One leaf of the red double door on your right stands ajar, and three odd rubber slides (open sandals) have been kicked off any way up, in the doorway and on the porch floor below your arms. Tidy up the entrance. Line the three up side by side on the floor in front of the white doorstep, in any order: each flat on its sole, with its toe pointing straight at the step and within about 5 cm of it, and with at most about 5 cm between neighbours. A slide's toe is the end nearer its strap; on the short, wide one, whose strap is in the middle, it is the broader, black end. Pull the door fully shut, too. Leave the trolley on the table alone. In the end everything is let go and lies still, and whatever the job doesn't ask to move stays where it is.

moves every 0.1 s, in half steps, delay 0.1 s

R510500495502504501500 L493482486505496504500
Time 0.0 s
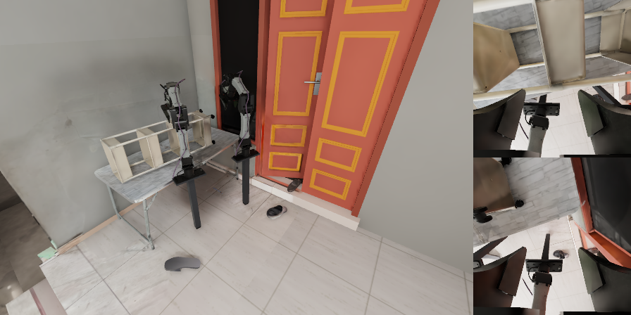C531 R488630672474590535582502557087 L393634605474590536581499559087

R518500489503508500500 L485466471510492506500
R525500484504512501500 L480448450516486512500
R530490481509514502500 L474430429522482517500
R529486483510514504500 L479428431522484517500
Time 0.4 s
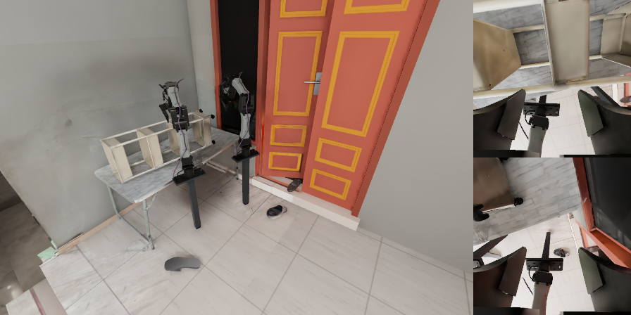C531 R490632671475591533583502556087 L391632602472588538578498562087

R530486484510516504500 L478436422520480520500
R533492487509518502500 L475448417515478519500
R537494485509520502500 L473454407513476519500
R531492490510516501500 L478468425507480517500
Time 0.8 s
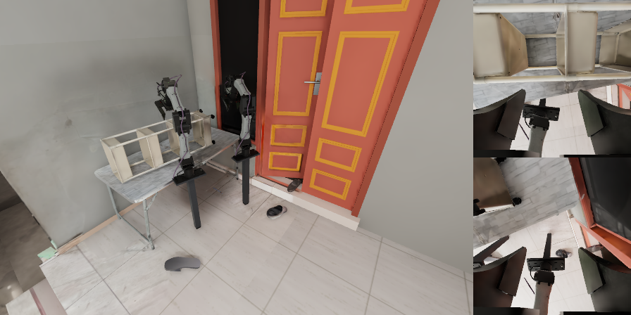C531 R494632667475590537586502551087 L388622592461580546572495569087

R532490488510518501500 L482480423502480515500
R536492486511518499500 L481492416501476514500
R541494483510522501500 L477494405501470514500
R547494480511524499500 L479490396503466518500
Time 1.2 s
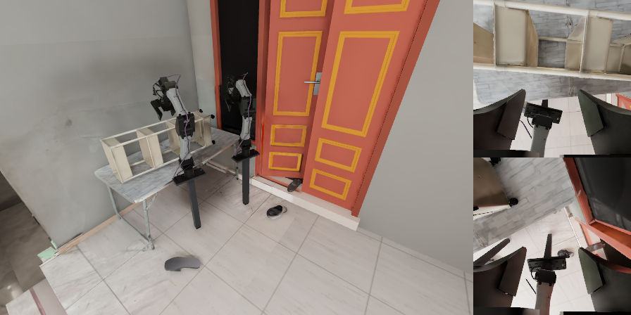C531 R498632665477588541589502546087 L385619581452575544564495577087

R550492480513524501500 L484488398503466518500
R547494480513524501500 L484494406501468517500
R547496480514524499500 L487498409498468517500
R547496480514524499500 L493500411495468517500
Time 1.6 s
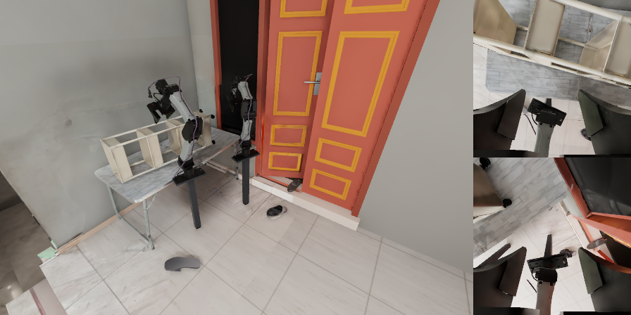C531 R505632661481587546593501536087 L383619565439571535548497588087

R543496482513522498500 L495496424495472517500
R546496482513524498500 L498494421494470519500
R547498480513526498500 L500496415493466520500
R541500483511524499500 L500496428493470517500
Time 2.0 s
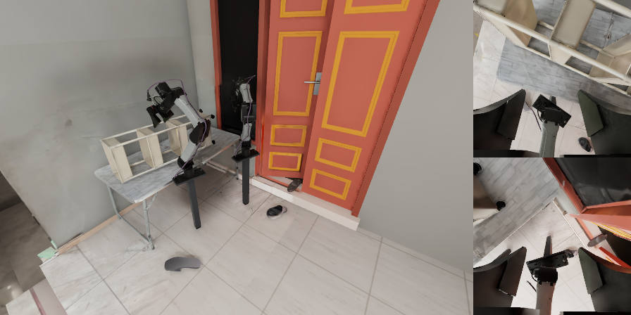C531 R511632656486584552596500527087 L385620552430568523532501595087

R543498482513524498500 L504498429491468516500
R544500480514526496500 L508500427488466516500
R536500486511520496500 L508500443491474513500
R537500482511522496500 L512502441488472514500
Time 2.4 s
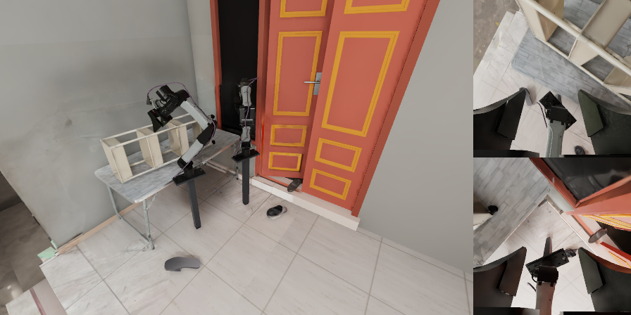C531 R517634652492582556599499515087 L387622541424565505511506599087

R543500482514524496500 L513508440488468511500
R550506477512528495500 L515526431488460505500
R548504476515528495500 L518532425486456504500
R541502480515526492500 L510540434489462498500
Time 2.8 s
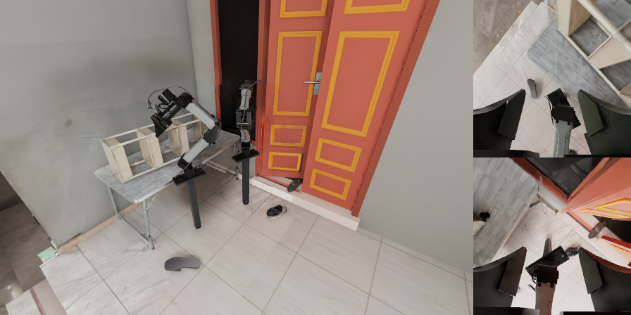C531 R524635647501580560600498501087 L391627530426565483488512599087

R539504483514524493500 L504546445491470498500
R529498491512516492500 L494530465494484500500
R534500492509518492500 L491532465497486500500
R532500494511518491500 L489534461497484500500
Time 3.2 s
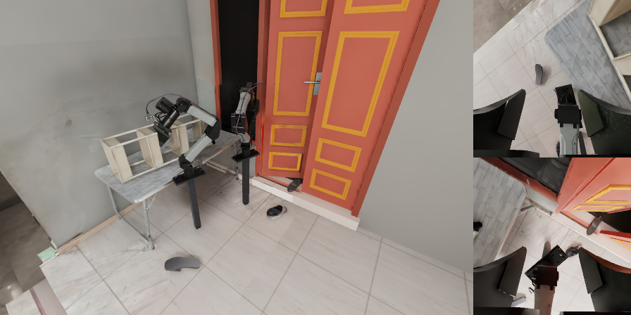C531 R529637643510577563599497488087 L394636521438570466467516593087

R531500492509518492500 L492538458498480499500
R532498494511518491500 L490542457501482498500
R534498495511518491500 L488542450503480500500
R537500495511518491500 L489546445503478500500
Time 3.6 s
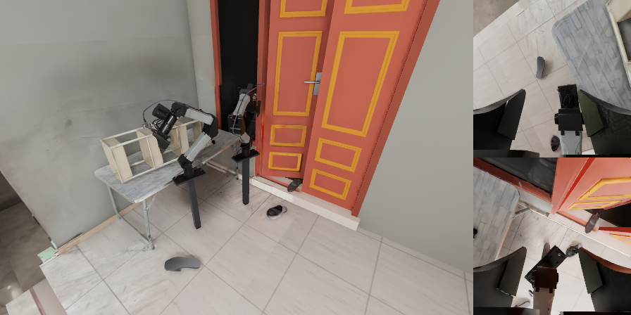C531 R532638641517576563598496479087 L395644515448575459455516588087

R535500496511518491500 L488550444504480498500
R533498499511516491500 L485552441507482498500
R530498500509516492500 L489554437507478498500
R534498501509516492500 L492556434507480498500
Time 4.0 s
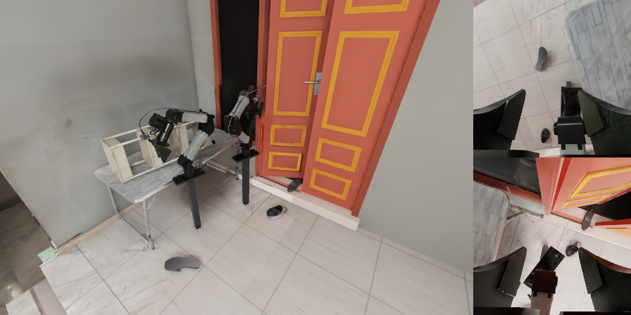C531 R537640639526574562594494468087 L396655507459580457442514580087

R536498502509516492500 L494556434506480500500
R536500502509516492500 L497556434506480502500
R524494506509510492500 L493536451502486504500
R524494506509510492500 L495536451502486504500
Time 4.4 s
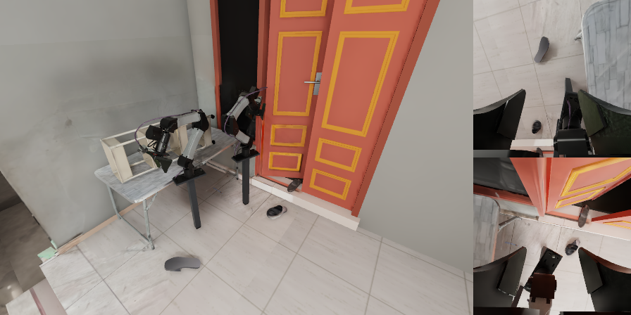C531 R542642638533574559590493457087 L397666499470586458432511572087

R529494507509512492500 L499542446502484504500
R537498503509516492500 L508554440505478504500
R529496504509512492500 L504542453503484503500
R530496505509512492500 L504540453502486504500
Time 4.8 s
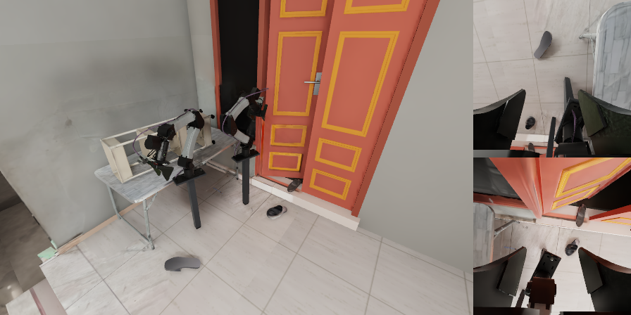C531 R546643637538573557587493451087 L399674492476588460425509565087

R534496506508512491500 L508542448500482506500
R541498504509516492500 L515558441505476504500
R534494506507512492500 L508546454502482504500
R536496508508512494500 L508544454500482506500
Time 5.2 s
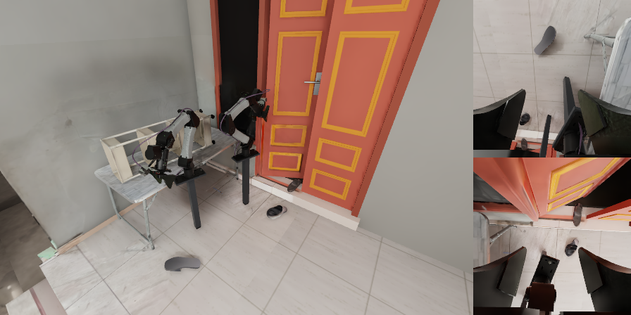C531 R550645637543572555583493444087 L402683485482591462419508558087

R540498509507514495500 L512544450499480504500
R547504507507518495500 L521560443502474504500
R537502509505512497500 L514548457502480504500
R540502509507512495500 L517546456499478504500
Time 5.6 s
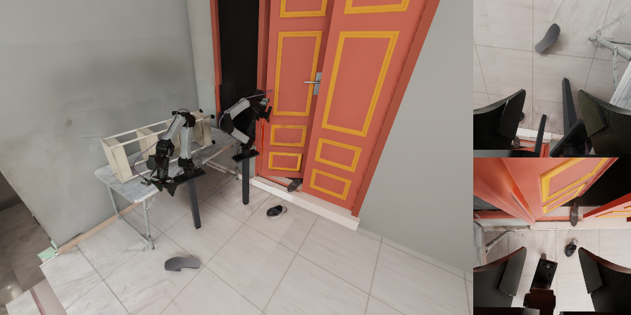C531 R554646636548571552578493438087 L405692479486592464413506550087

R544500507507516495500 L521546449499476504500
R550504507507518495500 L529562446502472504500
R540500509507514495500 L523550459502478504500
R543500506508516497500 L521548458499478504500
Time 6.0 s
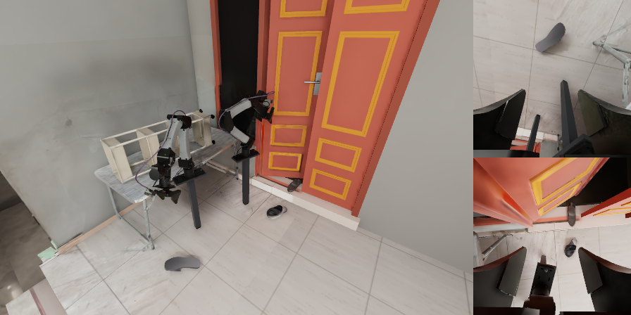C531 R559648637551571549574493433087 L409701473490593465408504540087

R547500504508518497500 L523550453497476503500
R555502504508522497500 L529564449500472503500
R543502506508516497500 L523548459500476503500
R547502504507516495500 L524542452495476503500
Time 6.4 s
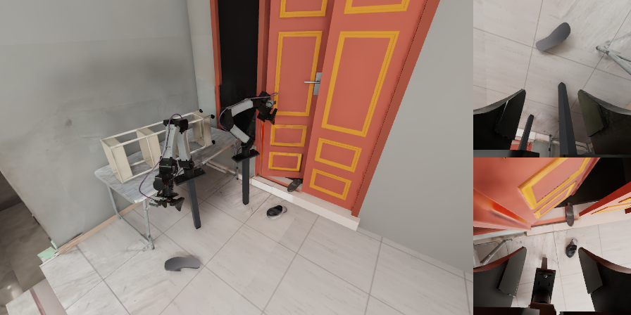C531 R565650637554571546569495428087 L413711469492594468405502530087

R550500501508518494500 L526542440492476503500
R558502501507522495500 L534554434495472503500
R547502501507518495500 L526540443495476503500
R550502501507518495500 L526538440492476503500
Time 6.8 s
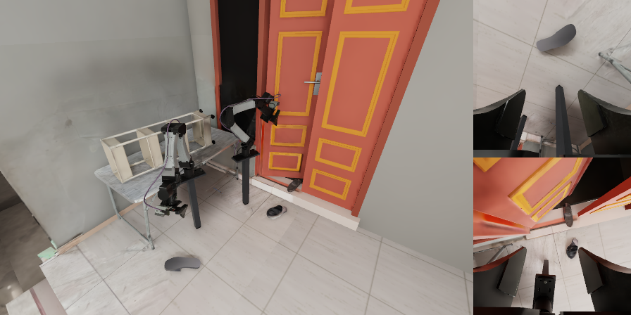C531 R571652637556571543564496423087 L417720464495595470402501519087

R552504498507520495500 L529542437490476502500
R556502496508524494500 L534554437493474502500
R549502498507520495500 L530544451494476500500
R545500497505518494500 L525534453493478502500
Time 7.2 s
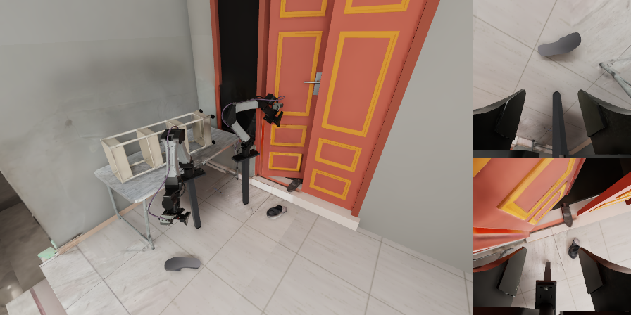C531 R576655637557571540558498419087 L420729458496595469400499509087

R544496496507518492500 L524526455492480501500
R539496495505516494500 L526528456492482501500
R537498495505516494500 L525528466493484499500
R531498495504514495500 L519524472496486499500
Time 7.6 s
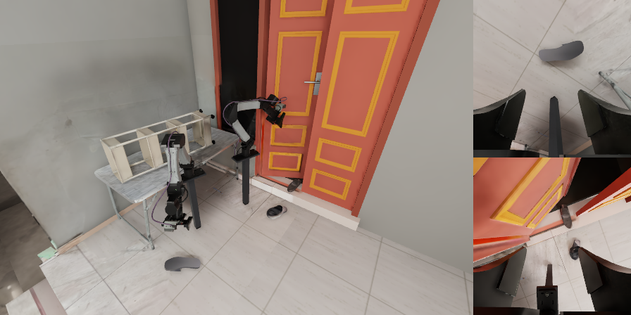C531 R581656637559571538554500416087 L423734454497594467400498502087

R528496495502512494500 L517518472496488499500
R527496494502512494500 L517514472496488499500
R525496496502512494500 L518514476496488499500
R524496494502512494500 L517516480497488497500
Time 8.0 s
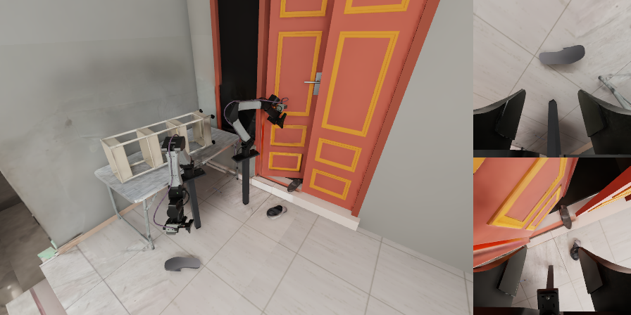C531 R583657637560571537552501415087 L424737452498594466400497499087

R524498494502512494500 L517516480497488497500
R522496493502510494500 L516512482497490497500
R519496493501510496500 L515506483497492497500
R517494493501508496500 L512504486497492497500
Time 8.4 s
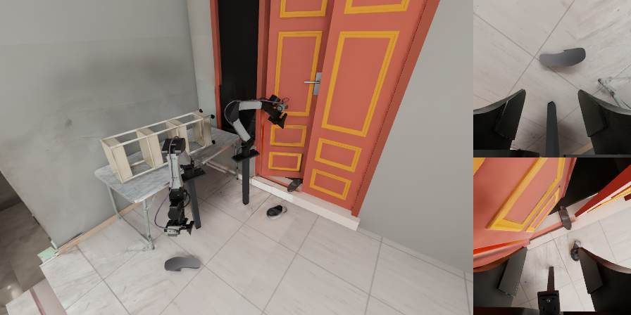C531 R584657637561570536550501413087 L425740451498594466400497496087

R514494493501508496500 L511502488500492497500
R512492495502508494500 L511504491500494497500
R512492495502508494500 L511504491500494497500
R511494494501506496500 L510504498500494497500
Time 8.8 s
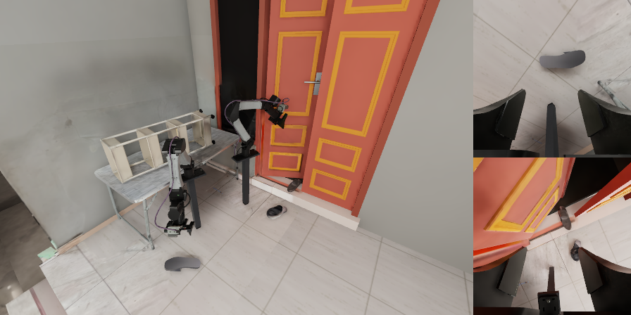C531 R585657637562570535549501413087 L426739449499593464400497495087

R507496495 L507504501
R504498498 L504502498
hold
hold
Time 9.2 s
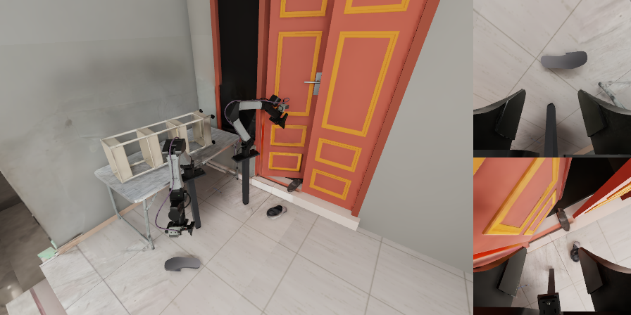C531 R586657636564569534547501412087 L426740450501594465400498493087

hold
hold
hold
hold
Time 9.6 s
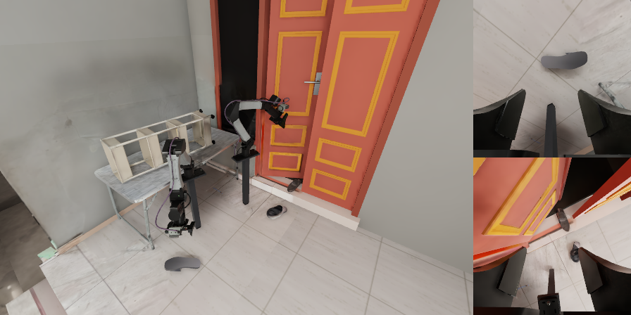C531 R586657636564569534546500411087 L427740449501593464400498492087

R504522498498498506500
R511544496494500510500
R515572495490498515500
R519586493487496518500
R517568493490496515500
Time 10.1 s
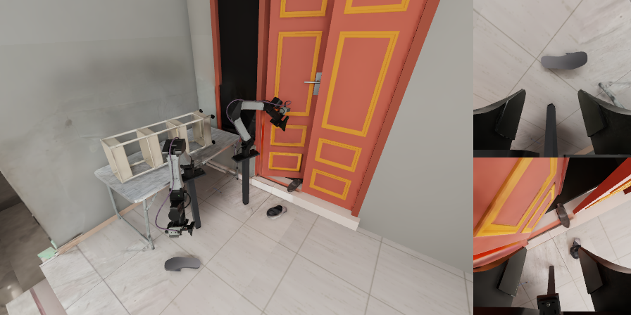C531 R588664635560574531545500411087 L427740449501593464400498492087

R521564494491494513500
R521566494492492512500
R521582494491490516500
R519590493490490518500
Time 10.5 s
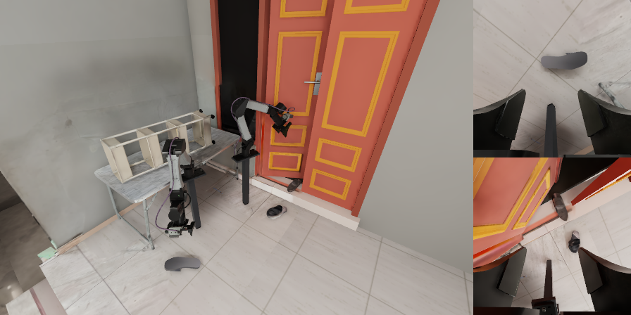C531 R591676633554581525544498410087 L427740449501593464400498492087

R520588496493488517500
R520584496494488516500
R520584496495486514500
R517586496497486516500
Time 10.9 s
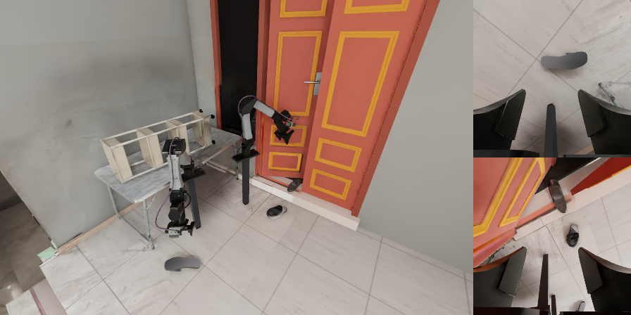C531 R595691631545587519545497411087 L427740449501593464400498492087

R515586495495486517500
R512588495495486517500
R511586494497486516500
R514582496498488514500
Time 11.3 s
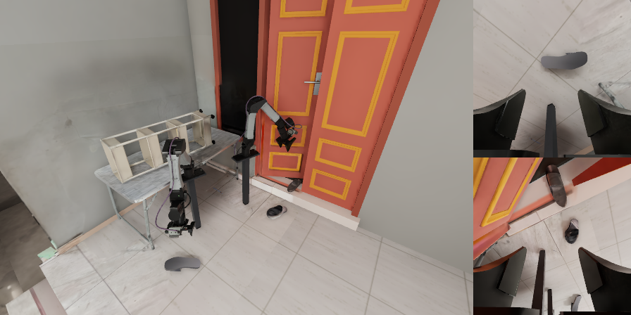C531 R598706629535592516548496412087 L427740449501593464400498492087

R512582495498488514500
R512582495498488514500
R515580498497488513500
R515578498498488511500
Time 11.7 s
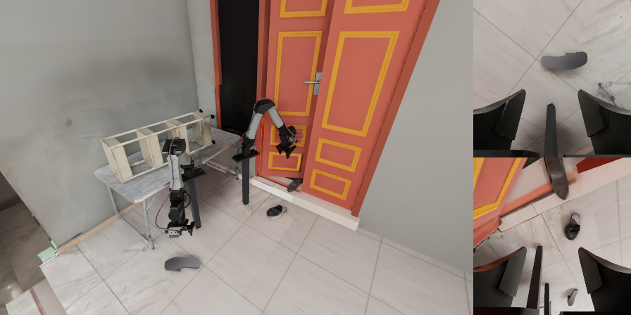C531 R598721626526596512550497413087 L427740449501593464400498492087

R513578498498488511500
R508582494495488512500
R507584492494488513500
R505586491494486513500
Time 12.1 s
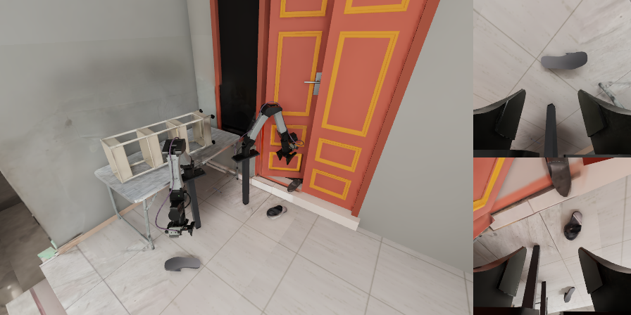C531 R599735625520598509553497415087 L427740449501593464400498492087

R505586488494486513500
R508588488492486512500
R509588489491486513500
R512590489491484513500
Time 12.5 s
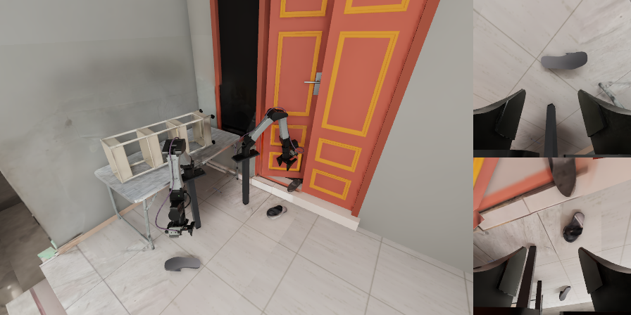C531 R600749624514599507557498418087 L427740449501593464400498492087

R516588490491482511500
R518586492491482511500
R521586492491482511500
R530582497494480510500
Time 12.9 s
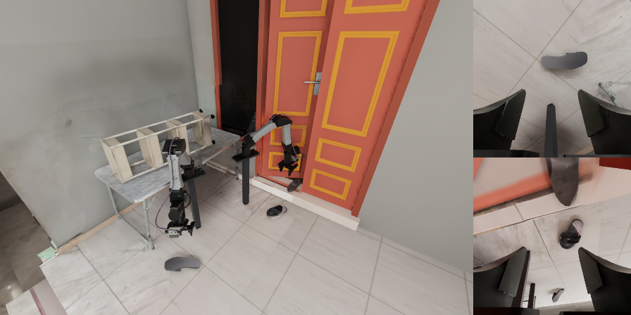C531 R605763625511599504562497422087 L427740449501593464400498492087

R533578499495478509500
R528570498496478510500
R508550494497482513500
R498542493497484516500
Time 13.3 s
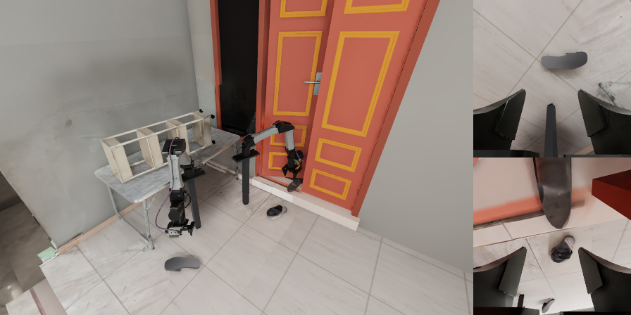C531 R616774627515599505568493427087 L427740449501593464400498492087

R491534495498486517500
R494536498500486516500
R484534497498486517500
R477532496500488518500
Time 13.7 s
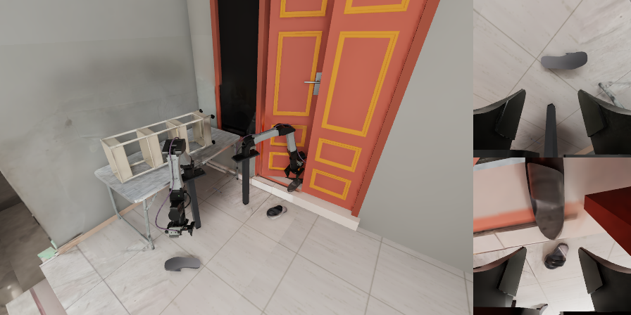C531 R623778628517598505571491430087 L427740449501593464400498492087

R473528495500490518500
R474526496500490518500
R474526496500490518500
R476528497500490518500
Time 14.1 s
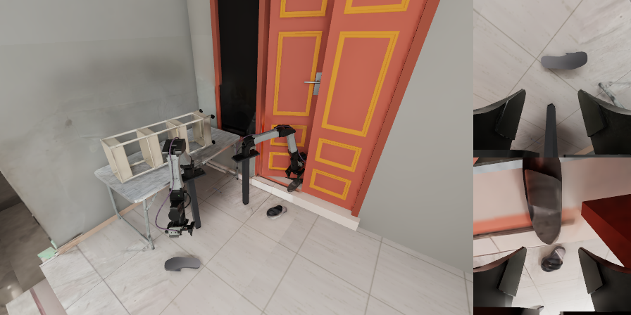C531 R625780629518598505573490433087 L427740449501593464400498492087

R471528496500492518500
R466526494501492520500
R461522493501494520500
R460520494501494520500
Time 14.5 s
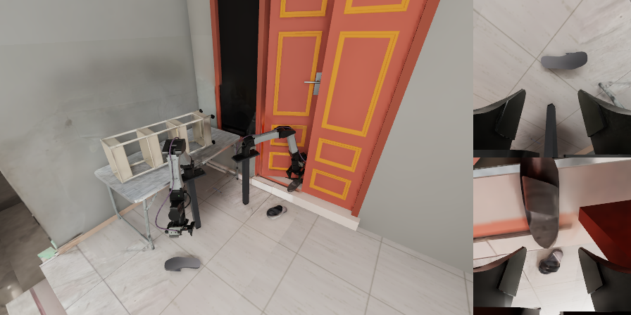C531 R627781629518598505574489434087 L427740449501593464400498492087

R460518494501494520500
R460518497501494520500
R460518497501494520500
R461516495501496517500
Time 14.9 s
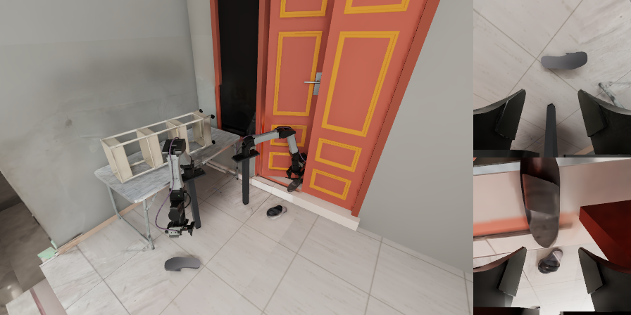C531 R627782629517598505575491435087 L427740449501593464400498492087

R467512495501498514500
R479504497501498508500
R490502499
R496500502
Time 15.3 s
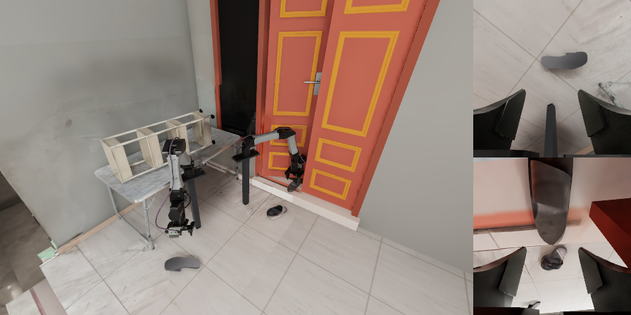C531 R623784628510599506577496436087 L427740449501593464400498492087

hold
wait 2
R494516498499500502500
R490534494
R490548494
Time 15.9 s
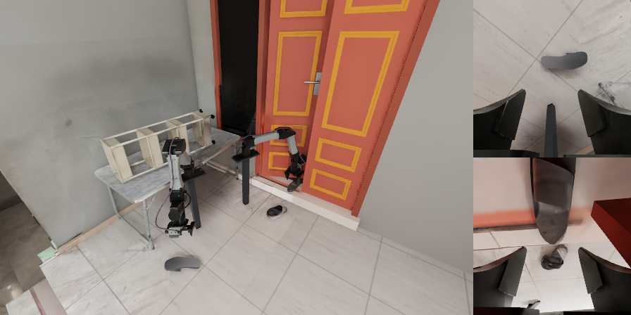C531 R622785628509599506577497436087 L427740449501593464400498492087

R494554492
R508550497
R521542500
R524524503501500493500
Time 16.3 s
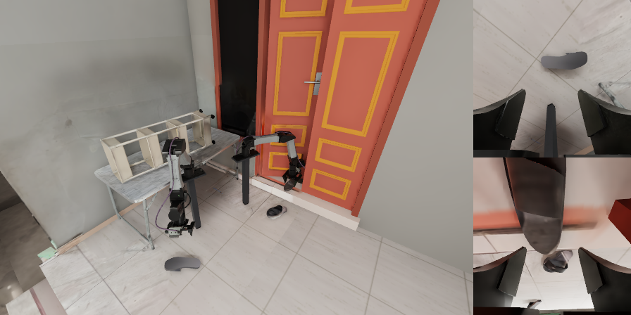C531 R618794627506600505577499436087 L427740449501593464400498492087

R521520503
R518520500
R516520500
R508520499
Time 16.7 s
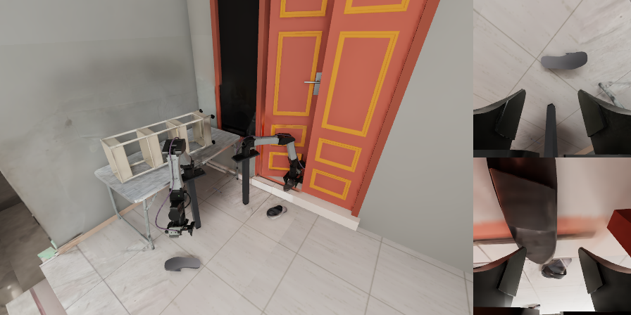C531 R621798628508600505577497437087 L427740449501593464400498492087

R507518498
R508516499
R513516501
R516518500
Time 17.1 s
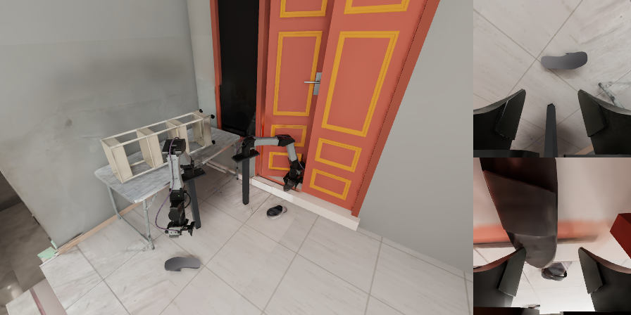C531 R621800628506600505577498437087 L427740449501593464400498492087

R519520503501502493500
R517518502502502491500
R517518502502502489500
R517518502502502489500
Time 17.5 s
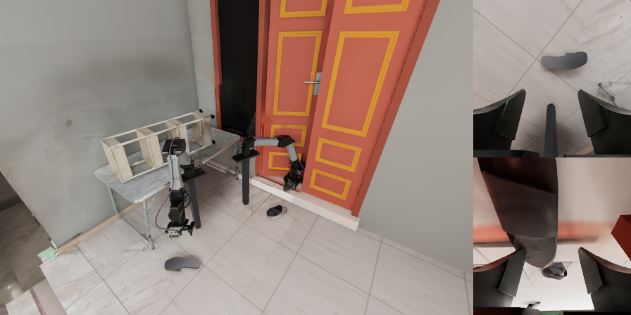C531 R621800628504600504577500437087 L427740449501593464400498492087

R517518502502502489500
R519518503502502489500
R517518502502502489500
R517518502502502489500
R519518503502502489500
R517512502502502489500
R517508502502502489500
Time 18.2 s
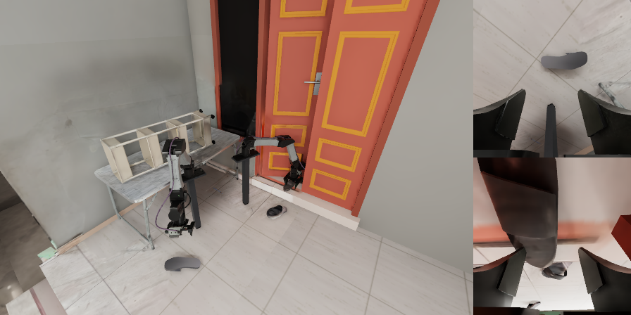C531 R621800628503600504577500437087 L427740449501593464400498492087

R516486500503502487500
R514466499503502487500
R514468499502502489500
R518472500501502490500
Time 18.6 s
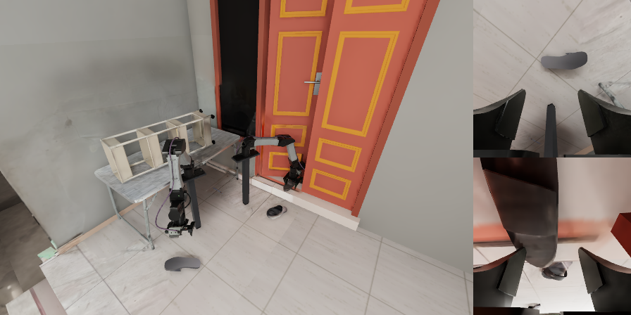C531 R620800627505600505577499436087 L427740449501593464400498492087

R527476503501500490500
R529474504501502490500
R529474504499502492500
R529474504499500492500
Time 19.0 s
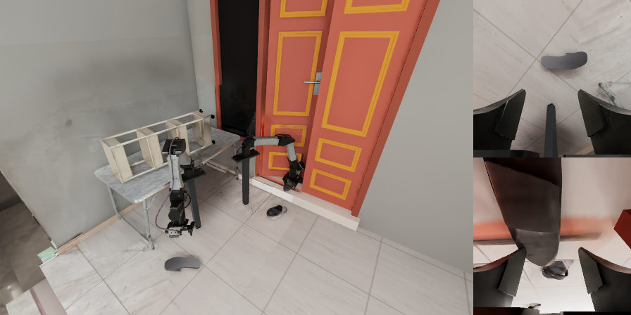C531 R619800627506600505577499436087 L427740449501593464400498492087

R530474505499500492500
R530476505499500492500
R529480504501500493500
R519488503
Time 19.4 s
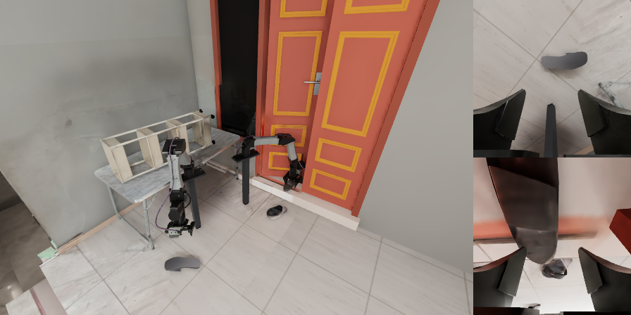C531 R620798627506600506577499436087 L427740449501593464400498492087

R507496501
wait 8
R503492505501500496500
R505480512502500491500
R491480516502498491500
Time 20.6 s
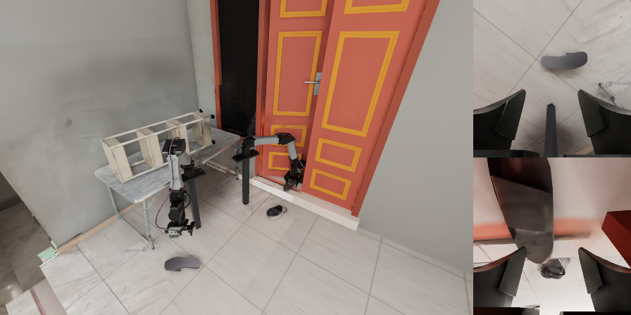C531 R622796628508599506577497436087 L427740449501593464400498492087

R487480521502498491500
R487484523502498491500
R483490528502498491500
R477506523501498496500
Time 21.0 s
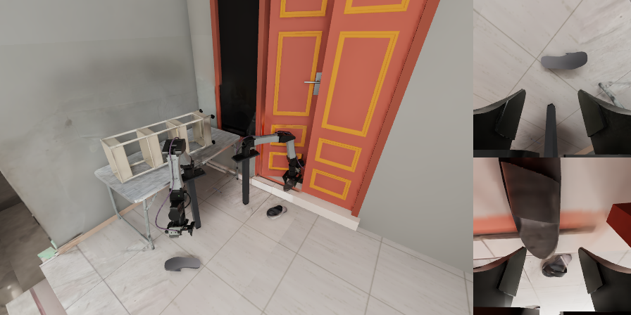C531 R618794628510599507578496437087 L427740449501593464400498492087

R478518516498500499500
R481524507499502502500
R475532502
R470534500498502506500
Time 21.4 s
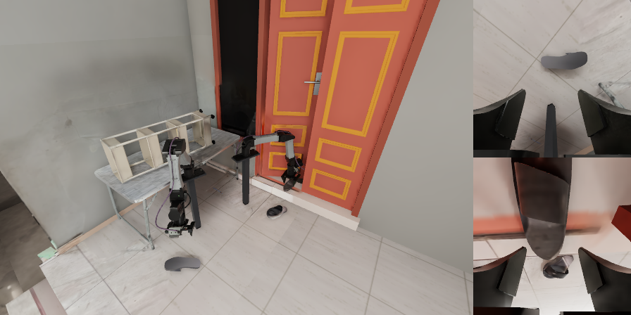C531 R617794629511599507578496438087 L427740449501593464400498492087

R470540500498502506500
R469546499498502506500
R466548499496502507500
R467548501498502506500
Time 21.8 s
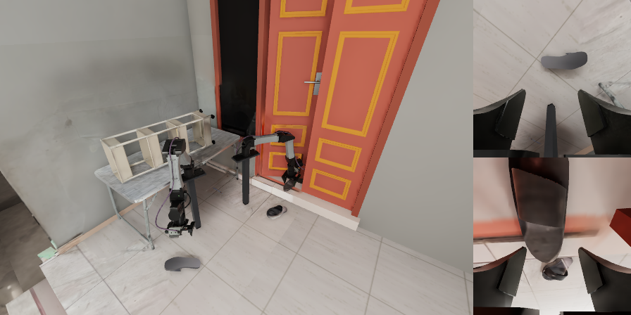C531 R618795630512599508578495438087 L427740449501593464400498492087

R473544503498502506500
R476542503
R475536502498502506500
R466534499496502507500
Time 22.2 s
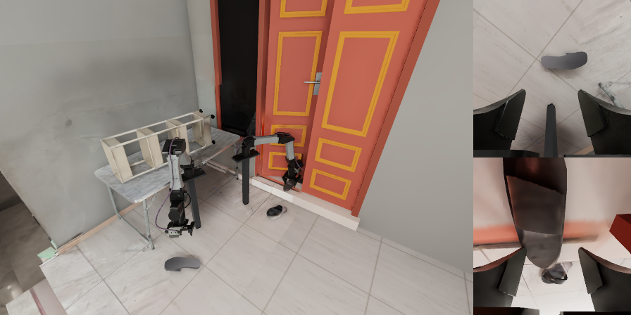C531 R620798630514599508578494438087 L427740449501593464400498492087

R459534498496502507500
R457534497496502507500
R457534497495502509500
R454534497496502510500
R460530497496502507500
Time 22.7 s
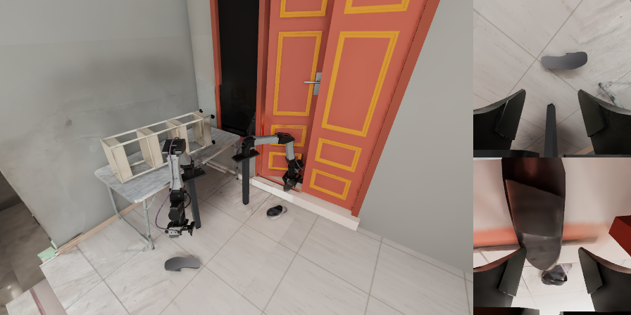C531 R620798631514599508578494438087 L427740449501593464400498492087

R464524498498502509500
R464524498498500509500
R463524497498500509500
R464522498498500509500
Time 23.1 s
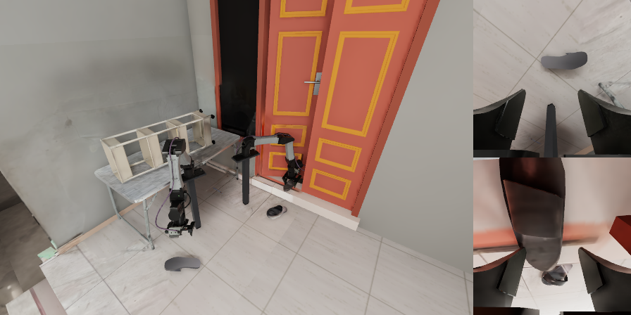C531 R620799630515599507577493437087 L427740449501593464400498492087

R474498499498500509500
R483474501498500509500
R475474502501500511500
R469476502502498513500
R469478502504498514500
R470480503505498515500
R479478506505498512500
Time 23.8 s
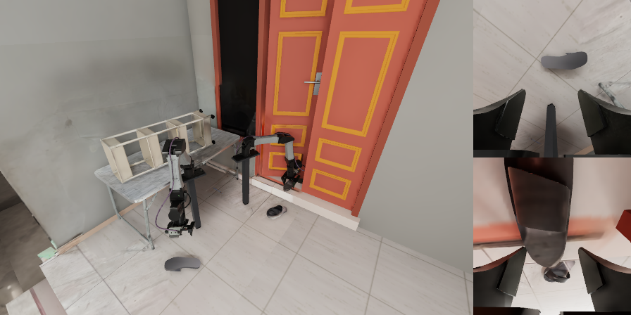C531 R616799630511599506578495437087 L427740449501593464400498492087

R494480510506498508500
R504482511506498505500
R505482512507498504500
R506482511507498504500
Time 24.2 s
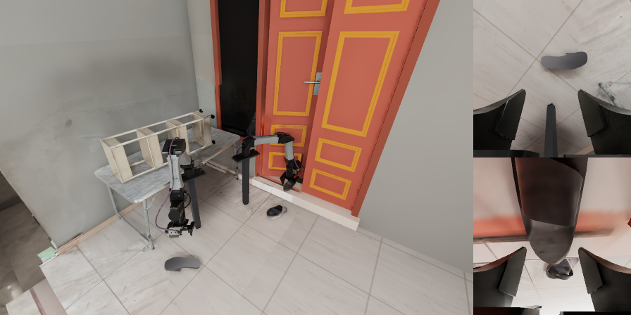C531 R614799629508600506578497437087 L427740449501593464400498492087

R508482512506498502500
R508482512506498502500
R509482511506498502500
R509482511506498502500
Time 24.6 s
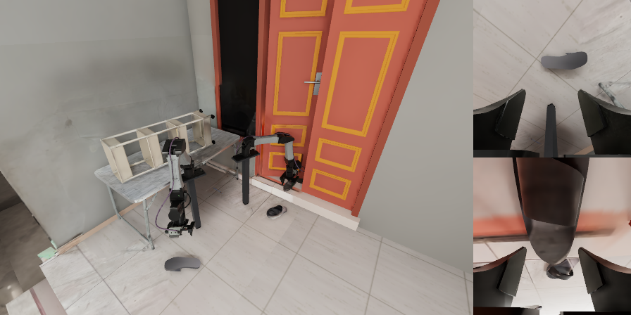C531 R613799629508600506578498437087 L427740449501593464400498492087

R511482509
R513482509
R519482509
R522482506
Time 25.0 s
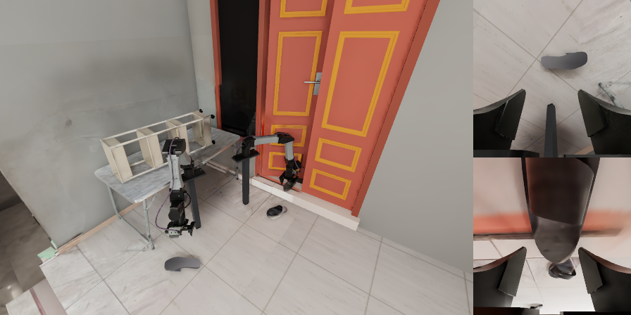C531 R612799630504600508578501437087 L427740449501593464400498492087

R523484504
R517490502
R507498498
R500502497
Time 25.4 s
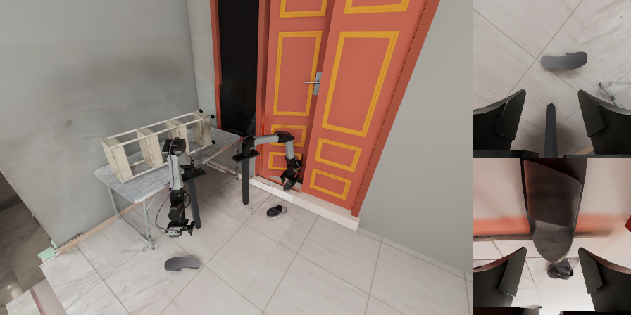C531 R615797631506599509578500437087 L427740449501593464400498492087

R497502497
R497504497
R497502497
R498502499
R497502500
R497502500
R497502497
R497502497
R497502497
R497502500
R497502500
R490510496
R487518494499502502500
R486518495
R484524494
R484530494
R484534494
R488538495
R488542495
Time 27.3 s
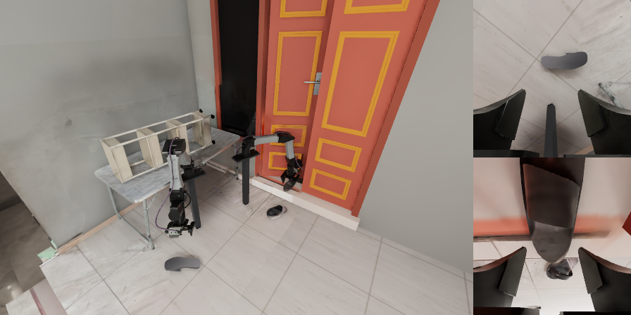C531 R616797631507599509578500438087 L427740449501593464400498492087

R487544494
R478540491
R470536489498500506500
R462534488498500509500
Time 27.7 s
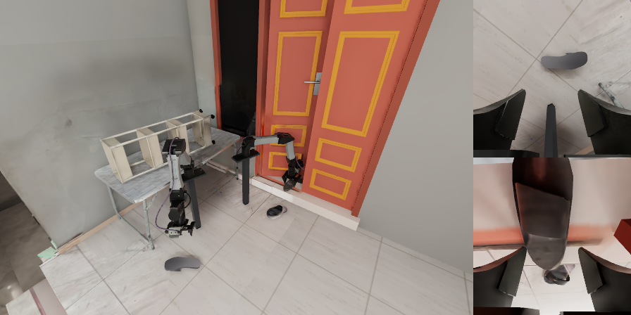C531 R619798632510599510578498438087 L427740449501593464400498492087

R462534488498500509500
R462534488498500509500
R461534490498500509500
R465530491496500507500
R481516494
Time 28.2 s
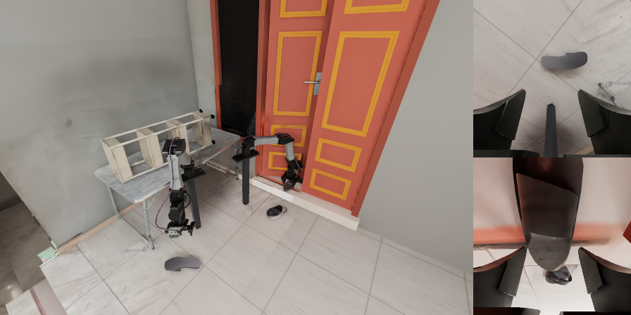C531 R616801631508599509578500438087 L427740449501593464400498492087

hold
R508496499
R509496502
R509496502
R509496502
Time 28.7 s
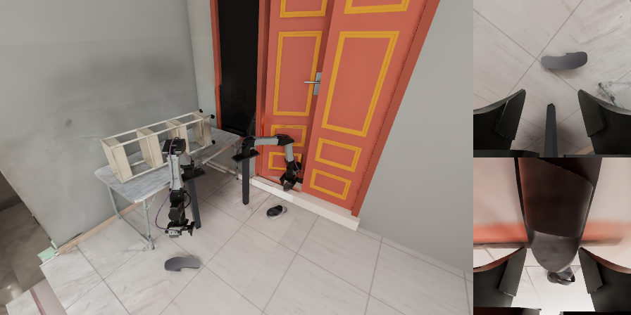C531 R614803631506599508578501438087 L427740449501593464400498492087

R506496500
R503498500
hold
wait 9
R503498500500500500460
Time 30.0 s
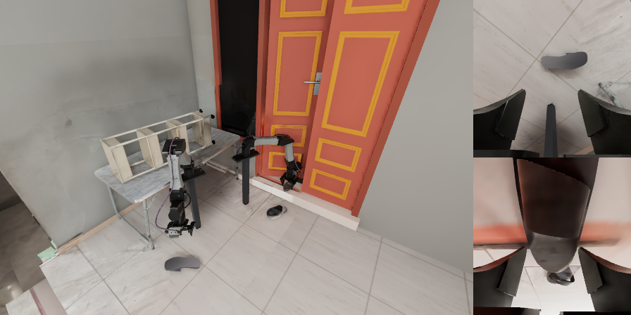C531 R614803631506599509578500438087 L427740449501593464400498492087

R503498500500500500460
R502498501500500500460
R500498500502500501460
R500498500502500501460
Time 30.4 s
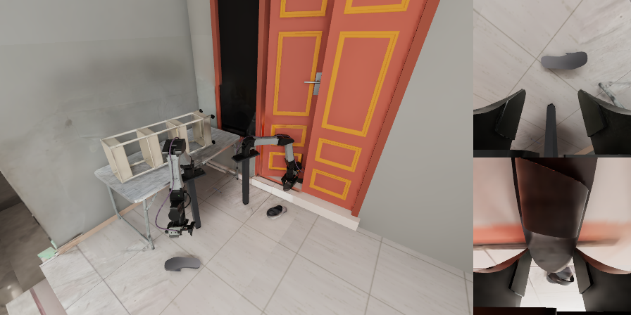C531 R614803631507599508578500438066 L427740449501593464400498492087

R500498500502500501460
R513482506503500497490
R526468510502500494490
R525452508502500494490
R523434507502500494490
R511426502501500496490
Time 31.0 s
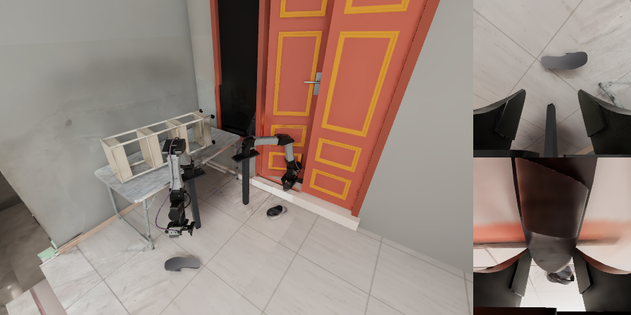C531 R614801631506600508578500438066 L427740449501593464400498492087

R504426501501500498490
R507446501
R509466502
R510478504
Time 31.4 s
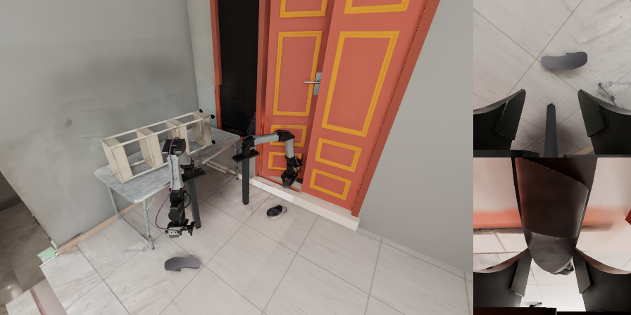C531 R613794630505600508578501438066 L427740449501593464400498492087

R507480504
R510480504
R510480504
R513482503
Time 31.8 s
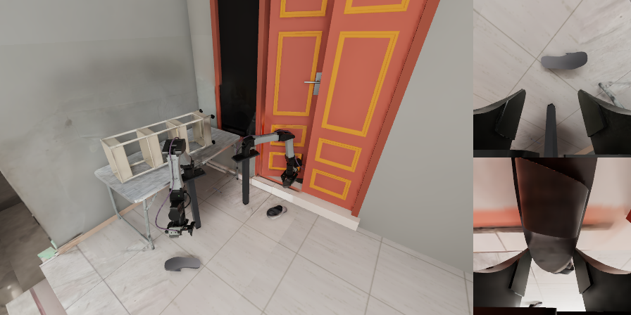C531 R613794630505600508578501438066 L427740449501593464400498492087

R514484505
R510490504
R503498503
R497502500
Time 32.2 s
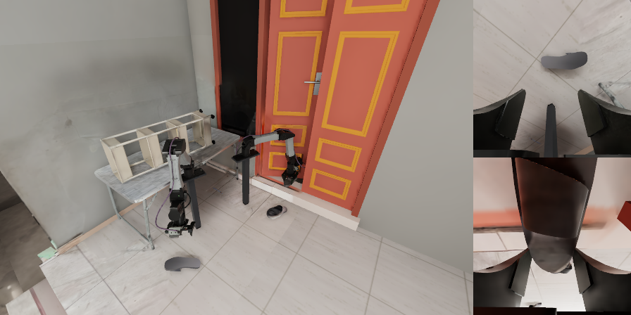C531 R614791631506599508578500438066 L427740449501593464400498492087

R497504500
R497504500
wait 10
R498502499
R497504497
R478500489497502500490
R460498478496502499490
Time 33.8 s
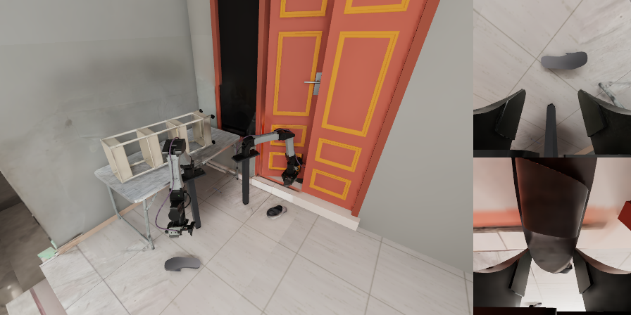C531 R614791631506599509578500438066 L427740449501593464400498492087

R438494464493504499490
R444482458494504495490
R481474467495504488490
R498472466500504482490
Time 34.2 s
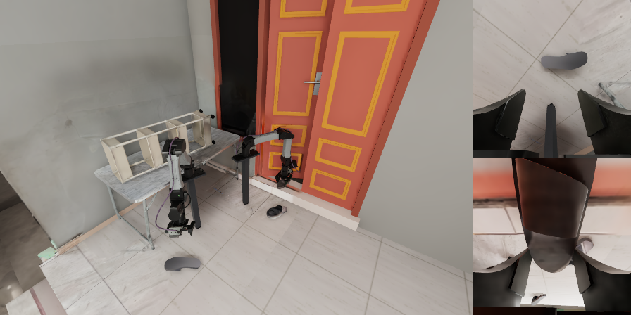C531 R597793625498600506578505437066 L427740449501593464400498492087

R500472463503504479490
R483474456503504481490
R473480449506504484490
R467486450510504485490
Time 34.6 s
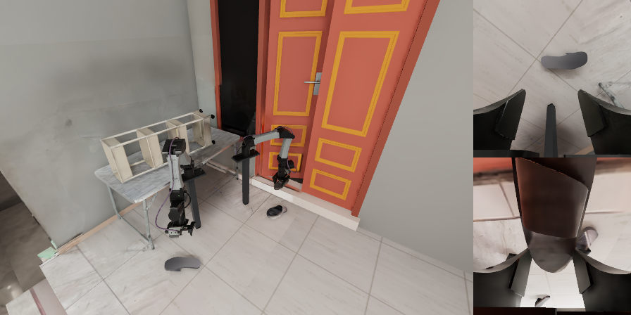C531 R590790618503600507575503434066 L427740449501593464400498492087

R472488454515502483490
R479492455516502482490
R477498456515500483490
R475502456513498485490
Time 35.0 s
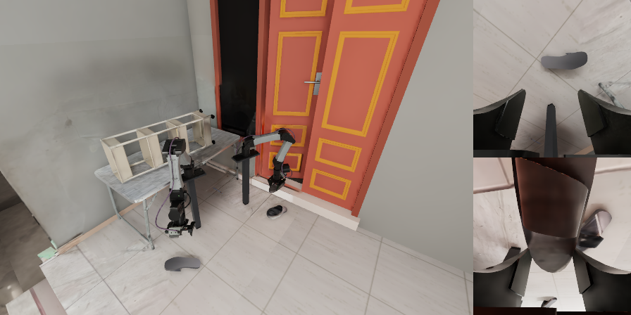C531 R580789608504599512571506430066 L427740449501593464400498492087

R459512456506498490490
R436520457501496496490
R418528460499496502490
R404536464495494506490
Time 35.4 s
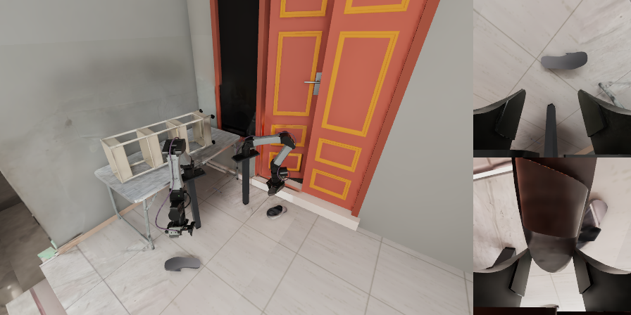C531 R576790599511598515568503427066 L427740449501593464400498492087

R404538466492494509490
R409540470489494509490
R418552481486488509490
R424568492484484510490
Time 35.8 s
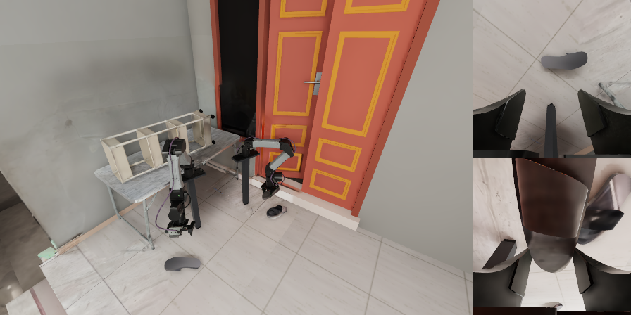C531 R564795595508599514568504427066 L427740449501593464400498492087

R439572497484482510490
R468572515487478502490
R495566527494476498490
R506564535497476495490
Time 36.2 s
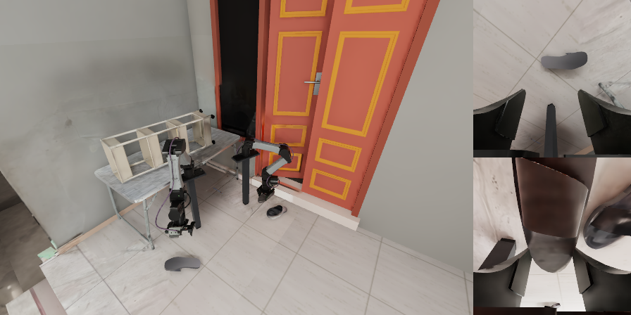C531 R557805596504599511572505431066 L427740449501593464400498492087

R499548526497484497490
R477542514497494503490
R462538504496500507490
R457536500498502509490
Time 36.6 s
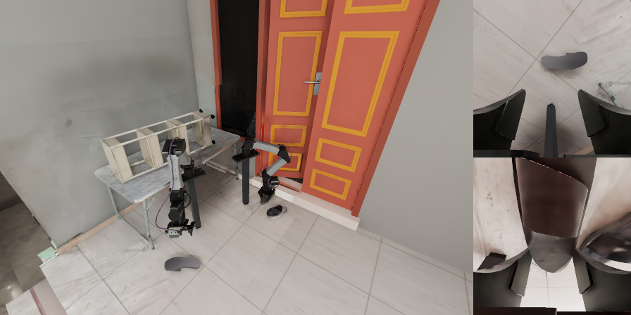C531 R561813601508599511580500440066 L427740449501593464400498492087

R457534500496502510490
R462530498496500510490
R464528498498500509490
R459522498496500510490
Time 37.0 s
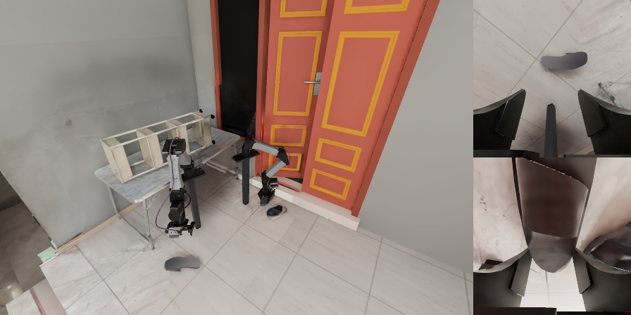C531 R561818601510599511580499440066 L427740449501593464400498492087

R459520498498500511490
R463520500496500510490
R469520499496500510490
R467518498496500510490
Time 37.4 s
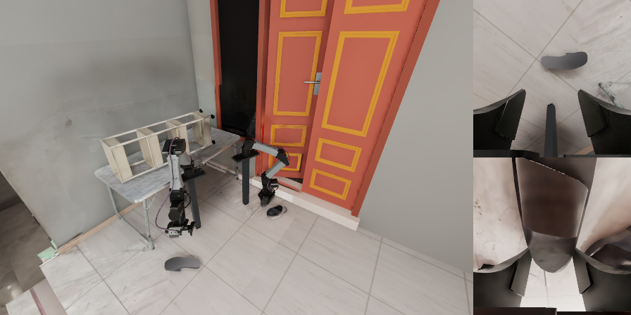C531 R562820601511599511580498439066 L427740449501593464400498492087

R460514500497500513490
R453512499497500513490
R450510499497500513490
R452510500497500513490
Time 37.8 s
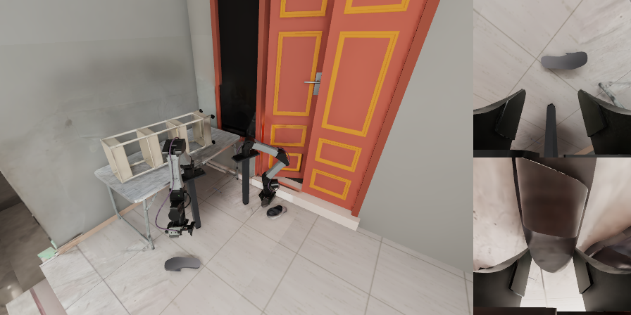C531 R564821601511599511580497439066 L427740449501593464400498492087

R455510500497500513490
R462508498496500510490
R476504497496500507490
R490500496
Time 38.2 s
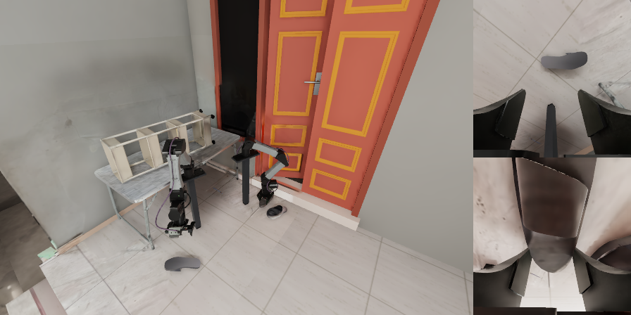C531 R558822602507599511580501440066 L427740449501593464400498492087

hold
hold
hold
R503500500500500500522
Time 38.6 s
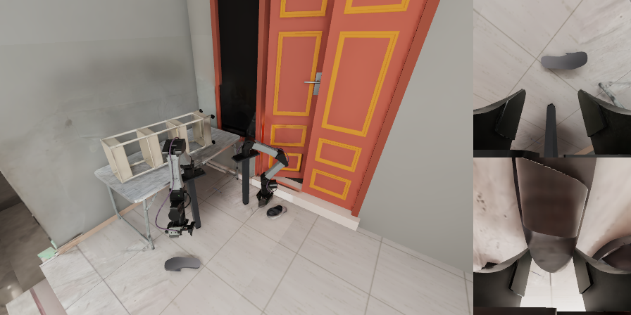C531 R558822601506599510580501440066 L427740449501593464400498492087

R503500500500500500522
R503500500500500500520
hold
hold
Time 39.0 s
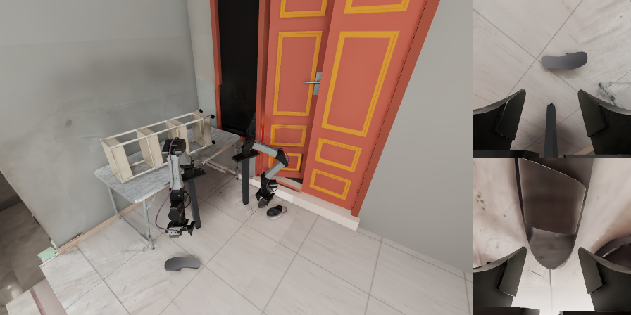C531 R558822601506599510580501439087 L427740449501593464400498492087

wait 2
R520494499501500496500
R535488499501500493500
R534480498501500493500
R534474498501500493500
R525462498
R515454498
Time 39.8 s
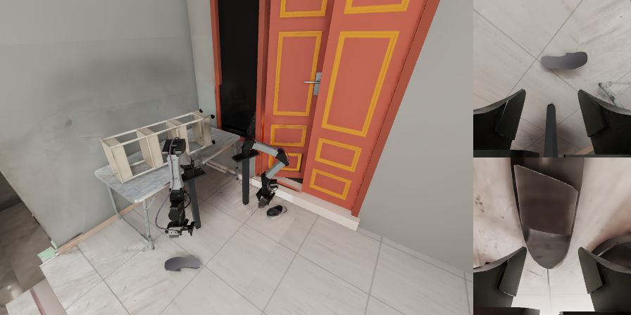C531 R560821601507599510580501439087 L427740449501593464400498492087

R510444495
R517436493501500493500
R525430493501500490500
R532428491501500487500
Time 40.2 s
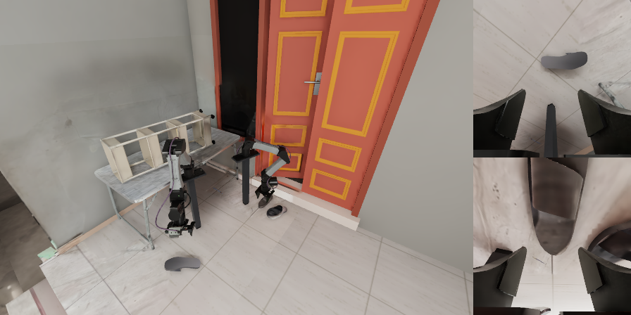C531 R557814601503599510580504439087 L427740449501593464400498492087

R518432492501498490500
R501438493501498493500
R501458496500498494500
R510476495501498493500
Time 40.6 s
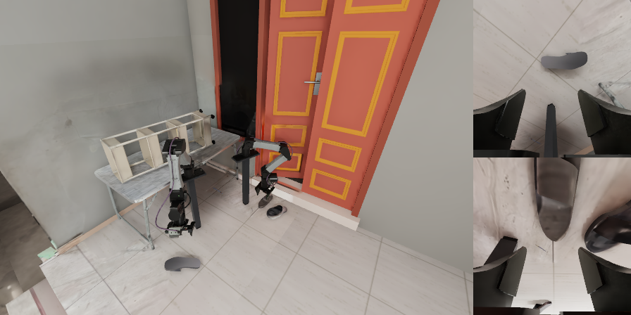C531 R555803600502599510579504439087 L427740449501593464400498492087

R525488496501498490500
R528488495499498489500
R528488495501498490500
R527488497501498490500
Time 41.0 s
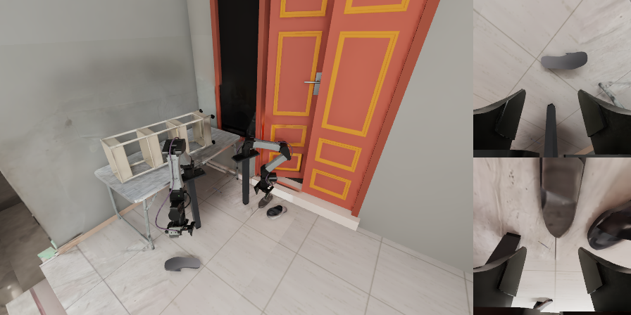C531 R554802600501600510579505439087 L427740449501593464400498492087

R524490497501498490500
R514494499501500493500
hold
hold
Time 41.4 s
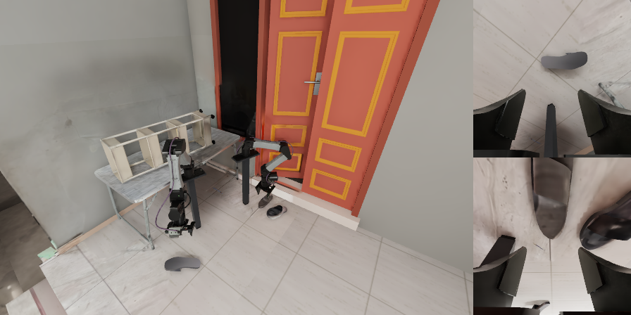C531 R557801600506599509580501440087 L427740449501593464400498492087

hold
hold
R504500498 L500510500502494501500
R512498495500504500500 L497520500503486503500
R521498492500506500500 L497536500506474505500
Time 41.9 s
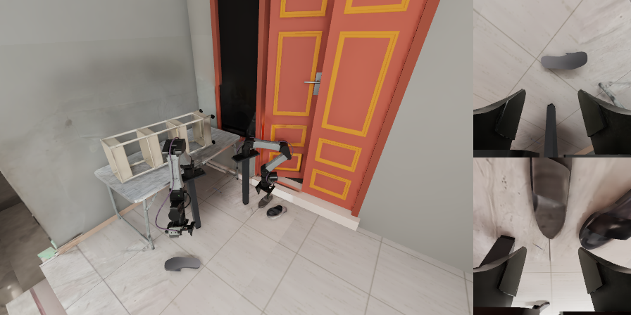C531 R557801599507599509579500439087 L427740449501593465400498492087

R525498490499508502500 L497550500509464505500
R528498490499510502500 L497560497507456504500
R529502488499510504500 L500562497507448504500
R534502485499514504500 L500566497506444502500
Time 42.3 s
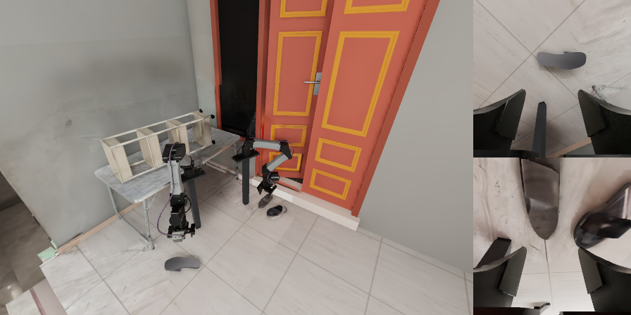C531 R561800598509599509578499437087 L426748451502595470403495477087

R539504483497516503500 L497566495503444503500
R537502485497518503500 L497566495503444503500
R536502484498518506500 L495566496502444501500
R537500479498520506500 L497568497502442501500
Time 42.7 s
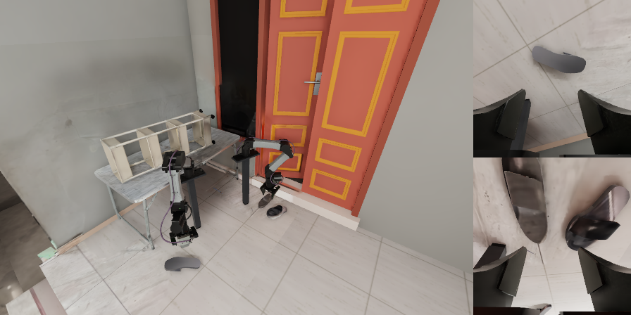C531 R568800596511599508574497433087 L425758452506597476412494453087

R541496475498520506500 L496568502502442501500
R544494475497520503500 L496570505502442501500
R544492475499520504500 L496570507503442500500
R542492476499520504500 L496570507503442500500
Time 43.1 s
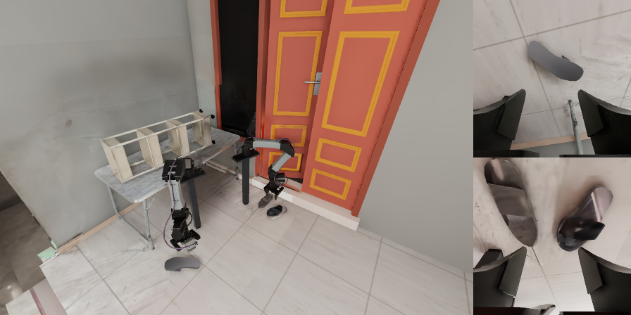C531 R575799592513599507569497428087 L423768453509598481428494431087

R542490473499520504500 L496570510503442500500
R541488472500520503500 L498570514503442500500
R541488469503520503500 L497572519503442500500
R541490469504518501500 L497572521503442500500
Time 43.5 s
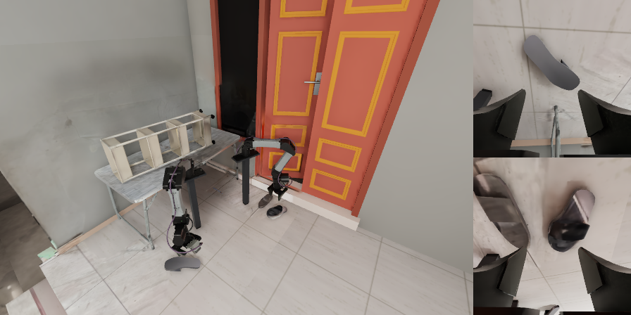C531 R581797588514599507563496422087 L422779455511598487449494414087

R546490469504518501500 L497572521503442500500
R544498475506516500500 L496572523503442500500
R540506479507516501500 L496572523504442498500
R530518484510516501500 L496568523504446498500
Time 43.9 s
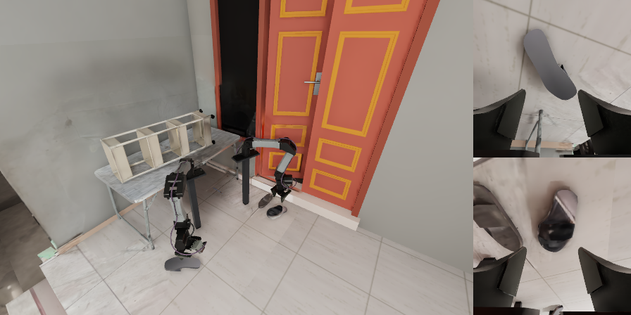C531 R587796582516599505557495418087 L420789457512599491473495404087

R519526493511514502500 L496560523504452498500
R507532501513512503500 L497552527505458497500
R487532512512508508500 L499536526505470497500
R473538519512508511500 L499530526505476497500
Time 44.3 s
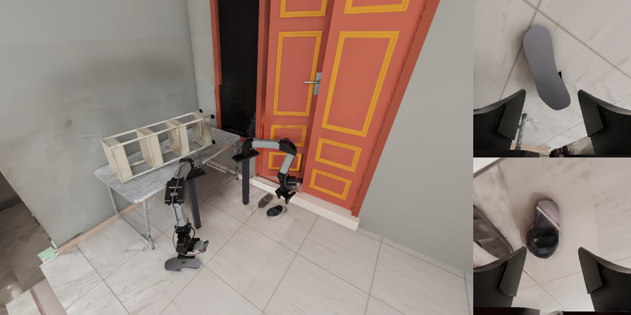C531 R595796577521598505552493415087 L419797457512599493495494400087

R469538520514508512500 L499528526507478495500
R477538517513508509500 L497530524507480495500
R481534513512508508500 L497532527507482495500
R482534514512508508500 L498530533508484497500
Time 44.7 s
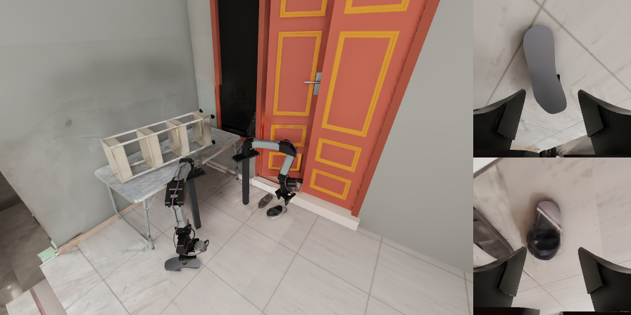C531 R594799577520598506550495414087 L418800457512599494505493400087

R481534515512506508500 L499530534508484497500
R477534517512506508500 L501528533508484497500
R476530519511506509500 L500522530508488497500
R474528520511504509500 L500516527508492497500
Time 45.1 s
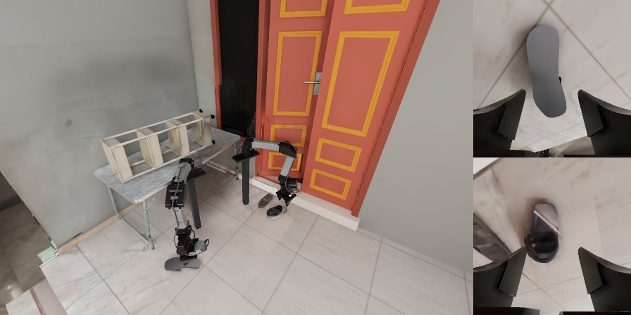C531 R595800576521598506549495413087 L418803458512599495511494401087

R477526520509504508500 L500514524508494497500
R477524520509504508500 L500512524508496497500
R474524520509504508500 L500514527508498497500
R476524519509504508500 L501514533510498495500
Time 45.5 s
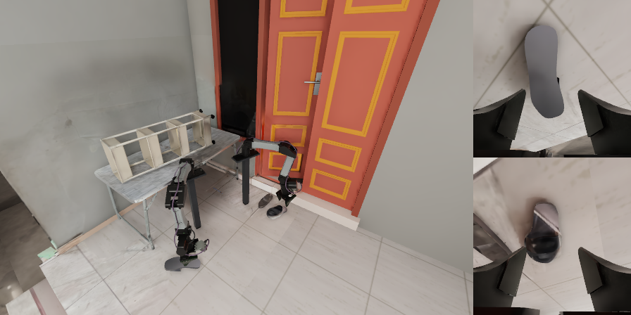C531 R595801576521598507548496412087 L418803457512599495514493401087

R477520517509502508500 L500512530510498495500
R485512514506502505500 L501506523508500497500
R496504507 L502502513
L503500505
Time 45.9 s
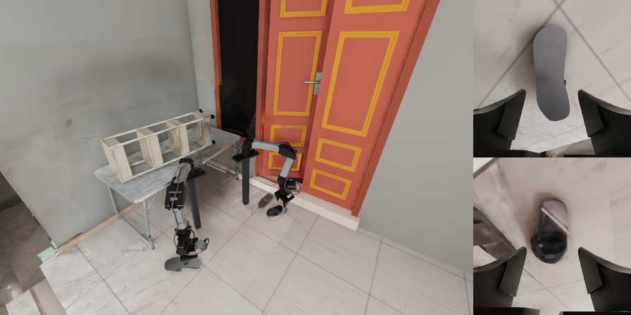C531 R592804578517598510547501412087 L417805461513599498515496401087

hold
hold
hold
hold
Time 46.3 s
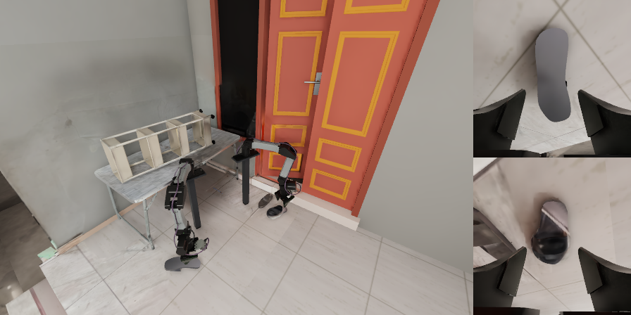C531 R592804578517598510546501411087 L418805461513599499515497401087

hold
R499518502 L500516506
R496536505502500501500 L498532511503502500500
R499552504 L497546513
R499554507 L496550510
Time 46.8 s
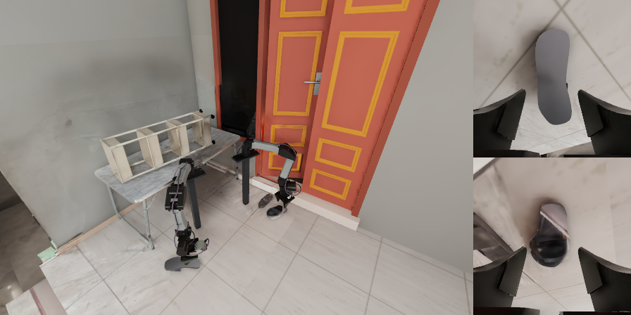C531 R593807578518598510546501411087 L418808461514599500515498401087

R502550507 L498548506
R505546507 L499546502
R502530507 L499530502
R499526510 L500526503
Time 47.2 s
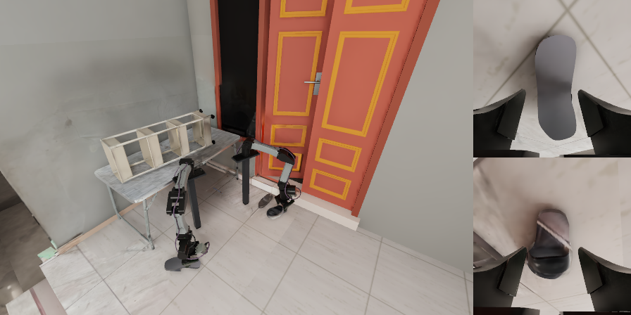C531 R593816578518598510546501411087 L418816462514599500514498401087

R496524510 L502522504
R501520508 L502520501
R498520509 L502518504
R498518509 L502518507
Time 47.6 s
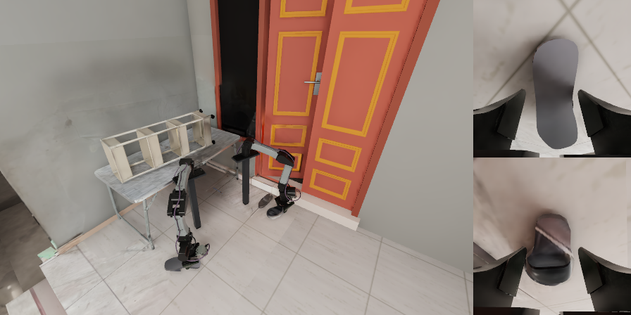C531 R593820578518598510545501411087 L418820462514599500514498401087

R501518508 L502518504
R503514508 L503514500500502500500
R508512507500498500500 L502510494
R513510503 L502508489497502500500
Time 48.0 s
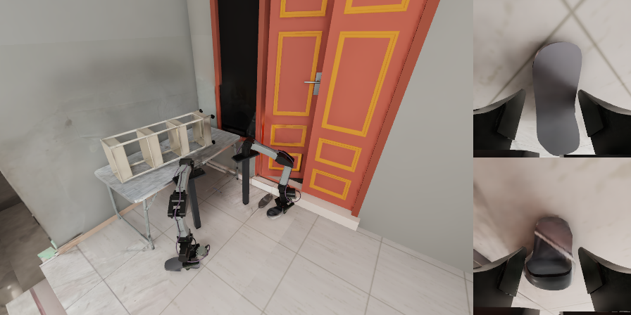C531 R594822578518598510545501411087 L418823462514599500514498401087

R510506504 L504506490
R505504507 L503504497
R498502509 L503504503
R498502509 L502502501
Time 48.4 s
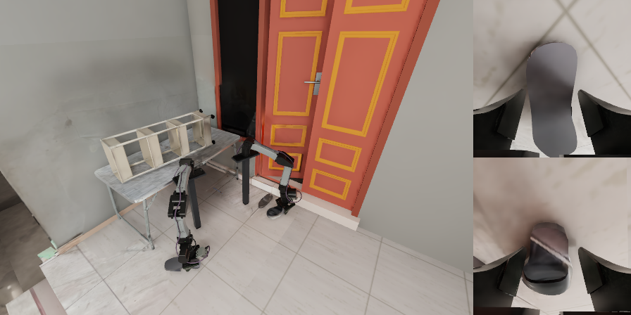C531 R596823578518598510545501411087 L418823461514599499514497401087

R498502509
R499502507
R499502504
R500500503
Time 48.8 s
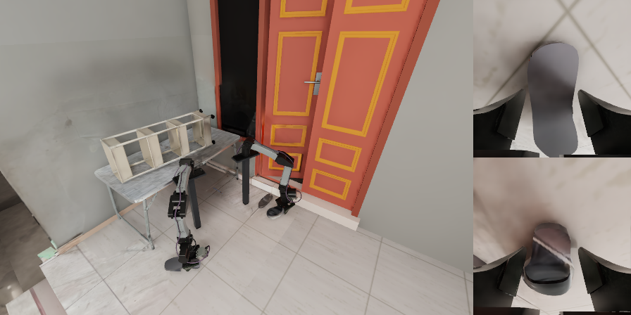C531 R595823578518598511546501411087 L418824461514599499514497401087

hold
hold
hold
R500500500498498499460 L500500497500500500460
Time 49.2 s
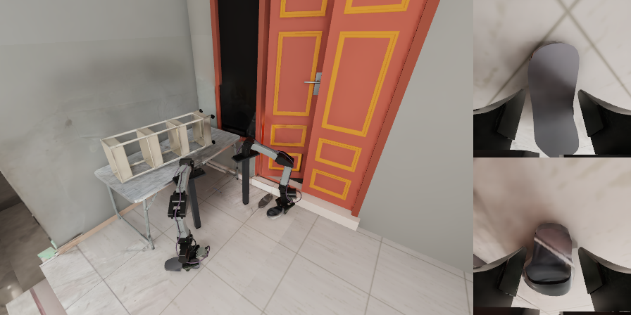C531 R595823579517598511546501411087 L418824461514599499513497401087

R500500500498500499460 L501500496499500502460
R501500498498500499460 L500500497500500500460
R500500500498500499460 L500500500500500500460
R500500497498500499460 L500500500500500500460
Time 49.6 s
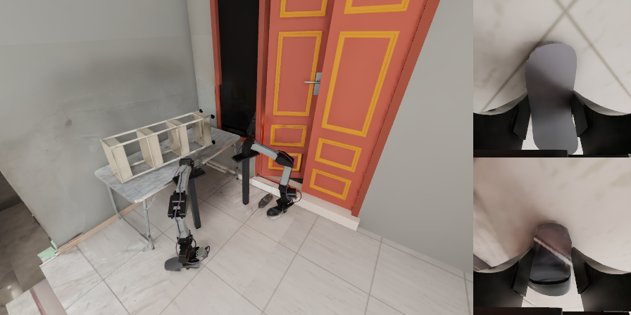C531 R595823579517598511546501411062 L418824461514599499513497401060

R500500497498500499460 L500500500500500500460
R514486493498500496490 L500486484497500500490
R529472488498500493490 L500472470494500500490
R526456488497500495490 L500456470494500500490
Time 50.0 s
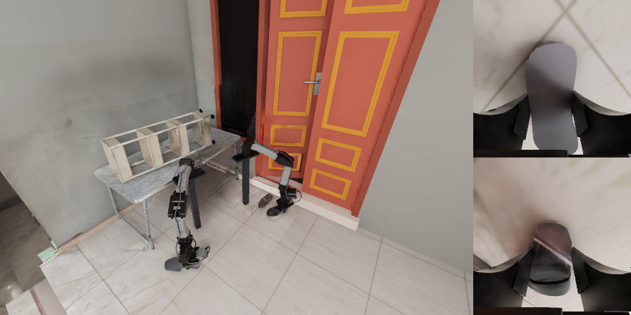C531 R595823579518598511546501411062 L418824461514599499513497401060

R530440487498500493490 L498440472494500500490
R525428487497500495490 L497428479494500500490
R529424485498500493490 L497424476494500500490
R544436480496500489490 L497438458489500501490
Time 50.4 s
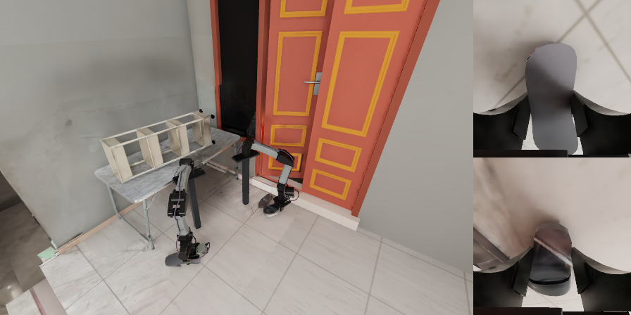C531 R588819581512599512546506411062 L418819467514599505513503401060

R555454477496500486490 L498454445484500500490
R557468475495500485490 L499466441483500501490
R551472478495500488490 L499470446486500501490
R548472479496500489490 L499470446487498499490
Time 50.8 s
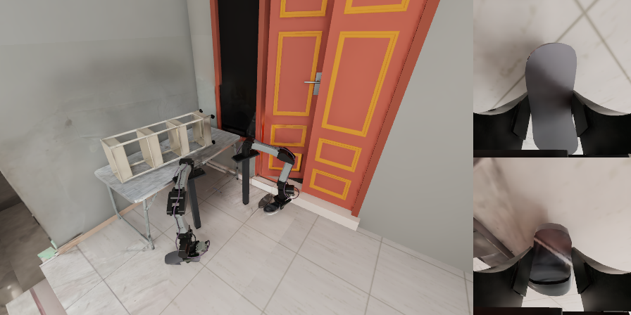C531 R589816581513598512546505411062 L418816467514599504513502401060

R548472479496500489490 L498470448487500499490
R544476480495500490490 L498472451489500501490
R532482488498500493490 L499482465492500501490
R514492493 L499492483
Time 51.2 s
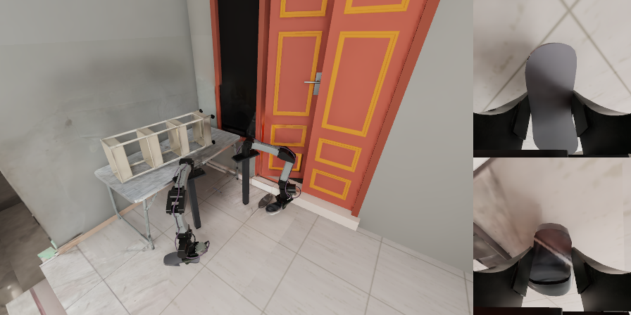C531 R594813579517598511546502411062 L418813462514599500513498401060

hold
R494504500 L499504510
R494504500 L499504510
R494504500 L499504510
R494504500 L499504510
R494504500 L499504510
R496504502 L499504510
R496504502 L499504510
R496504502 L499504510
R496504502 L499504510
R496504502 L501504508
R496504502 L499504507
R496504502 L499504507
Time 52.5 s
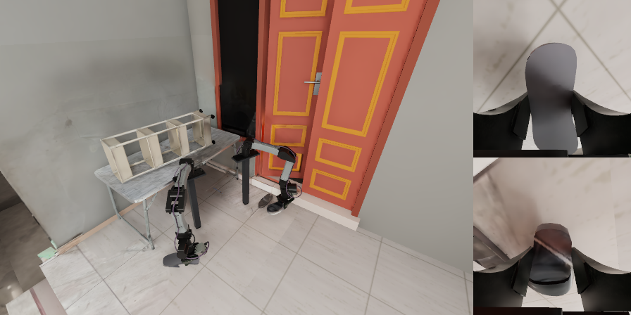C531 R595812579518598511546501411062 L418812460514599498513496401060

R496504502 L499504507
R497502500 L499504507
R497502500 L499504507
R497500497499506502490 L496480505503508500490
R500496494497514500490 L493456502504516501490
R501492490496524502490 L490428494504524501490
R501488487496530502490 L487400467500530500490
R499486486495530503490 L485398441493530502490
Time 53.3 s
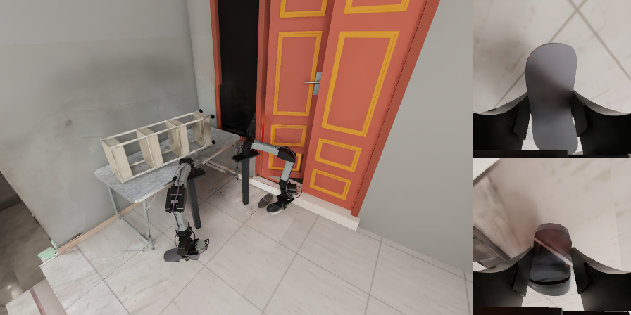C531 R595812579518598511543502410062 L418808467514599505507504400060

R500484482493532502490 L483394434490532502490
R503480479490536502490 L484396451495534503490
R508476473489538501490 L483396471500536503490
R513476474490532499490 L485418481502528501490
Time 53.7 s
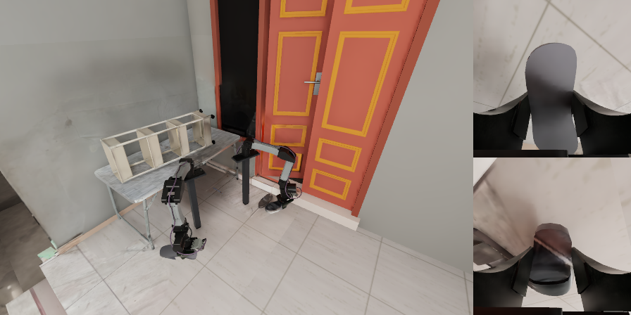C531 R593812579517598509531503405062 L416794461514599500493500400060

R519472472489532498490 L482416478499528502490
R525470469490534496490 L482408478499530502490
R526466467488538495490 L480394480499534502490
R526468470488532495490 L483410474496528502490
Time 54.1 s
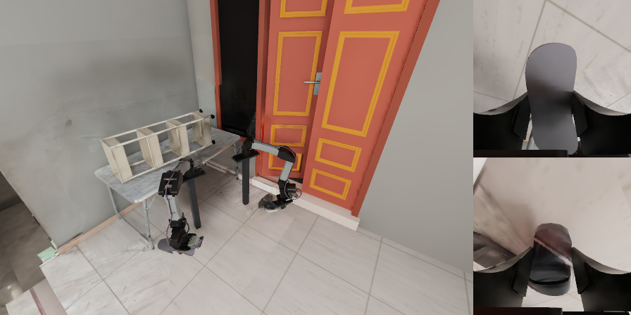C531 R591812578517598506519503402062 L415783462513599500480503402060

R525468469487532497490 L483410471495528503490
R524468470487534497490 L480408480496528502490
R519468472489538498490 L480398490499532502490
R522468472490532496490 L479412484496526502490
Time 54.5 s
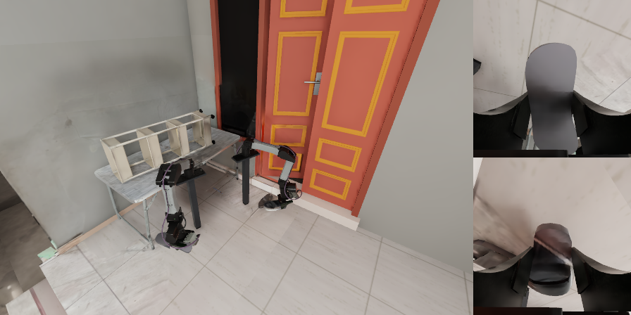C531 R591810576517599502506502400062 L413771460513599497468502405060

R524470470488534495490 L480410480493528502490
R521470470488534495490 L478408486494528500490
R518470471488538495490 L477396493494532500490
R521468470488532495490 L479412487494526500490
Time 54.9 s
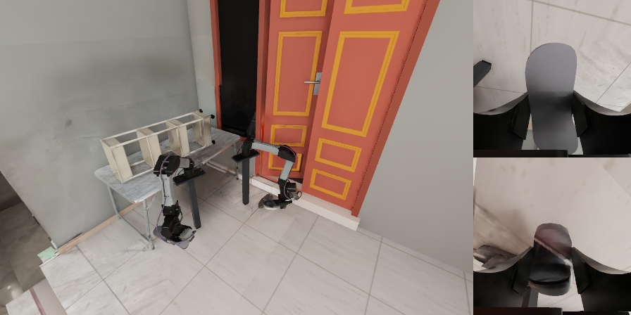C531 R590809575517599500493501400062 L411759459513599494456501410060

R524468470488534495490 L479410484492528501490
R522468469488534495490 L480410490492528501490
R519468469488538495490 L476398497493532499490
R521470470488532495490 L478412491493526499490
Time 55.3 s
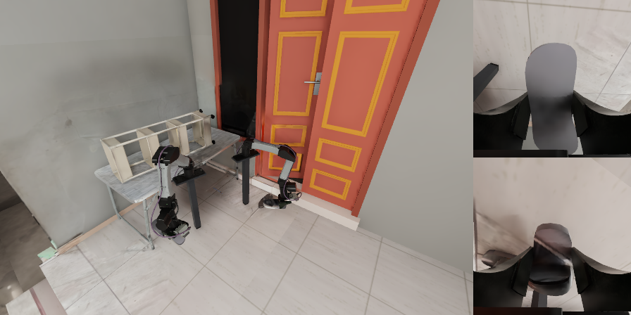C531 R589808574516599497480500402062 L409748459512599490445499416060

R521470470486534495490 L478410489489528498490
R518470471486534495490 L480410496489530498490
R515470471486538495490 L477400501487532497490
R518470473488532495490 L480414493489526498490
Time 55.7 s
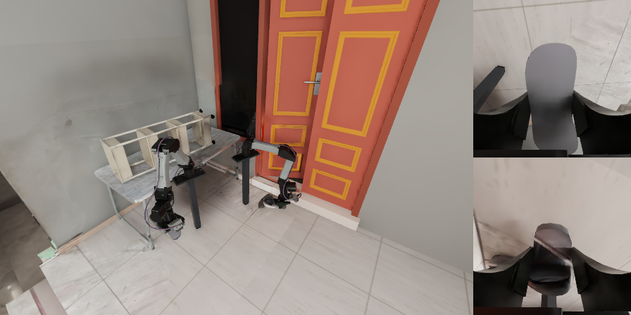C531 R588808573515599493467498406062 L406736459511598485434496425060

R518470471488532495490 L480412490487526497490
R516468469487536494490 L480410496486528495490
R516466466486538495490 L476398497484532494490
R518468471486532495490 L483414493483526495490
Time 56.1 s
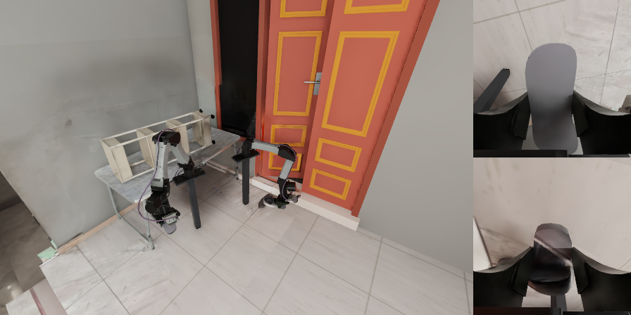C531 R587807573514598490455497411062 L402725460509597480425494434060

R516470469486534495490 L483414493483526493490
R512470471487536497490 L486414498481528491490
R511468470486540495490 L480404501480532490490
R508466467486542495490 L474392499474532490490
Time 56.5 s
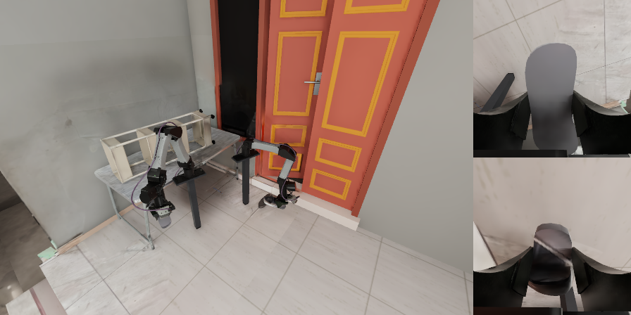C531 R586806572513598486443496418062 L399714460508596473417491445060

R506466466484544497490 L476390497474532490490
R508466467484542497490 L477398499474530490490
R508466467484542497490 L479398500474532490490
R505464467484544497490 L476394497470532489490
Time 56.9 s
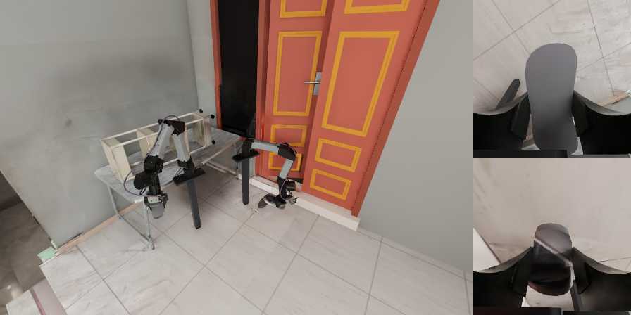C531 R584804571511598482430495429062 L395701463506593464409490461060

R502466467483542498490 L477396493468530491490
R498466466483544498490 L474390493467530492490
R495466466482544500490 L473386492464528492490
R492466469483542501490 L472388489463526494490
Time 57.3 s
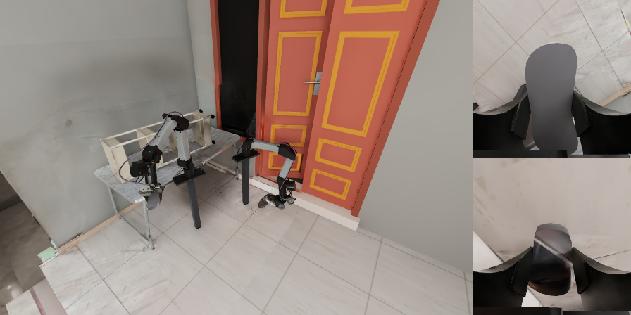C531 R583803569509597477419494442062 L392690466503590456403492477060

R491464468483542501490 L471380488460528497490
R488464471483544501490 L470374489459528496490
R487466472485542502490 L472380489460526497490
R484468473485542502490 L468376491457526497490
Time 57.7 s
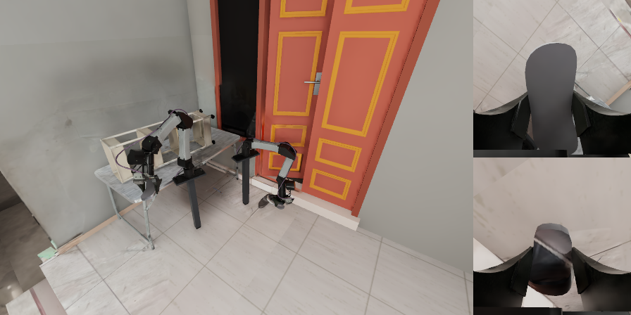C531 R581801568505596473410493457062 L388679469498584446400493494060

R483468474485544502490 L470374495456526499490
R483468474483542504490 L473380495459524498490
R483468477482542503490 L470374498456524501490
R483470477483544501490 L470370500453526502490
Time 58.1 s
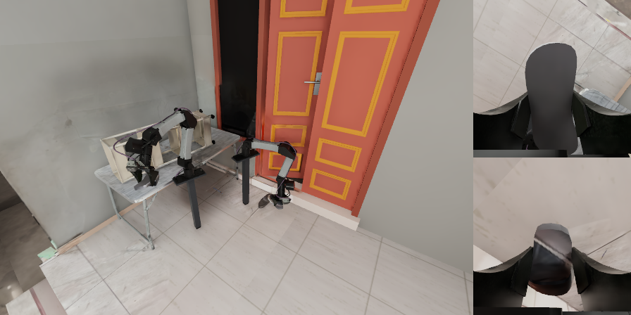C531 R578800568501595470404493474062 L384668472491578438401497510060

R483470480483540501490 L473378500458522503490
R482474481486542501490 L473372503456524504490
R480476483486544501490 L472366505454524504490
R485476484486540501490 L473376506455522506490
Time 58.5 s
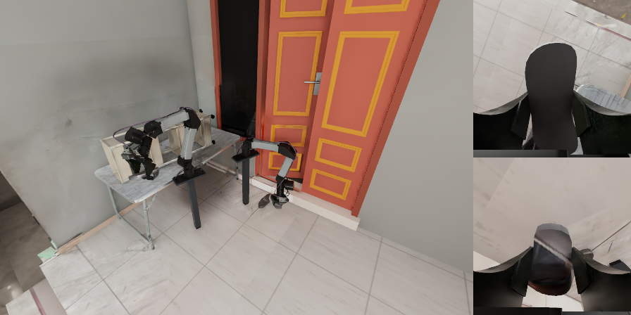C531 R576799568497595468401494491062 L380658476483570431403501525060

R481482488486542501490 L472370510454522507490
R480486493487544499490 L474366512452522509490
R478488494489540501490 L476374509457520510490
R475496502492540501490 L475368513454522513490
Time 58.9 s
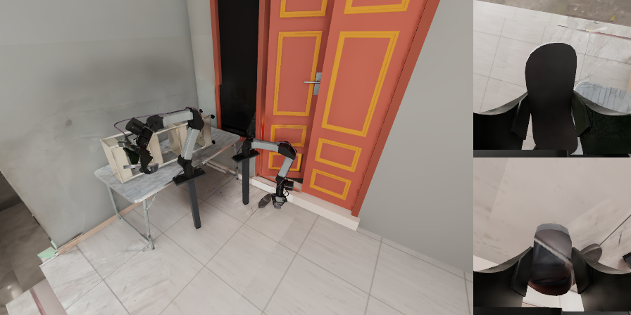C531 R575800569494594467401497510062 L376648480473562426409508540060

R469506510493542502490 L474364517454524513490
R468508512495538503490 L475374516456520514490
R458522524499538504490 L474366517456522517490
R454534537503540503490 L473364522453522517490
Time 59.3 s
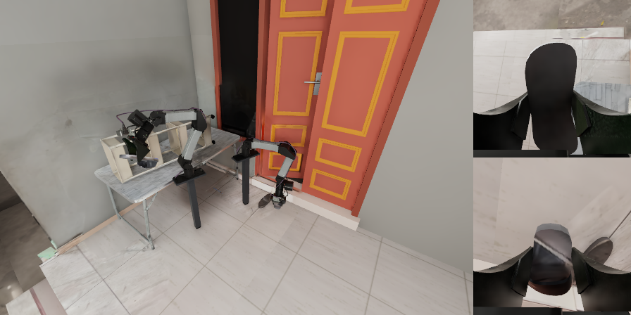C531 R575800570493594468404502528062 L372639485463554424416515552060

R457532537503534503490 L474368517457520521490
R459538549509536502490 L470362522455522524490
R464542553511538499490 L469356523453522526490
R470538549511532499490 L472362520456520528490
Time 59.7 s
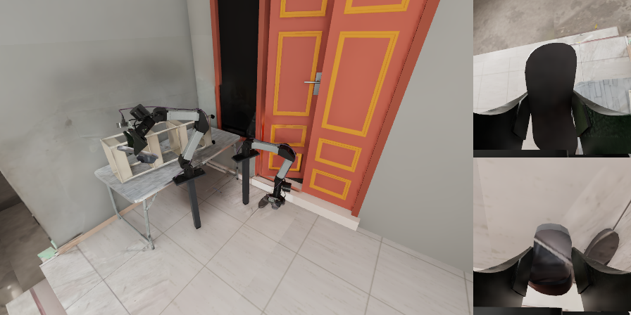C531 R572806575491595472410504543062 L368632490453547425426525563060

R462540552513532501490 L469356526457522531490
R461544553514530502490 L471352530457522531490
R465538546511526502490 L473360527461520532490
R465536536508518507490 L474358533461520535490
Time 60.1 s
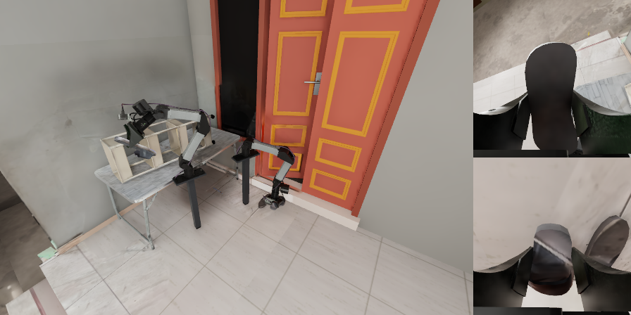C531 R570812581491597479417504556062 L362624497440539429438534571060

R466532526503510508490 L477358538461522535490
R471528517503506508490 L478364537465520536490
R468524515502504510490 L480362541467520538490
R468522515502504510490 L486364541468518539490
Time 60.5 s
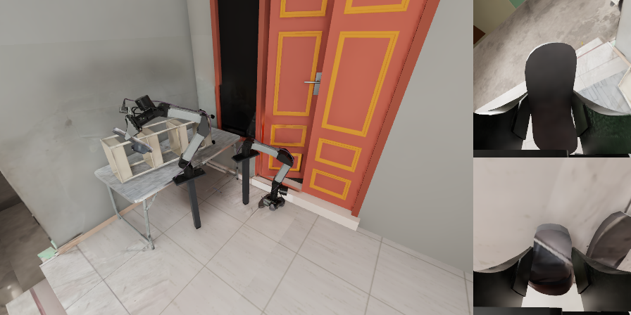C531 R569817583491598481420504560062 L357618504430531436451544575060

R468522512501504511490 L486366543471520539490
R467514513501502511490 L497378524478510540490
R468510512501502511490 L502382515483506541490
R470508513501502511490 L505386515486506541490
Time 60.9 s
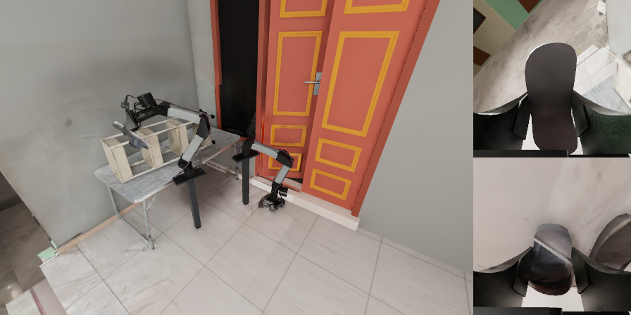C531 R569820583492598481420505560062 L353612511422524443461552576060

R471510512501502511490 L506388521487508539490
R471508512501502511490 L507392519490506539490
R468508512502502513490 L509392514491504540490
R467506513502502513490 L511394509494502540490
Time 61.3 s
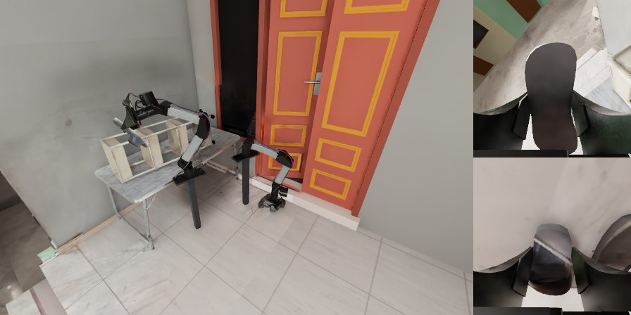C531 R570821583493598481420506560062 L351610514418522447466556576060

R467506513502502513490 L510396506494502540490
R466506515502502513490 L512396508496502541490
R467508513502502513490 L511398509497504540490
R467506513502502513490 L513402503497502540490
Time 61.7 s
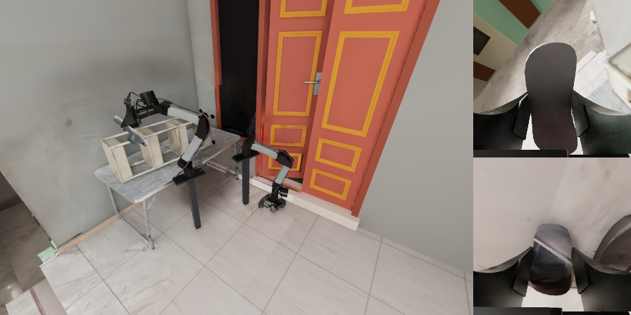C531 R571821583493598481420506560062 L350608517416519450469558575060

R466506515502502513490 L515404498500498540490
R464504514502502513490 L515406495501498541490
R464504514501502511490 L517408496503498540490
R464504514501502511490 L515410495503498540490
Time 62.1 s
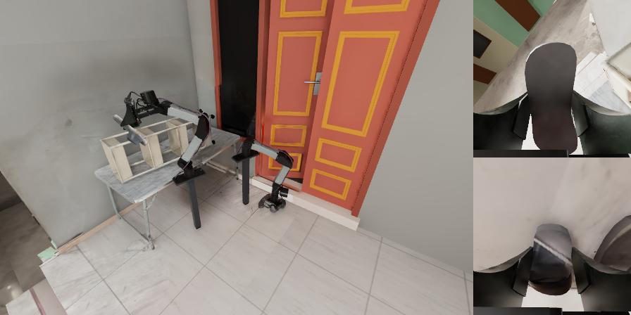C531 R571822583492598481420505560062 L350607518415518451470559575060

R468502512502500510490 L515410495504498538490
R478502510501500508490 L514416496502498537490
R489500504 L508432497503498530490
R493500502 L501458498503498521490
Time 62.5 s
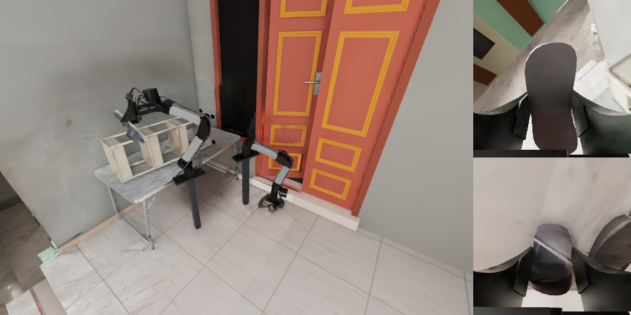C531 R568822584489598482421502561062 L352600517414510451464556575060

L493478502502498513490
L490490502500500506490
L492498503
L493504502
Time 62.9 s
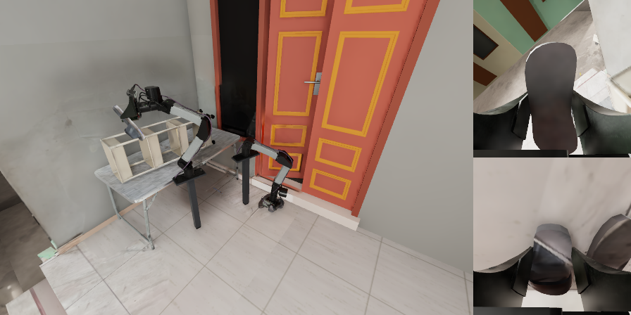C531 R568822585488598483421501561062 L352596517414504450459552575060

L494506500
L494506500
L497506500
L499504502
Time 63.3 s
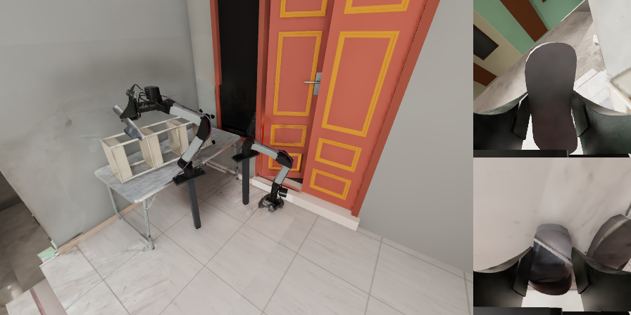C531 R568822585488598483421501561062 L352596517414504450459552575060

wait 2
R500502497500506500490
R500502497500512500490
R500504497500512500490
R498504499500510500490
R498504499500508500526
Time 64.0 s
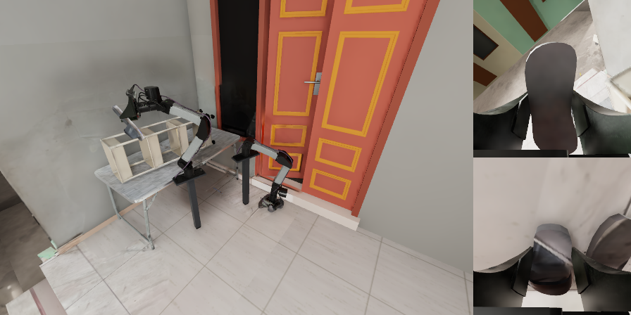C531 R567822585487598483422501563062 L351596517414504450459552575060

R500502497500506500526
R500502497498506499523
hold
R501502496
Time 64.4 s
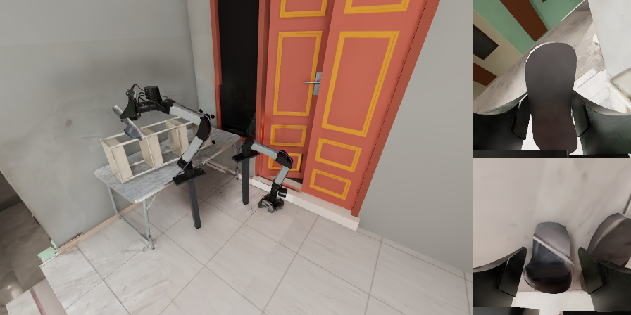C531 R567822585487598483423501564087 L351596517414504450459552575060

R503502497
hold
R497498500499500502500 L495496517496506499490
R492496501 L491490535490514499490
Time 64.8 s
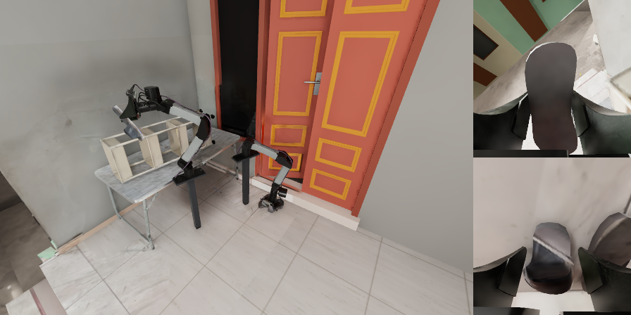C531 R567823585487598483424501565087 L351596518413504450459553575060

R511484496498500499500 L487484560484522500490
R536472489498500493500 L488476572482526503490
R536470489498500493500 L492476549486518504490
R538462491498500493500 L497474548486516507490
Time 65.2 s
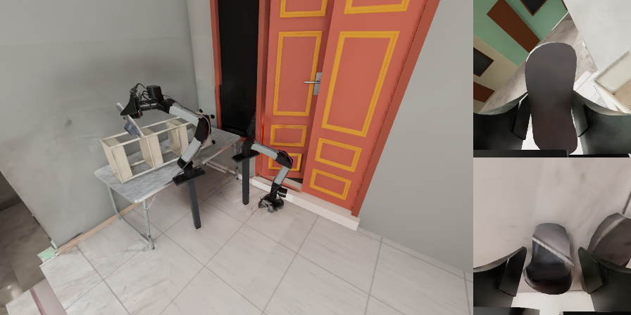C531 R566822585486598483424501565087 L349595528407503464473559576060

R546454490498500493500 L499474555485518505490
R545452491498498493500 L500472567486522507490
R543446493498498493500 L503474569486522507490
R538442496498498493500 L509476569485522508490
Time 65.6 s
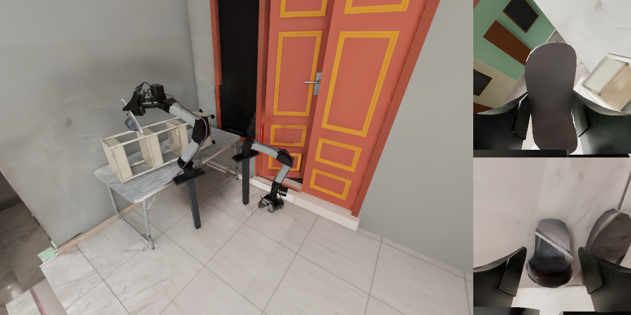C531 R567819585486598483425501566087 L348593539402501478484565574060

R534442501498498493500 L510478567486522507490
R538440499498498493500 L516484567486522507490
R542440497498498490500 L518488564488520505490
R545440497498498490500 L520492563488520505490
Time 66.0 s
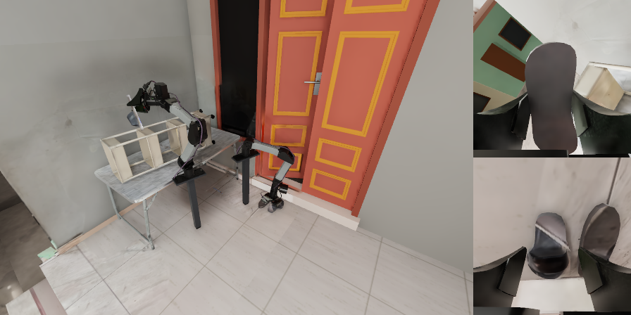C531 R567812586485597483425500566087 L350591552400499495495571571060

R542452497498498490500 L514496536492510503490
R537460500498498490500 L512498526495508503490
R528466501498498493500 L513502522495506503490
R523466501500498494500 L513502528495508503490
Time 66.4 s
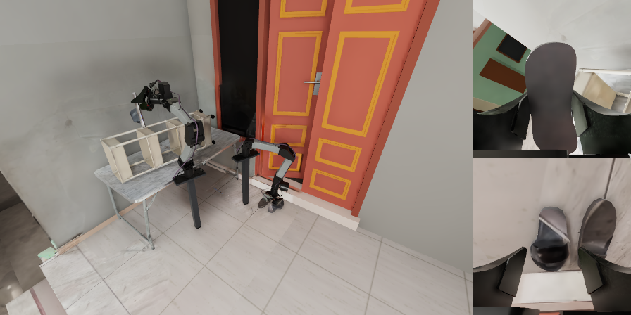C531 R568807586485597483425500566087 L353590560400498506502574567060

R527468500498498493500 L511504523496508502490
R531468498499498492500 L511504515496504502490
R533470499499498492500 L509506511497502500490
R533470499499498492500 L508506509497502500490
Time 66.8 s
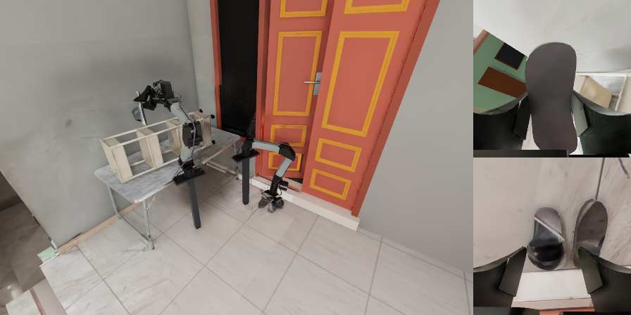C531 R566805587484597483425499566087 L355589565401498513506576565060

R533472499499498492500 L506506508499502502490
R533472499499498492500 L506506511497502500490
R533474499499498492500 L506506508
R534476498499498492500 L503506503
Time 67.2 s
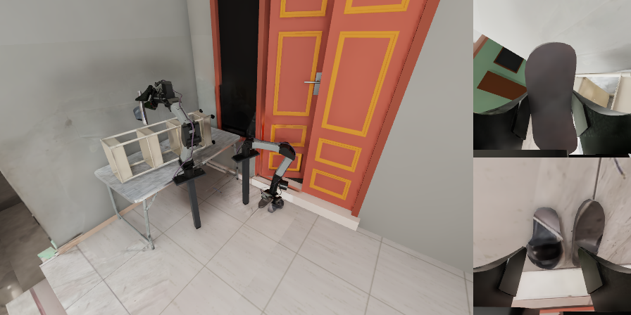C531 R565804587483597483425498566087 L356589568401498516508577563060

R534476498499498492500 L500506497
R534478498499498492500 L498506496
R534478498499498492500 L498506496
R534478498499498492500 L498506499
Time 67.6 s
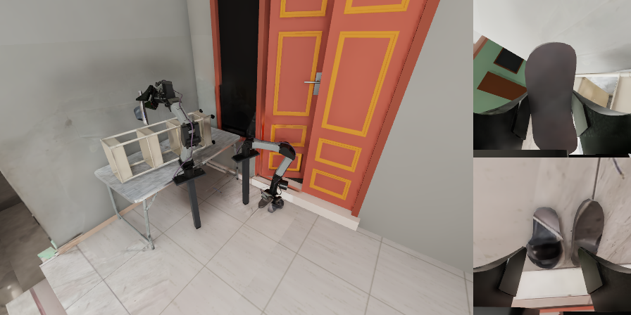C531 R565804587483597483425498566087 L357589568401498516508577563060

R532482497499498492500 L498506499
R523490499500498494500
R509498502
R499502504
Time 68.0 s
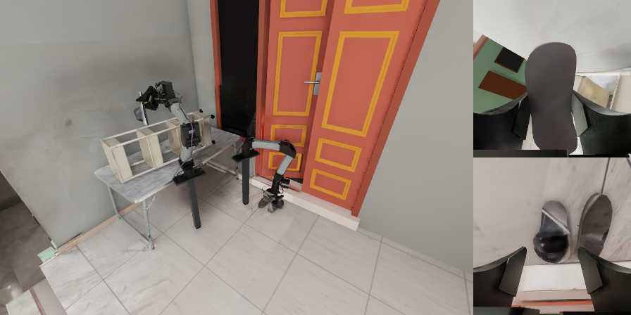C531 R570801586486597482424501566087 L356591568401498515508578563060

R497502503
hold
hold
hold
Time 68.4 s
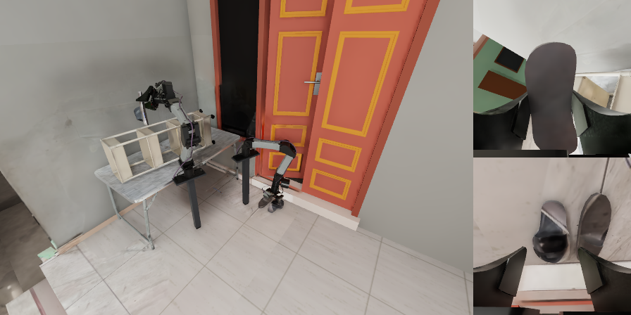C531 R569801587486597482424501565087 L356590568401498515508577563060

hold
hold
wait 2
R508498512504494501500 L511502518497510500490
R518494522507488501500 L521502534494516500490
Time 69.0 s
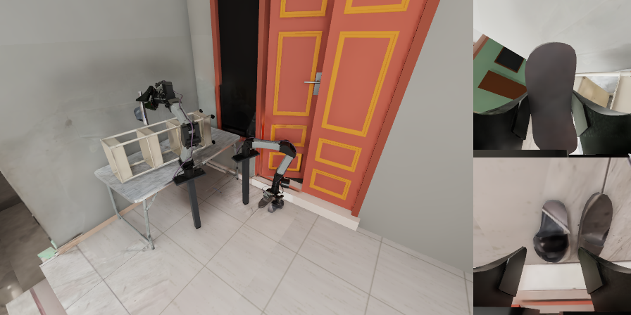C531 R570801587487598482424502565087 L356590568401497515508577563060

R531486535511478502500 L538506557489526501490
R541480544513472503500 L547508568486532501490
R536480535513478503500 L534510549489522501490
R539476534512476505500 L537510543487522499490
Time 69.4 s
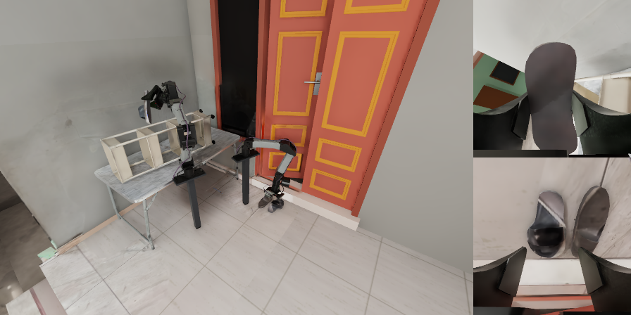C531 R572800591488598485419499558087 L362591577405498530517580558060

R533474535515474508500 L545512545486522501490
R525474538513474509500 L553512549486526501490
R524472540514470512500 L557518550483528501490
R520470541515468513500 L558520546480528501490
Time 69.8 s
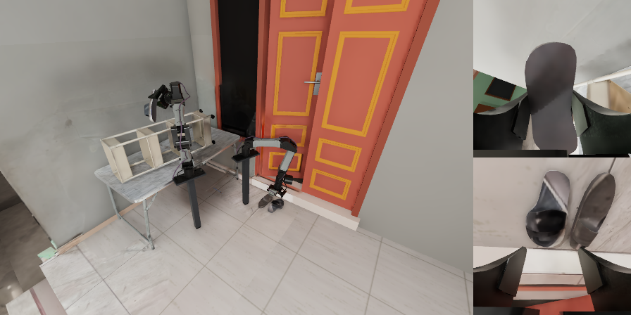C531 R576798595488599488412495548087 L370591586411498545524582552060

R517470539514470515500 L555520540480526501490
R511468536514470515500 L559524539479526503490
R505468534512468516500 L563528537478526504490
R502470531512470516500 L560530534478526504490
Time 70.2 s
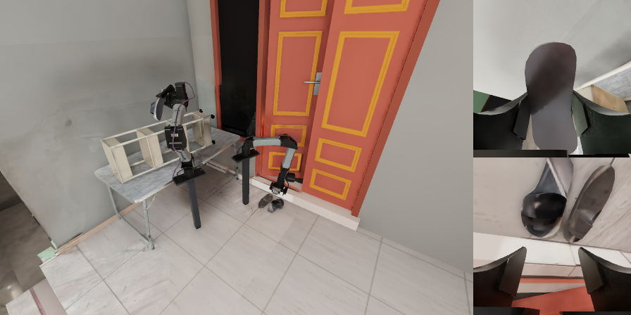C531 R579795600486599492407489535087 L380592594420500560532585543060

R499470528511468518500 L563530531476526506490
R496468526511468518500 L567530530478526507490
R494468522511470518500 L564530527478526507490
R490466518510470519500 L567532524478526507490
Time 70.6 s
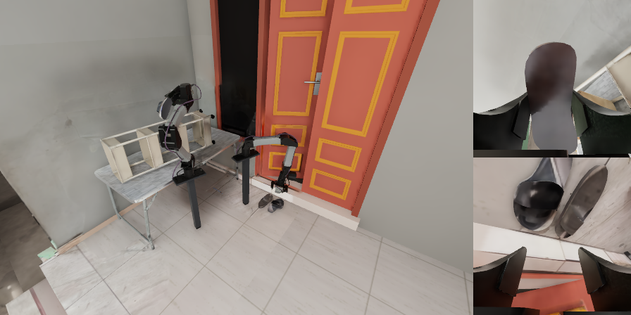C531 R579792603481598493404482520087 L391595600432502573537587532060

R487466515511468521500 L569530521478526510490
R487468512510470519500 L568530520478526510490
R482468508508468521500 L570534517478526510490
R479466506509468524500 L573536514478528513490
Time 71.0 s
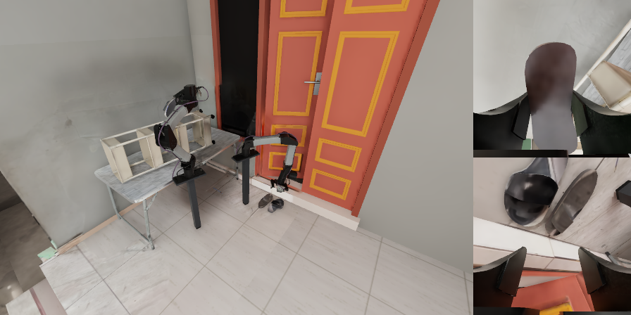C531 R577790604474596494403475506087 L403597604445504584539590521060

R479468503507470522500 L570536514478526513490
R476466497507470522500 L573538511478526513490
R471466493506468524500 L576534508480526514490
R471466490506470524500 L576534508480526514490
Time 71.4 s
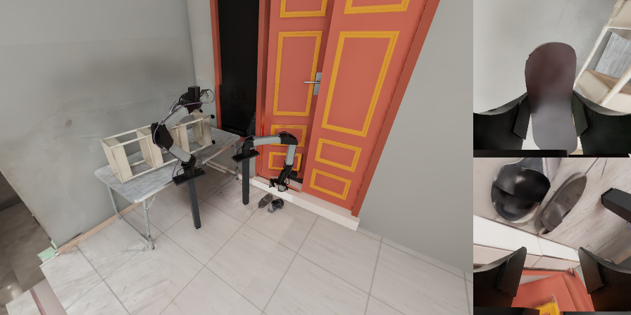C531 R574787605467594494406467493087 L415599607461507592539592510060

R472466486504468525500 L575536505481526515490
R469466481503468527500 L577538501481526515490
R469468478502468525500 L576538498482526514490
R462468474500468527500 L579540495483526517490
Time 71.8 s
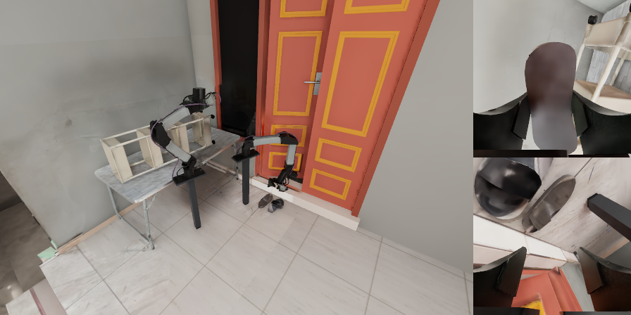C531 R571785604461592493411460479087 L428601607477510597536593499060

R459468471500468530500 L580542493483526517490
R457468470500468530500 L580542491484526515490
R457468470500468530500 L579542487484526515490
R450468469502468531500 L580542482484526515490
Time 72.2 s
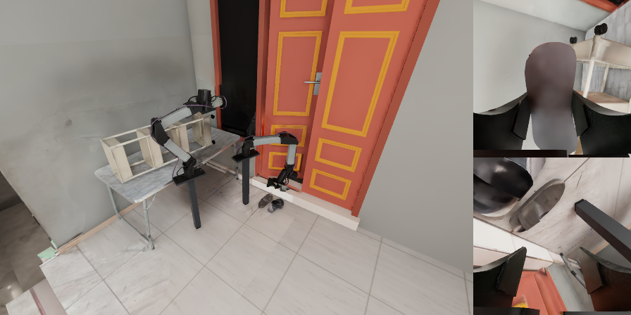C531 R568783601455589490417454467087 L442604606494514599531595489060

R448468468502470534500 L584544481484528515490
R459474471500476527500 L557536486488518514490
R457474473502476528500 L556534485489518512490
R451474470502476531500 L564534479489520512490
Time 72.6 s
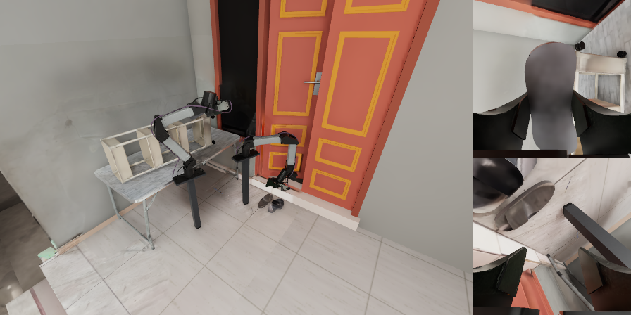C531 R566780599450586486425450456087 L453608604507518598524595481060

R447470469502474534500 L582542474487526515490
R450474472500478530500 L565540480488520514490
R447474472501478533500 L560538478488520514490
R446474471502476534500 L563536470489522512490
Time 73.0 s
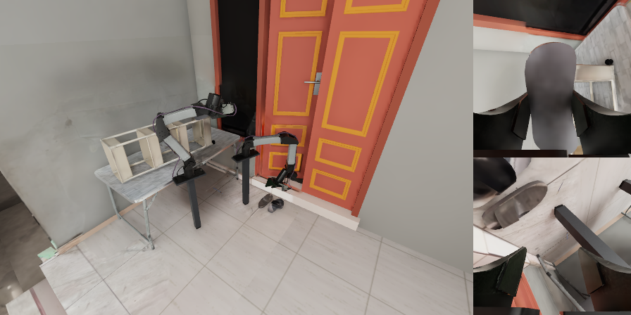C531 R565778597447583483433447448087 L464611601518521596518595476060

R443472468502474537500 L580540464488526514490
R447476472501478533500 L563538473488520514490
R444474472501478535500 L562538472488520514490
R444472472502476537500 L563534468489520512490
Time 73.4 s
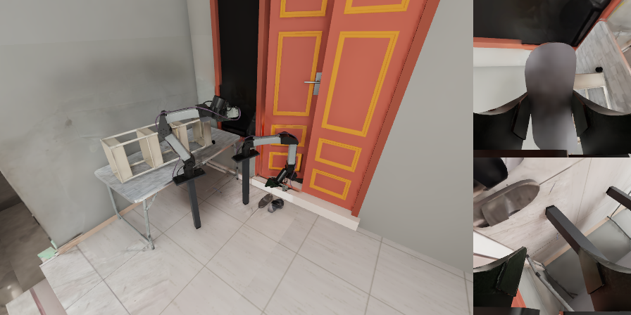C531 R563776595443580480442444441087 L474615596528525593511595471060

R444468472504472538500 L577534458491524513490
R447472475502476534500 L560528468492518512490
R450470475502476534500 L557526468492516509490
R452468476504474535500 L559524464493516508490
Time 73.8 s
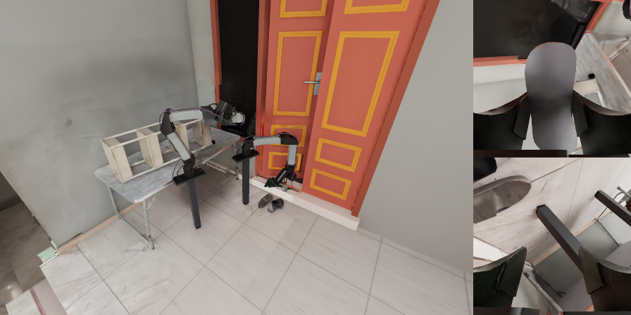C531 R561775594440577477450442435087 L484620592536529589503595468060

R450466475504472538500 L572528457492520509490
R455470479502476534500 L559524467493516508490
R458468479502474534500 L557524468495514506490
R458466479502472537500 L560522462496514505490
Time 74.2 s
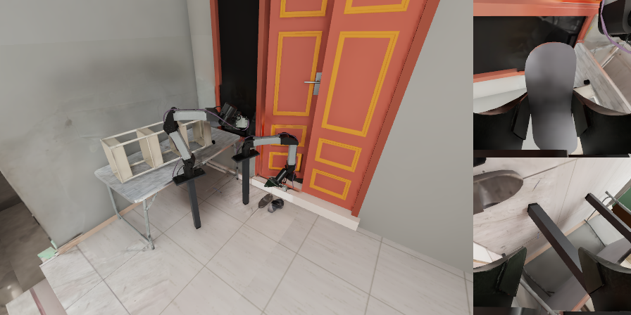C531 R560773592437573474461441429087 L494625586542533584493594466060

R459464477504470538500 L575528454496516505490
R460468478502474534500 L560522465495512503490
R460464478502474537500 L559522467496512502490
R462464480502472537500 L560524465496512502490
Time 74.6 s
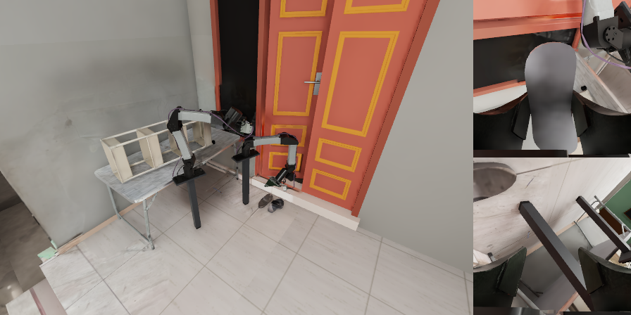C531 R560771591436570470472441424087 L503631580547536581486593466060

R463462478504468538500 L572530454497514503490
R463464481501474535500 L561526464497512503490
R466462478502474537500 L559528464497510503490
R467462477502472537500 L560530465497510503490
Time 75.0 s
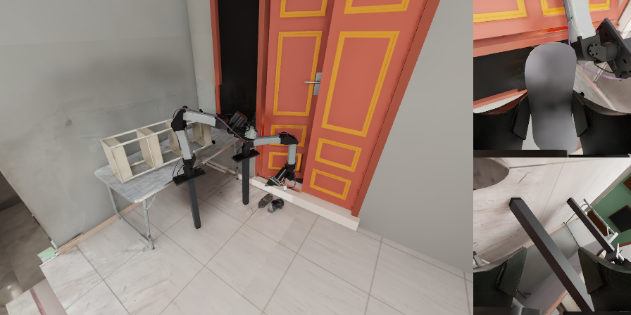C531 R559770590435567465484442420087 L511637575551538577480592467060

R470460476503470540500 L570538457499512504490
R470464479501474535500 L556532467499508504490
R472462478502474537500 L554534465500508506490
R472460478501472538500 L557534465502508504490
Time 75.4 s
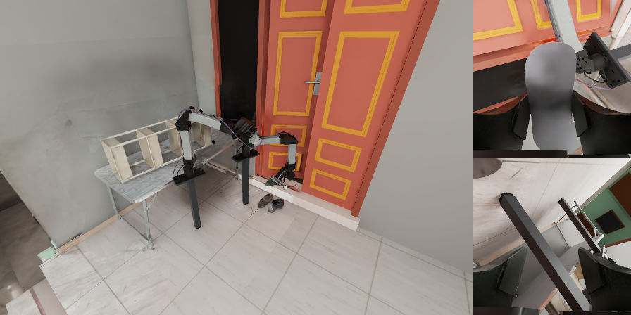C531 R560768589434564460495444417087 L519644570553540574475591468060

R473458476503470540500 L567542460502510504490
R473462479501474535500 L552536468502508504490
R474460478501474538500 L552540471503508505490
R477460475501472538500 L555540468505508504490
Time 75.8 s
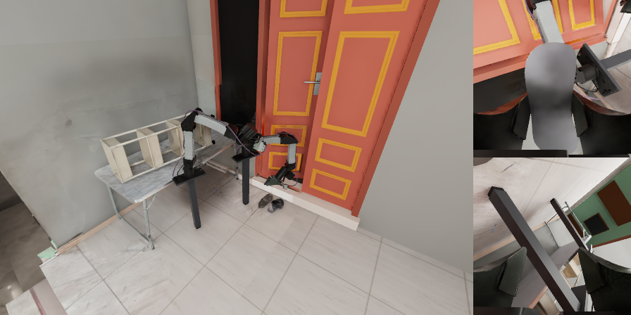C531 R560766588434560456507446416087 L526651565556542572471591470060

R480458474501468541500 L564552463505510507490
R479460479500474537500 L552544468505508507490
R480460477501474538500 L549544471503506505490
R481458476500472540500 L552544471505506504490
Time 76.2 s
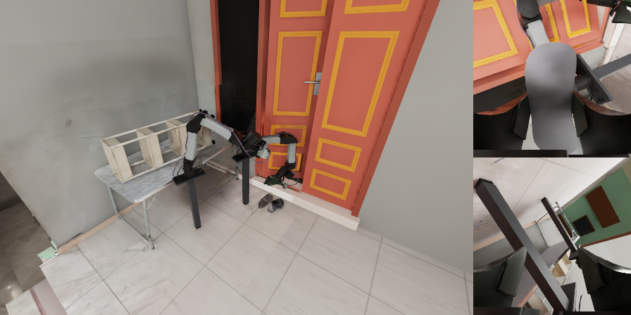C531 R561764587434557451519449416087 L533659560557542570467590473060

R483458474500470543500 L562554466505508504490
R481462476498474538500 L549548471505506504490
R483460474498474538500 L545552473506506505490
R486458474500472540500 L548552473506506502490
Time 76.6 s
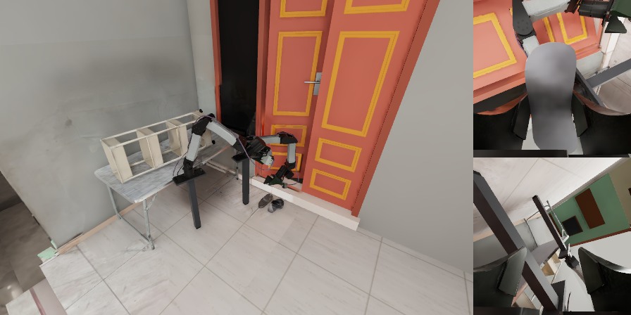C531 R562763586435553446531453417087 L540668556559542569464590475060

R488456474500470543500 L558562471506508502490
R489460477498474538500 L545552476506506502490
R488460474497474540500 L544556477506506502490
R490458472498472541500 L547556474504506501490
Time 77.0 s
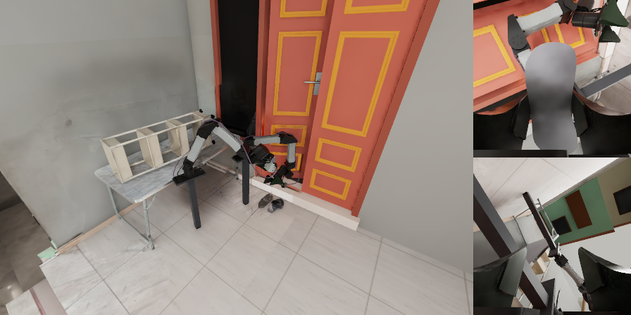C531 R563761585437550441542457420087 L546677553560542568462590479060

R491456471499470544500 L555568471504506501490
R490460475497474540500 L542558476504506501490
R491460474497474540500 L538564478504506501490
R494460471497474543500 L541564480506506500490
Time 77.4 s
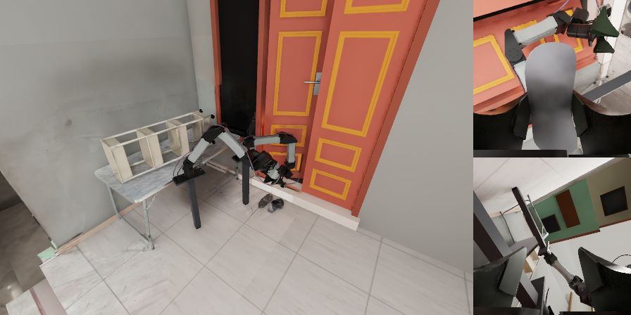C531 R564759583438545435552462424087 L552686550562541567461590481060

R497458470497472546500 L550576477506508500490
R496460475497474540500 L540566479504506501490
R496460475496474541500 L534568479504508501490
R498458472496474544500 L538568478503508497490
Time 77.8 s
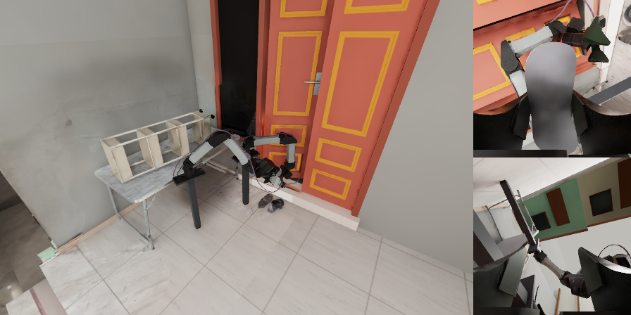C531 R565758582441541431562468428087 L557697548564539566461590484060

R498456469496472547500 L547578477502508494490
R497460473496476541500 L537570479503508497490
R498460472497476543500 L531576482504508498490
R500462470496474544500 L531576482504508495490
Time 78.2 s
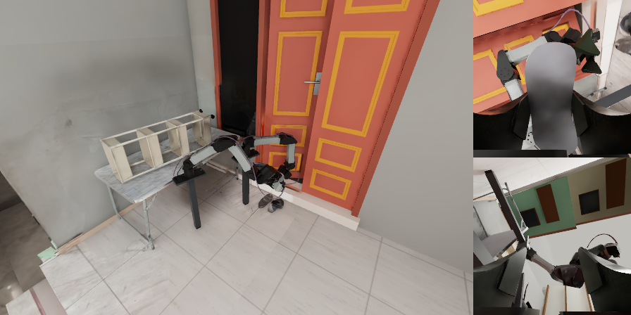C531 R566756580443536426570474433087 L561707546566537565462592486060

R501460466496472547500 L540584482502510491490
R498464472496476544500 L530572484501508496490
R496468478494482537500 L526576486501510496490
R493470483493488532500 L529576485502510491490
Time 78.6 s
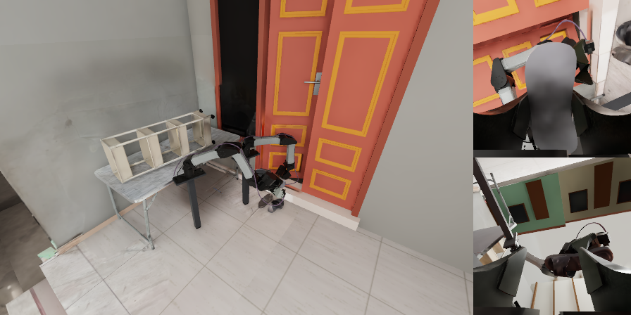C531 R568755578447532422577481440087 L565718545569534563464593489060

R492474485495490527500 L532586485502510489490
R493474486496492526500 L522576487502510491490
R493476486494492524500 L515582492502510491490
R494478489496494523500 L517580493502510486490
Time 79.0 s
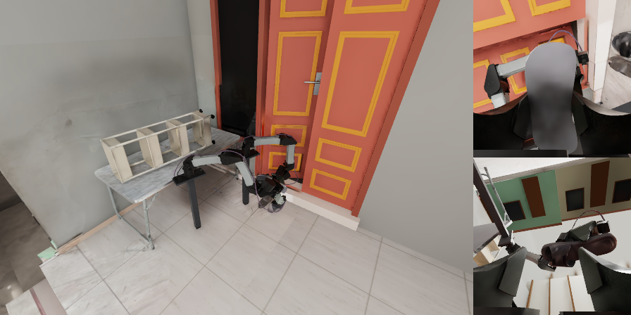C531 R568754577447529420580484442087 L568729544573531561468594491060

R494480492495496517500 L519582493502512480490
R495482496498498511500 L511574496502510486490
R498488499499500507500 L503566500503510487490
R500494500 L504550501502510486490
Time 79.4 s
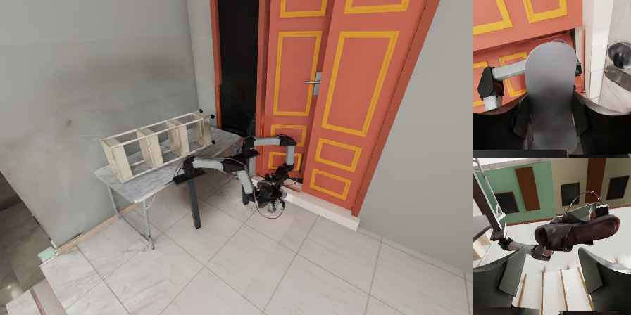C531 R567752576448523418582490444087 L568741543577525559474596493060

L506540500502510483490
L503540500500510484490
L500538503501508487490
L499534504501506490490
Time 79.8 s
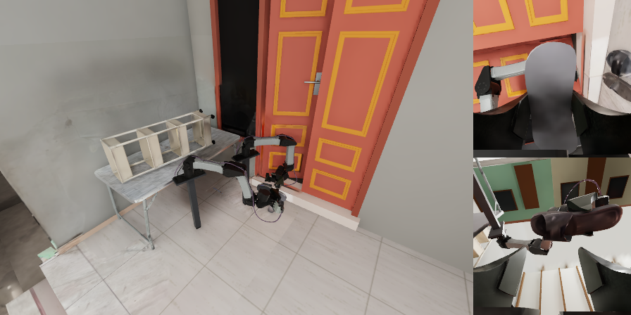C531 R567752576447522418583491445087 L568747543581518556482598495060

L500530506501506493490
L500530506501506493490
L499532507501506493490
L498536506502506494490
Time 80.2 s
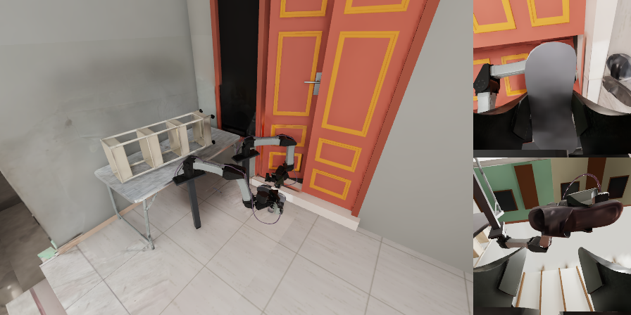C531 R567752576447522418583491444087 L568749543582514555486599495060

L498532506501506498490
L498526506
L500518506
L500516506
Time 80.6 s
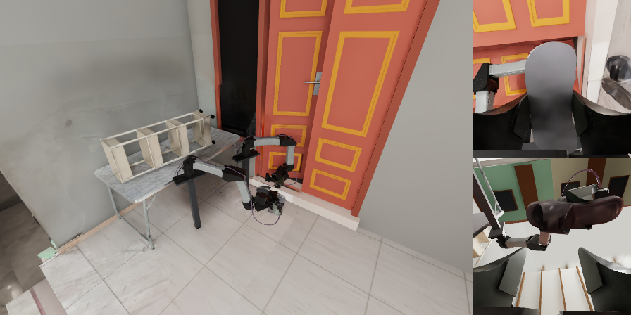C531 R567752576447522418583491444087 L568751543583512555488599496060

L499518504
L499518504
L497518503
L499516502
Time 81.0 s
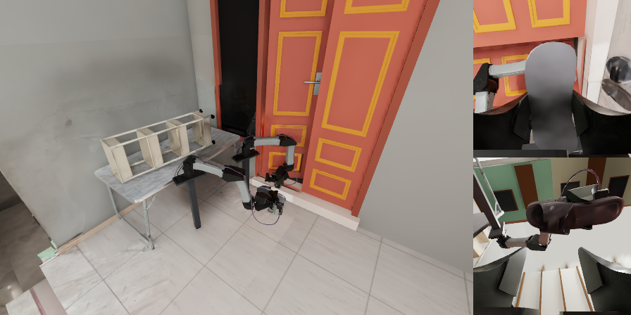C531 R567752576447522418583491444087 L568752544583512554488599496060

L500510500
hold
L503496500
hold
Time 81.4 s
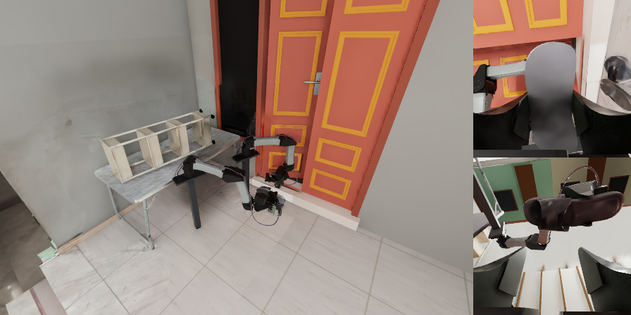C531 R567752576447522418583491444087 L568754544584513553487599496060

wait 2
R486506480503504497500
R473510461505508497500
R465512446510508495500
R472508444510504495500
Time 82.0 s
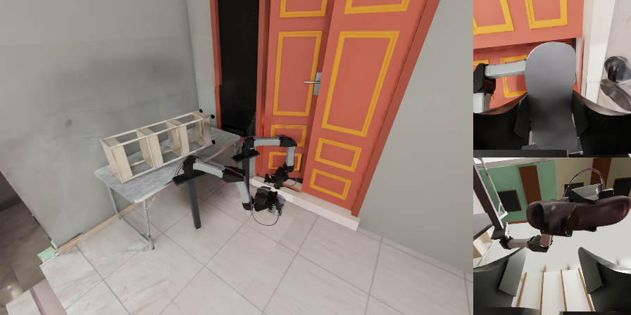C531 R565753574445523420581491441087 L568754544584513553487599496060

R497506455506498490500
R520506462503492484500
R520508465500490484500 L499498504
R513510467498490487500 L498498511
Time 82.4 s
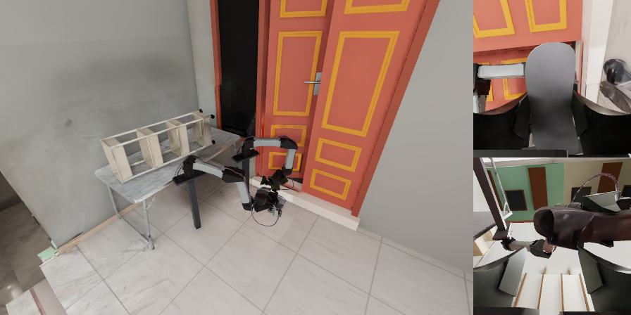C531 R557754567439526426576496436087 L568754542585513550487599496060

R514508472498490490500 L497498516501492498490
R513508474498492490500 L497496519501492498490
R510504474497492492500 L495496517501492498490
R507500474497490495500 L497498497
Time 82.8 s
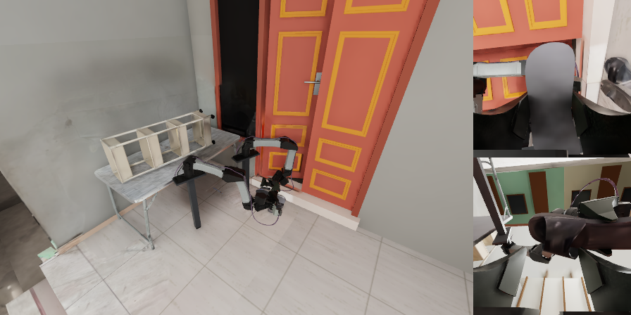C531 R556756564439529426576494435087 L568754546584513553487599496060

R509496478495488496500 L500498479
R510496480495488496500 L503500473
R510494480495490496500 L503500476
R513494482495490496500 L502502486
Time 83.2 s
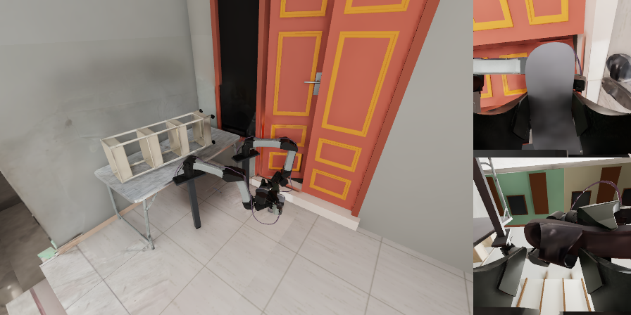C531 R555757562439529426576495435087 L568753547583512555488599496060

R513492485494490498500 L498506499
R515490489494490498500 L498506506
R515490489494490498500 L498506506
R514490491494490498500 L497506503
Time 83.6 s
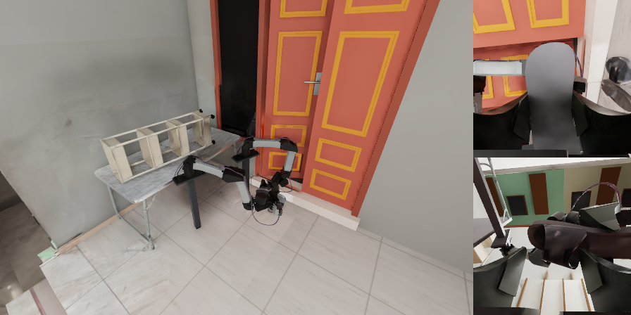C531 R555758561439529426576495435087 L568753544584512554488599496060

R514490491494490498500 L497506503
R512490492495492496500 L499506502
R511492494497494497500 L499506502
R511494496
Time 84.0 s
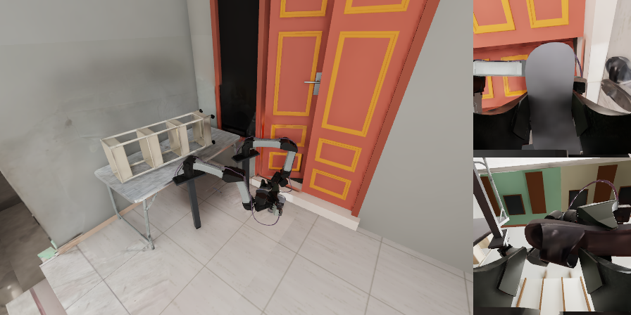C531 R555757561441528424578494438087 L568753544584512554488599496060

R513496498
R511496499
R507498501 L501496498
hold
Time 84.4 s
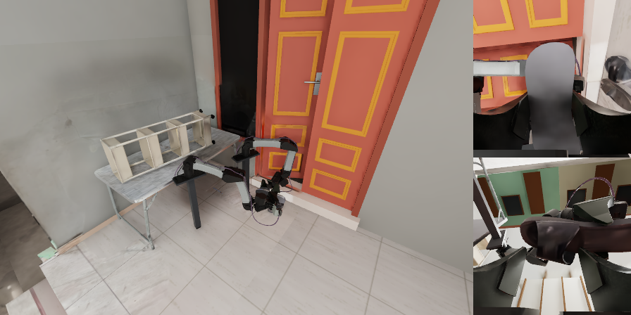C531 R556756560443528423579492439087 L568754544583512554488599497060

hold
hold
R496500499500496500500
R493500496501492498500
R491500495501488498500
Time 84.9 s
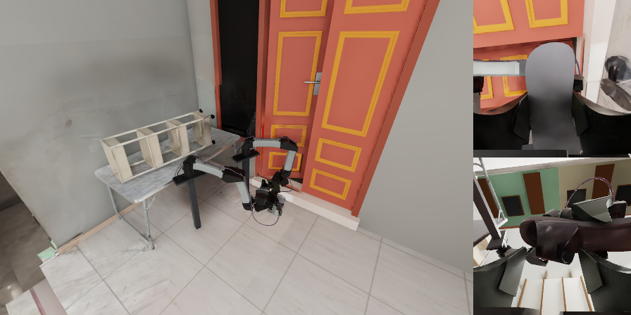C531 R556756560443528423579492439087 L568754544584512554488599497060

R494502492501486498500
R504504493501488496460
R507506495500492494460
R510504498498496496460
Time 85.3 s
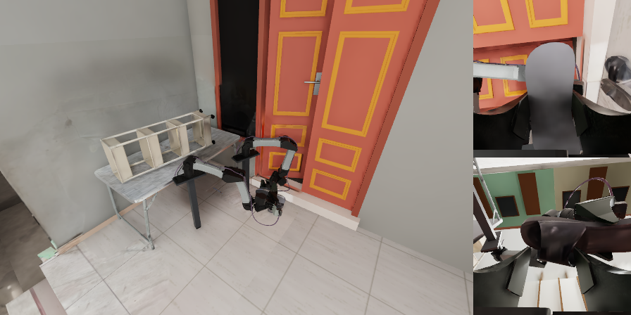C531 R554756559447529420582494443063 L567754544583512554488599497060

R506504500498498496460 L504500498
R506504500498498496460
R506504500498498496460 L503502497
R506504500 L503502497
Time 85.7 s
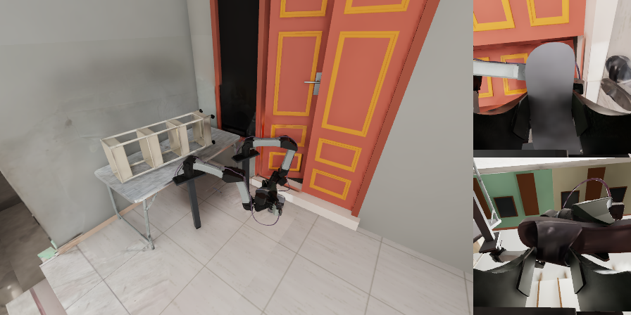C531 R555756559448529420583494444053 L567753545583511554489599496060

R504504498
R503504500
R503502500
hold
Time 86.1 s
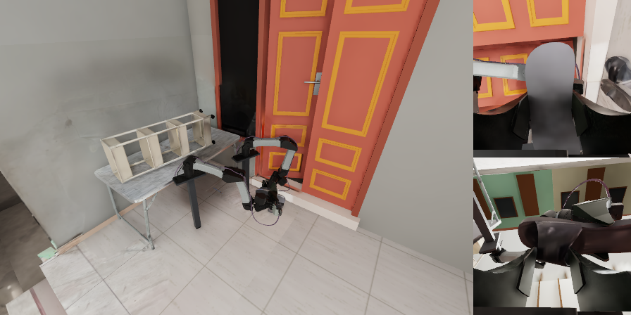C531 R555756559448529420583493444053 L567753544583511554489599496060

hold
L500502500500500503528
L500502500502500501528
L500502500502500501525
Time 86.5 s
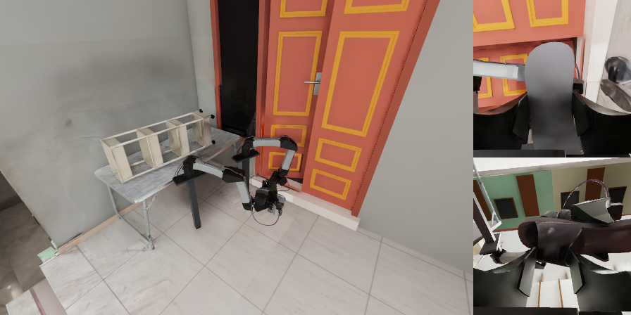C531 R555757559449530419583491444051 L567753544584512554489599496073

R497494500500500506460
R494492500501500508460
R494492500501500508460
R494492500501500508490
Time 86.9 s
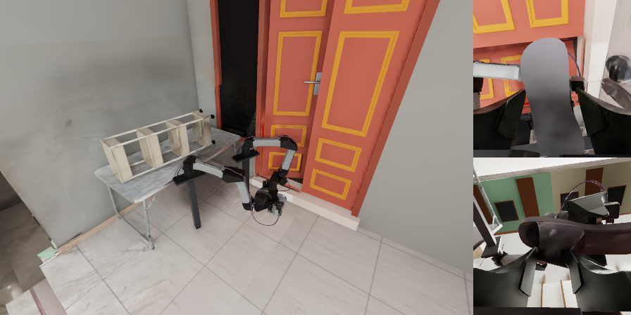C531 R556757559450531419583489445050 L567753544584512554488599497086

R494492500501500508490 L497500495
R494492500500500506490 L492500491
R496496499 L482500481
L470500474
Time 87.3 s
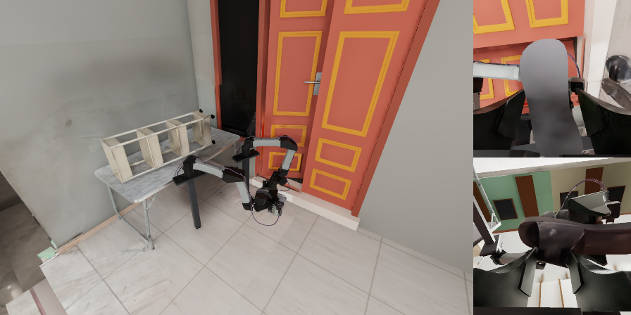C531 R556756559450530419583491445049 L567754544583512554487599497086

L459496456
L454486446497498495500
L436470454497500500500
L426452472497498503500
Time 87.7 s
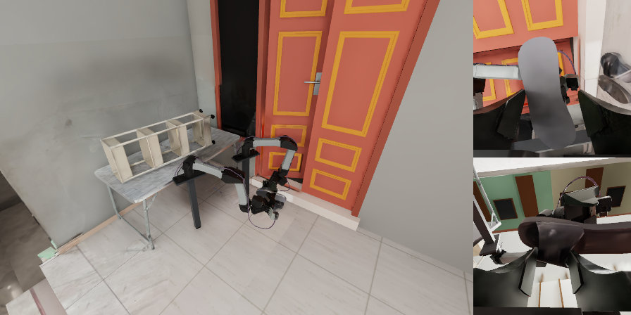C531 R555756559449530419583491445049 L561756538585516551482598500087

L425428495494496500500
L435408501492494493500
L437404505491494489500
L434412503492496491500
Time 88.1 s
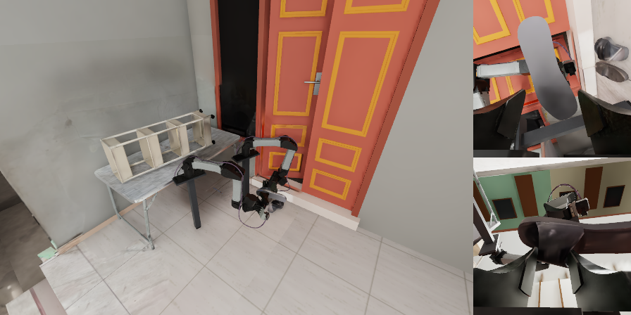C531 R556756559450529419583491445049 L548751536584525548470595503087

L455438500492494488500
L479458500493494486500
L496470502492492485500
L496474505493492486500
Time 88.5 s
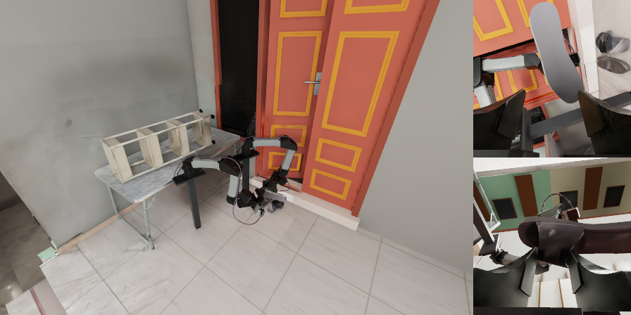C531 R556756559450529419583491445049 L541745535584526547469595502087

L496474505495492488500
L499472504495492488500
L500474503495492488500
L500480500497494492500
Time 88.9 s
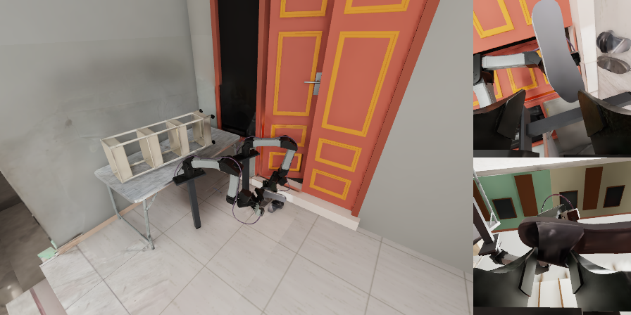C531 R555756559450529419583492445049 L541743536584525548472596500087

L500490500498496496500
hold
L497504503
L499504502
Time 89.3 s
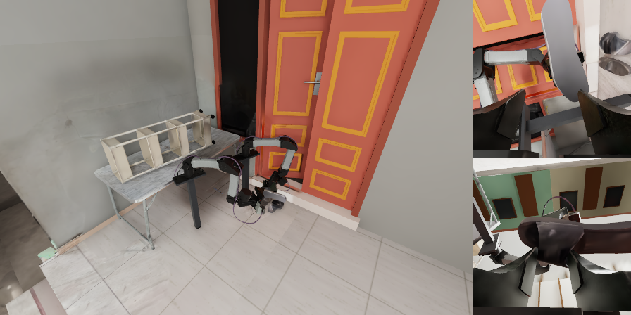C531 R555756559450529419583492445049 L541741536584522550475597498087

L497504500
L500504500
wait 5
R507508504502506494490
R514516505503510487490
R527528508507518477490
R536538510508522467490
R545548516510530458490
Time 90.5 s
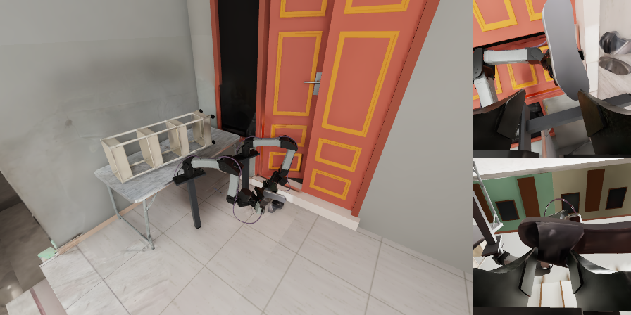C531 R557758560448532421581490443049 L541741536584522550475597498087

R548552518511534454490
R552556522512538447490
R558558525511538445490
R561560527512540444490
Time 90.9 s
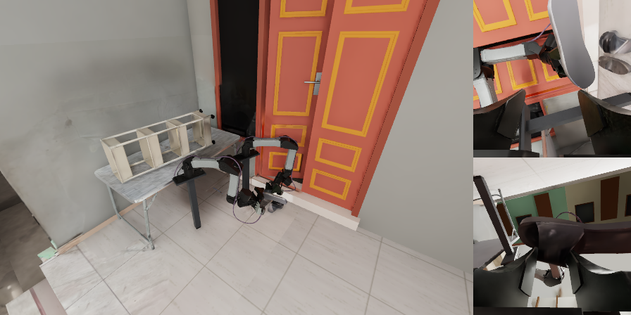C531 R561764561445545430570480432049 L541741536584523550474597499087

R568562528512540441490
R571562528512542441490
R573562529512542441490
R580560528512542441490
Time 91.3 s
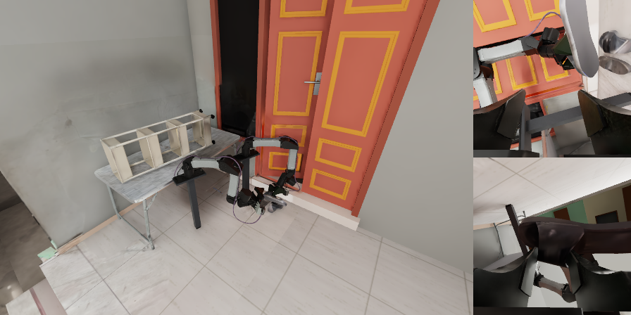C531 R567771564445560442552471420049 L541741536584523550474597499087

R583560527513542442490
R587560526512544444490
R591558524512544444490
R595558522512544444490
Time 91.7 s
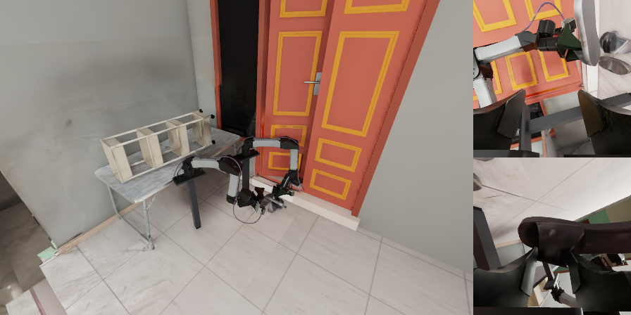C531 R575777567451575455530466411049 L541741536584523550474597499087

R592558520514542445490
R592558517514542445490
R596558515514542445490
R597558514514542445490
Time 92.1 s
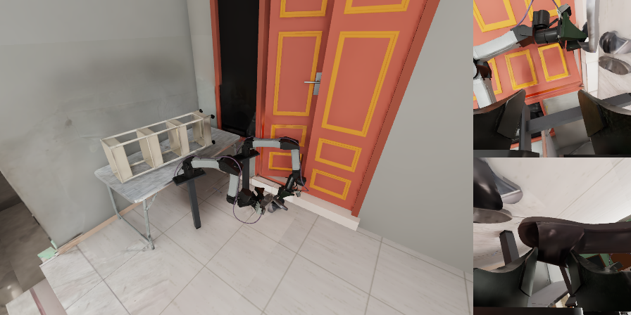C531 R584782568461586467505467406049 L541741536584523550474597499087

R601560512515542447490
R599564515515542447490
R596564515517542448490
R593566521518544446490
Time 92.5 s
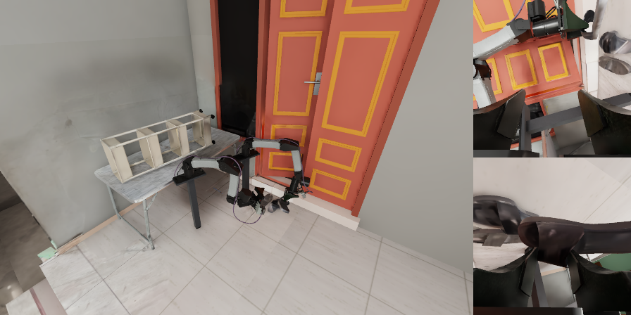C531 R595787568475594478481473406049 L541741536584523550474597499087

R596566524518544446490
R595572531519544445490
R596574536522544445490
R587578547522544448490
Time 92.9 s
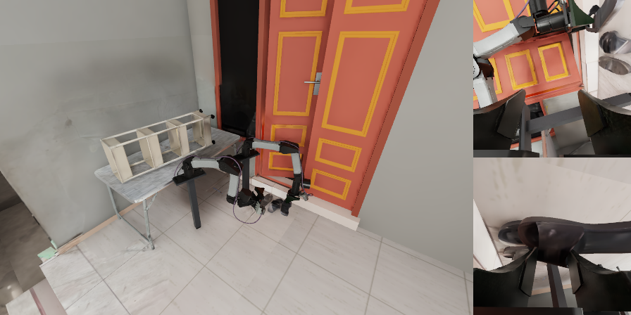C531 R601795571488599487459484410049 L541741536584523550474597499087

R578576550522542450490
R571562544520534456490
R560554532516524464490
R557546521511514470490
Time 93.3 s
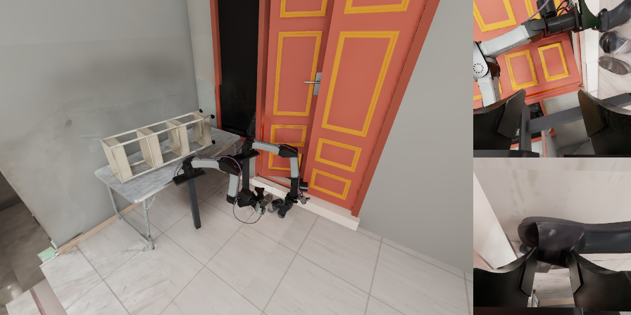C531 R602806577499600496442496419049 L541741536584523550474597499087

R556538512507508474490
R553534509507504477490
R550532510506502478490
R547530510507502480490
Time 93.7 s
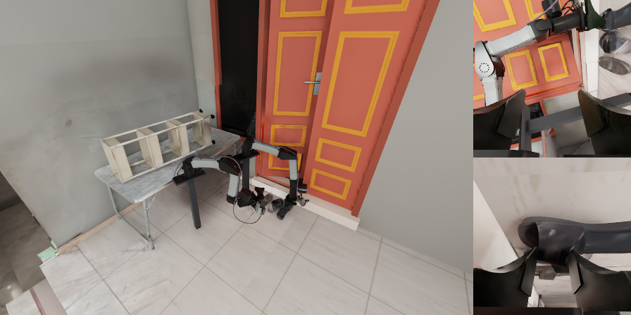C531 R603811577502600497438499422049 L541741536584523550474597499087

R542524510506500481490
R545522510506500481490
R546520508506500481490
R553522507506500481490
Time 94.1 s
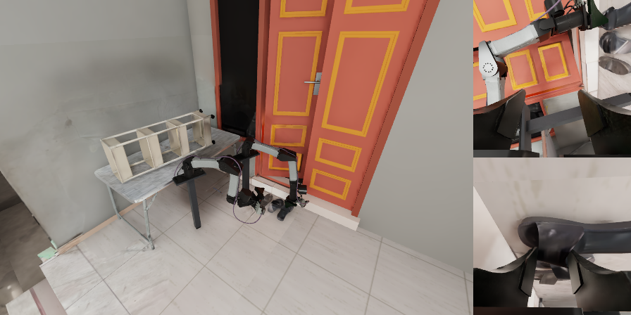C531 R604814577504600497438500422049 L541741536584523550474597499087

R547518507506500481490
R539514510506500484490
R529510512508500485490
R529510512506500487490
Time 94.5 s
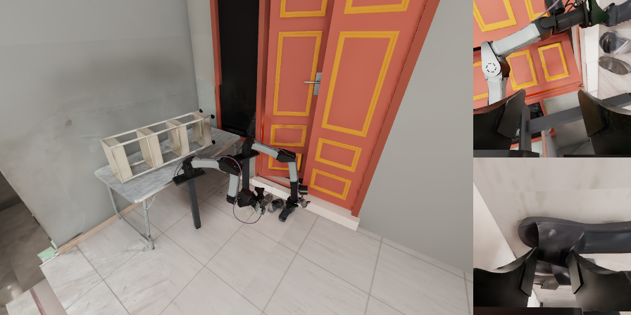C531 R606815577506600496438501422049 L541741536584523550474597499087

R529510512508500485490
R529510512508500485490
R528508511506500487490
R527504505505500488490
R523504504502500491490
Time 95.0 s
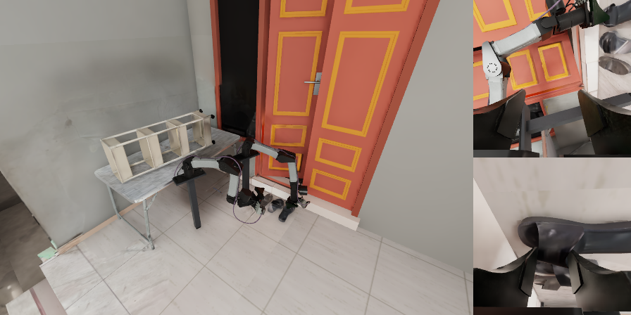C531 R607816578507600498438503422049 L541741536584523550474597499087

R516502503501500493490
R510500501
R506500500
hold
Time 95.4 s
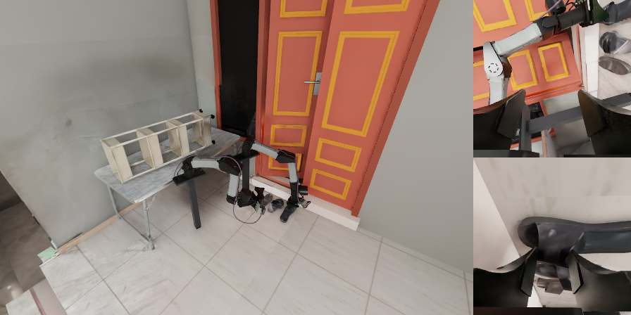C531 R609817578512599499438507422049 L541741536584523550474597499087

R496498502
R494498500
R494498500
R494498500
R496498499
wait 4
R497498500499500502540
R497498500499500502540
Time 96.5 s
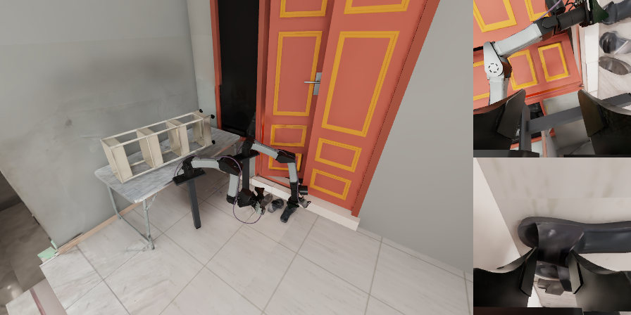C531 R610817578512599499438507422051 L541741536584523550474597499087

R500498500500500500534
hold
R504498498
R504498498
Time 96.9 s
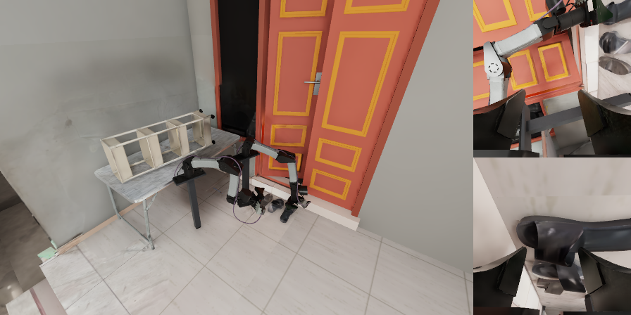C531 R609817578512599500438507422087 L541741536584523550474597499087

R504498498
R518484495498500496500
R532472491498500493500
R532466491498500493500
R542458489497500492500
R543446487498500490500
R539442489498500490500
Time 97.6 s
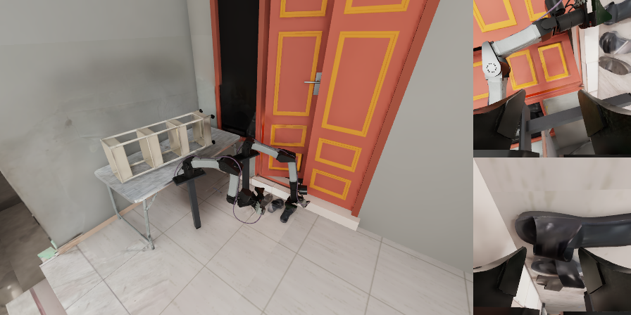C531 R608816579510599500438506422087 L541741536584523550474597499087

R532434491497500492500
R532428491496500489500
R532422491496500489500
R536418489495500488500
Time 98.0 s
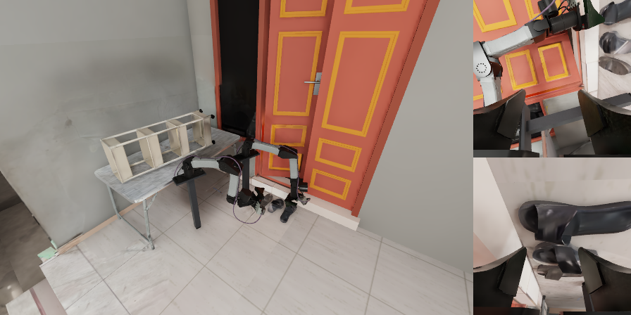C531 R606807579508600501438505422087 L541741536584523550474597499087

R528430493498500490500
R513442498498500493500
R511462496497500495500
R514478496498500493500
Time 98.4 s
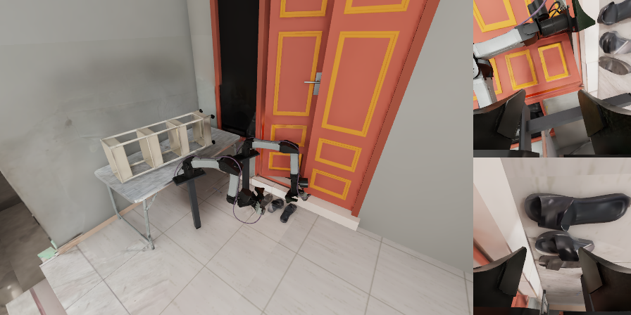C531 R606798579509600500438506422087 L541741536584523550474597499087

R524486494498500493500
R528486493497500492500
R529484491497500492500
R531484492497500492500
R528486493498500493500
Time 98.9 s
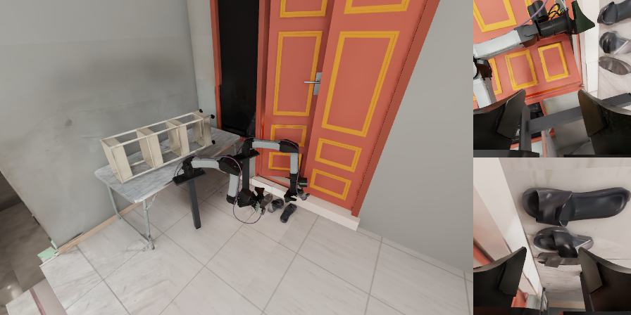C531 R604797580508600501438505422087 L541741536584523550474597499087

R524488494498500493500
R515492495
R508496497
hold
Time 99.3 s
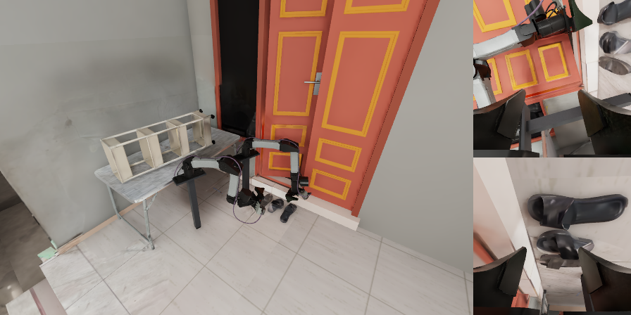C531 R607795579511599500438507422087 L541741536584523550474597499087

hold
hold
R502478507500502500466
R505456512502504501466
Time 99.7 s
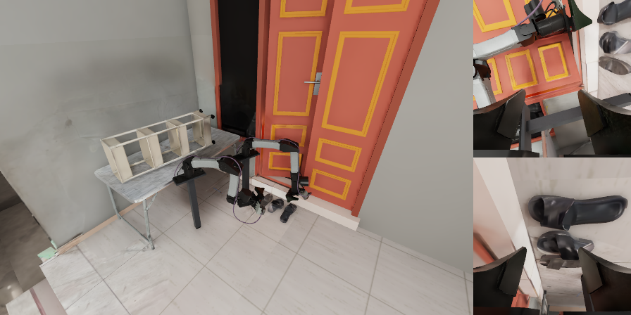C531 R608795579511599500438507422080 L541741536584523550474597499087

R511422523502508501479
R519402530503512500500
R514382539504514501500
R501376544505516504500
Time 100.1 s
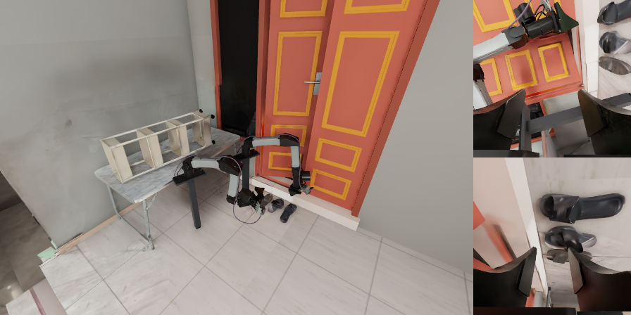C531 R612782582515599499436509423053 L541741536584523550474597499087

R489374549509518505500
R483374552510518506500
R478376552512518505500
R477376557514518505500
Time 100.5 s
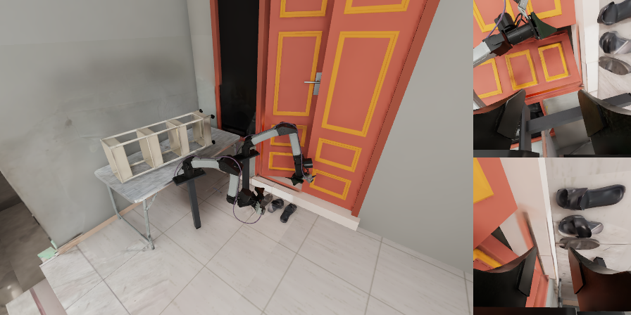C531 R616760588520598500432514428053 L541741536584523550474597499087

R474378560516516503500
R474378560517516502500
R471378560518516500500
R470378561520516499500
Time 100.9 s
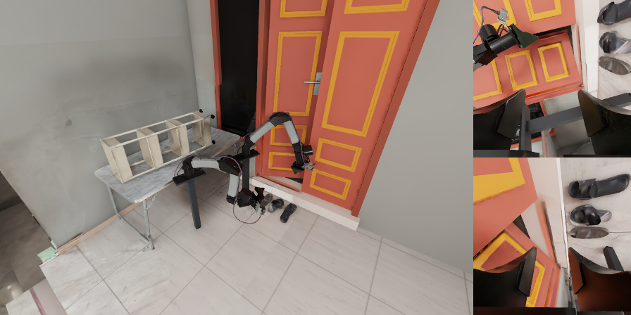C531 R617737596526596502429521433053 L541741536584523550474597499087

R471378560522514496500
R473380558522514493500
R474380557521514492500
R475380555522514490500
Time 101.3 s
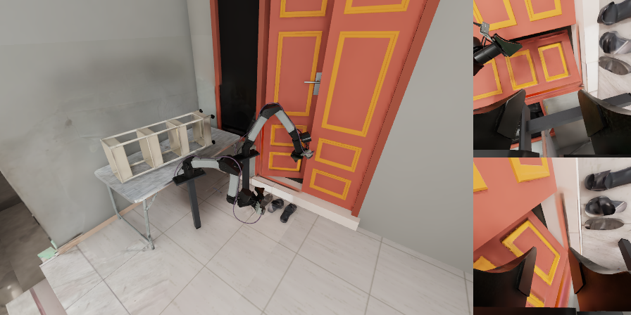C531 R616714603536593507428533439053 L541741536584523550474597499087

R479380554522512487500
R483380549522512484500
R484382545520512483500
R487382542522512482500
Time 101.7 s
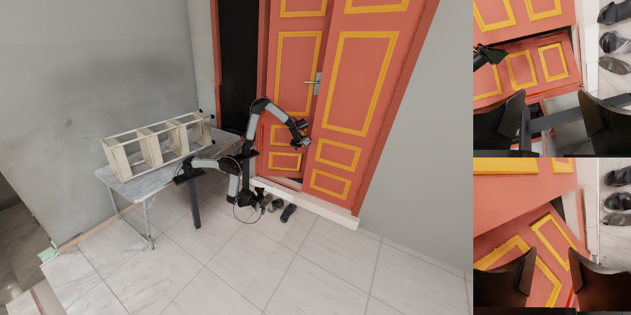C531 R616692610550586511431548446053 L541741536584523550474597499087

R493378539521512479500
R498372536521512476500
R505364534519512472500
R512352532519512466500
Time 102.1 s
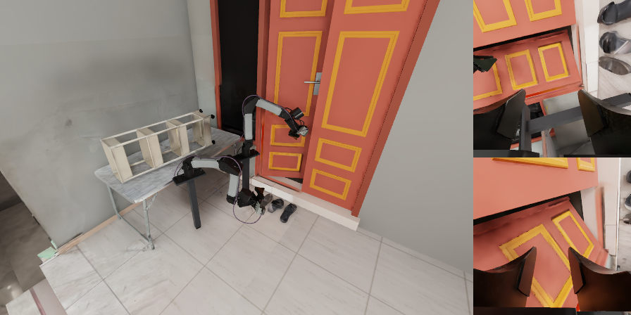C531 R614675615561578514435560453053 L541741536584523550474597499087

R515346529519512463500
R512344526520512462500
R510344522519514463500
R508344521517514462500
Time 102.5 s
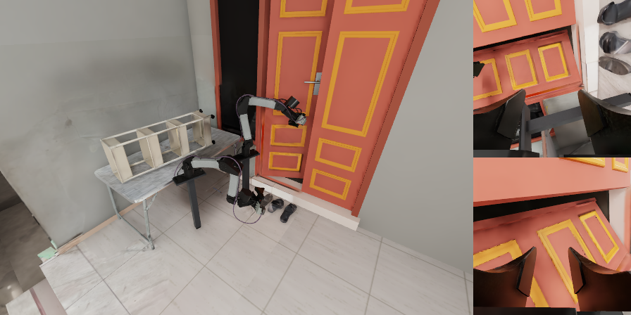C531 R614650621577561519448577463053 L541741536584523550474597499087

R508344521519516461500
R507344519519516461500
R508340521520514459500
R510334522523514456500
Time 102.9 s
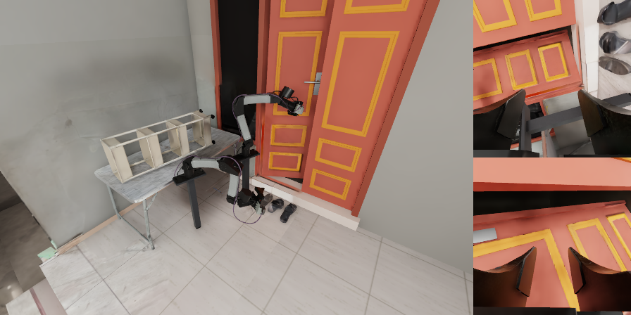C531 R613629626587544520462588472053 L541741536584523550474597499087

R510332528524512455500
R512328535527512452500
R520328550530510451500
R528332562531508453500
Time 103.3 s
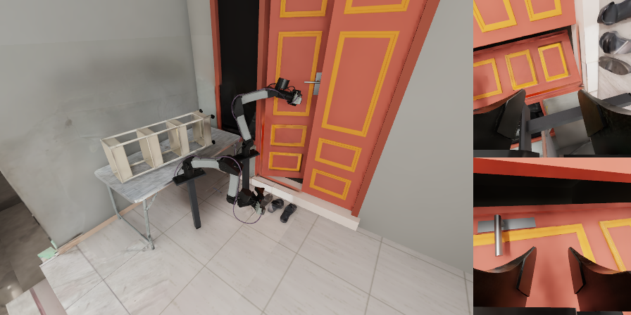C531 R612608633594526522478596482053 L541741536584523550474597499087

R538374560526508464500
R546420548521508476500
R545456534515510483500
R540464524512508486500
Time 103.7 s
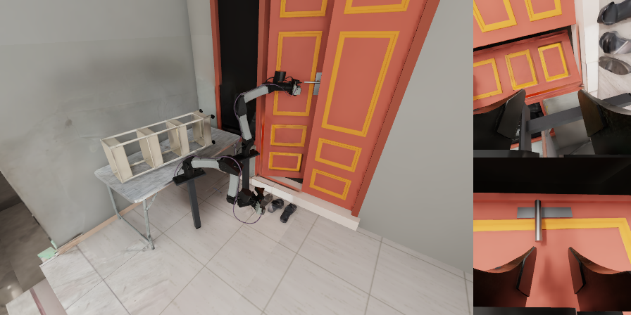C531 R614593644596509525492599492053 L541741536584523550474597499087

R532458521510506485500
R529456518510506485500
R527458518510506485500
R527464518509504487500
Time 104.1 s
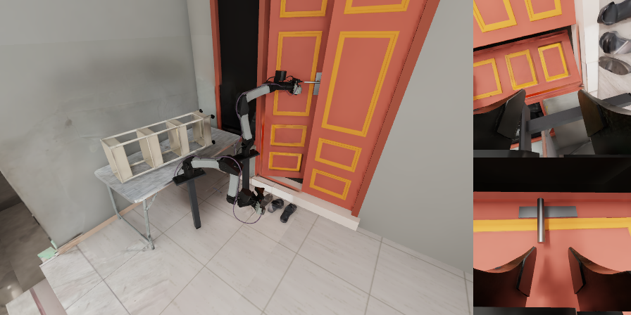C531 R616592648597507524494600494053 L541741536584523550474597499087

R529466518509504487500
R529468518511504488500
R526468515509504489500
R523472510508504488500
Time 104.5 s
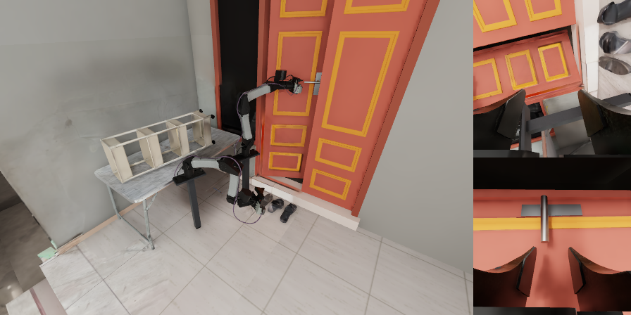C531 R617590650597505524496600496053 L541741536584523550474597499087

R522472506506504490500
R521476503506504490500
R520478504505504491500
R520478504505504491500
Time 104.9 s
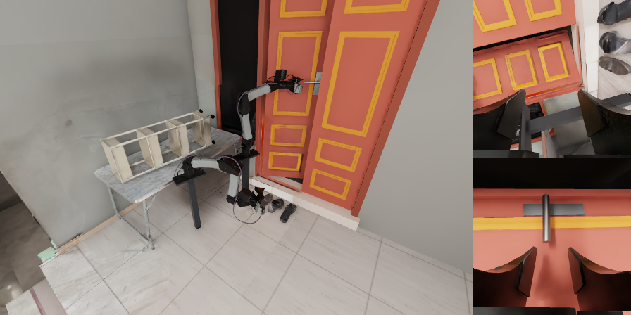C531 R617589651597504524497600496053 L541741536584523550474597499087

R519480503505504491500
R511486502504502495500
R504490501
R500492500
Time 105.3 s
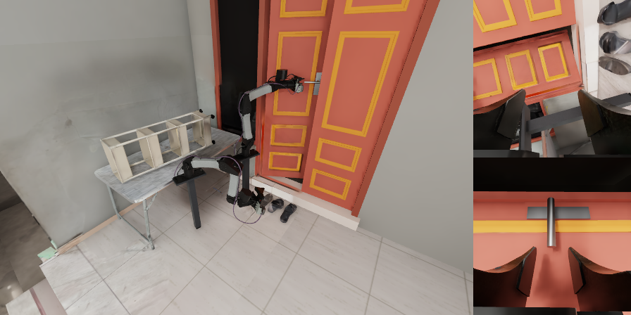C531 R620588651597501523500600498053 L541741536584523550474597499087

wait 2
R502504501
R502504501
R502504501
R500506500
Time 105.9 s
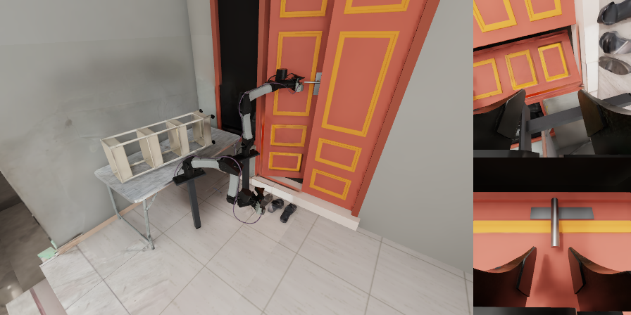C531 R620586651597500523501600499053 L541741536584523550474597499087

R499506502
R499506502
R500506500
R500506500
R500506500
R500506500
R500506500
R500506500
R500506500
R500506500
R520506504499504502500
R539508507500510500500
R556508512500514500500
R562502512501516498500
R557486505502512494500
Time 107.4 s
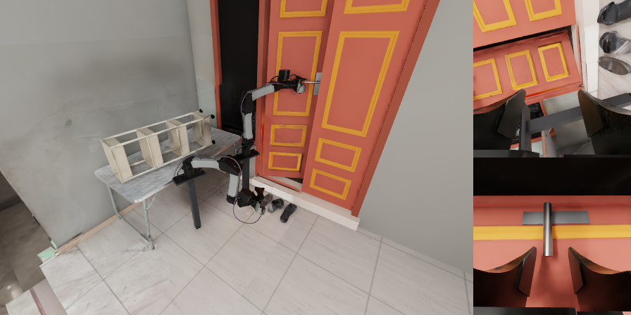C531 R626590653598503520497600498053 L541741536584523550474597499087

R549474498504510493500
R542472494504506493500
R526474491504506493500
R525484490502504494500
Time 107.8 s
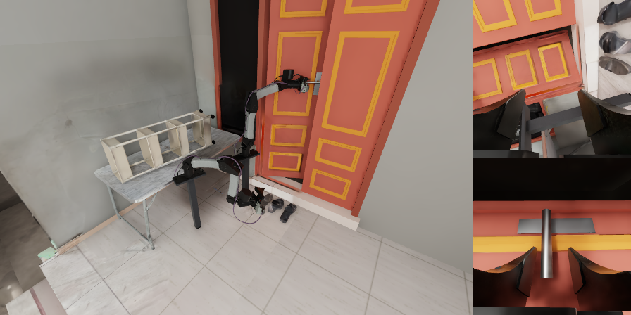C531 R633590656598502517498600498053 L541741536584523550474597499087

R526486488501504496500
R529486488502504494500
R528488490
R526490491
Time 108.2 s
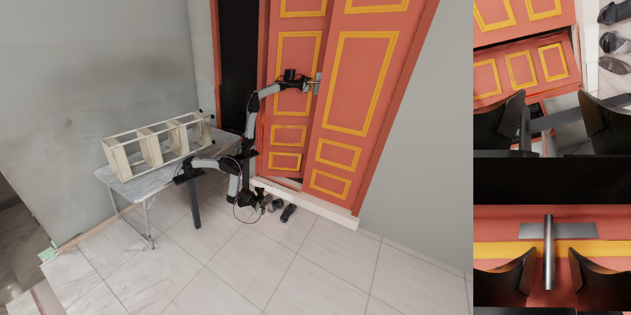C531 R636589656599502516498600498053 L541741536584523550474597499087

R525484493
R521484492
R517486493
R514486493
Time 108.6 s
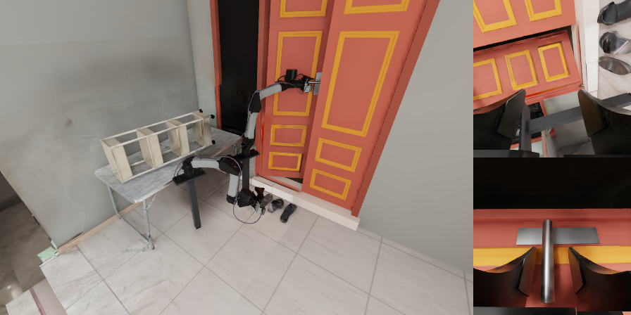C531 R639589656599502515498600498053 L541741536584523550474597499087

R512486495501500496460
R510488495501500496460
R508492494500500497463
R508498494500500500485
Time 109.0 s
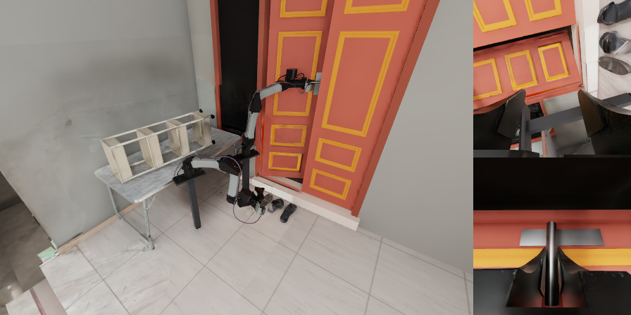C531 R639588656599500515500600499016 L541741536584523550474597499087

R508498494500500500486
R508498494500500500486
R508498494
R508498494
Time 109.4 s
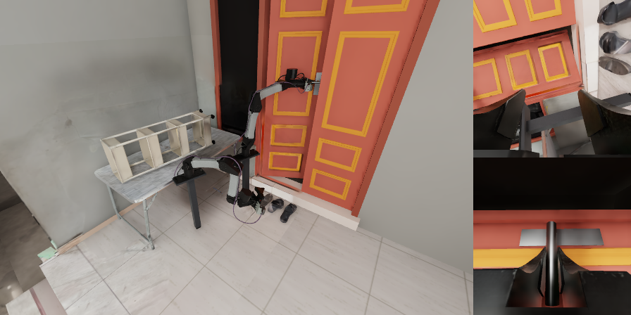C531 R639588656599501515499600499016 L541741536584523550474597499087

R508498494
R508498494
R508498494
R508498494
R508498494
R508498494
R506498487500504497490
R502498480500506497490
R500498470500510497490
R495498461500512497490
R490498451500516497490
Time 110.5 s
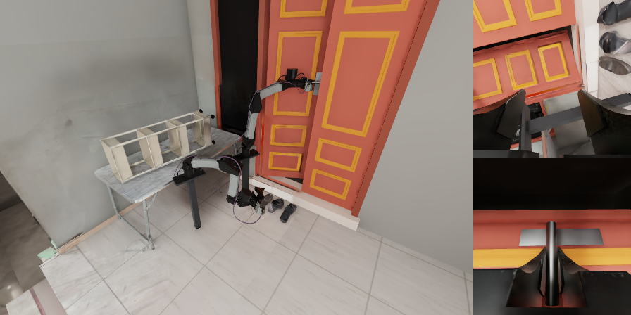C531 R639588656599501516499600499016 L541741536584523550474597499087

R485498439500520497490
R480500426500522500490
R473500415499524502490
R469500408499516502490
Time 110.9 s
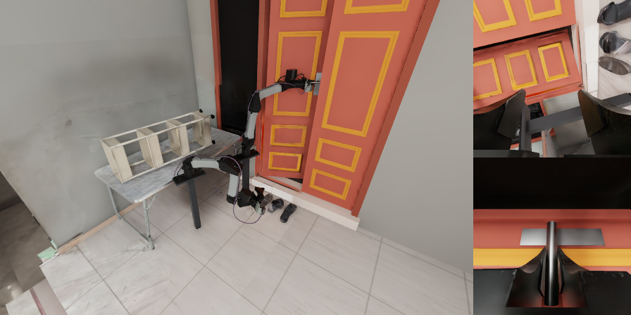C531 R639588654599499515501600500016 L541741536584523550474597499087

R464500404497510503490
R458500402497502503490
R457500401497500503490
R454500401497498503490
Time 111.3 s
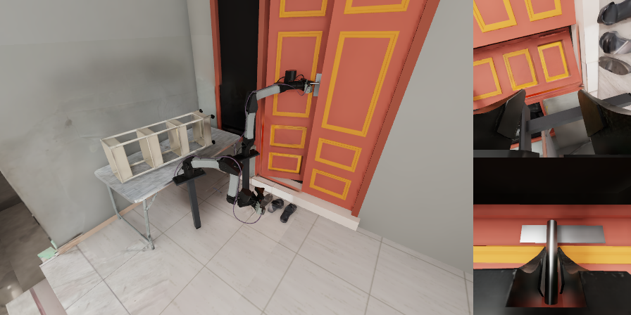C531 R636588647598498520502600500016 L541741536584523550474597499087

R453500402497496503490
R450500405499496504490
R450500408497496503490
R449500410499496502490
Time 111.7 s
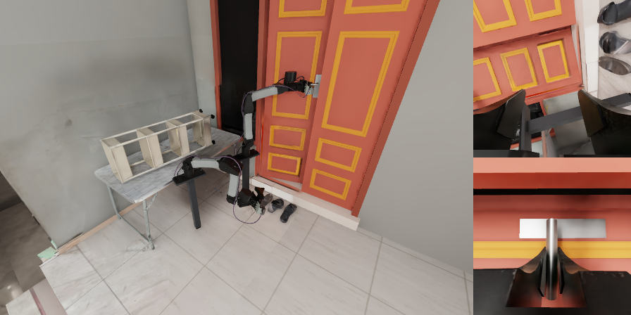C531 R631588639595499531501600500016 L541741536584523550474597499087

R448498411499496502490
R458498426
R462498432499506502490
R466498436500506500490
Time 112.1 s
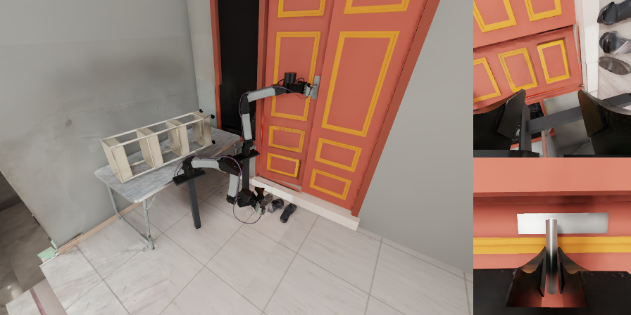C531 R625588631592500540500600500016 L541741536584523550474597499087

R468498440498504499490
R473498446498508499490
R476496449498510499490
R479496452498512499490
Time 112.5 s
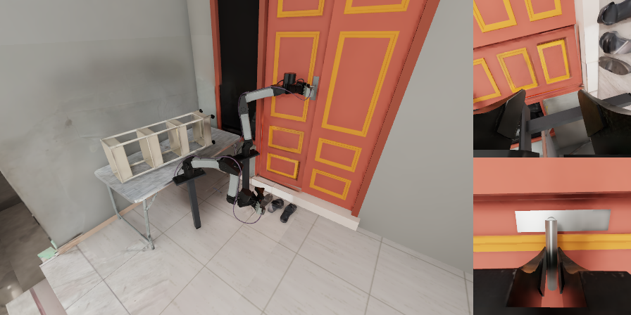C531 R622588627589501545499600501016 L541741536584523550474597499087

R479496452500512497490
R479496452500512497490
R477496453500512497490
R477496453500510497490
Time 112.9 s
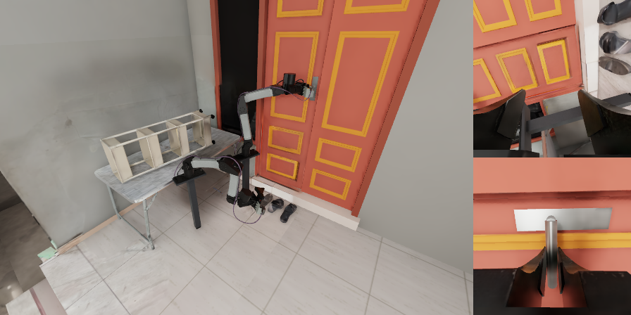C531 R620588625588501548499600500016 L541741536584523550474597499087

R483496459500512497490
R488496463500514497490
R491496465500518497490
R492496466500518497490
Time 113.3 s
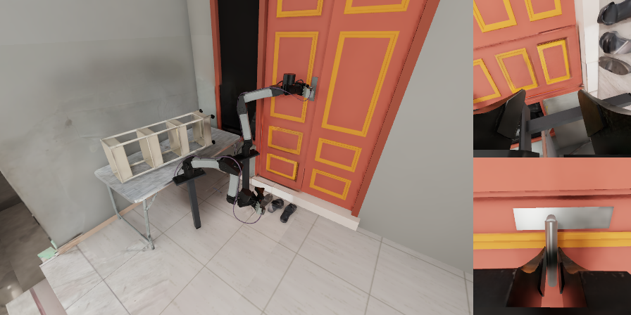C531 R618588623586501550499600501016 L541741536584523550474597499087

R494496465500518497490
R494496465500518497490
R492496466500518497490
R492496466500518497490
R492496466500518497490
R489496461500518497490
R486496456500518497490
R483496453500518497490
R480496450500518497490
R480496447500520497490
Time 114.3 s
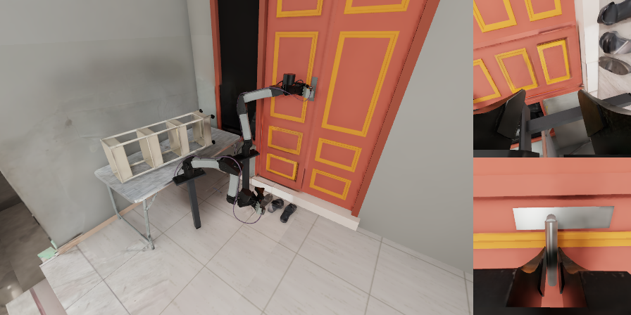C531 R617588623586500551499600501016 L541741536584523550474597499087

R481496449500520497490
R482496447500520497490
R482496447500520497490
R481496446500520497490
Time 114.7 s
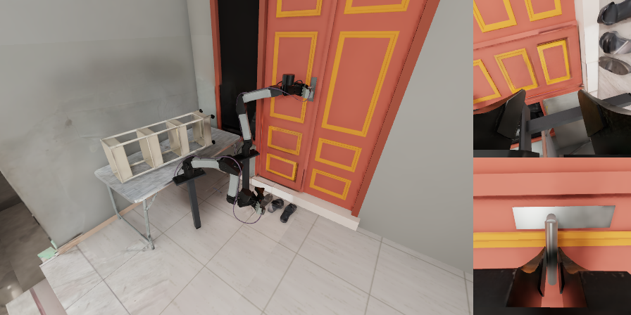C531 R616588621586500552499600501016 L541741536584523550474597499087

R478496440498522499490
R500500500500500500490
hold
R500500497
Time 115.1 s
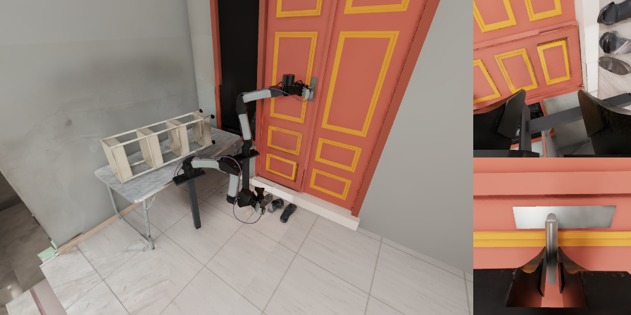C531 R616588621585499553500600501016 L541741536584523550474597499087

R500500494
R500498494
R500500494500502500538
R500500494500502500538
R500500497500502500530
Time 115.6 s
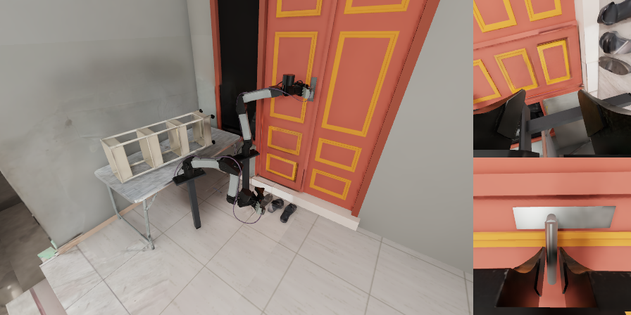C531 R616588621585499552500600501037 L541741536584523550474597499087

R496498505
R496498505
R496498505
R496498505
R484498497
R472498489
R453498480
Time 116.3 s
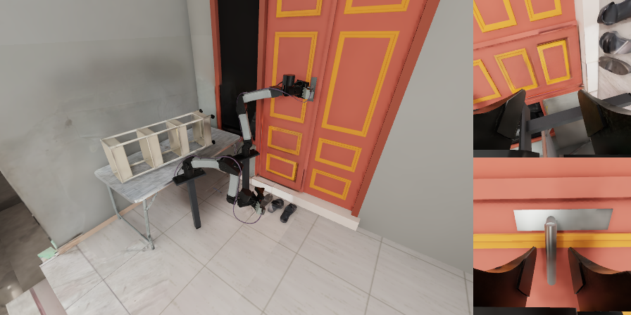C531 R616588620586500552500600501053 L541741536584523550474597499087

R438500477
R436504481
R444510491500492503500
R456516496502492504500
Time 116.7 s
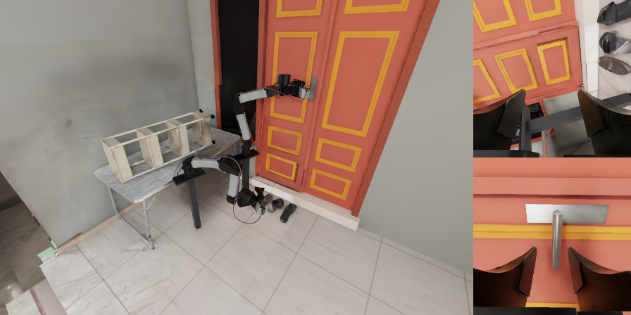C531 R610585615588497548503600500053 L541741536584523550474597499087

R463522497502492507500
R469520499502492507500
R467516501500492506500
R472516505502492504500
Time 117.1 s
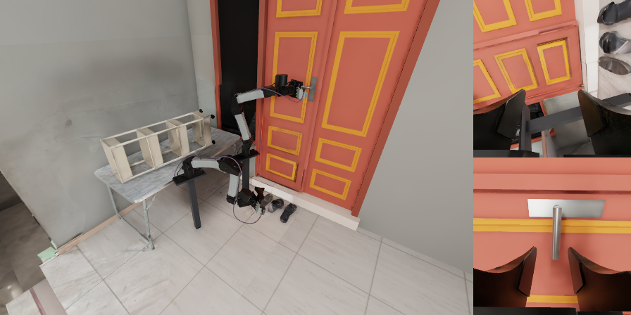C531 R606586613588498548503600500053 L541741536584523550474597499087

R472516502502492504500
R472516502502492504500
R473514500502492504500
R478516504502492504500
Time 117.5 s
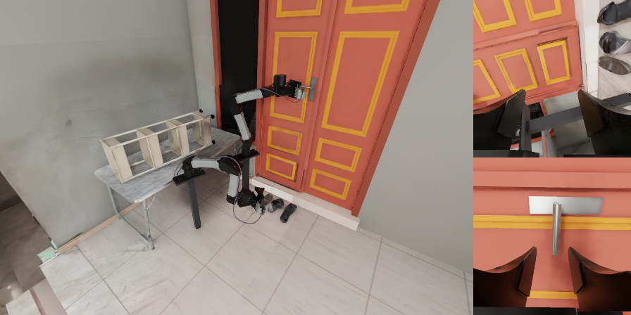C531 R603586611587497548503600500053 L541741536584523550474597499087

R482516508503492505500
R486516509502492507500
R488516508502494507500
R488514508503494505500
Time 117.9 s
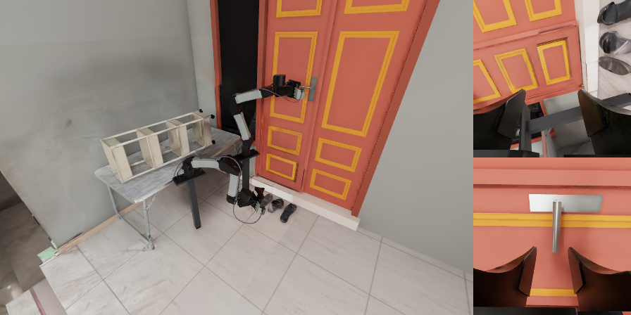C531 R602586611587498549502600500053 L541741536584523550474597499087

R488512508502494504500
R489510506
R492508503
R496506502
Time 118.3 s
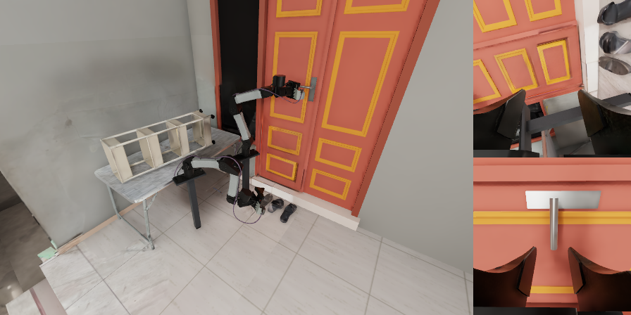C531 R601587612586499551501600501053 L541741536584523550474597499087

R500504500
hold
hold
hold
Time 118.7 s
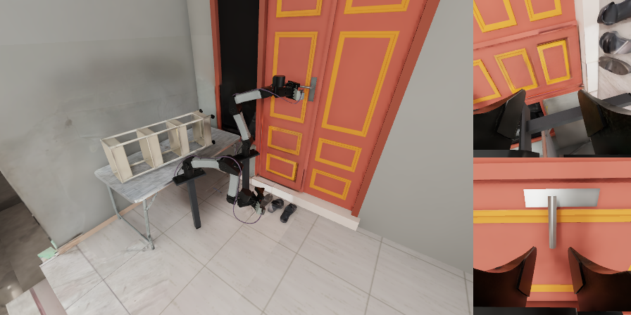C531 R601588612586499552500600501053 L541741536584523550474597499087

hold
hold
hold
hold
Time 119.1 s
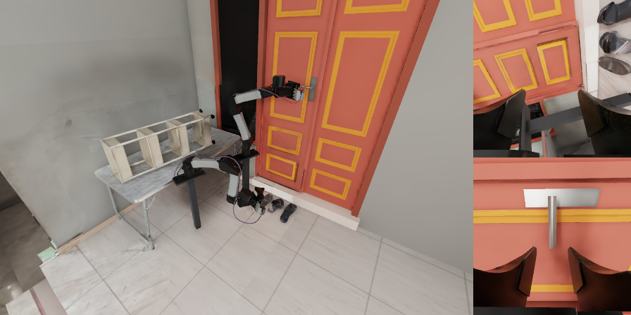C531 R601588612586499552500600501053 L541741536584523550474597499087

hold
hold
hold
hold
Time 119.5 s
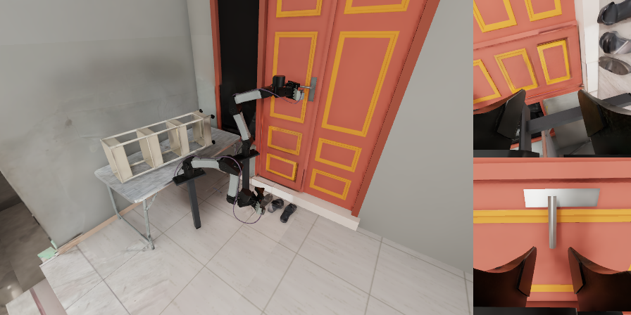C531 R601588612586499552500600501053 L541741536584523550474597499087

hold
hold
hold
hold
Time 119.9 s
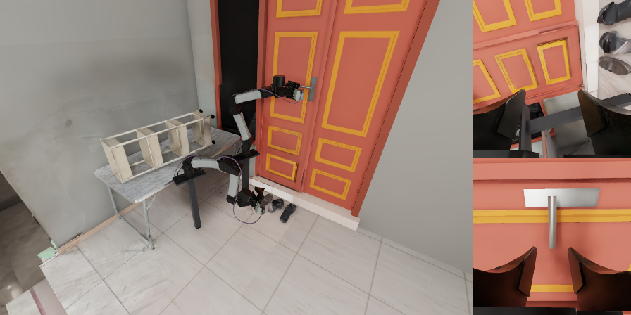C531 R601588612586499552500600501053 L541741536584523550474597499087

done
